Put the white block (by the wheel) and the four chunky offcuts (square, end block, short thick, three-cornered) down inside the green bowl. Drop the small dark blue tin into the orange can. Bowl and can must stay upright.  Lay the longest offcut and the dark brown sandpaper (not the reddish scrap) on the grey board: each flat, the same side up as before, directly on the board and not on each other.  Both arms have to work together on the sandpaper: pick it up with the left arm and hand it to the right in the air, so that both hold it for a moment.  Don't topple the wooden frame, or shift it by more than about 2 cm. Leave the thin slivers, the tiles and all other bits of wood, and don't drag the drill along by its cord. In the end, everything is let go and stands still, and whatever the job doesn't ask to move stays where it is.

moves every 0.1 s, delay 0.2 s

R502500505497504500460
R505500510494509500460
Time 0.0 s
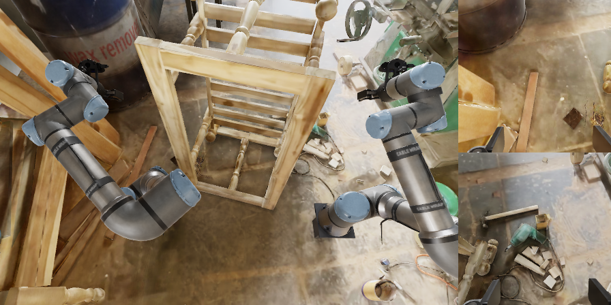C561 R638702424501588548600500498087 L377707428502590544600499498087

R510501522487519502460
R515502532481527503490
R519516541475535506460
R521530548471541508473
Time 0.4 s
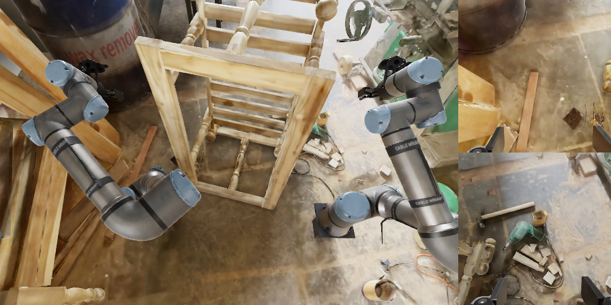C561 R639702426504590543600500491069 L377707428502590544600499498087

R519554545474538509487
R517575540477534509488
R513591529484525508495
R509601520489518506500
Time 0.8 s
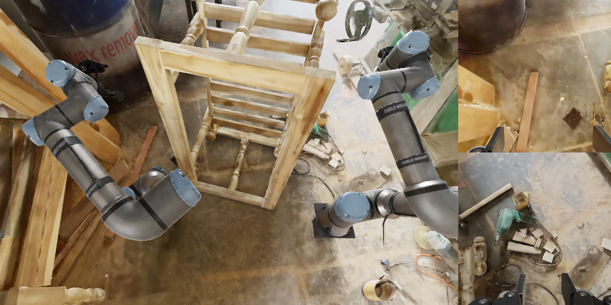C561 R643709437508597521592500462037 L377707428502590544600499498087

R507608513493512504500
R505610508495508503500
R504612506496506502500
R503612504497506502500
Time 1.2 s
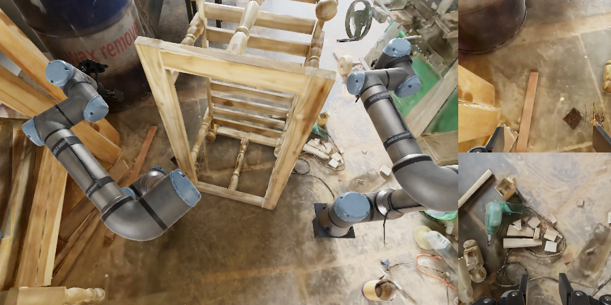C561 R646732443506599509584500446035 L377707428502590544600499498087

R502612504497505502500
R502612503497505502500
R502612503497505502500
R503612503497505502500
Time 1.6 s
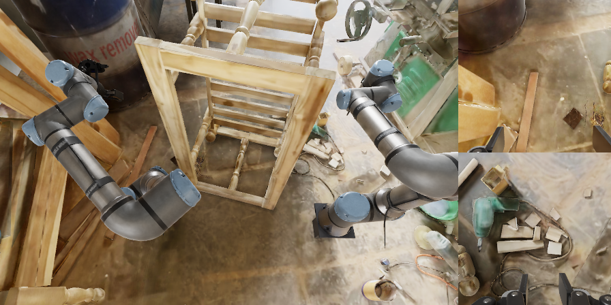C561 R647759445504600506582500442035 L377707428502590544600499498087

R503612503497505502500
R503612503498505502500
R502609503498504502500
R502606503498504502500
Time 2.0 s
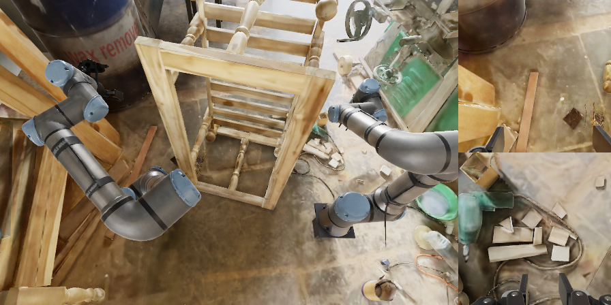C561 R647786446503600503579500439035 L377707428502590544600499498087

R502595503498504502500
R502585502498504502500
R502567501498503502500
R501553501499502501500
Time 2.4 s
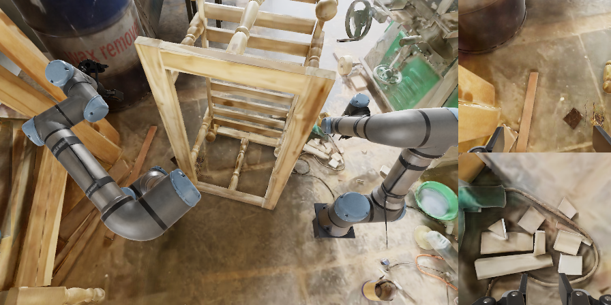C561 R648811447501600501577500437035 L377707428502590544600499498087

R501535500
R500521500
R500511500
R500506500
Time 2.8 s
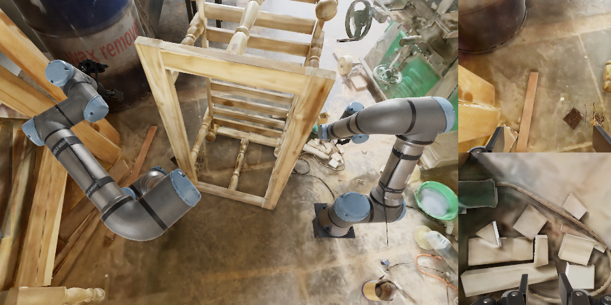C561 R648825447500600500576500435035 L377707428502590544600499498087

R500503500
hold
hold
hold
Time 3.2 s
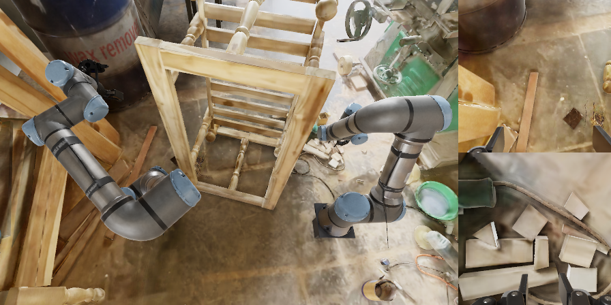C561 R648827447500600500576500435035 L377707428502590544600499498087

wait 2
R501507501
R502515502
R504529503
R506541505
R506546505
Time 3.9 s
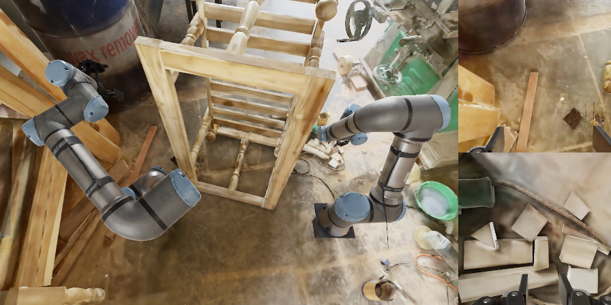C561 R648828447500600500576500435035 L377707428502590544600499498087

R505548504
R503542503
R502537502
R501530502
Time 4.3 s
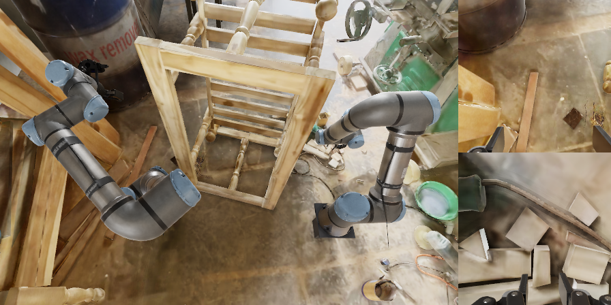C561 R649839448500600500576500435035 L377707428502590544600499498087

R501526501
R500518501
R500511501
R500506501500501500465
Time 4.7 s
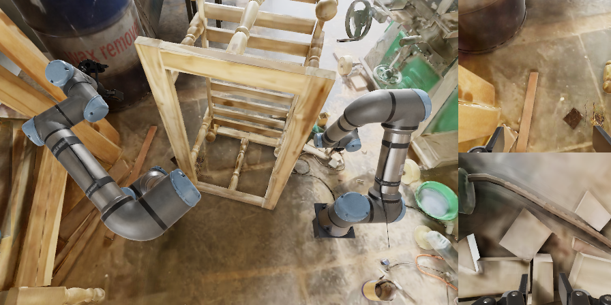C561 R650847448500600500576500435035 L377707428502590544600499498087

R500502501500501500465
R500500501500501500465
hold
R500499501500500500476
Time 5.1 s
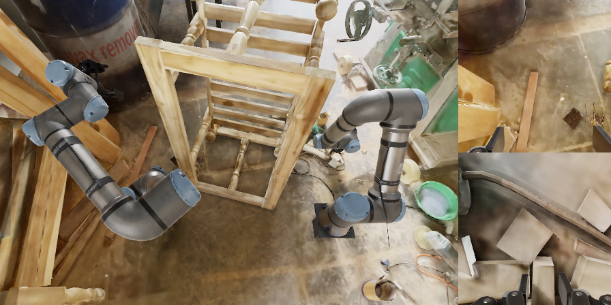C561 R650849448500600500576500435029 L377707428502590544600499498087

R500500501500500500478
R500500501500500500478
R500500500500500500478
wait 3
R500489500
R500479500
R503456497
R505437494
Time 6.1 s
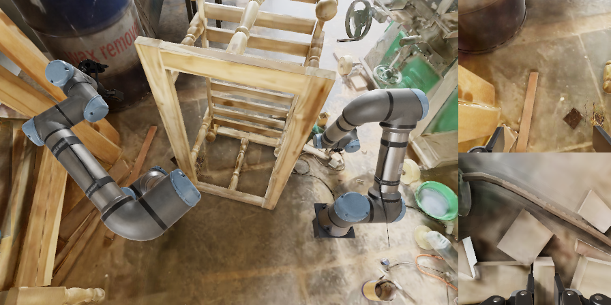C561 R650848449500600500575500434022 L377707428502590544600499498087

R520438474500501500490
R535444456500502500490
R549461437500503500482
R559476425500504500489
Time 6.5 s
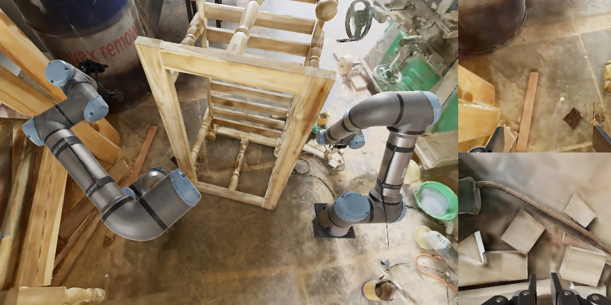C561 R651836447500600500575500434014 L377707428502590544600499498087

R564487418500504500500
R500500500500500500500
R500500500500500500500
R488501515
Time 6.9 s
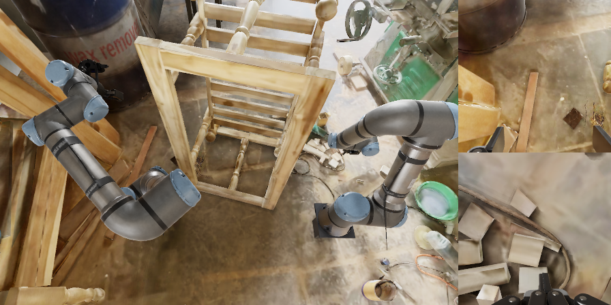C561 R664829431500600499573499432000 L377707428502590544600499498087

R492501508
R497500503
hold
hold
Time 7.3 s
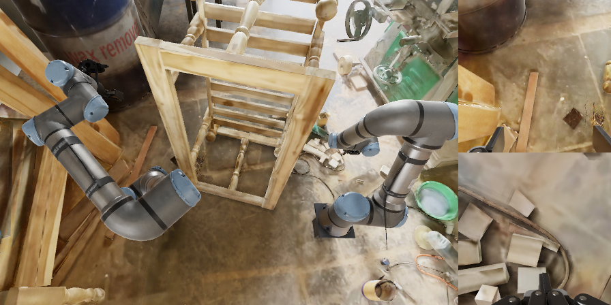C561 R663829432500600499573499432000 L377707428502590544600499498087

hold
R491500499503498497537
R483500497506497495537
R467500493512494490537
R452499491517492486537
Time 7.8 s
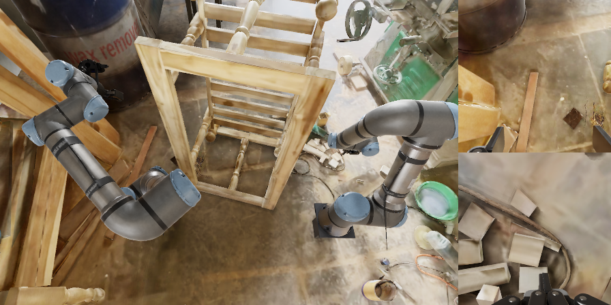C561 R662829432501600500574499432000 L377707428502590544600499498087

R440498488522489482526
R432497486525488481511
R435497486525488482500
R440496487524489484500
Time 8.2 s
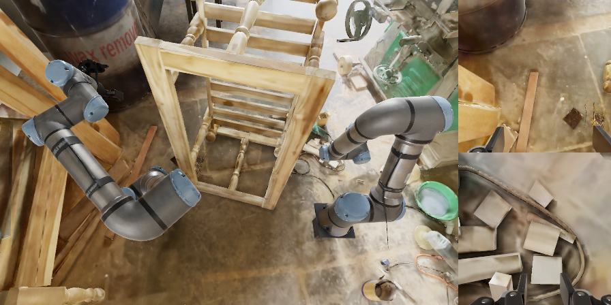C561 R652830431511599513578499437037 L377707428502590544600499498087

R453496489520491488500
R463496492516493490500
R476496495511496494500
R486497497506497496500
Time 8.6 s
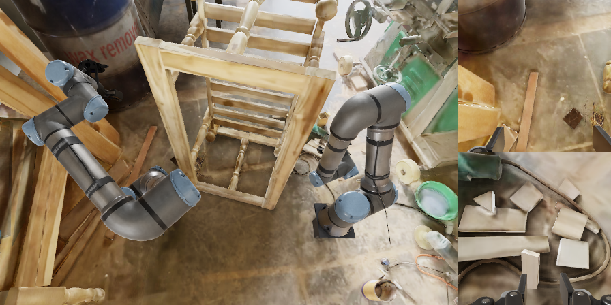C561 R637830428523592533583499444036 L377707428502590544600499498087

R493498498503499498500
R497499499
hold
hold
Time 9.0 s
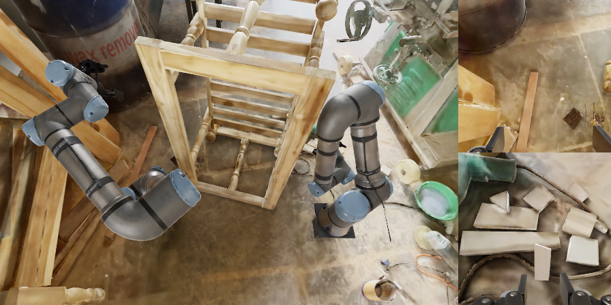C561 R632829427525588540585500447036 L377707428502590544600499498087

hold
hold
hold
R503507504496501503500
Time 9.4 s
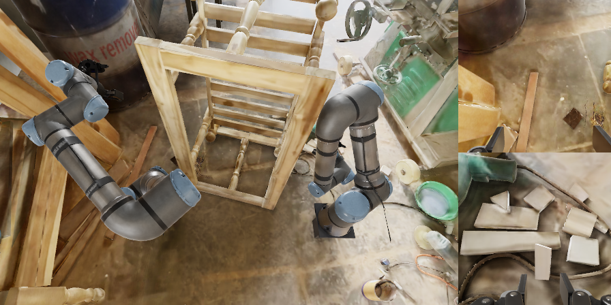C561 R632829427525588540585500447036 L377707428502590544600499498087

R505515508491503506500
R509529515485504511500
R511540520481506514500
R511542520484505512500
R510542518489503509500
R508537513493502505500
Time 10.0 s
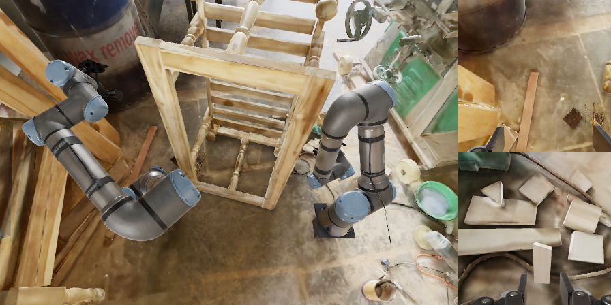C561 R634835429520593529583499444036 L377707428502590544600499498087

R507533510497501503500
R504523507
R503515504
R501508503500500500463
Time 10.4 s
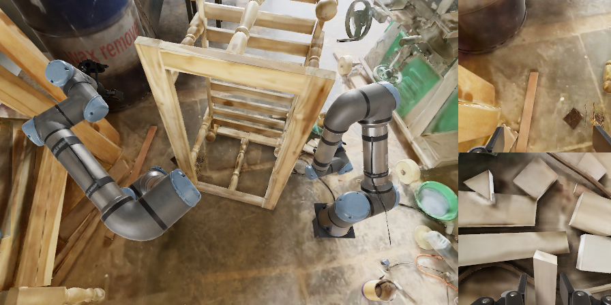C561 R636844433516596522582500442036 L377707428502590544600499498087

R501504502500500500463
R500501501500500500463
hold
R500500501500500500474
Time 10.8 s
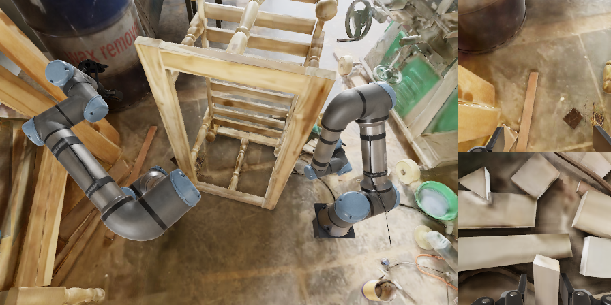C561 R636847433515596522582500442031 L377707428502590544600499498087

R500500501500500500477
R500500500500500500477
R500500500500500500477
hold
R498489497
R497479495
R502459487499499500490
R507442479
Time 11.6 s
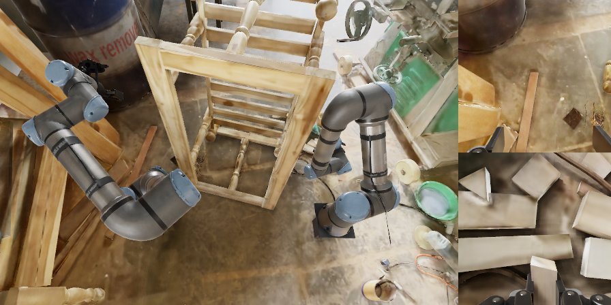C561 R636847434515596522582500442023 L377707428502590544600499498087

R532447469498497501490
R555457460497496502490
R576473455497495503490
R589485452496494503490
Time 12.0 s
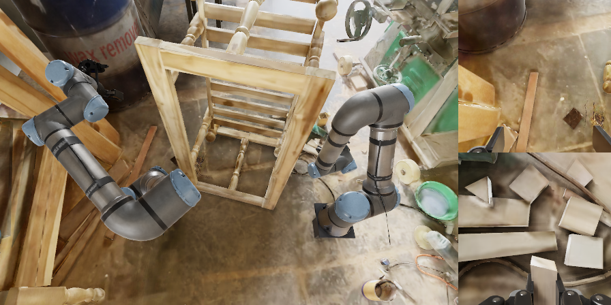C561 R639836429515597521582499443023 L377707428502590544600499498087

R596492451496494503490
R599496450496494503490
R601498450496494503490
R601498450496494503490
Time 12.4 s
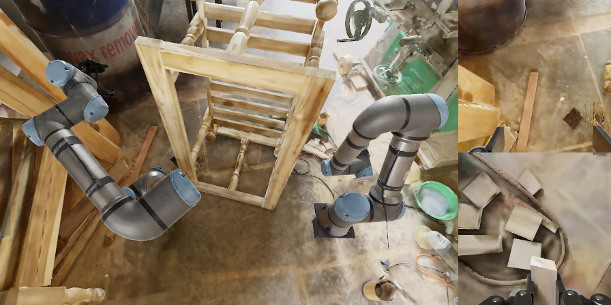C561 R659831418512598518585499447023 L377707428502590544600499498087

R602499450496494503490
R602499450496494503490
R603499450496494503490
R603499450496494502490
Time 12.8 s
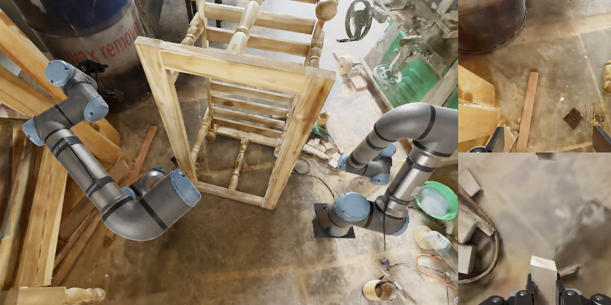C561 R684831407509599514587499451022 L377707428502590544600499498087

R603499449496494502490
R603499449496494502490
R603499449496494502490
R603499449496494503490
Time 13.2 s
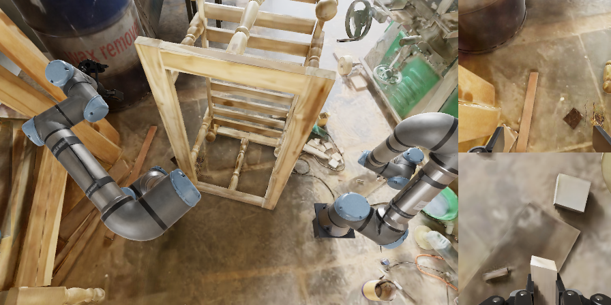C561 R709831395506599511590499456022 L377707428502590544600499498087

R603500449496494503490
R603500449496494503490
R603500449495494502490
R603500449495493502490
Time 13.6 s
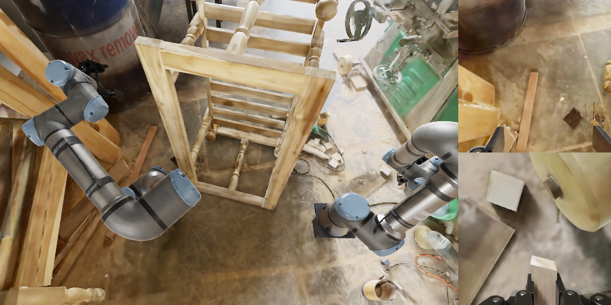C561 R734830383504600508592500460022 L377707428502590544600499498087

R601500450495494502490
R599500451495494502490
R588500457496495502490
R577500462497495501490
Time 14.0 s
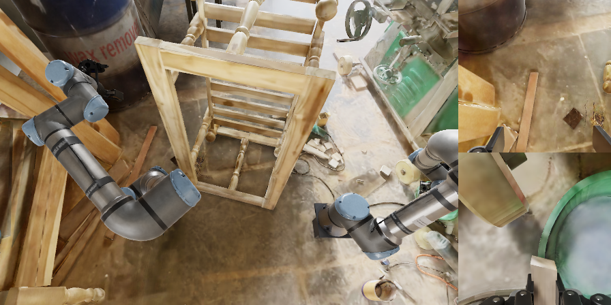C561 R759831372502600504594500465022 L377707428502590544600499498087

R562500469497496501490
R549500475498497501490
R533500483
R520500490
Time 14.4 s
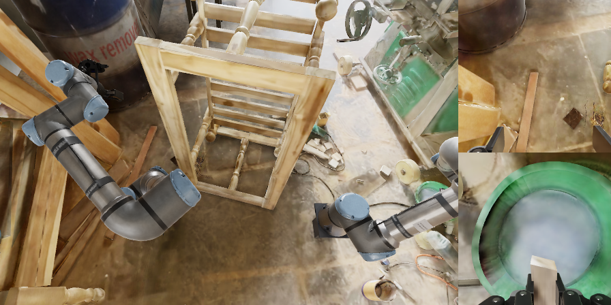C561 R778831363500600501595500469022 L377707428502590544600499498087

R511500495
R505500498
R502500499
hold
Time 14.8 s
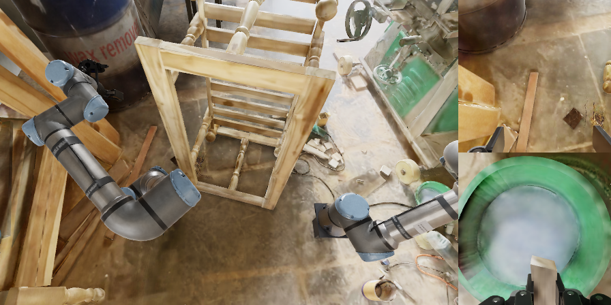C561 R784830359500600500595500470022 L377707428502590544600499498087

hold
R498500501
R498500501
R498500501
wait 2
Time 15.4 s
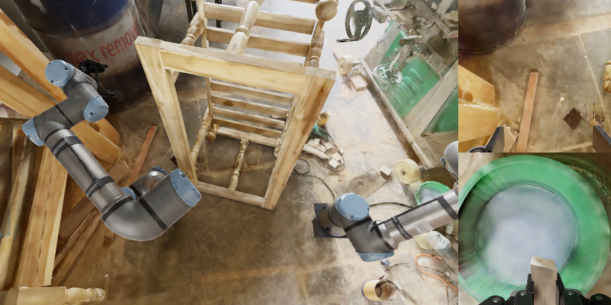C561 R785831359499600500595501470022 L377707428502590544600499498087

hold
hold
hold
hold
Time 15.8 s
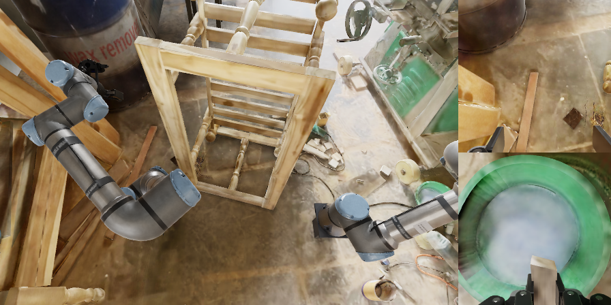C561 R784831359499600500595501470022 L377707428502590544600499498087

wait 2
R502510498
R503520496
R503535495
R502548494
R501548495
R500545497
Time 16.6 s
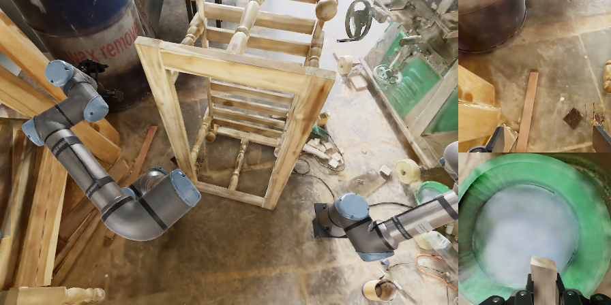C561 R785834359500600500595500470022 L377707428502590544600499498087

R500538498
R500533498
R500524498
R499516499
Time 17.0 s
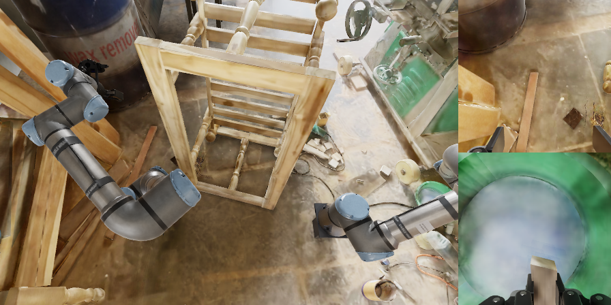C561 R785844358500600500595500470022 L377707428502590544600499498087

R499510499500500500514
R499506499500500500510
R499504499500500500510
R499503499500500500510
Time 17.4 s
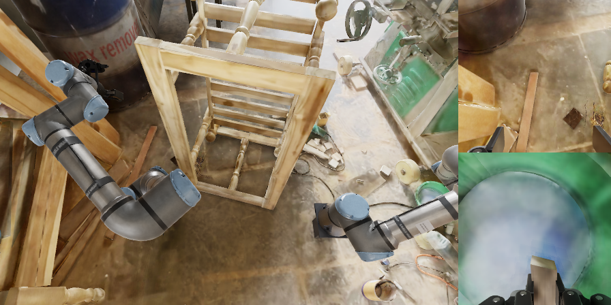C561 R786848358500600500595500470022 L377707428502590544600499498087

R499503499500500500509
R498502499
hold
hold
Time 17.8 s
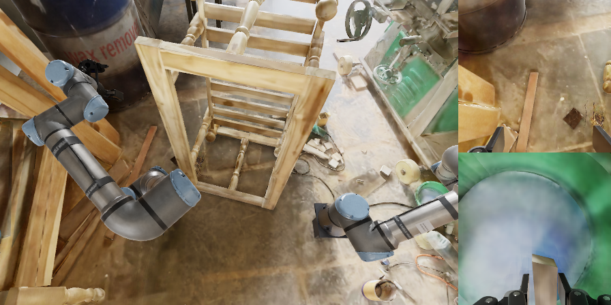C561 R786849358500600500595500470032 L377707428502590544600499498087

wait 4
R501488500
R501477500
R498454501
R494435501500498500500
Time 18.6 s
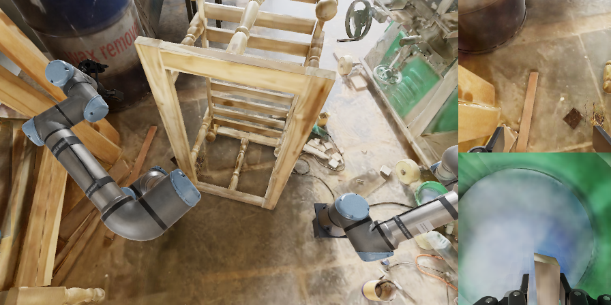C561 R785849358500600500595500470032 L377707428502590544600499498087

R469435505500494500511
R445441509500489500511
R422459514500484500511
R405474516500481500511
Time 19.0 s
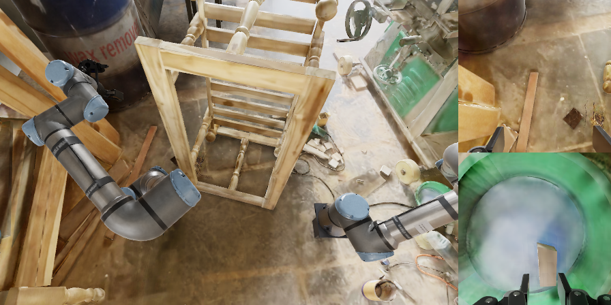C561 R783837358500600500596500472032 L377707428502590544600499498087

R396486517500479500500
R391493518500478500500
R389496518500478500500
R388498518500477499500
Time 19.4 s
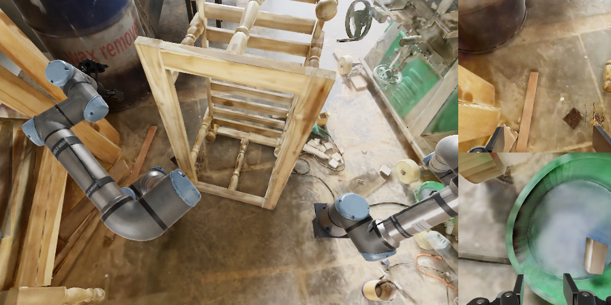C561 R762829362500600500599501486043 L377707428502590544600499498087

R388498518500477499500
R388499519500477499500
R389499523500477500500
R390499527500477500500
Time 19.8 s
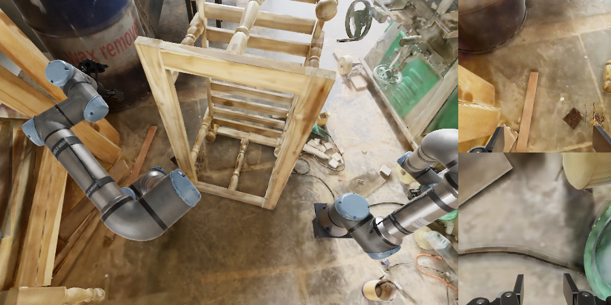C561 R735828366500600500600500505043 L377707428502590544600499498087

R393499534500477500500
R395499540500477500500
R399499548500476500500
R402499555500476500500
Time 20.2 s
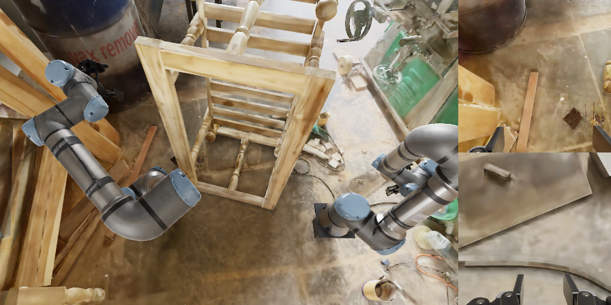C561 R708828373500600500597500524043 L377707428502590544600499498087

R407499563500476500500
R411499569500476500500
R416500576500477500500
R420500581500477500500
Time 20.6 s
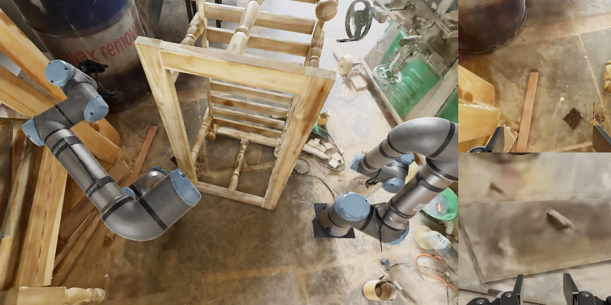C561 R684828386500600499590500543043 L377707428502590544600499498087

R423500584501477500500
R424500587500477500500
R425500588500477500500
R426500589500478500500
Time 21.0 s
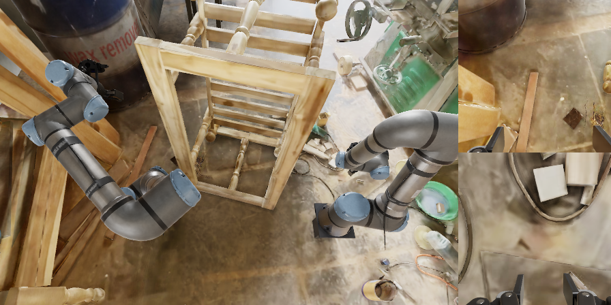C561 R665828405500600500580500560043 L377707428502590544600499498087

R427500587500478500500
R429500585500479500500
R436500577500481500500
R443500568500483500500
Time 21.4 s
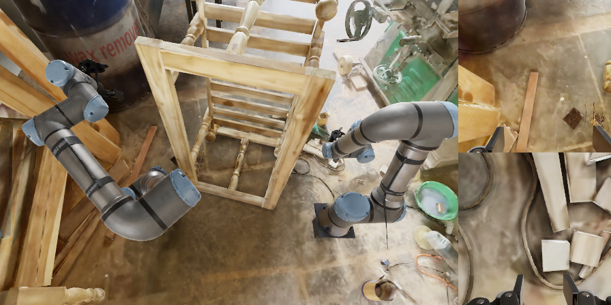C561 R648828426500600500568500574043 L377707428502590544600499498087

R455500554500486500500
R464500542500489500500
R476500528500493500500
R485500517500495500500
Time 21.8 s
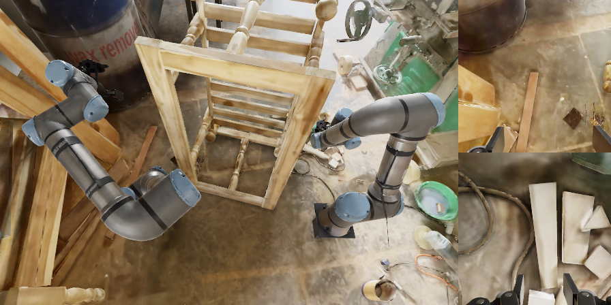C561 R634828443500600500556500583043 L377707428502590544600499498087

R492500509
R496500505
R498500503
R499501502
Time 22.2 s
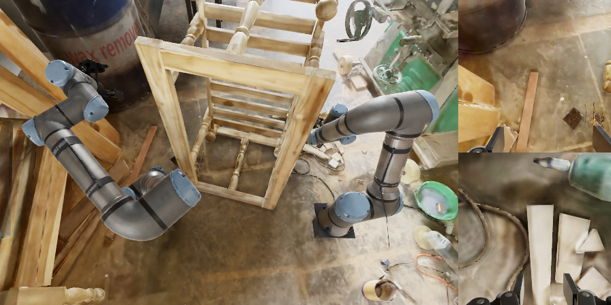C561 R630828448500600500552500585043 L377707428502590544600499498087

R499501501
hold
hold
hold
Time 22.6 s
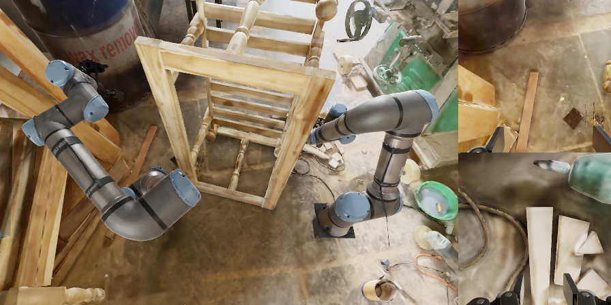C561 R629828448500600500552500586043 L377707428502590544600499498087

hold
R499510500
R499521500
R498537500
R498551499
R498552499
R499550499
R499542500
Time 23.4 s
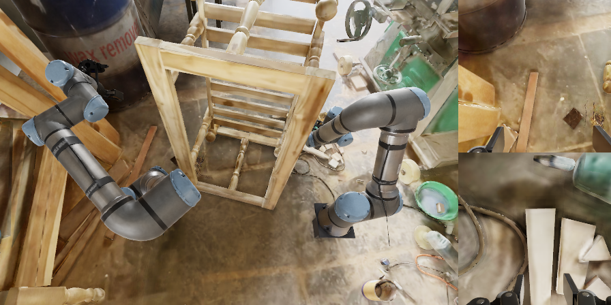C561 R629836448500600500552500586043 L377707428502590544600499498087

R500535500
R500524500
R500515500
R500508500500500500460
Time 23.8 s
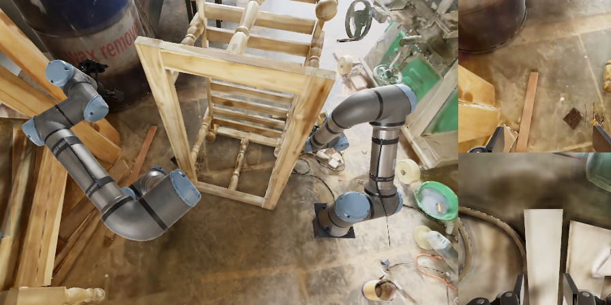C561 R629847448500600500552500586043 L377707428502590544600499498087

R500504500500500500460
R500501500500500500460
hold
R500498500500500500464
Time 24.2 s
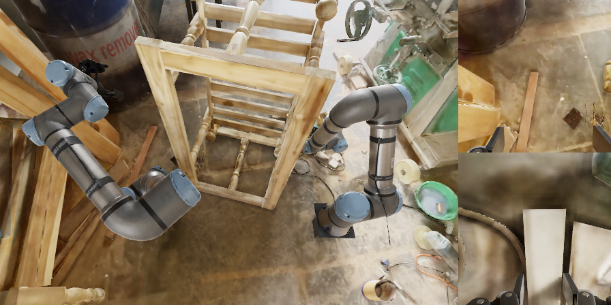C561 R629850448500600500552500586039 L377707428502590544600499498087

R500498500500500500465
R500498499500500500465
hold
hold
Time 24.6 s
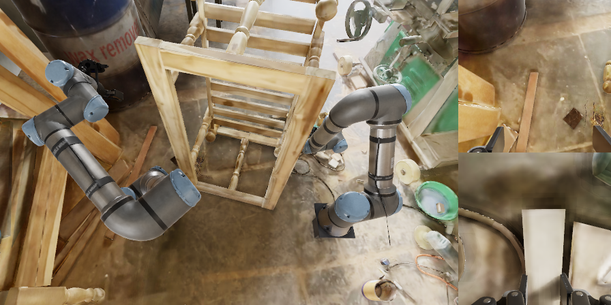C561 R629850448500600500552500586035 L377707428502590544600499498087

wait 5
R500490501
R500479501
R508462490500497500490
R516448480500494500490
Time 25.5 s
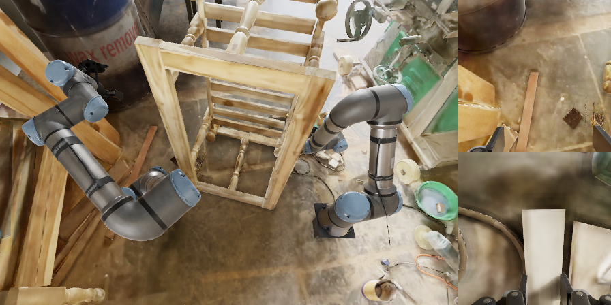C561 R629849448500600500552500586035 L377707428502590544600499498087

R532454459500487500490
R546465441500482500490
R557479426500478500490
R563489418500475500490
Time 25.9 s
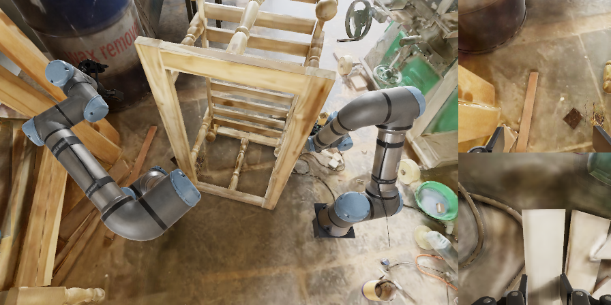C561 R632838444500600500547500588035 L377707428502590544600499498087

R566494413500474500490
R568497411500474500490
R568498410500473500490
R568499410500473500490
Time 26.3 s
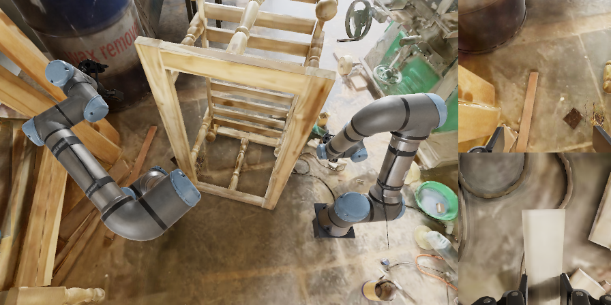C561 R647835425500600500529500596035 L377707428502590544600499498087

R567501412500474500490
R565503413500474500490
R554515428500479500490
R543525442500483500490
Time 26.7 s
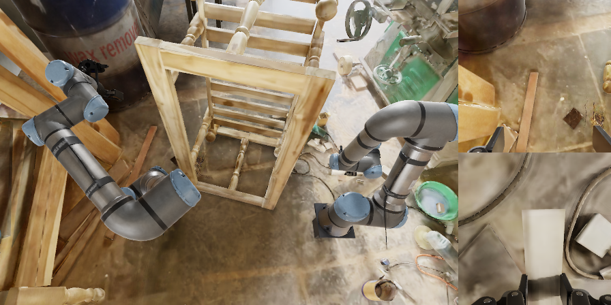C561 R663834404500600500507500600035 L377707428502590544600499498087

R528532461500489500490
R517535476500493500490
R509533487500496500490
R504530493
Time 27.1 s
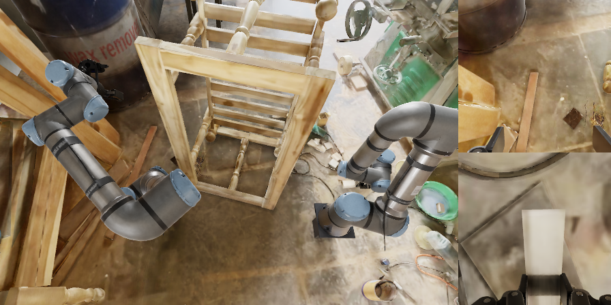C561 R675839389500600500492500600035 L377707428502590544600499498087

R502522497
R501514498
R501508499500500500514
R501504499500500500510
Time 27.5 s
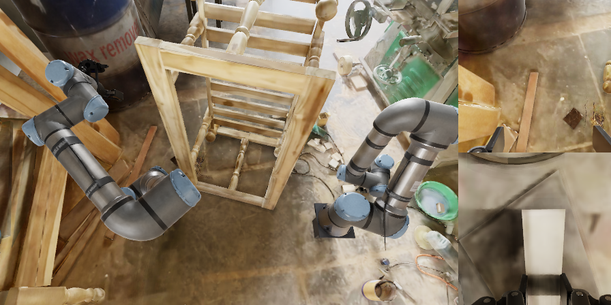C561 R676846387500600500489500599035 L377707428502590544600499498087

R500502500500500500510
R500501500500500500510
R500501500500500500510
hold
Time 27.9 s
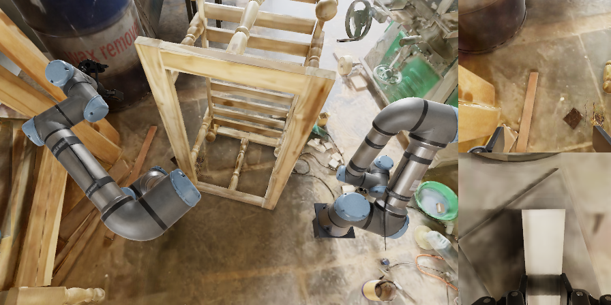C561 R676847387500600500489500599041 L377707428502590544600499498087

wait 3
R500490500
R500481500
R498462504500498500500
R496446507500496500500
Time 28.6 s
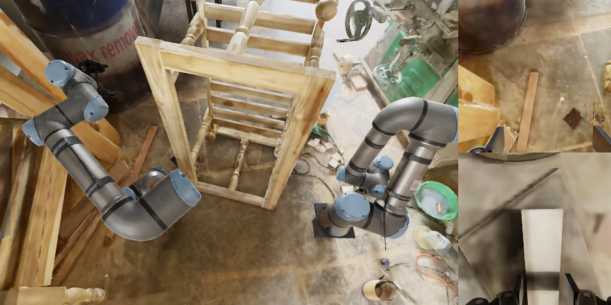C561 R676847387500600500489500599044 L377707428502590544600499498087

R485446527500486500513
R475450545500476500513
R466465564500466500513
R459477577500459500513
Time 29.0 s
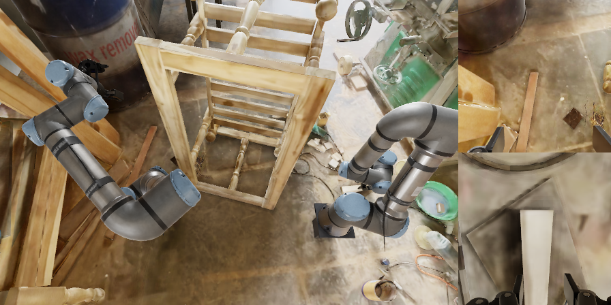C561 R675837389500600500485500599044 L377707428502590544600499498087

R457487581500457500500
R456493582500457500500
R460496574500461500500
R464499566500466500500
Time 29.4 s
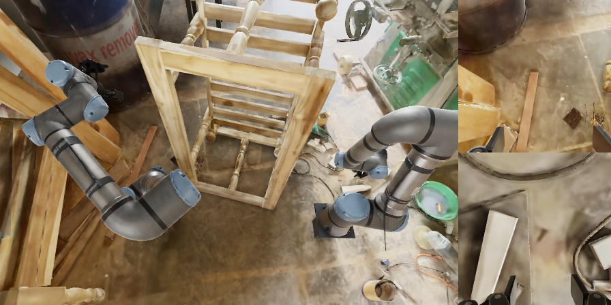C561 R667830406500600500455500589058 L377707428502590544600499498087

R471500551500473500500
R477500540500479500500
R485500526500486500500
R491500516500491500500
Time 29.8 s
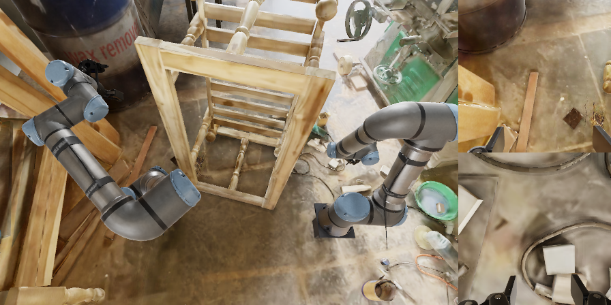C561 R658830423500600500431500573058 L377707428502590544600499498087

R495500508500495500500
R497500504
R498500502
hold
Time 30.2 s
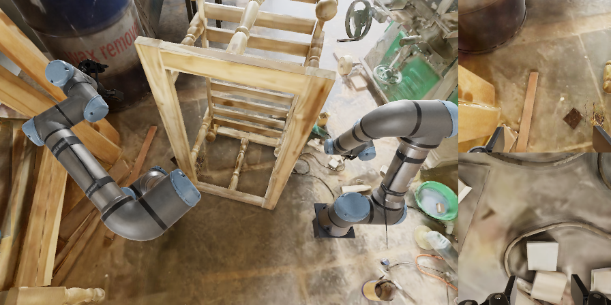C561 R655830428500600500425500566058 L377707428502590544600499498087

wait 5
R500511499500501500500
R499521499500502500500
R499538499500503500500
R498551498500504500500
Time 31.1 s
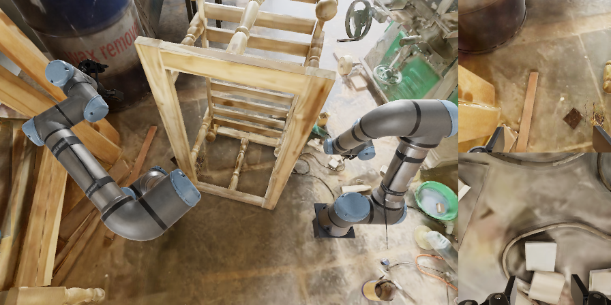C561 R655830428500600500424500565058 L377707428502590544600499498087

R499552498500503500500
R499550498
R499542499
R500536500
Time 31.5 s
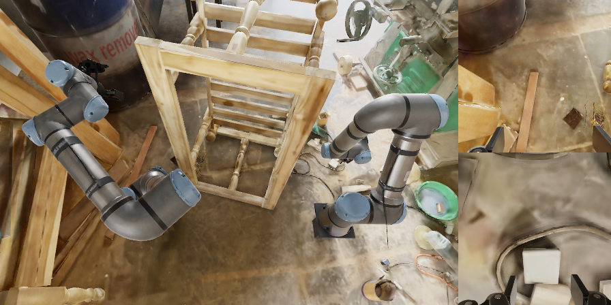C561 R654841428500600500426500567058 L377707428502590544600499498087

R500525500
R500516500
R500508500500500500460
R500503500500500500460
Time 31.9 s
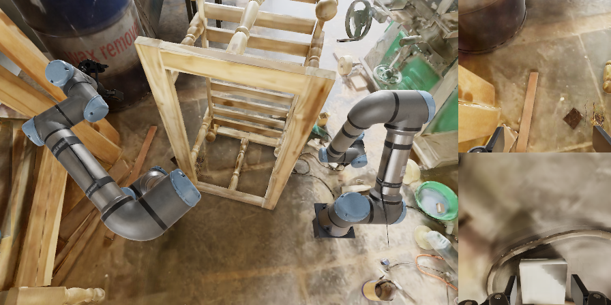C561 R654850427500600500426500568058 L377707428502590544600499498087

R500501500500500500460
hold
R500498500500500500460
R500497500500500500460
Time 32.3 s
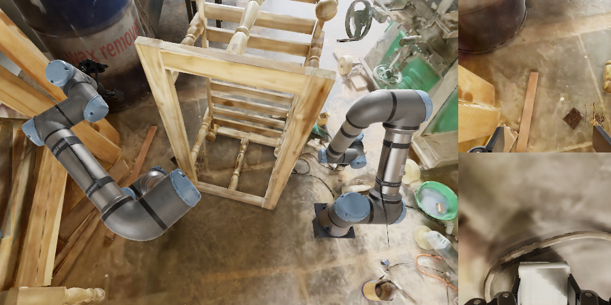C561 R654851427500600500426500568047 L377707428502590544600499498087

R500497500500500500460
R500497500
R500497500
R500497500
R500497500
R500497500
R500487500
R500476500
R504453497
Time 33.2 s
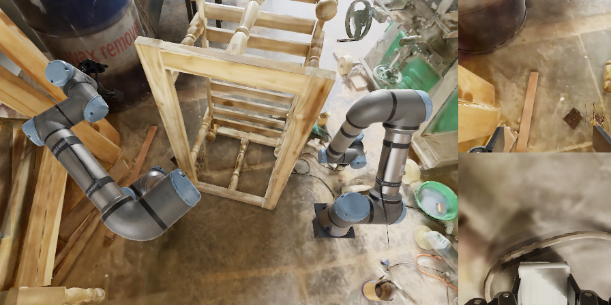C561 R654851427500600500426500568047 L377707428502590544600499498087

R507435494
R528436479500502500490
R548443465500503500490
R567461450500504500490
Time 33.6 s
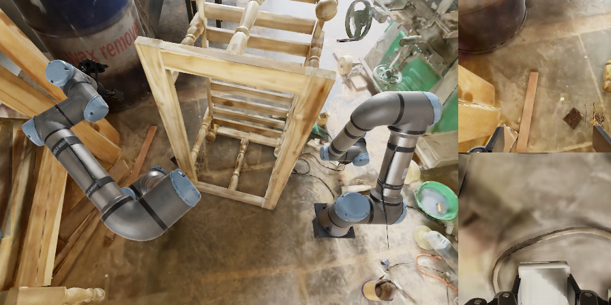C561 R655842427500600500426500568047 L377707428502590544600499498087

R579476441500505500490
R586487435500505500490
R590493433500505500490
R592496433500505500490
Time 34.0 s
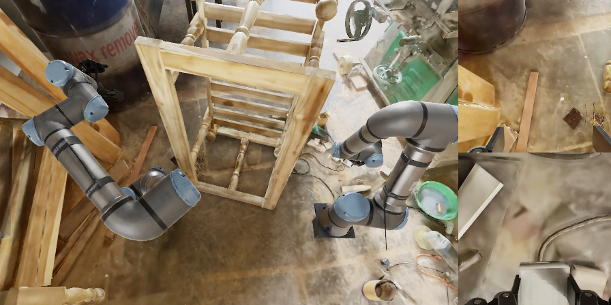C561 R669832417500600500429500570047 L377707428502590544600499498087

R594497433500505500490
R596497437500505500490
R598498439500505500490
R601499444500505500490
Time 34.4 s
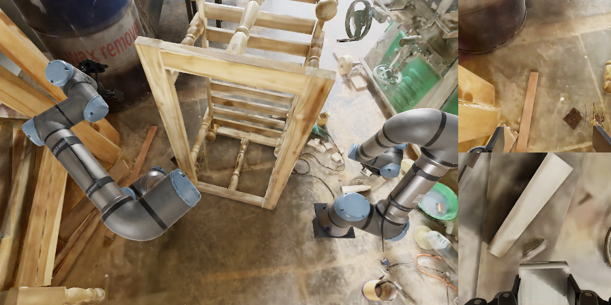C561 R691831402500600500432500573047 L377707428502590544600499498087

R603499447500505500490
R605499452500505500490
R607499456500505500490
R609499461500505500490
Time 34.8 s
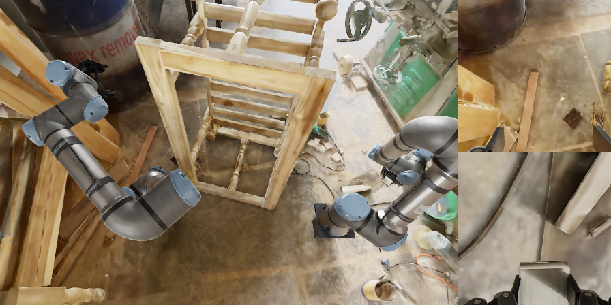C561 R716831389500600500435500576047 L377707428502590544600499498087

R610498465500505500490
R611498470500505500490
R612498473500506500490
R612498475500506500490
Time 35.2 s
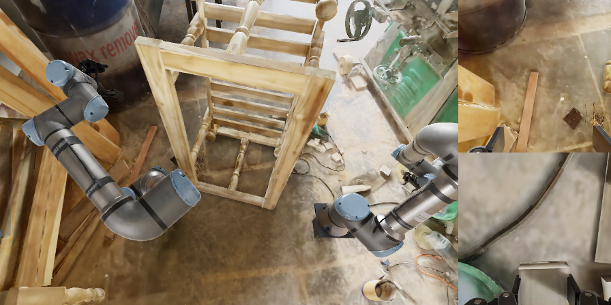C561 R742831380500600500438500578047 L377707428502590544600499498087

R613499476500505500490
R609506477500505500490
R605513479500505500490
R580529483500504500490
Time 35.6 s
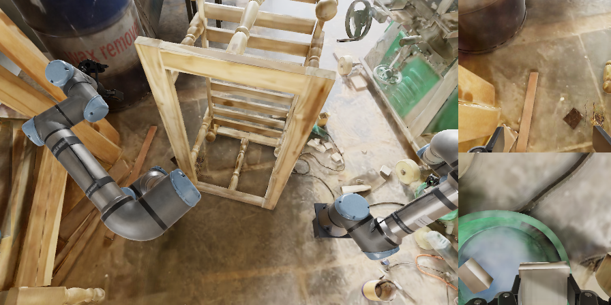C561 R769831374500600500442500581047 L377707428502590544600499498087

R557542487
R533545492
R517544495
R509537497
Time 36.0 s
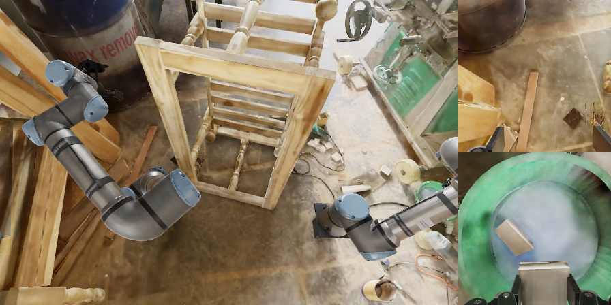C561 R790837371500600500445500583047 L377707428502590544600499498087

R504531498
R502521498
R501513499
R501506499500500500514
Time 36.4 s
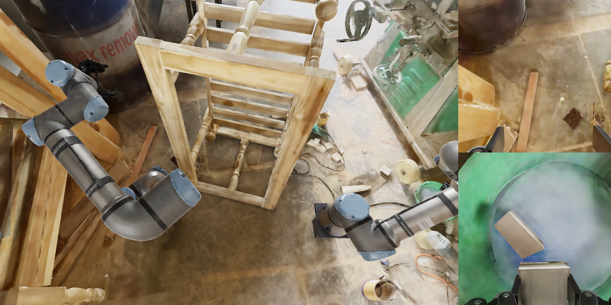C561 R793847370500600500445500584047 L377707428502590544600499498087

R501502499500500500510
R500499499500500500510
R500498499500500500510
R500498499500500500510
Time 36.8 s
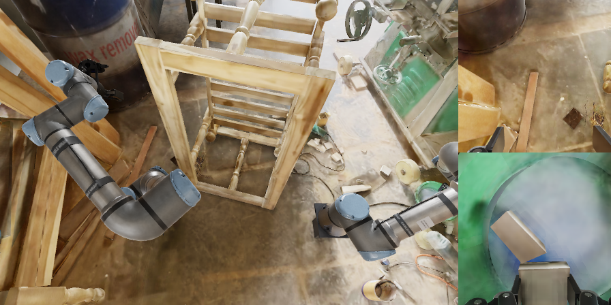C561 R793850370500600500445500584047 L377707428502590544600499498087

R500498500
R500498500
R500498500
R500498500
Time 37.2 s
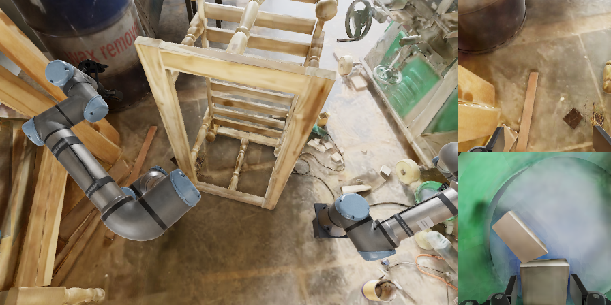C561 R793849370500600500445500584056 L377707428502590544600499498087

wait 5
R500489500
R500478500
R496455500
R491436501
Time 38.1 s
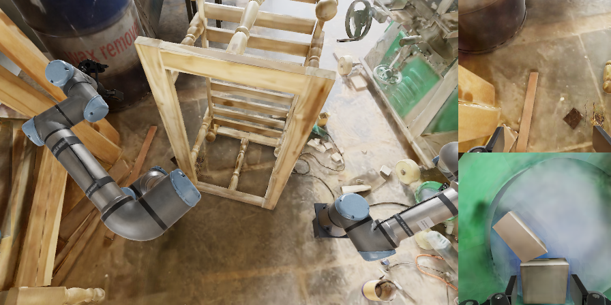C561 R793848370500600500445500584056 L377707428502590544600499498087

R468430502
R446431503
R423442504
R407453504
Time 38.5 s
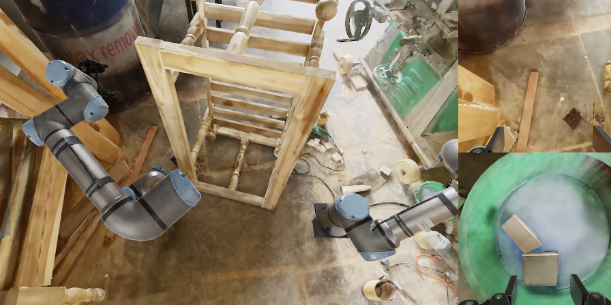C561 R790835369500600500445500584056 L377707428502590544600499498087

R397465504
R391474504
R387482504
R386487504
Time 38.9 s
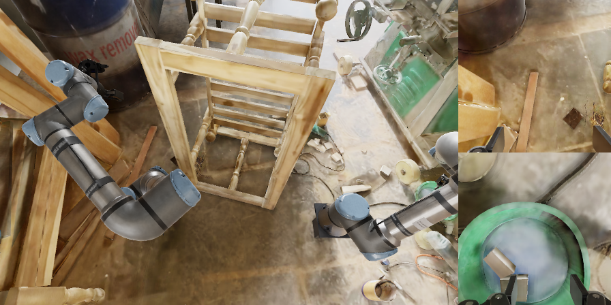C561 R770823370500600500445500584056 L377707428502590544600499498087

R385492507
R385496509
R387498519
R390500527
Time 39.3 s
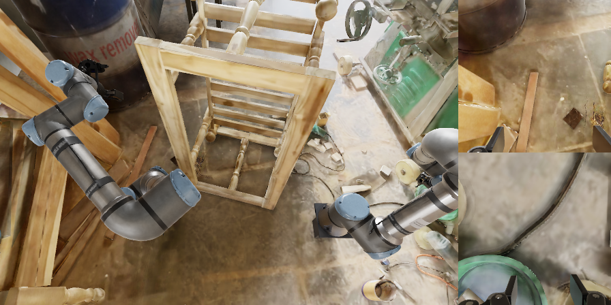C561 R742819372500600500445500584056 L377707428502590544600499498087

R395500541
R400500551
R408500563
R414500572
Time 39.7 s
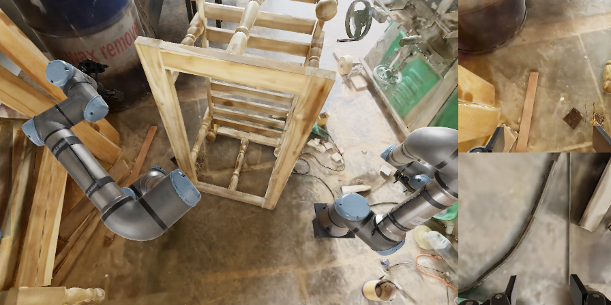C561 R716819378500600500445500584056 L377707428502590544600499498087

R420501579
R423501584
R426504587
R427506589
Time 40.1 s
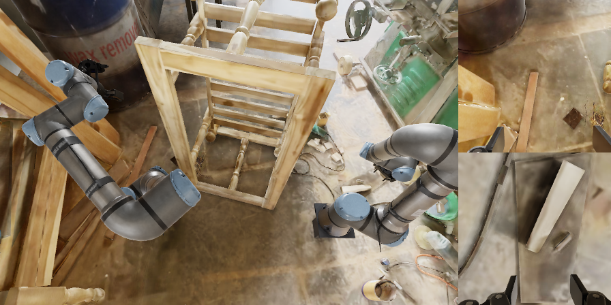C561 R694819395500600500445500584056 L377707428502590544600499498087

R429513588
R431519586
R439524576
R446528568
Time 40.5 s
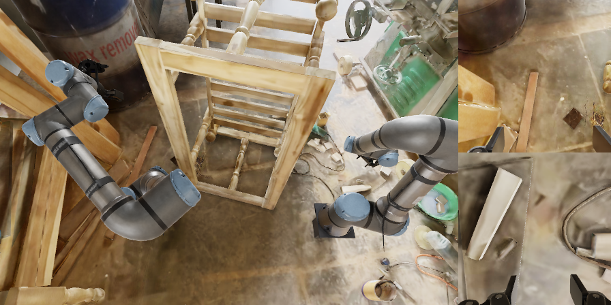C561 R677820416500600500445500584056 L377707428502590544600499498087

R458525553
R468522541
R479516526
R487510516
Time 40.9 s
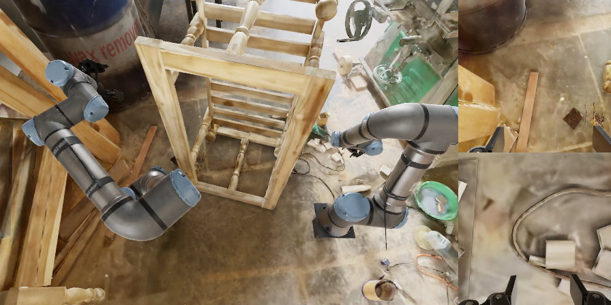C561 R664826433500600500445500584056 L377707428502590544600499498087

R493506509
R497503505
R498502503
R499501501
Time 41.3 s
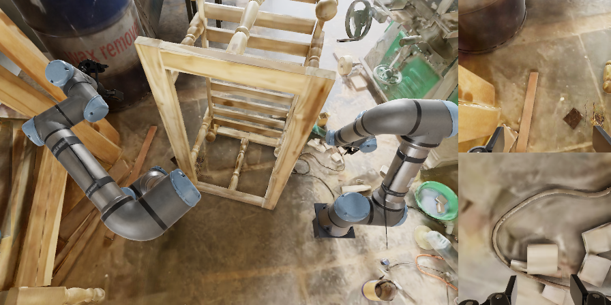C561 R660828437500600500445500584056 L377707428502590544600499498087

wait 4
R500511499
R499521499
R498537498500501500500
R498550497
R498552497
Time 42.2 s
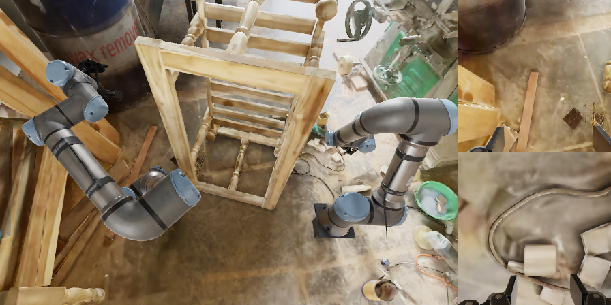C561 R660831438500600500445500584056 L377707428502590544600499498087

R499549497
R499542498
R500535499
R500524499
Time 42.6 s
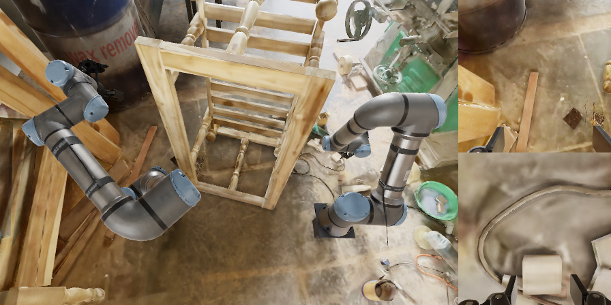C561 R659843437500600500446500584056 L377707428502590544600499498087

R500515499
R500508500500501500460
R500504500500501500460
R500501500500500500460
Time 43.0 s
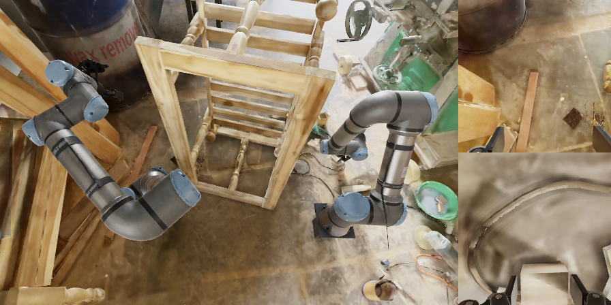C561 R659849437500600500446500584056 L377707428502590544600499498087

hold
R500499500500500500460
R500499500500500500460
R500499500500500500460
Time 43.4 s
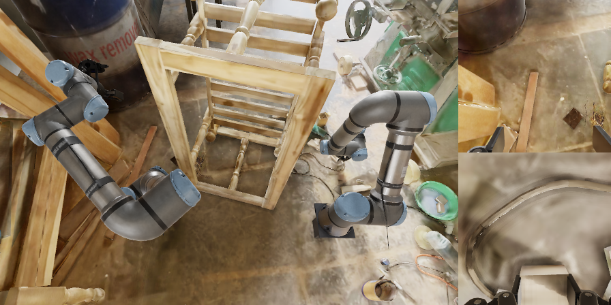C561 R659850437500600500446500584047 L377707428502590544600499498087

hold
R500488500
R500478500
R503455497
R506437493
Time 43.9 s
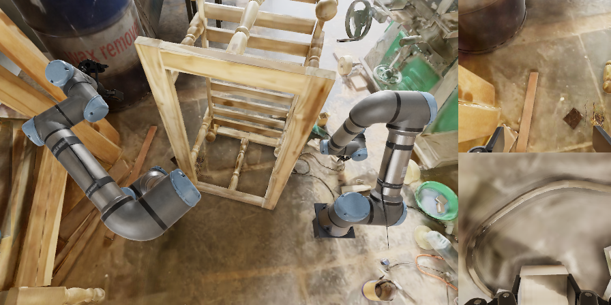C561 R659849437500600500446500584047 L377707428502590544600499498087

R523438474
R539445455
R554462437500499500490
R564477425
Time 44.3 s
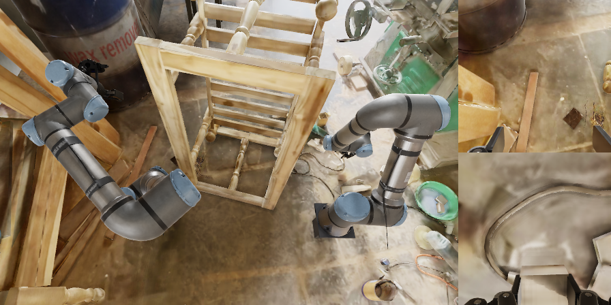C561 R661837435500600500446500584047 L377707428502590544600499498087

R570488419
R573494416500498500490
R576497416
R578499417
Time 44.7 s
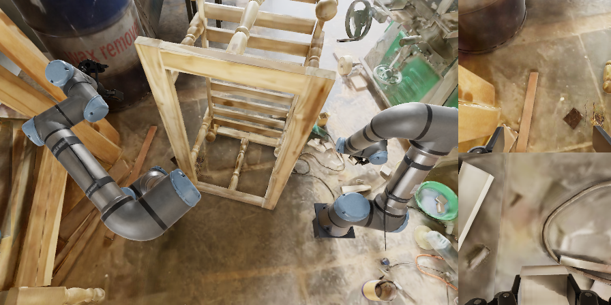C561 R676830419500600500445500584047 L377707428502590544600499498087

R582499421500498500490
R585499424
R589499429
R592500433500498500490
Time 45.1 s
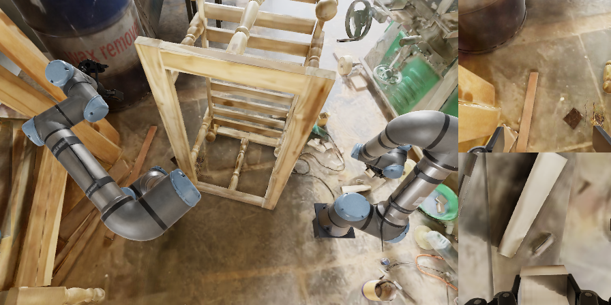C561 R695829399500600500444500583047 L377707428502590544600499498087

R596501438
R599501442
R602501447500498500490
R605501451
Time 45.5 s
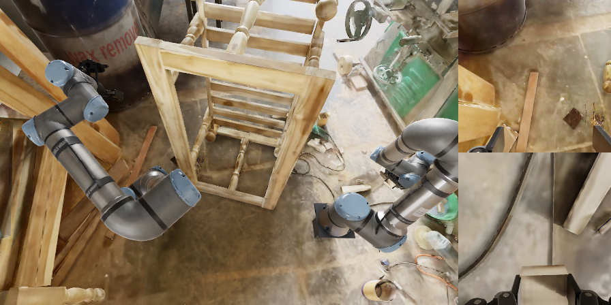C561 R717829384500600500443500582047 L377707428502590544600499498087

R606501454
R607501456500498501490
R604508458
R600515460
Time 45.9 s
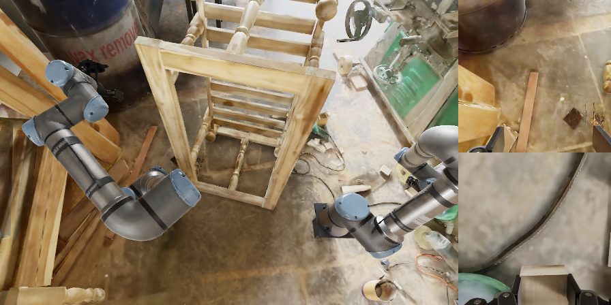C561 R742829372500600500442500581047 L377707428502590544600499498087

R577531469
R554545478
R532548486
R517547492
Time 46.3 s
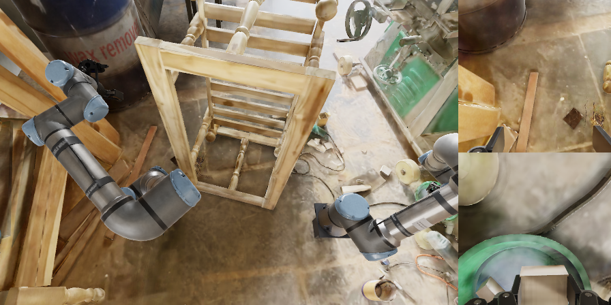C561 R765832363500600500441500580047 L377707428502590544600499498087

R508540496
R504534498
R502524499
R501515499
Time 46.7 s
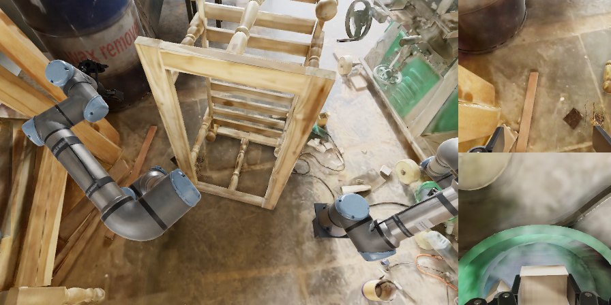C561 R771843361500600500441500580047 L377707428502590544600499498087

R500509499500500500514
R500504499500500500510
R500502500500500500510
R500502500500500500510
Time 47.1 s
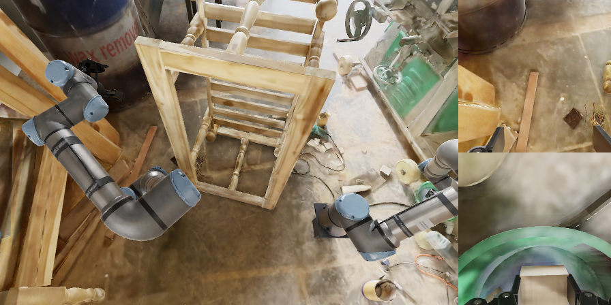C561 R771847361500600500441500580047 L377707428502590544600499498087

R500501500500500500509
hold
hold
hold
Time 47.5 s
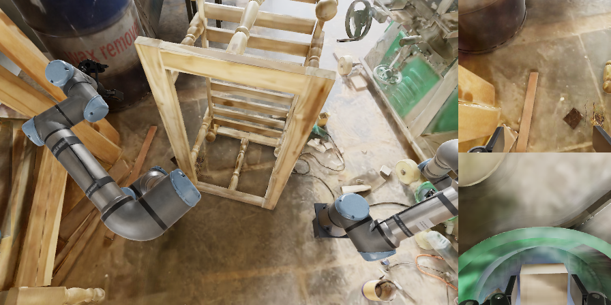C561 R771848361499600500440500580056 L377707428502590544600499498087

hold
R500489500
R500479500
R496457502500502499500
R492437504500504499500
R470438515501517498500
R449445526502528497500
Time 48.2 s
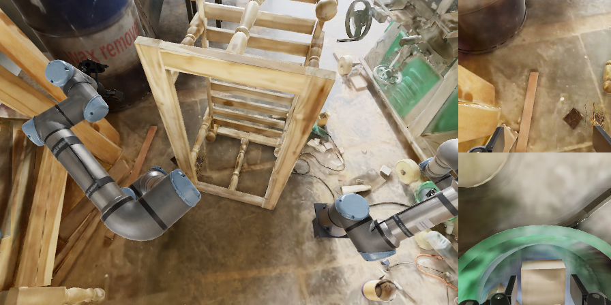C561 R771844361500600500441500581056 L377707428502590544600499498087

R429462537502540495500
R416477545502548494500
R414488555502554493500
R415495563502557493500
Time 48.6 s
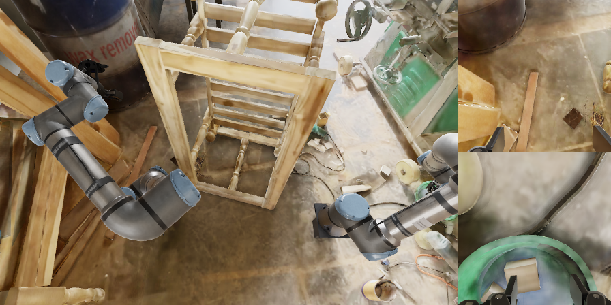C561 R761831366502600500458500591056 L377707428502590544600499498087

R426499574501558492500
R435501583500559492500
R449503590499558492500
R459504595498556493500
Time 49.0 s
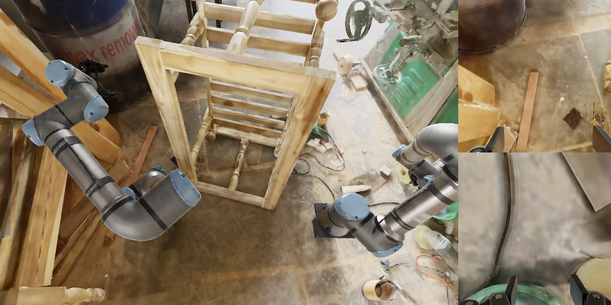C561 R741829381508600499503501600056 L377707428502590544600499498087

R468504590498551494500
R475505583497545495500
R481504566498535496500
R486503551498527497500
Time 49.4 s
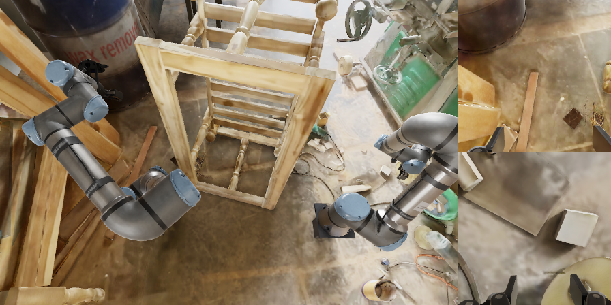C561 R731830402512599493547501588056 L377707428502590544600499498087

R491502534499517498500
R494501520499510499500
R497501511499505499500
R498500505
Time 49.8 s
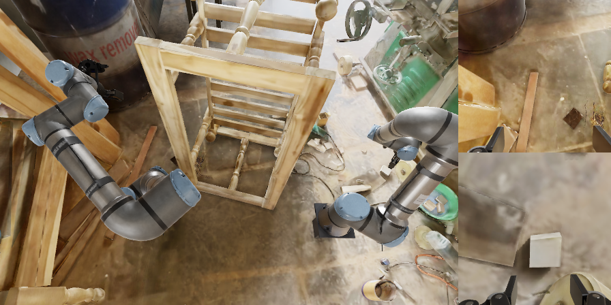C561 R727830416512599489568500574056 L377707428502590544600499498087

R499500502
hold
hold
hold
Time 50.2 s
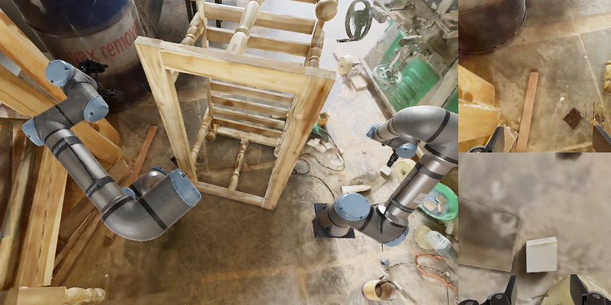C561 R727831418512598488570500572056 L377707428502590544600499498087

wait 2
R501511499
R502521499500498500500
R505537497500497500500
R506549496500496500500
R507550495500497500500
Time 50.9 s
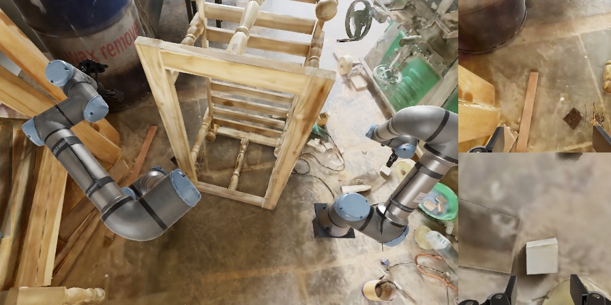C561 R727833418513598487570500572056 L377707428502590544600499498087

R507548495
R506541495
R505534496
R504524497
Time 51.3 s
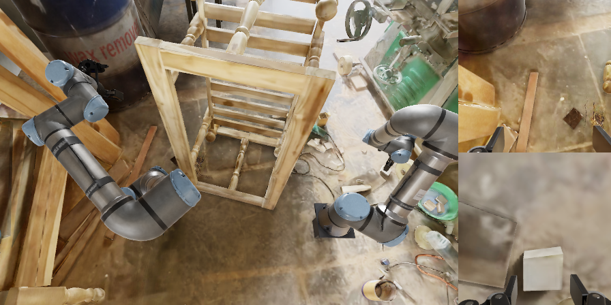C561 R728844417513598487568501574056 L377707428502590544600499498087

R503515498
R502508499501500500460
R501504499501500500460
R501501499501500500460
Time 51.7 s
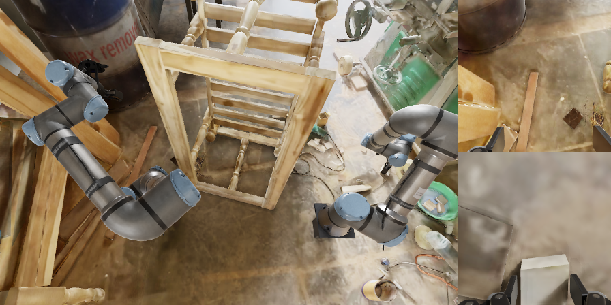C561 R729851416513598488567501574056 L377707428502590544600499498087

hold
R500500499500500500460
R500500499500500500460
R500500499499500500460
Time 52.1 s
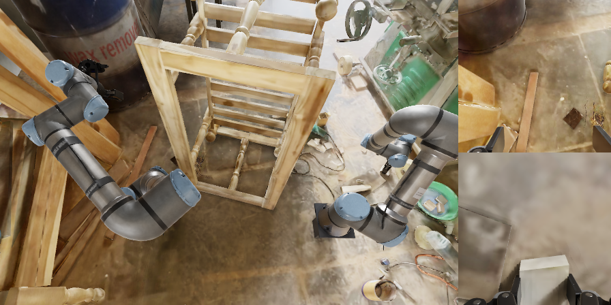C561 R729851416513598488567500574047 L377707428502590544600499498087

hold
R498489500
R497478502
R494455502500506500490
R492435503500511500490
R493437495500526500490
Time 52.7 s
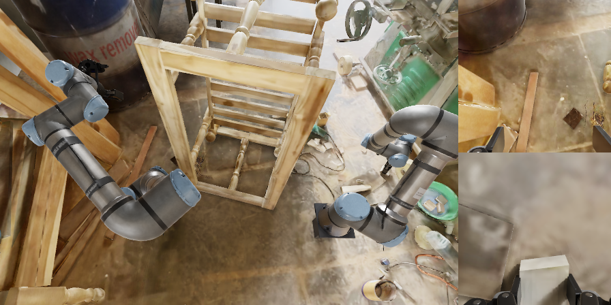C561 R729850416513598488568500574047 L377707428502590544600499498087

R495445486500538500490
R497458479500549500490
R499468474500556500490
R501475472500559499490
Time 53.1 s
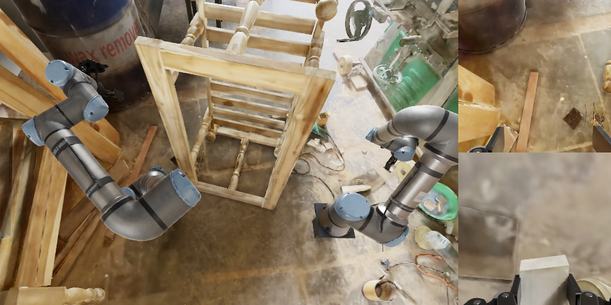C561 R727836415510598486580500560047 L377707428502590544600499498087

R501478471500561499490
R502480471500562499490
R502481471500562500490
R503482471500562500490
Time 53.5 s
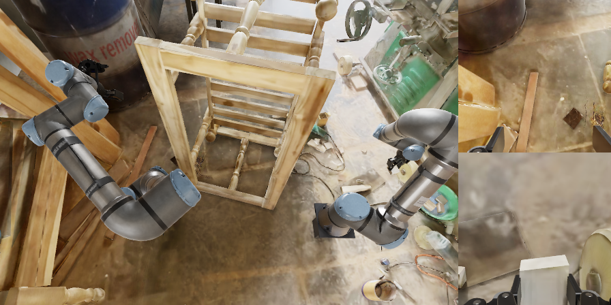C561 R727830408503598483599500516047 L377707428502590544600499498087

R504484471500562500490
R505486470500562500490
R506488470500562500490
R508490470500562500490
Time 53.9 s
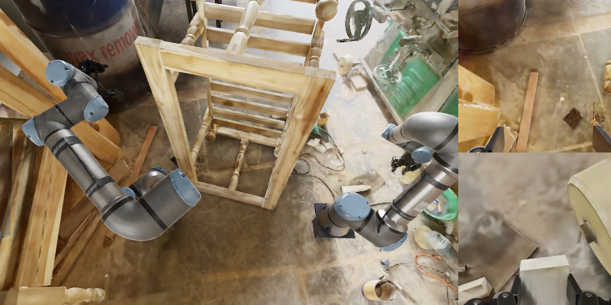C561 R728826401494598484594500465047 L377707428502590544600499498087

R509492470500562500490
R511495469500562500490
R512498469500562500490
R515500469500562500490
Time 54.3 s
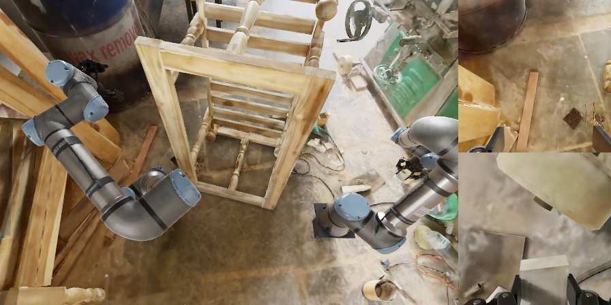C561 R730824394486598489564500423047 L377707428502590544600499498087

R516503469500562500490
R519505469500562500490
R521507469500562500490
R527508471500562500490
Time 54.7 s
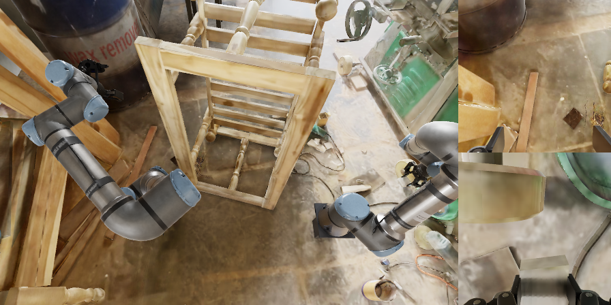C561 R733824386483599497517500401047 L377707428502590544600499498087

R532509472500562500490
R544509477500562500490
R556509481500562500490
R574509491500558500490
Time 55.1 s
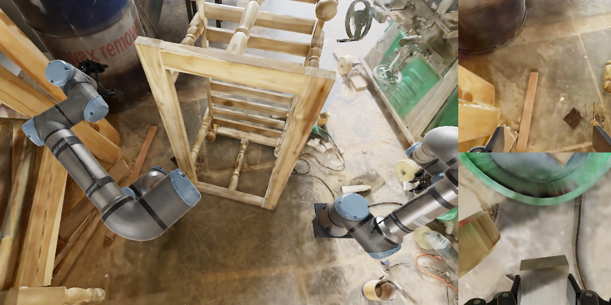C561 R739827379484599506466500406047 L377707428502590544600499498087

R589508499500554500490
R597514506500547500490
R600521510500542501490
R578535509500531501490
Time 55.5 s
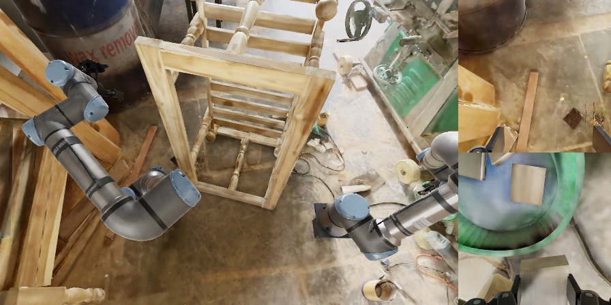C561 R756829376489599513425500433047 L377707428502590544600499498087

R556546507500521501490
R533548504500512500490
R518545503500507500490
R509538502500503500490
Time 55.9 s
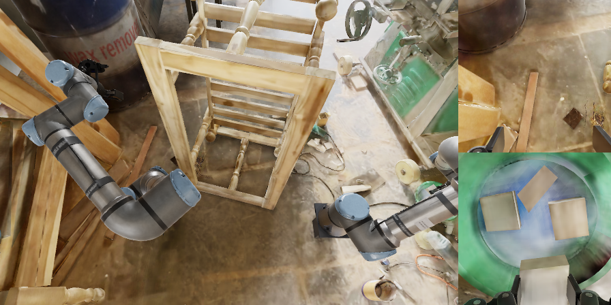C561 R776836378492599515410500457047 L377707428502590544600499498087

R505532501
R502522501
R501514501
R501507501500501500514
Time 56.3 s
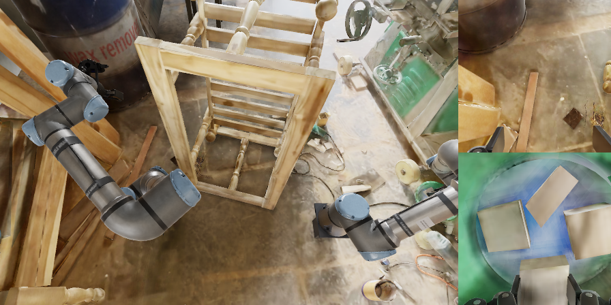C561 R779847379493599516408500460047 L377707428502590544600499498087

R501502501500501500510
R501500501500501500510
R501499501500500500510
R500499500500500500509
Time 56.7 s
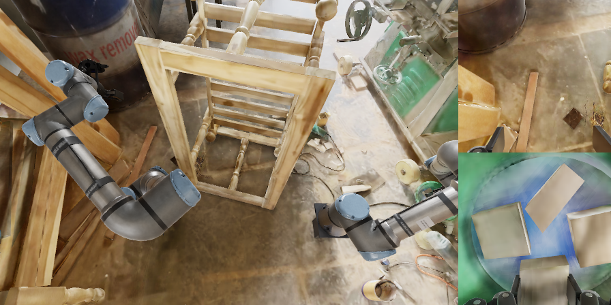C561 R779849379493598516408500461048 L377707428502590544600499498087

hold
hold
hold
R500489498
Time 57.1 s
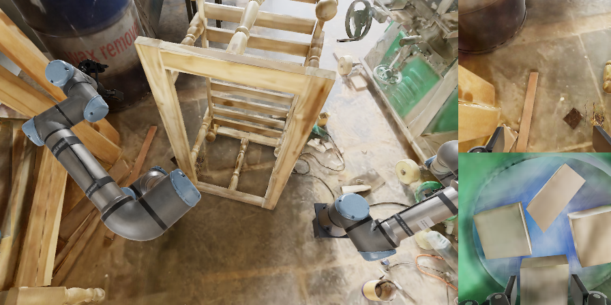C561 R779849379493598516408500461057 L377707428502590544600499498087

R501479497
R499456494500498500500
R497437492
R475432496499490499500
R453432501499482499500
R430443508498475499500
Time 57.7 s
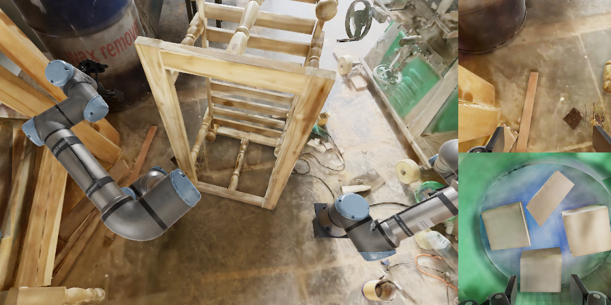C561 R779841378493598516408500460057 L377707428502590544600499498087

R413453514498469498500
R402465518498466498500
R396473520498464498500
R394480521498463498500
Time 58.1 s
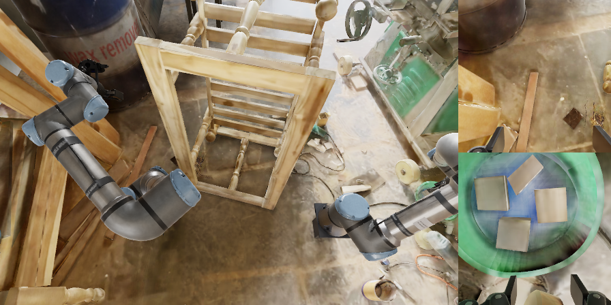C561 R764826379491599513417500444057 L377707428502590544600499498087

R392485521498462497500
R392490520498462497486
R391493520498462497486
R392496524499461497486
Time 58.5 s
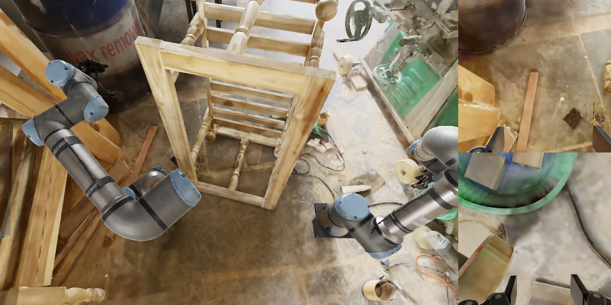C561 R739821384489599508438500422057 L377707428502590544600499498087

R393498528499461497490
R397499536499460497500
R400499543499459497500
R405500553500459496500
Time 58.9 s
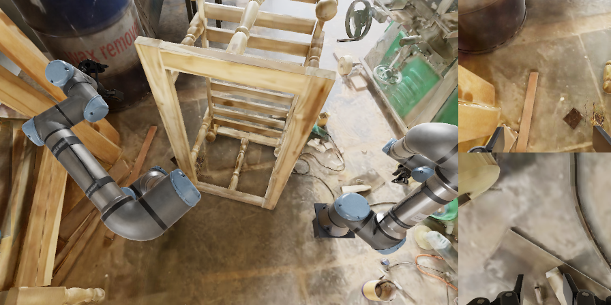C561 R712819390489599503466500406043 L377707428502590544600499498087

R409500560500459496500
R416500569501459496500
R420500575501460497500
R426499582501460497500
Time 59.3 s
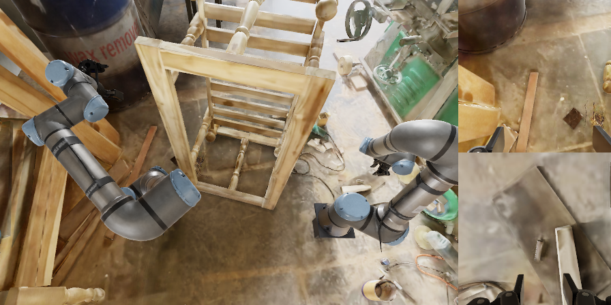C561 R689819403492600500500500400043 L377707428502590544600499498087

R430499586501461497500
R433501589501461497500
R434502591501462497500
R435506592501462497500
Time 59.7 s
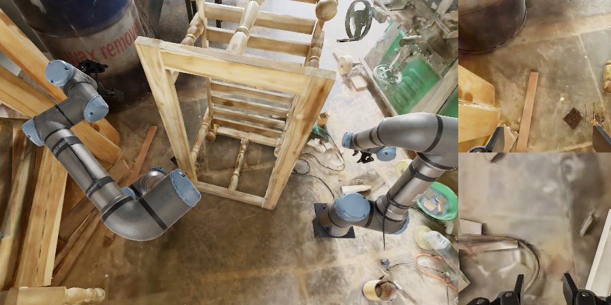C561 R671819422495600498533500405043 L377707428502590544600499498087

R435509592502462497500
R438516589502463498500
R440522586502464498500
R447525576502468498500
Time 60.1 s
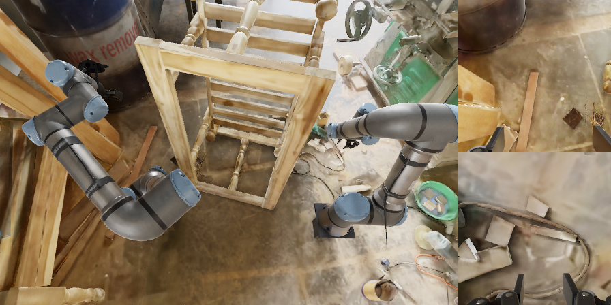C561 R656820444498600498561500421043 L377707428502590544600499498087

R454527567502472498500
R464524552501478499500
R472520541501483499500
R482514527501489499500
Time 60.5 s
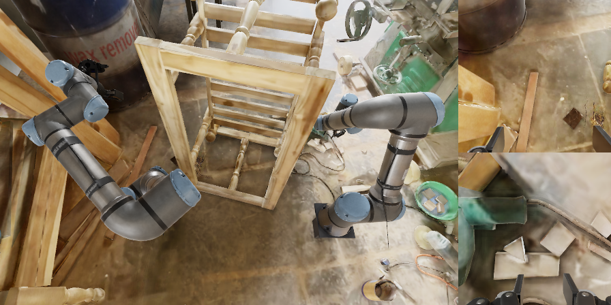C561 R643826462499600499580500440043 L377707428502590544600499498087

R489509516500494500500
R494505509500497500500
R497503505
R498501502
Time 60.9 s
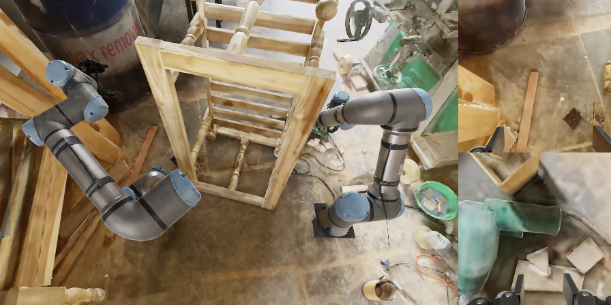C561 R637830470500600500586500449043 L377707428502590544600499498087

R499501501
hold
hold
hold
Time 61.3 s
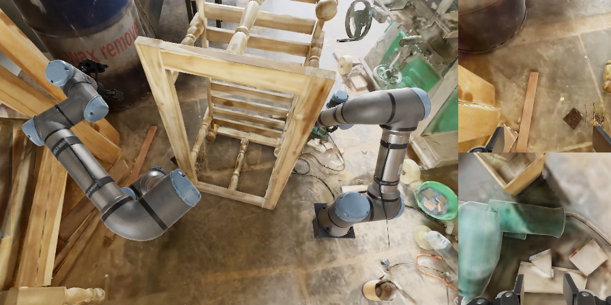C561 R637830471500600499586500450043 L377707428502590544600499498087

R499510500504500497500
R499521499509499495500
R499537499513499492500
R499549498516499491500
R500550500513499493500
R502547501509500495500
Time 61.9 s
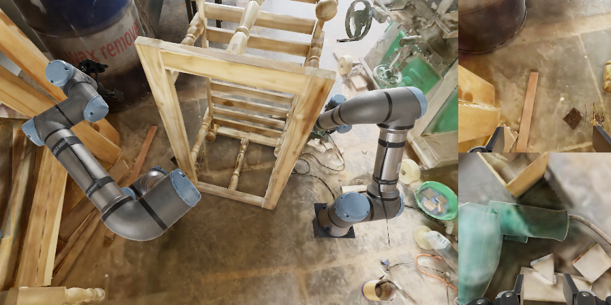C561 R636835471503600505587500450043 L377707428502590544600499498087

R503539502505500497500
R503533502503500498500
R503523502
R502515502
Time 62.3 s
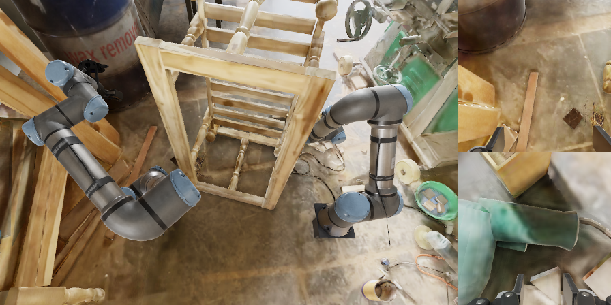C561 R636846471508599514587500451043 L377707428502590544600499498087

R501508501500500500460
R501503501500500500460
R501501500500500500460
hold
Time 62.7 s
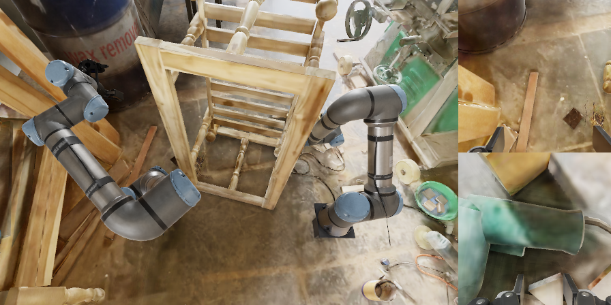C561 R637851472509598515587500451043 L377707428502590544600499498087

R501500500500501500466
R501500500500501500466
R501500500500501500466
hold
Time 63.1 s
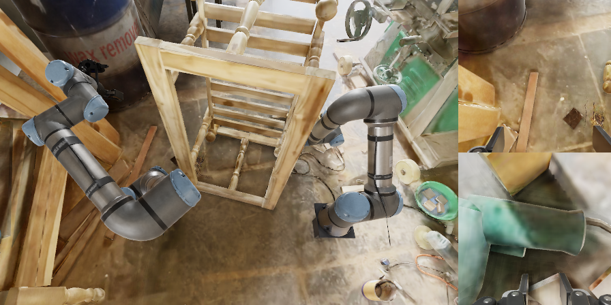C561 R637851472509598515587500451034 L377707428502590544600499498087

R500489498
R499479496
R501457487
R504439480
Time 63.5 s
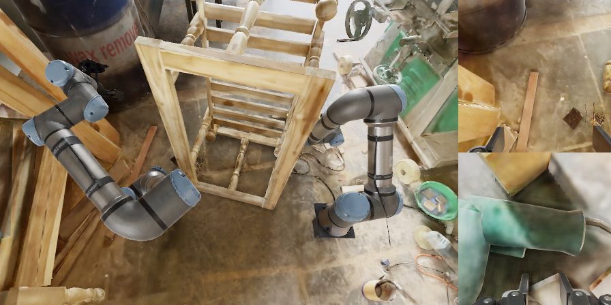C561 R637850472509599515587500451034 L377707428502590544600499498087

R519437461
R534441444
R549453429
R558463420
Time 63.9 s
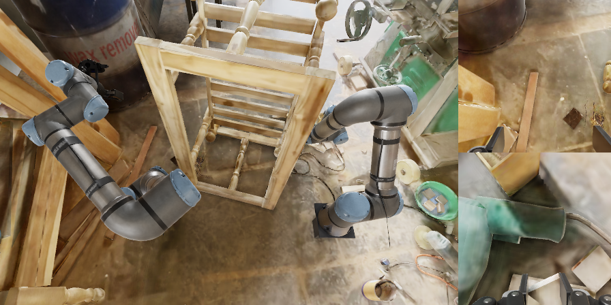C561 R638839467509599515587500450034 L377707428502590544600499498087

R563473414
R566479412
R567484410
R568487410
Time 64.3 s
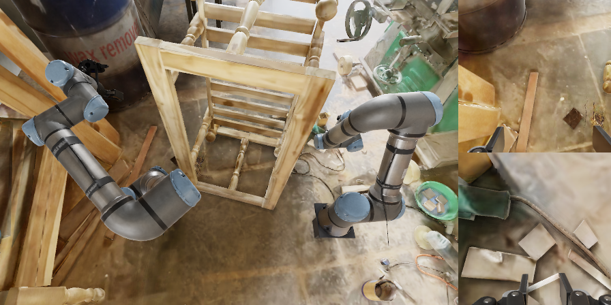C561 R652829449509599515587500450034 L377707428502590544600499498087

R568491409
R569494409
R571496411
R574497414
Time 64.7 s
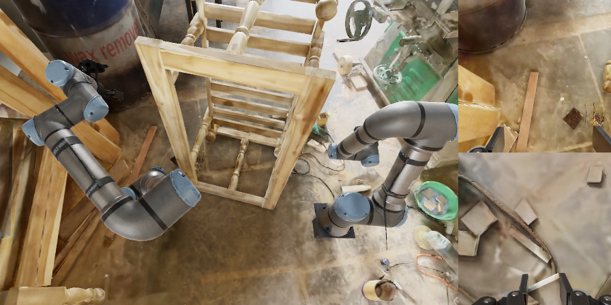C561 R668826427509599515587500450034 L377707428502590544600499498087

R579498420
R584498425
R590498433
R595499440
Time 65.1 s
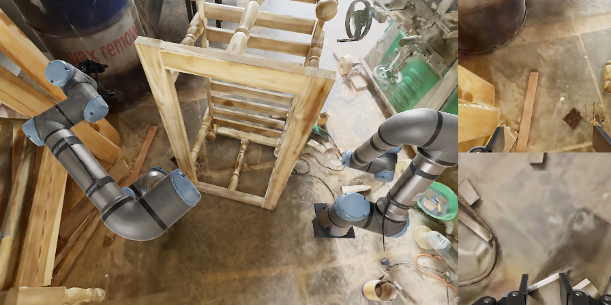C561 R687825407508599515587500450034 L377707428502590544600499498087

R600499448
R604499454
R608499461
R610499466
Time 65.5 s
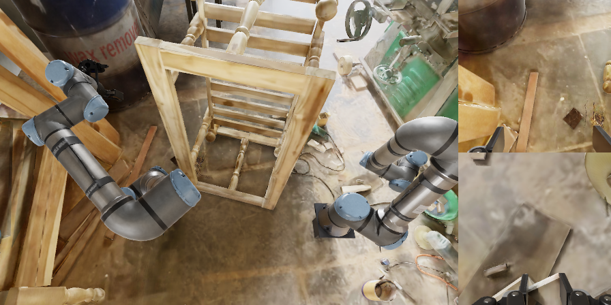C561 R709825393509599515587500450034 L377707428502590544600499498087

R611499471
R612499473
R612499475
R612499476
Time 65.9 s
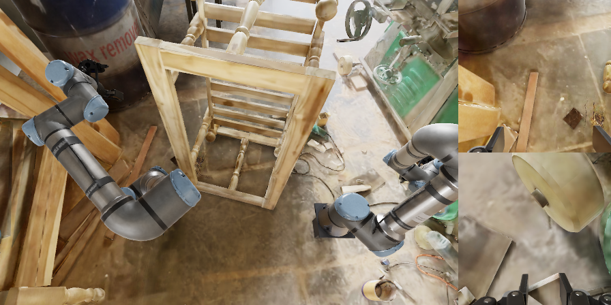C561 R735825385509599515587500450034 L377707428502590544600499498087

R612499476
R612500476
R609507477
R605515478
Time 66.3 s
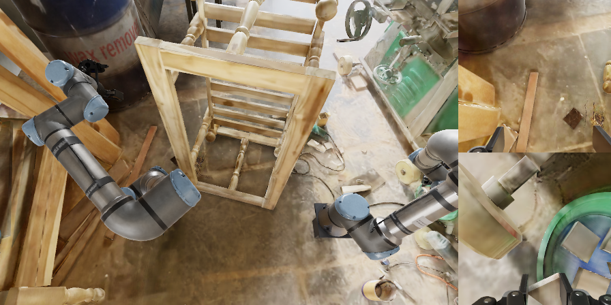C561 R763825379509599515587500450034 L377707428502590544600499498087

R580530483
R556543487
R533546492
R517545496
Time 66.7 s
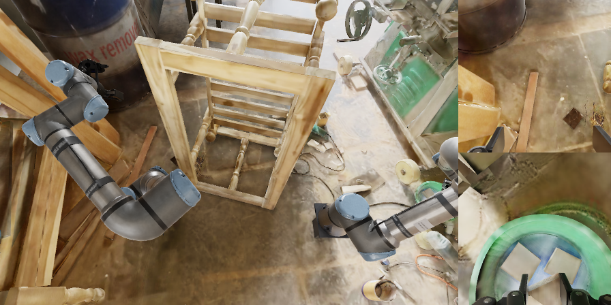C561 R787829375509598515587500450034 L377707428502590544600499498087

R508538498
R504532499
R502522500
R501514500
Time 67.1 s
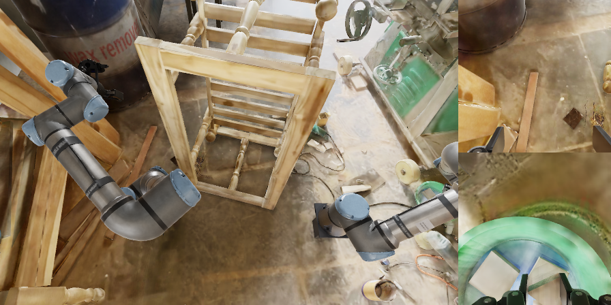C561 R793839373508599515587500450034 L377707428502590544600499498087

R501507500500500500514
R500503500500500500510
R500500500500500500510
R500499500500500500510
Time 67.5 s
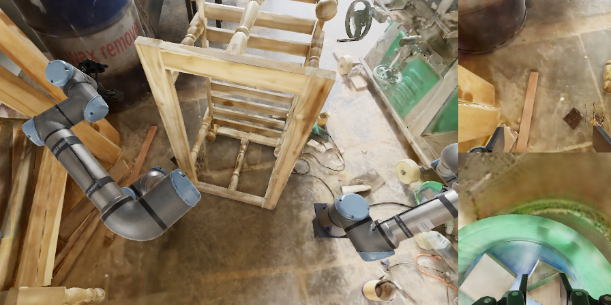C561 R793844373508599515587500450034 L377707428502590544600499498087

R500498500500500500510
R500498500
hold
hold
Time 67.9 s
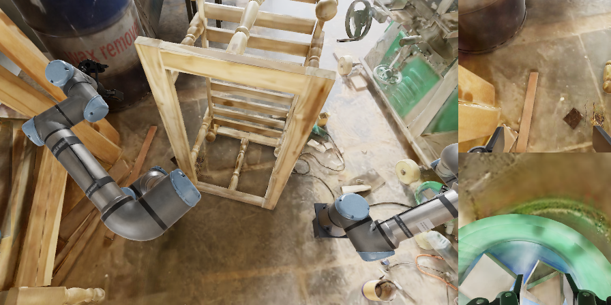C561 R793844373508599515587500450044 L377707428502590544600499498087

hold
R501498500
hold
hold
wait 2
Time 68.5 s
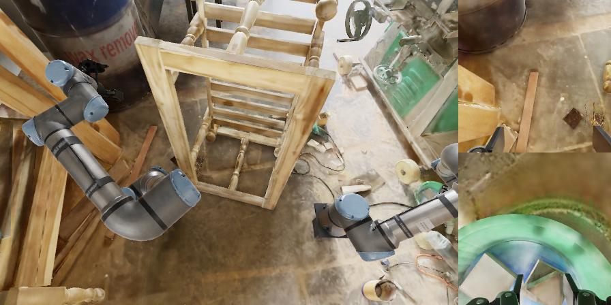C561 R793844373508599515587500450044 L377707428502590544600499498087

R499490499 L501511502500503500491
R498480497 L503521504499506500491
R493458492 L506544508498512500491
R488440486 L509564512497517500490
R471434473499501501500 L512583516497523501500
R455433462498502501500 L514596518497526501500
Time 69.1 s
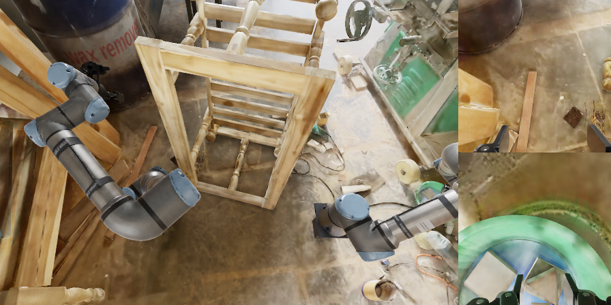C561 R793839372508598515587500450044 L377711429504590544600499493079

R438443450497503501500 L516604518497528501500
R426454442497504502500 L517609518496529501500
R418466437497505502500 L519611516496529502500
R414474434496506502500 L520612515496528502500
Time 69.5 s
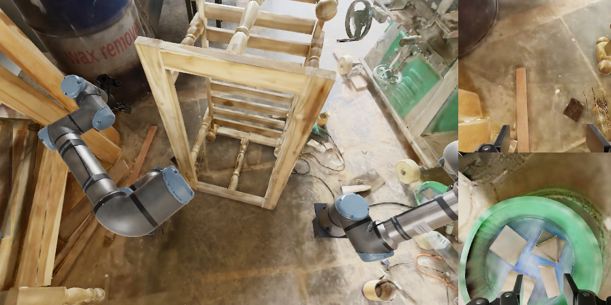C561 R784823364508599514586500449044 L380733433512591540596499473077

R411482432496506502500 L522612512497527502500
R410488431496506502500 L524612510497526502500
R409493431496506503510 L527612506497523502500
R409497430496506503510 L529612503498522502500
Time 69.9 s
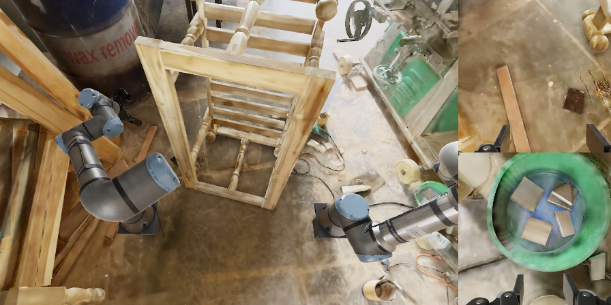C561 R764815349507599511584500446044 L384760438519592533587499451077

R408500431496506503510 L533611498498518502500
R408501431496506503510 L536609494498516502500
R408505431497506503500 L540607488499511501500
R408508431497506503500 L543605483499508501500
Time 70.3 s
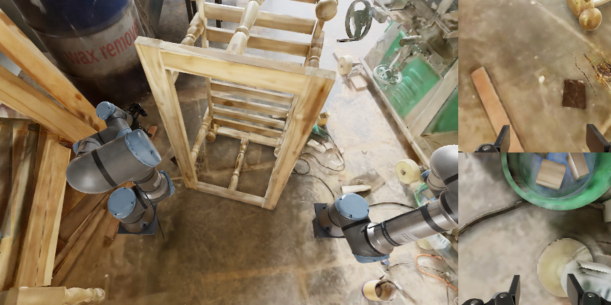C561 R743814332505600507581500441052 L391787439523593527577500436077

R409515432497506503500 L545601479499505501500
R410521432497506503500 L546597476
R413528435497505503500 L543586477
R417534438497505502500 L539576478
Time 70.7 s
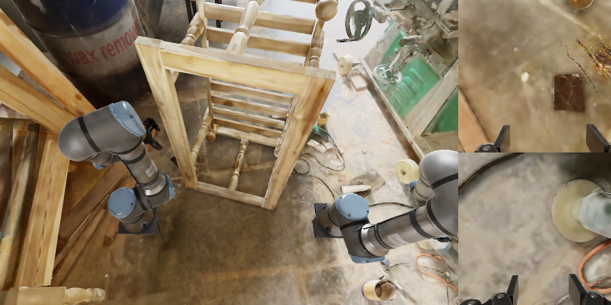C561 R721816315503600504578500437054 L401812437524594525572500430077

R426535445497504502500 L531560482
R434534452497504502500 L524547485
R447528463498503502500 L516531490
R459523471498503502500 L510519493
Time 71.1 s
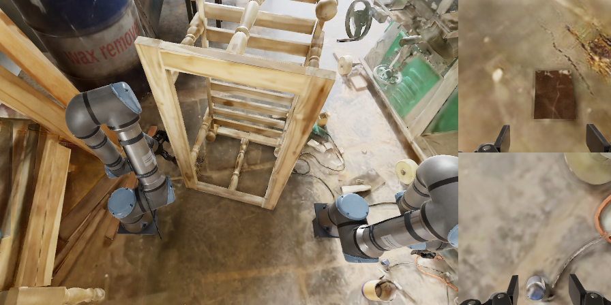C561 R702823300502600502575500434054 L410831432524594524571500430077

R472515481 L506510496
R483510488 L503505498
R490506494 L501502499
R494503497
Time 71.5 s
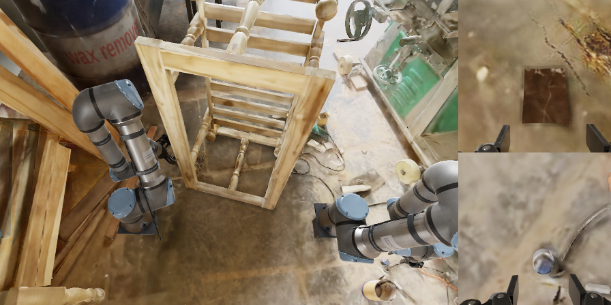C561 R691828292501600500574500432054 L413837430524594524571500430077

R496502499
R497501499
R498501500
hold
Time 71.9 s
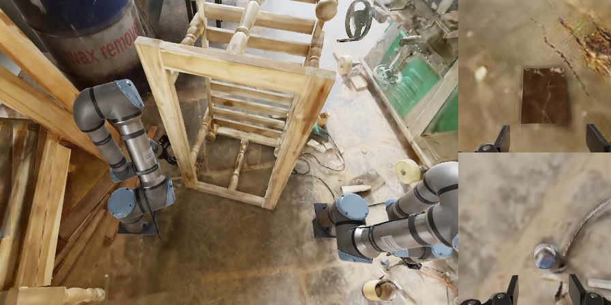C561 R690829291500600500573500432054 L413837430524594524571500430077

hold
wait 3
R503510500 L503510502
R505520499 L505520505
R507535498 L508532509
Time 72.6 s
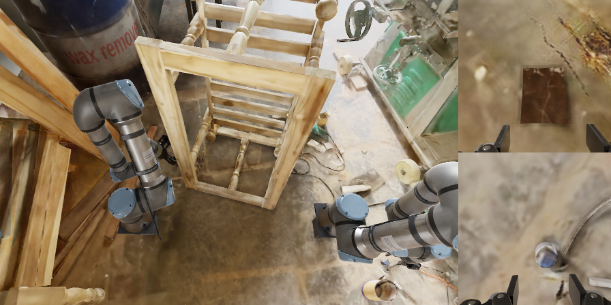C561 R689830291500600500573500432054 L413837430524594524571500430077

R509547498 L510540511
R507548498 L510539511
R505547498 L509535509
R503540499 L508529508
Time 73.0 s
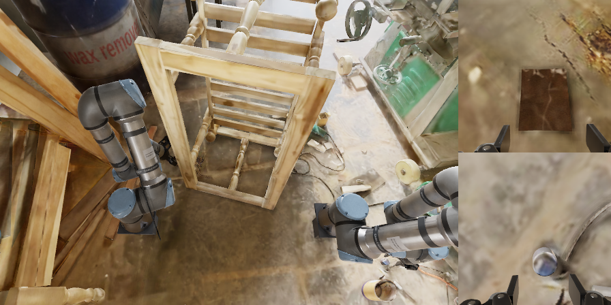C561 R691837291500600500573500432054 L415844431524594524571500430077

R501534499 L507524507
R501524500 L505517505
R500515500 L503511503
R500508500500500500460 L501506502
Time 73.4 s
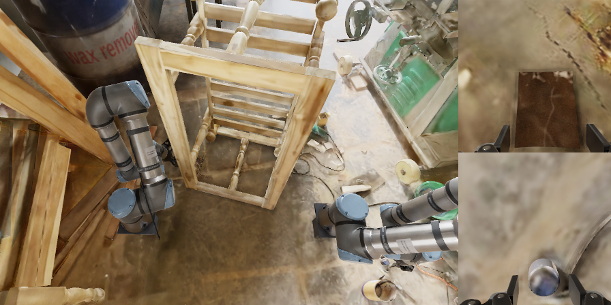C561 R692847291500600500573500432054 L417851433524594524571500430077

R500503500500500500460 L501503501
R500501499500500500460 L500502501
R501500499
R501500499500500500460
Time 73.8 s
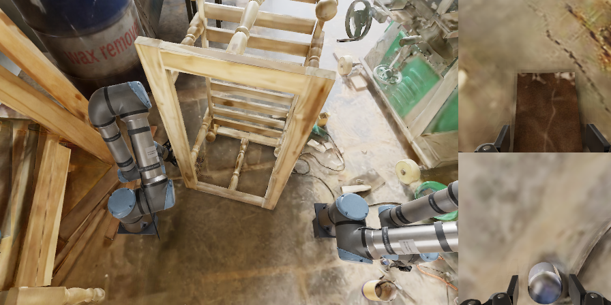C561 R691849291500600500573500432048 L417853434524594524571500430077

R501500500500500500466
R500500500500500500466
R500500500500500500466
hold
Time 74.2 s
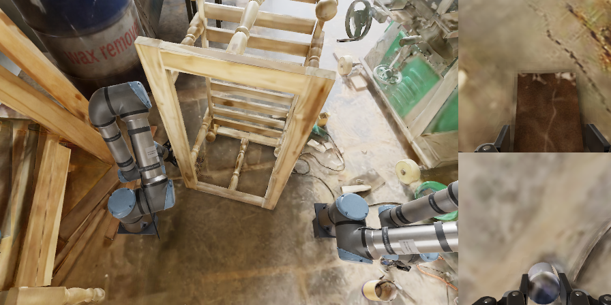C561 R692850291500600500573500432034 L417853434524594524571500430077

hold
hold
L500501500
hold
hold
hold
L500501500
L500501500
L500502500
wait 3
L500501500
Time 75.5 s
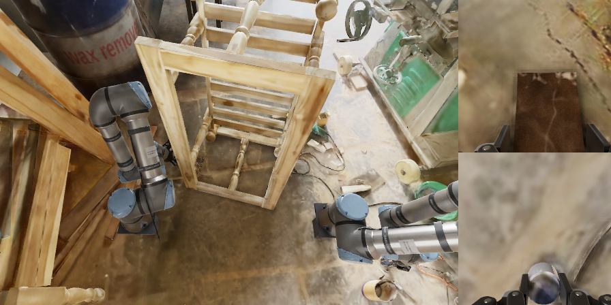C561 R692850291500600500573500432034 L417854434524594524571500430077

hold
L500501500
L500501500
L500501500
L500501500
L500501500
L500502500
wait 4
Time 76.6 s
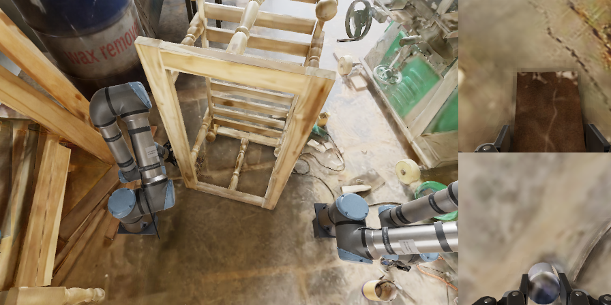C561 R692850291500600500573500432034 L417855434524594524571500430077

L500500500
L500499500
L500498499
L500497499
L500496499
L500496499
L500497499
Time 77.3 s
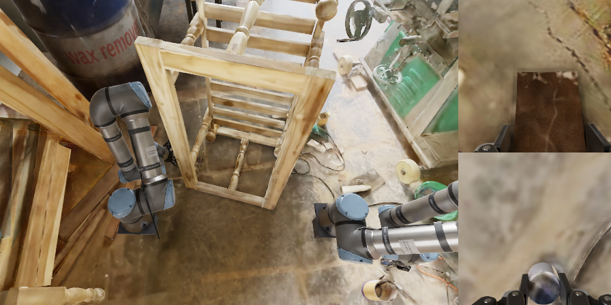C561 R692850291500600500573500432034 L417855434524594524571500430077

L500498499
hold
hold
hold
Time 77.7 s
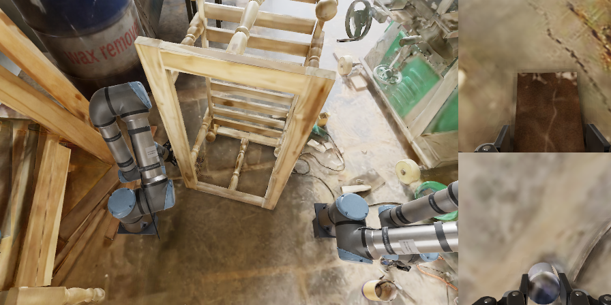C561 R692850291500600500573500432034 L417854434524594524571500430077

R500491500
R500482500
R499462498
R497446496
R493429491
R489417486
R483413478
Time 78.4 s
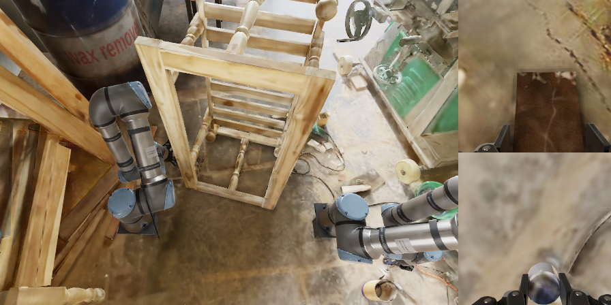C561 R692842290500600500573500432034 L417854434524594524571500430077

R477411470
R466426456
R458441444
R452462436
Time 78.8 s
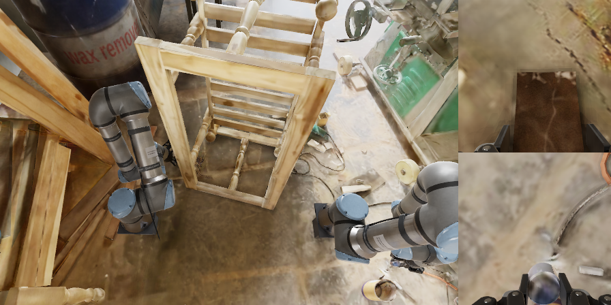C561 R689822285499600500573500432034 L417854434524594524571500430077

R449478432
R454494439
R460506446
R470513460
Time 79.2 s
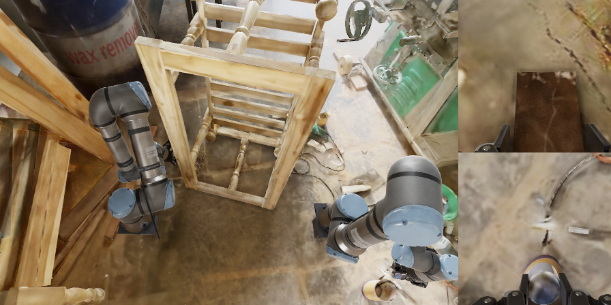C561 R678811271500600500573500432034 L417854434524594524571500430077

R478517471
R486514482
R492509490
R496505495
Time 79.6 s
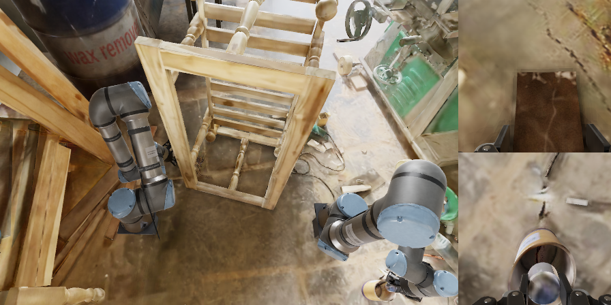C561 R670814260500600500573500432034 L417854434524594524571500430077

R498502498
hold
hold
hold
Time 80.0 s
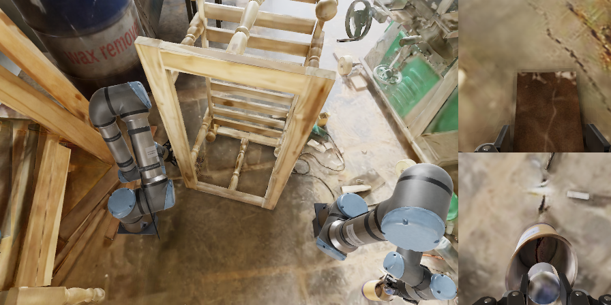C561 R669815259500600500573500432034 L417854434524594524571500430077

L501499500
L501499500500500500477
L501499500500500500477
L500499500500500500477
hold
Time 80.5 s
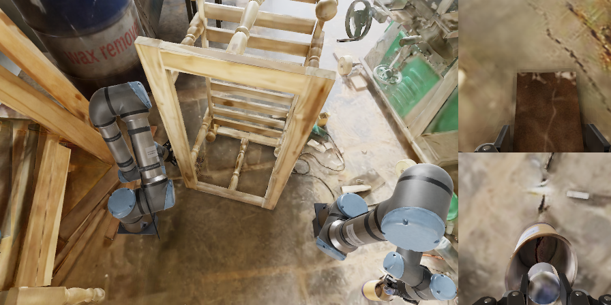C561 R669815258500600500573500432034 L417854434524594524571500430077

L500500500500500500489
L500500500500500500489
L500500500500500500489
hold
R500500500500500500521 L498492500
R500500500500500500521 L496483501
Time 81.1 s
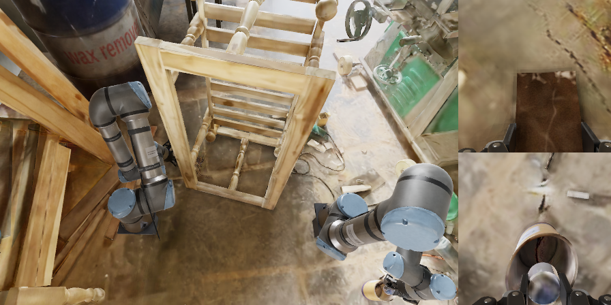C561 R669815259500600500573500432034 L417854434524594524571500430066

R500500500500500500521 L484468506
R500499499500500500521 L472456511
R500489499500500500520 L463437507
R499478499500500500505 L457422501499501501490
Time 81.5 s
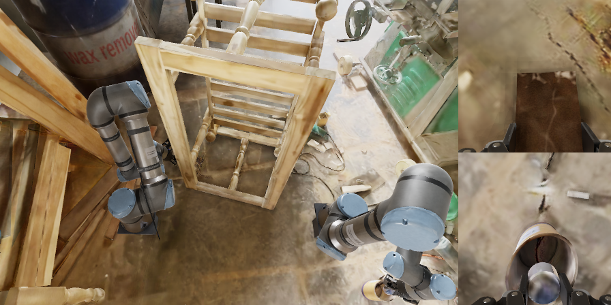C561 R669815259500600500573500432042 L416850434524594524571500430066

R485465490501504498500 L462410487499502502490
R470456482502508497500 L468403474498503502490
R448464470504515495532 L474400463498504503490
R430476460505520494532 L479399456497504503490
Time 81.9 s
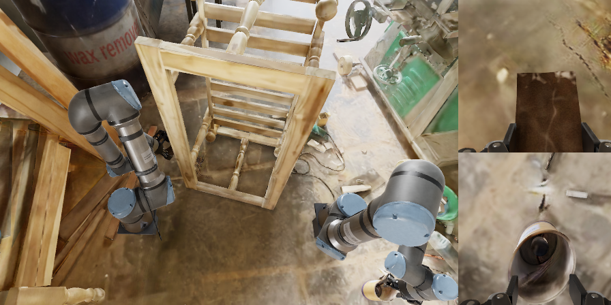C561 R668811258500600500573500431055 L406832435523594523571500429066

R416488453505524493532 L482399452497504503490
R408496449505526492532 L483399450497504504490
R403499448505527492521 L485399448496504504490
R400501449504528493507 L486398447496504505490
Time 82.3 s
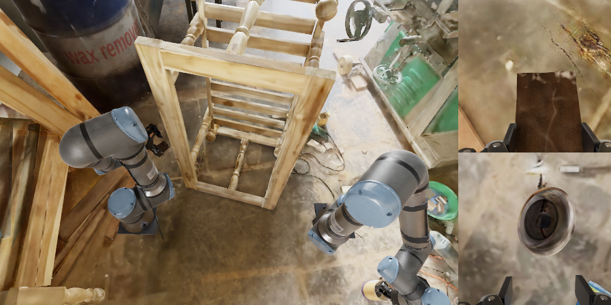C561 R653804249505600504562500421073 L401808426522595520568500427066

R396497456503528494500 L489399443496504505490
R394493463502528496500 L492400440495504506490
R391485476500527500500 L496402436494504507490
R390478487499527503500 L500405432494504508490
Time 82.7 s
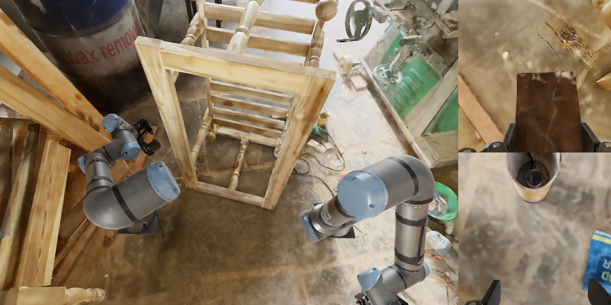C561 R629804237511599505542500409087 L397783414519597517566500425066

R392470502498526508500 L505409427492504510490
R394463514498524511500 L510413422491504511490
R399456528498522515500 L517420417490504512490
R404452538498520517500 L523427413490504514490
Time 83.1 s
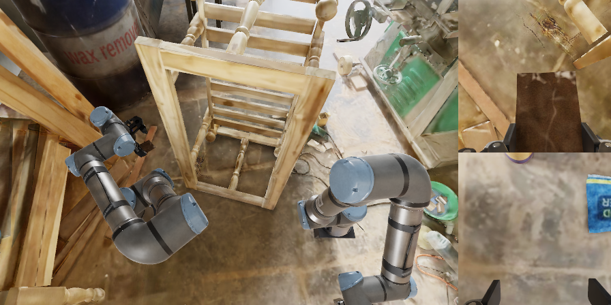C561 R603799232510599502520500402087 L396760398513599511563500423066

R409448548499518520500 L535440410491505513490
R414445554500517521500 L545451408492506512490
R418444559501516523500 L558473412495507508490
R420443562501515523500 L569490417497509504490
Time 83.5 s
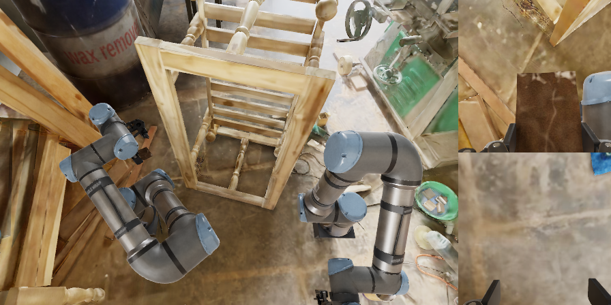C561 R580788240497600500503500400087 L402743378503600502560500420066

R423443562502514523500 L577513429501510499490
R425444562502514523500 L582529438503511495490
R433449555503512521500 L586540443505513492490
R440454550503511518500 L589546445505514490490
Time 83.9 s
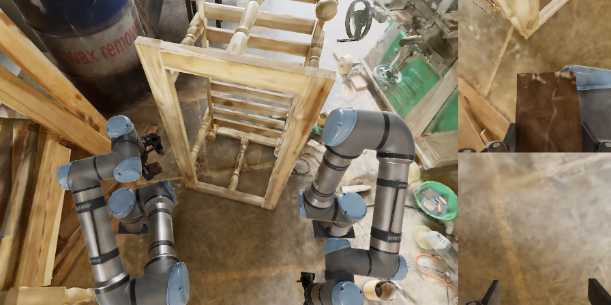C561 R560775255478598503490501400087 L418739359498600499555500416066

R453464539502509514500 L592548441505516489490
R463472531502507511500 L594547437505517488490
R476481520501505507500 L594545431504518489490
R485488512501503505500 L593542427503519489490
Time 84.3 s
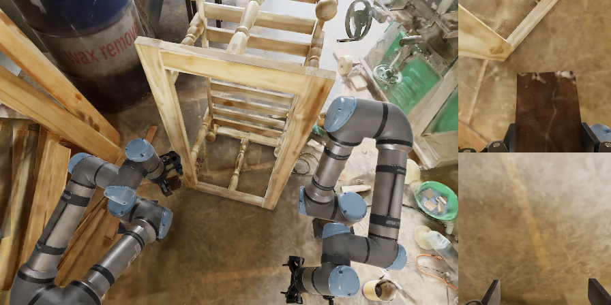C561 R545764267464593508481501402087 L438748348505600504545501411066

R492493506500502503500 L590538424502519490490
R496496503 L587535423502520491490
R498498501 L585532421501520492490
L584530421501521492490
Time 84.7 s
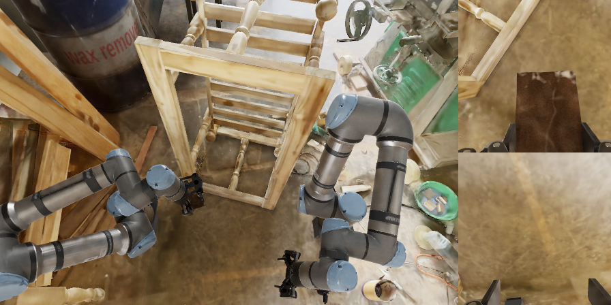C561 R541760271459591510478500402087 L461758332515599506531501405066

L583529420501521493490
L584526420501521492490
L584526420501521493490
L584525419500521493490
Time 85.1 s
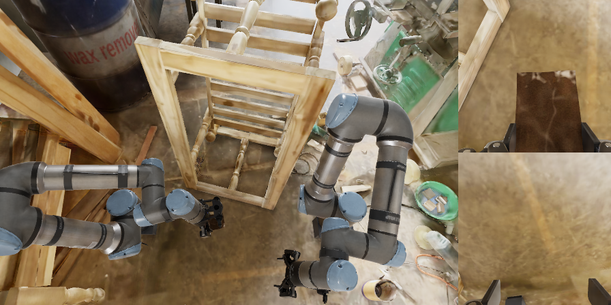C561 R540760271459591510477500403087 L481766314522597503514500401066

L582525421500521493490
L580524423499521493490
L572522430499519494490
L565520437499517494490
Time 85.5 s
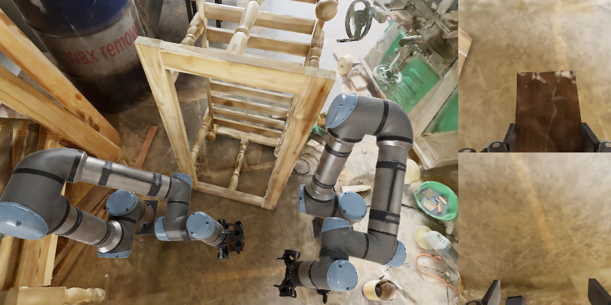C561 R540760271459591510477500403087 L501771295528596499497500400066

L551516450499514496490
L540512461500511496490
L527508474500507498490
L517505484500504498490
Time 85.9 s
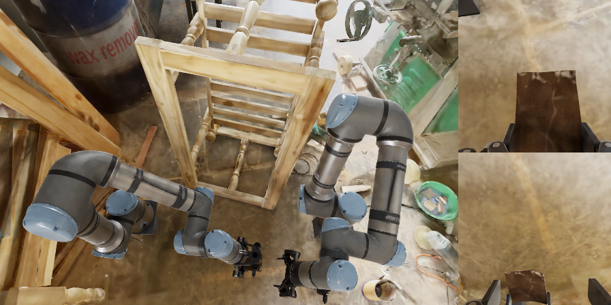C561 R540760271459591509477500403087 L517776280532595494482500402066

L510503492
L505501496
L503501498
L502500499
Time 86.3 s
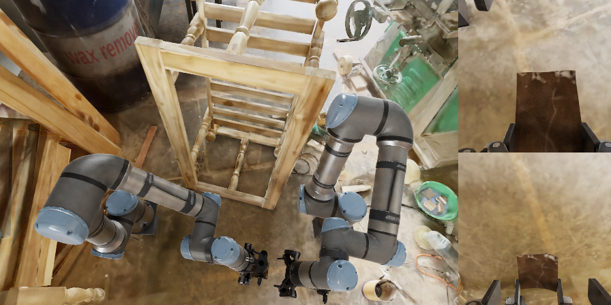C561 R540760271459591509477500403087 L521778275533594493478500402066

hold
hold
hold
hold
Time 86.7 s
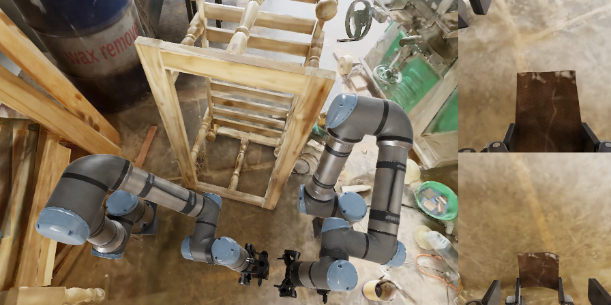C561 R540760271459591509477500403087 L522778275533594493478500403066

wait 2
R497507501500500499500
R493514502500499498500
R488525504500499497500
R483533506499499496500
R482536506499500496500
R483536506499500496500
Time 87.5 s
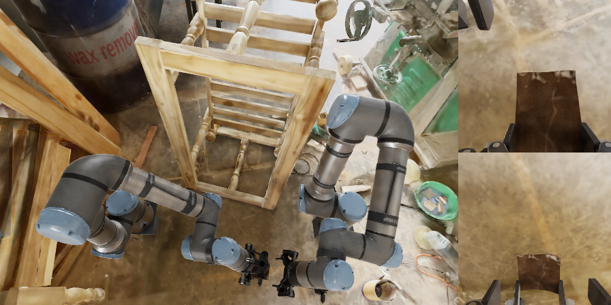C561 R539763271460591509478500402087 L522778275534594493478500403066

R485533505499500497500
R487530504
R489526504
R491523503
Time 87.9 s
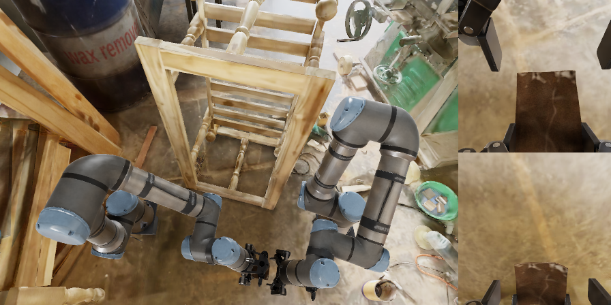C561 R535771272463592509478500402087 L522778275534594493478500403066

R494516502
R496510501
R498506501500500500460
R499503500500500500460
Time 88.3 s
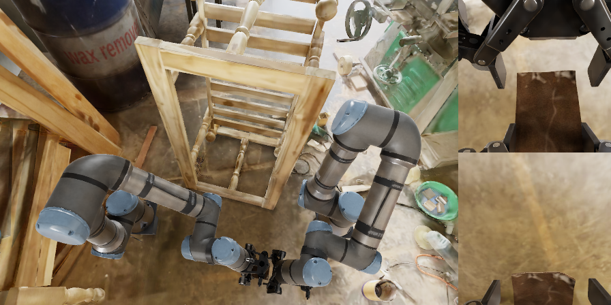C561 R533777273463593508478500402087 L522778275534594493478500403066

R499501500500500500460
hold
R499500500500500500460
R500500500500500500460
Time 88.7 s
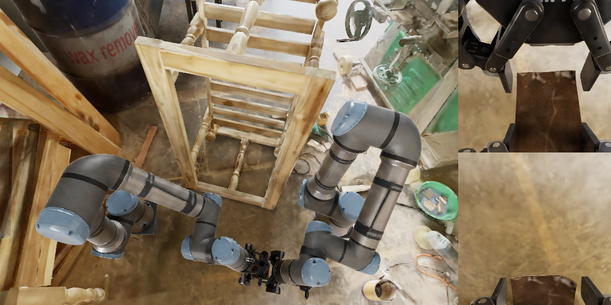C561 R532778273464593508478500402069 L522778275533594493478500403066

R500500500500500500460
R500499500500500500460
hold
hold
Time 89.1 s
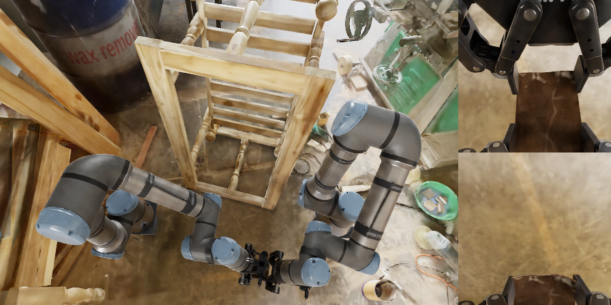C561 R532778273464593509478501402061 L522778275533594493478500403066

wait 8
L500500499500500500522
L500500499500500500522
L500500499500500500522
L500499499500500500522
L497491500500500501512
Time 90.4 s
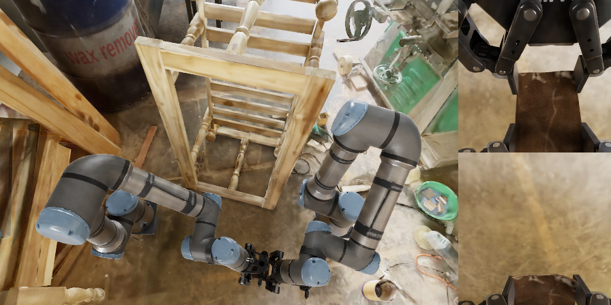C561 R532778273464593509478501402061 L522778275534594493478500403071

L493482501
R509504494500499499490 L487464503
R517508488500498499490 L481448504
R536516475500494497490 L479441505
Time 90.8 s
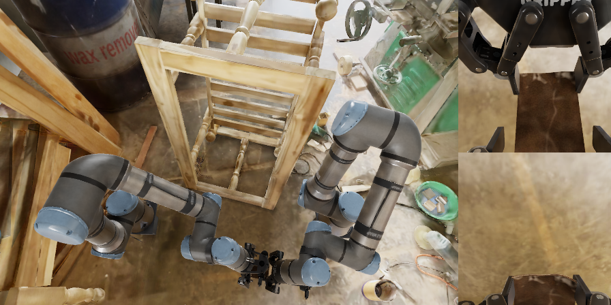C561 R532778273464593508478500402061 L522776275533594493478500403087

R553522465499492496490 L478439505
R568528454499489495490 L481448504
R579532447499487494490 L484458504
R586535443500486493490 L489472503
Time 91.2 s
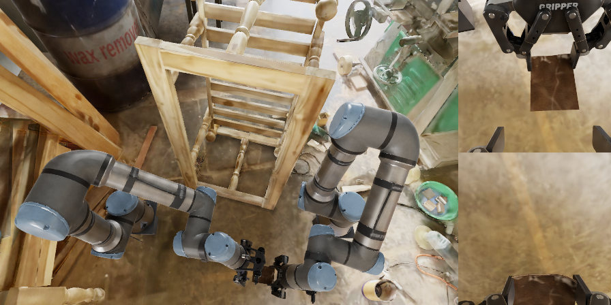C561 R539780268465593506482500402061 L517763276533594493478500402087

R590536442500486493490 L493483502
R594536444500485493490 L496491501
R597536446500484494490 L498495500
R601534453501482495490 L499498500
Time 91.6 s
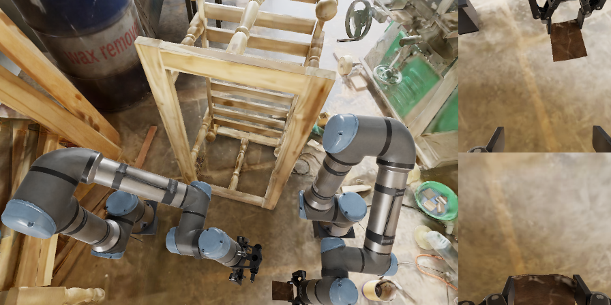C561 R559788254469595502493500400061 L514755277533594493478500402087

R604533459501480496490
R607529472501478499490
R610526482500476501490
R611520499499474504490
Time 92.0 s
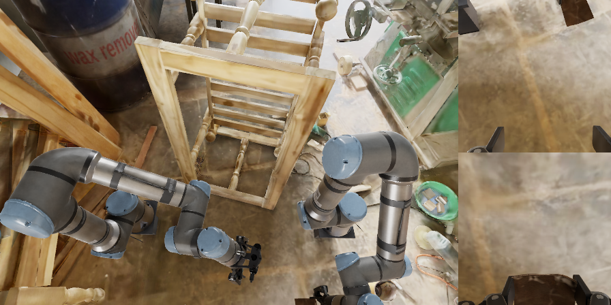C561 R582796242473596498508500400061 L514754277533594493478500403087

R611515513499472506490
R607507531497471508490
R603501544496470510490
R596497557495470511490
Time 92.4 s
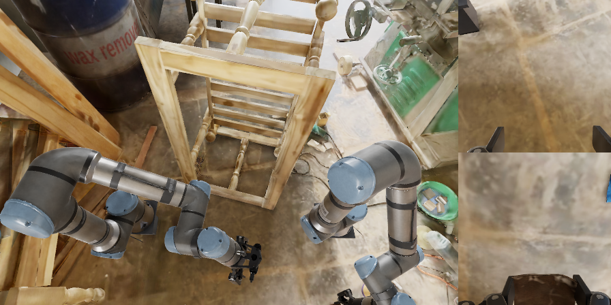C561 R609801239472596492529500404061 L514754277533594493478500403087

R590494566493471512490
R584495573493472512490
R579496578492473511490
R574501583492475510490
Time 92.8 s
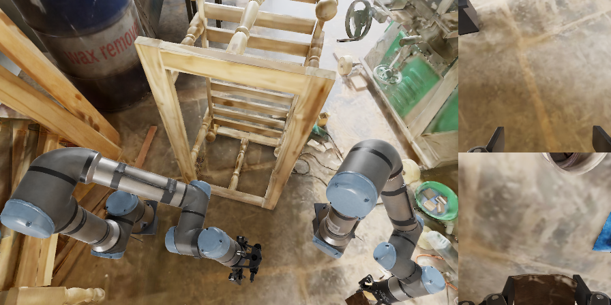C561 R634801252468593481551500414061 L514754277533594493478500403087

R570504587492477509490
R562511592493480507490
R556517596495483505490
R546525599497487503490
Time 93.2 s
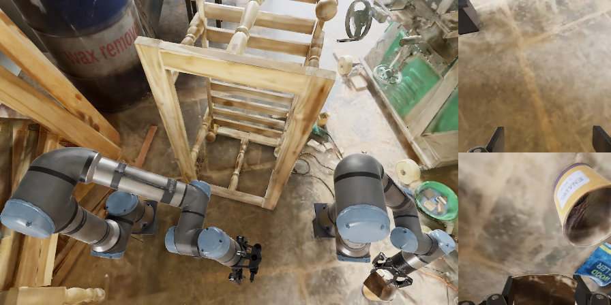C561 R654801271466588468568500427061 L514754277533594493478500403087

R539531601498490502490
R533535603500490500490
R529537604501489500490
R529537605502486499490
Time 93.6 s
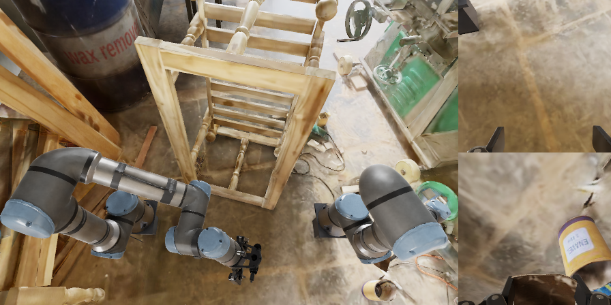C561 R667806295467586461577500436061 L514754277533594493478500403087

R529536606502483499490
R530534607502478499490
R531532607502475499490
R533530607503472499490
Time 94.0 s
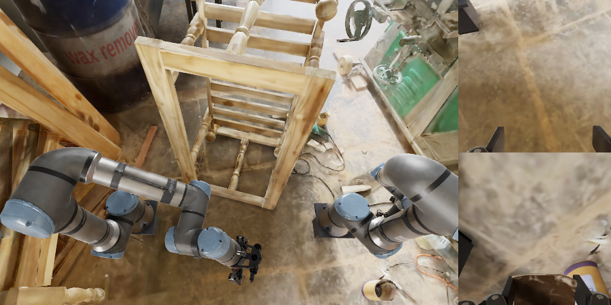C561 R674815320473587458583500445061 L514754277533594493478500403087

R534529607503469499490
R535527607503466499490
R536526607503464499490
R537525608503462500490
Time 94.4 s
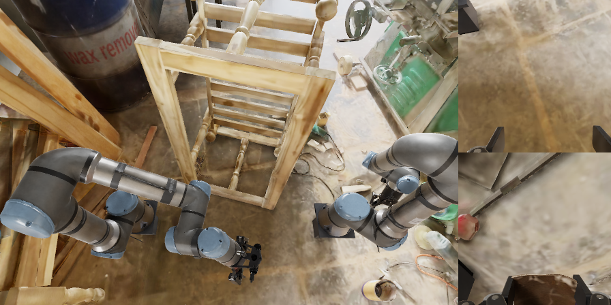C561 R683822345483588455594500465061 L514754277533594493478500403087

R537524608502461500490
R538524608502460500490
R538523608502460500490
R537525605502460501490
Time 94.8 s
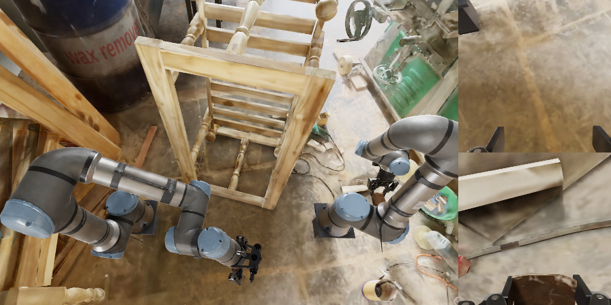C561 R692828371498589455600500495061 L514754277533594493478500403087

R536528603502461501490
R529537583502468501490
R523545565501475501490
R514546541501484500490
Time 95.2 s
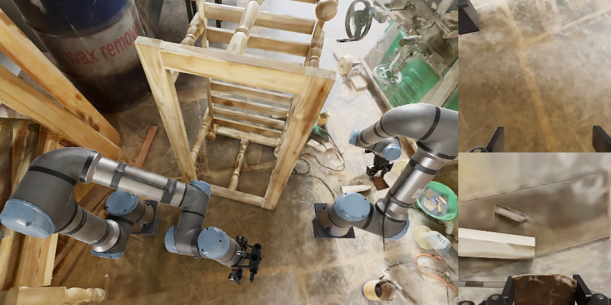C561 R701833397512590458596500528061 L514754277533594493478500403087

R508544524500491500490
R504538512500495500490
R502533505
R500524502
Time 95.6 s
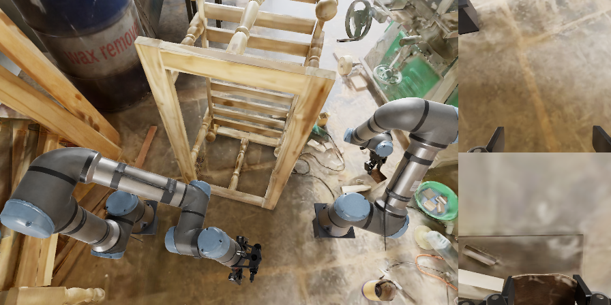C561 R706844409518591462590500543061 L514754277533594493478500403087

R500516500
R499509500
R499505500
R499503500
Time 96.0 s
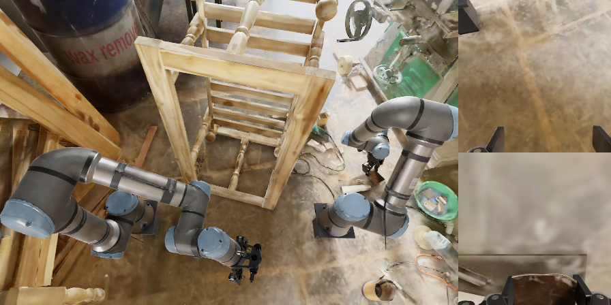C561 R706850410519591462590500544061 L514754277533594493478500403087

R500502499
R500501499
R500500499500500500514
R500499500500500500514
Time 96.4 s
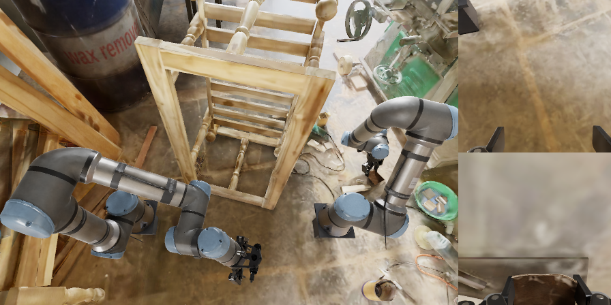C561 R706851410519591462590500545061 L514754277533594493478500403087

R500499500500500500514
R500499500500500500514
R498491503500500500513
R497483506
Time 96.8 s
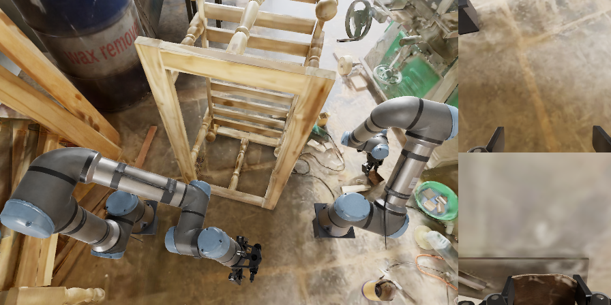C561 R706851410519591462589500545068 L514754277533594493478500403087

R494468513
R491456519
R488443525500500500512
R486434529500500500512
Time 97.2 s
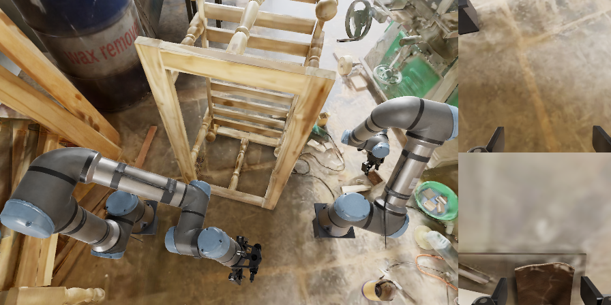C561 R705847411519590462589500545075 L514754277533594493478500403087

R486435528500500500512
R487438526501501500512
R489450521501501500505
R492460517
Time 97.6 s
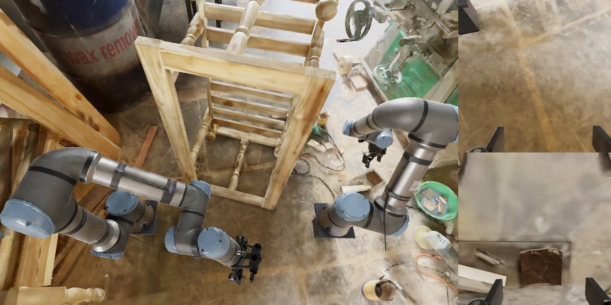C561 R702833417519590462589500545085 L514754277533594493478500403087

R494473512
R496483508
R498491505
R499495503
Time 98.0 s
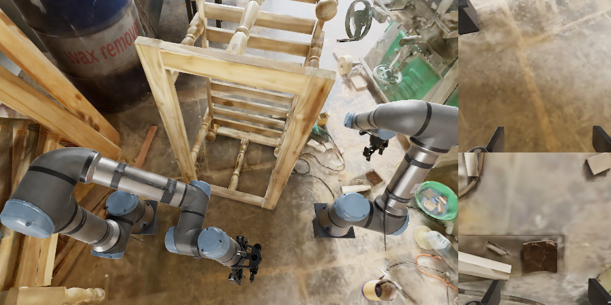C561 R700823421519590462590500544087 L514754277533594493478500403087

R499497502
R500498502
hold
hold
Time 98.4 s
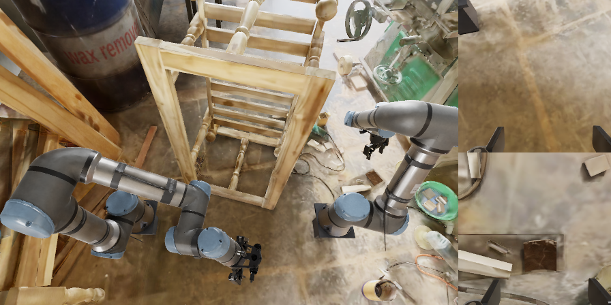C561 R700821422519591462590500544087 L514754277533594493478500403087

hold
hold
hold
hold
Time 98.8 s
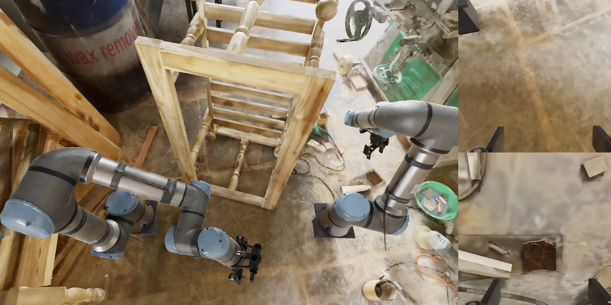C561 R700821422519591462590500544087 L514754277533594493478500403087

hold
hold
hold
hold
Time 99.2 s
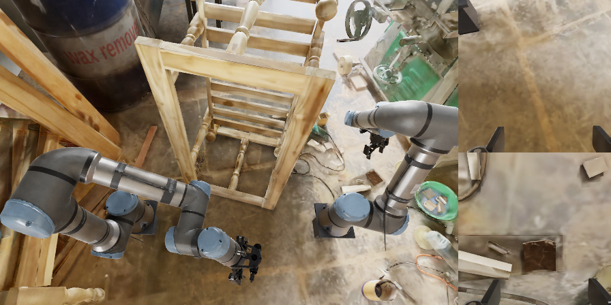C561 R700821422519591462590500544087 L514754277533594493478500403087

hold
hold
hold
hold
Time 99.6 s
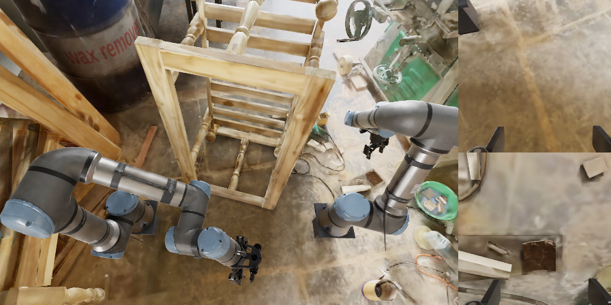C561 R700821422519591462590500544087 L514754277533594493478500403087

hold
hold
hold
hold
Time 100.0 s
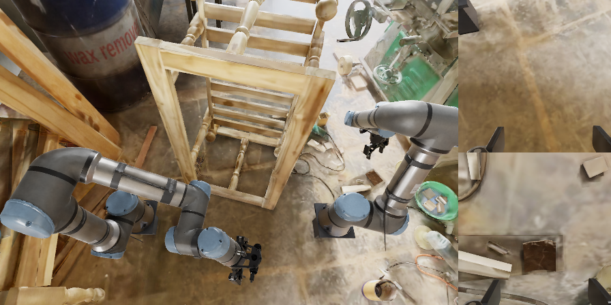C561 R700821422519591462590500544087 L514754277533594493478500403087

done
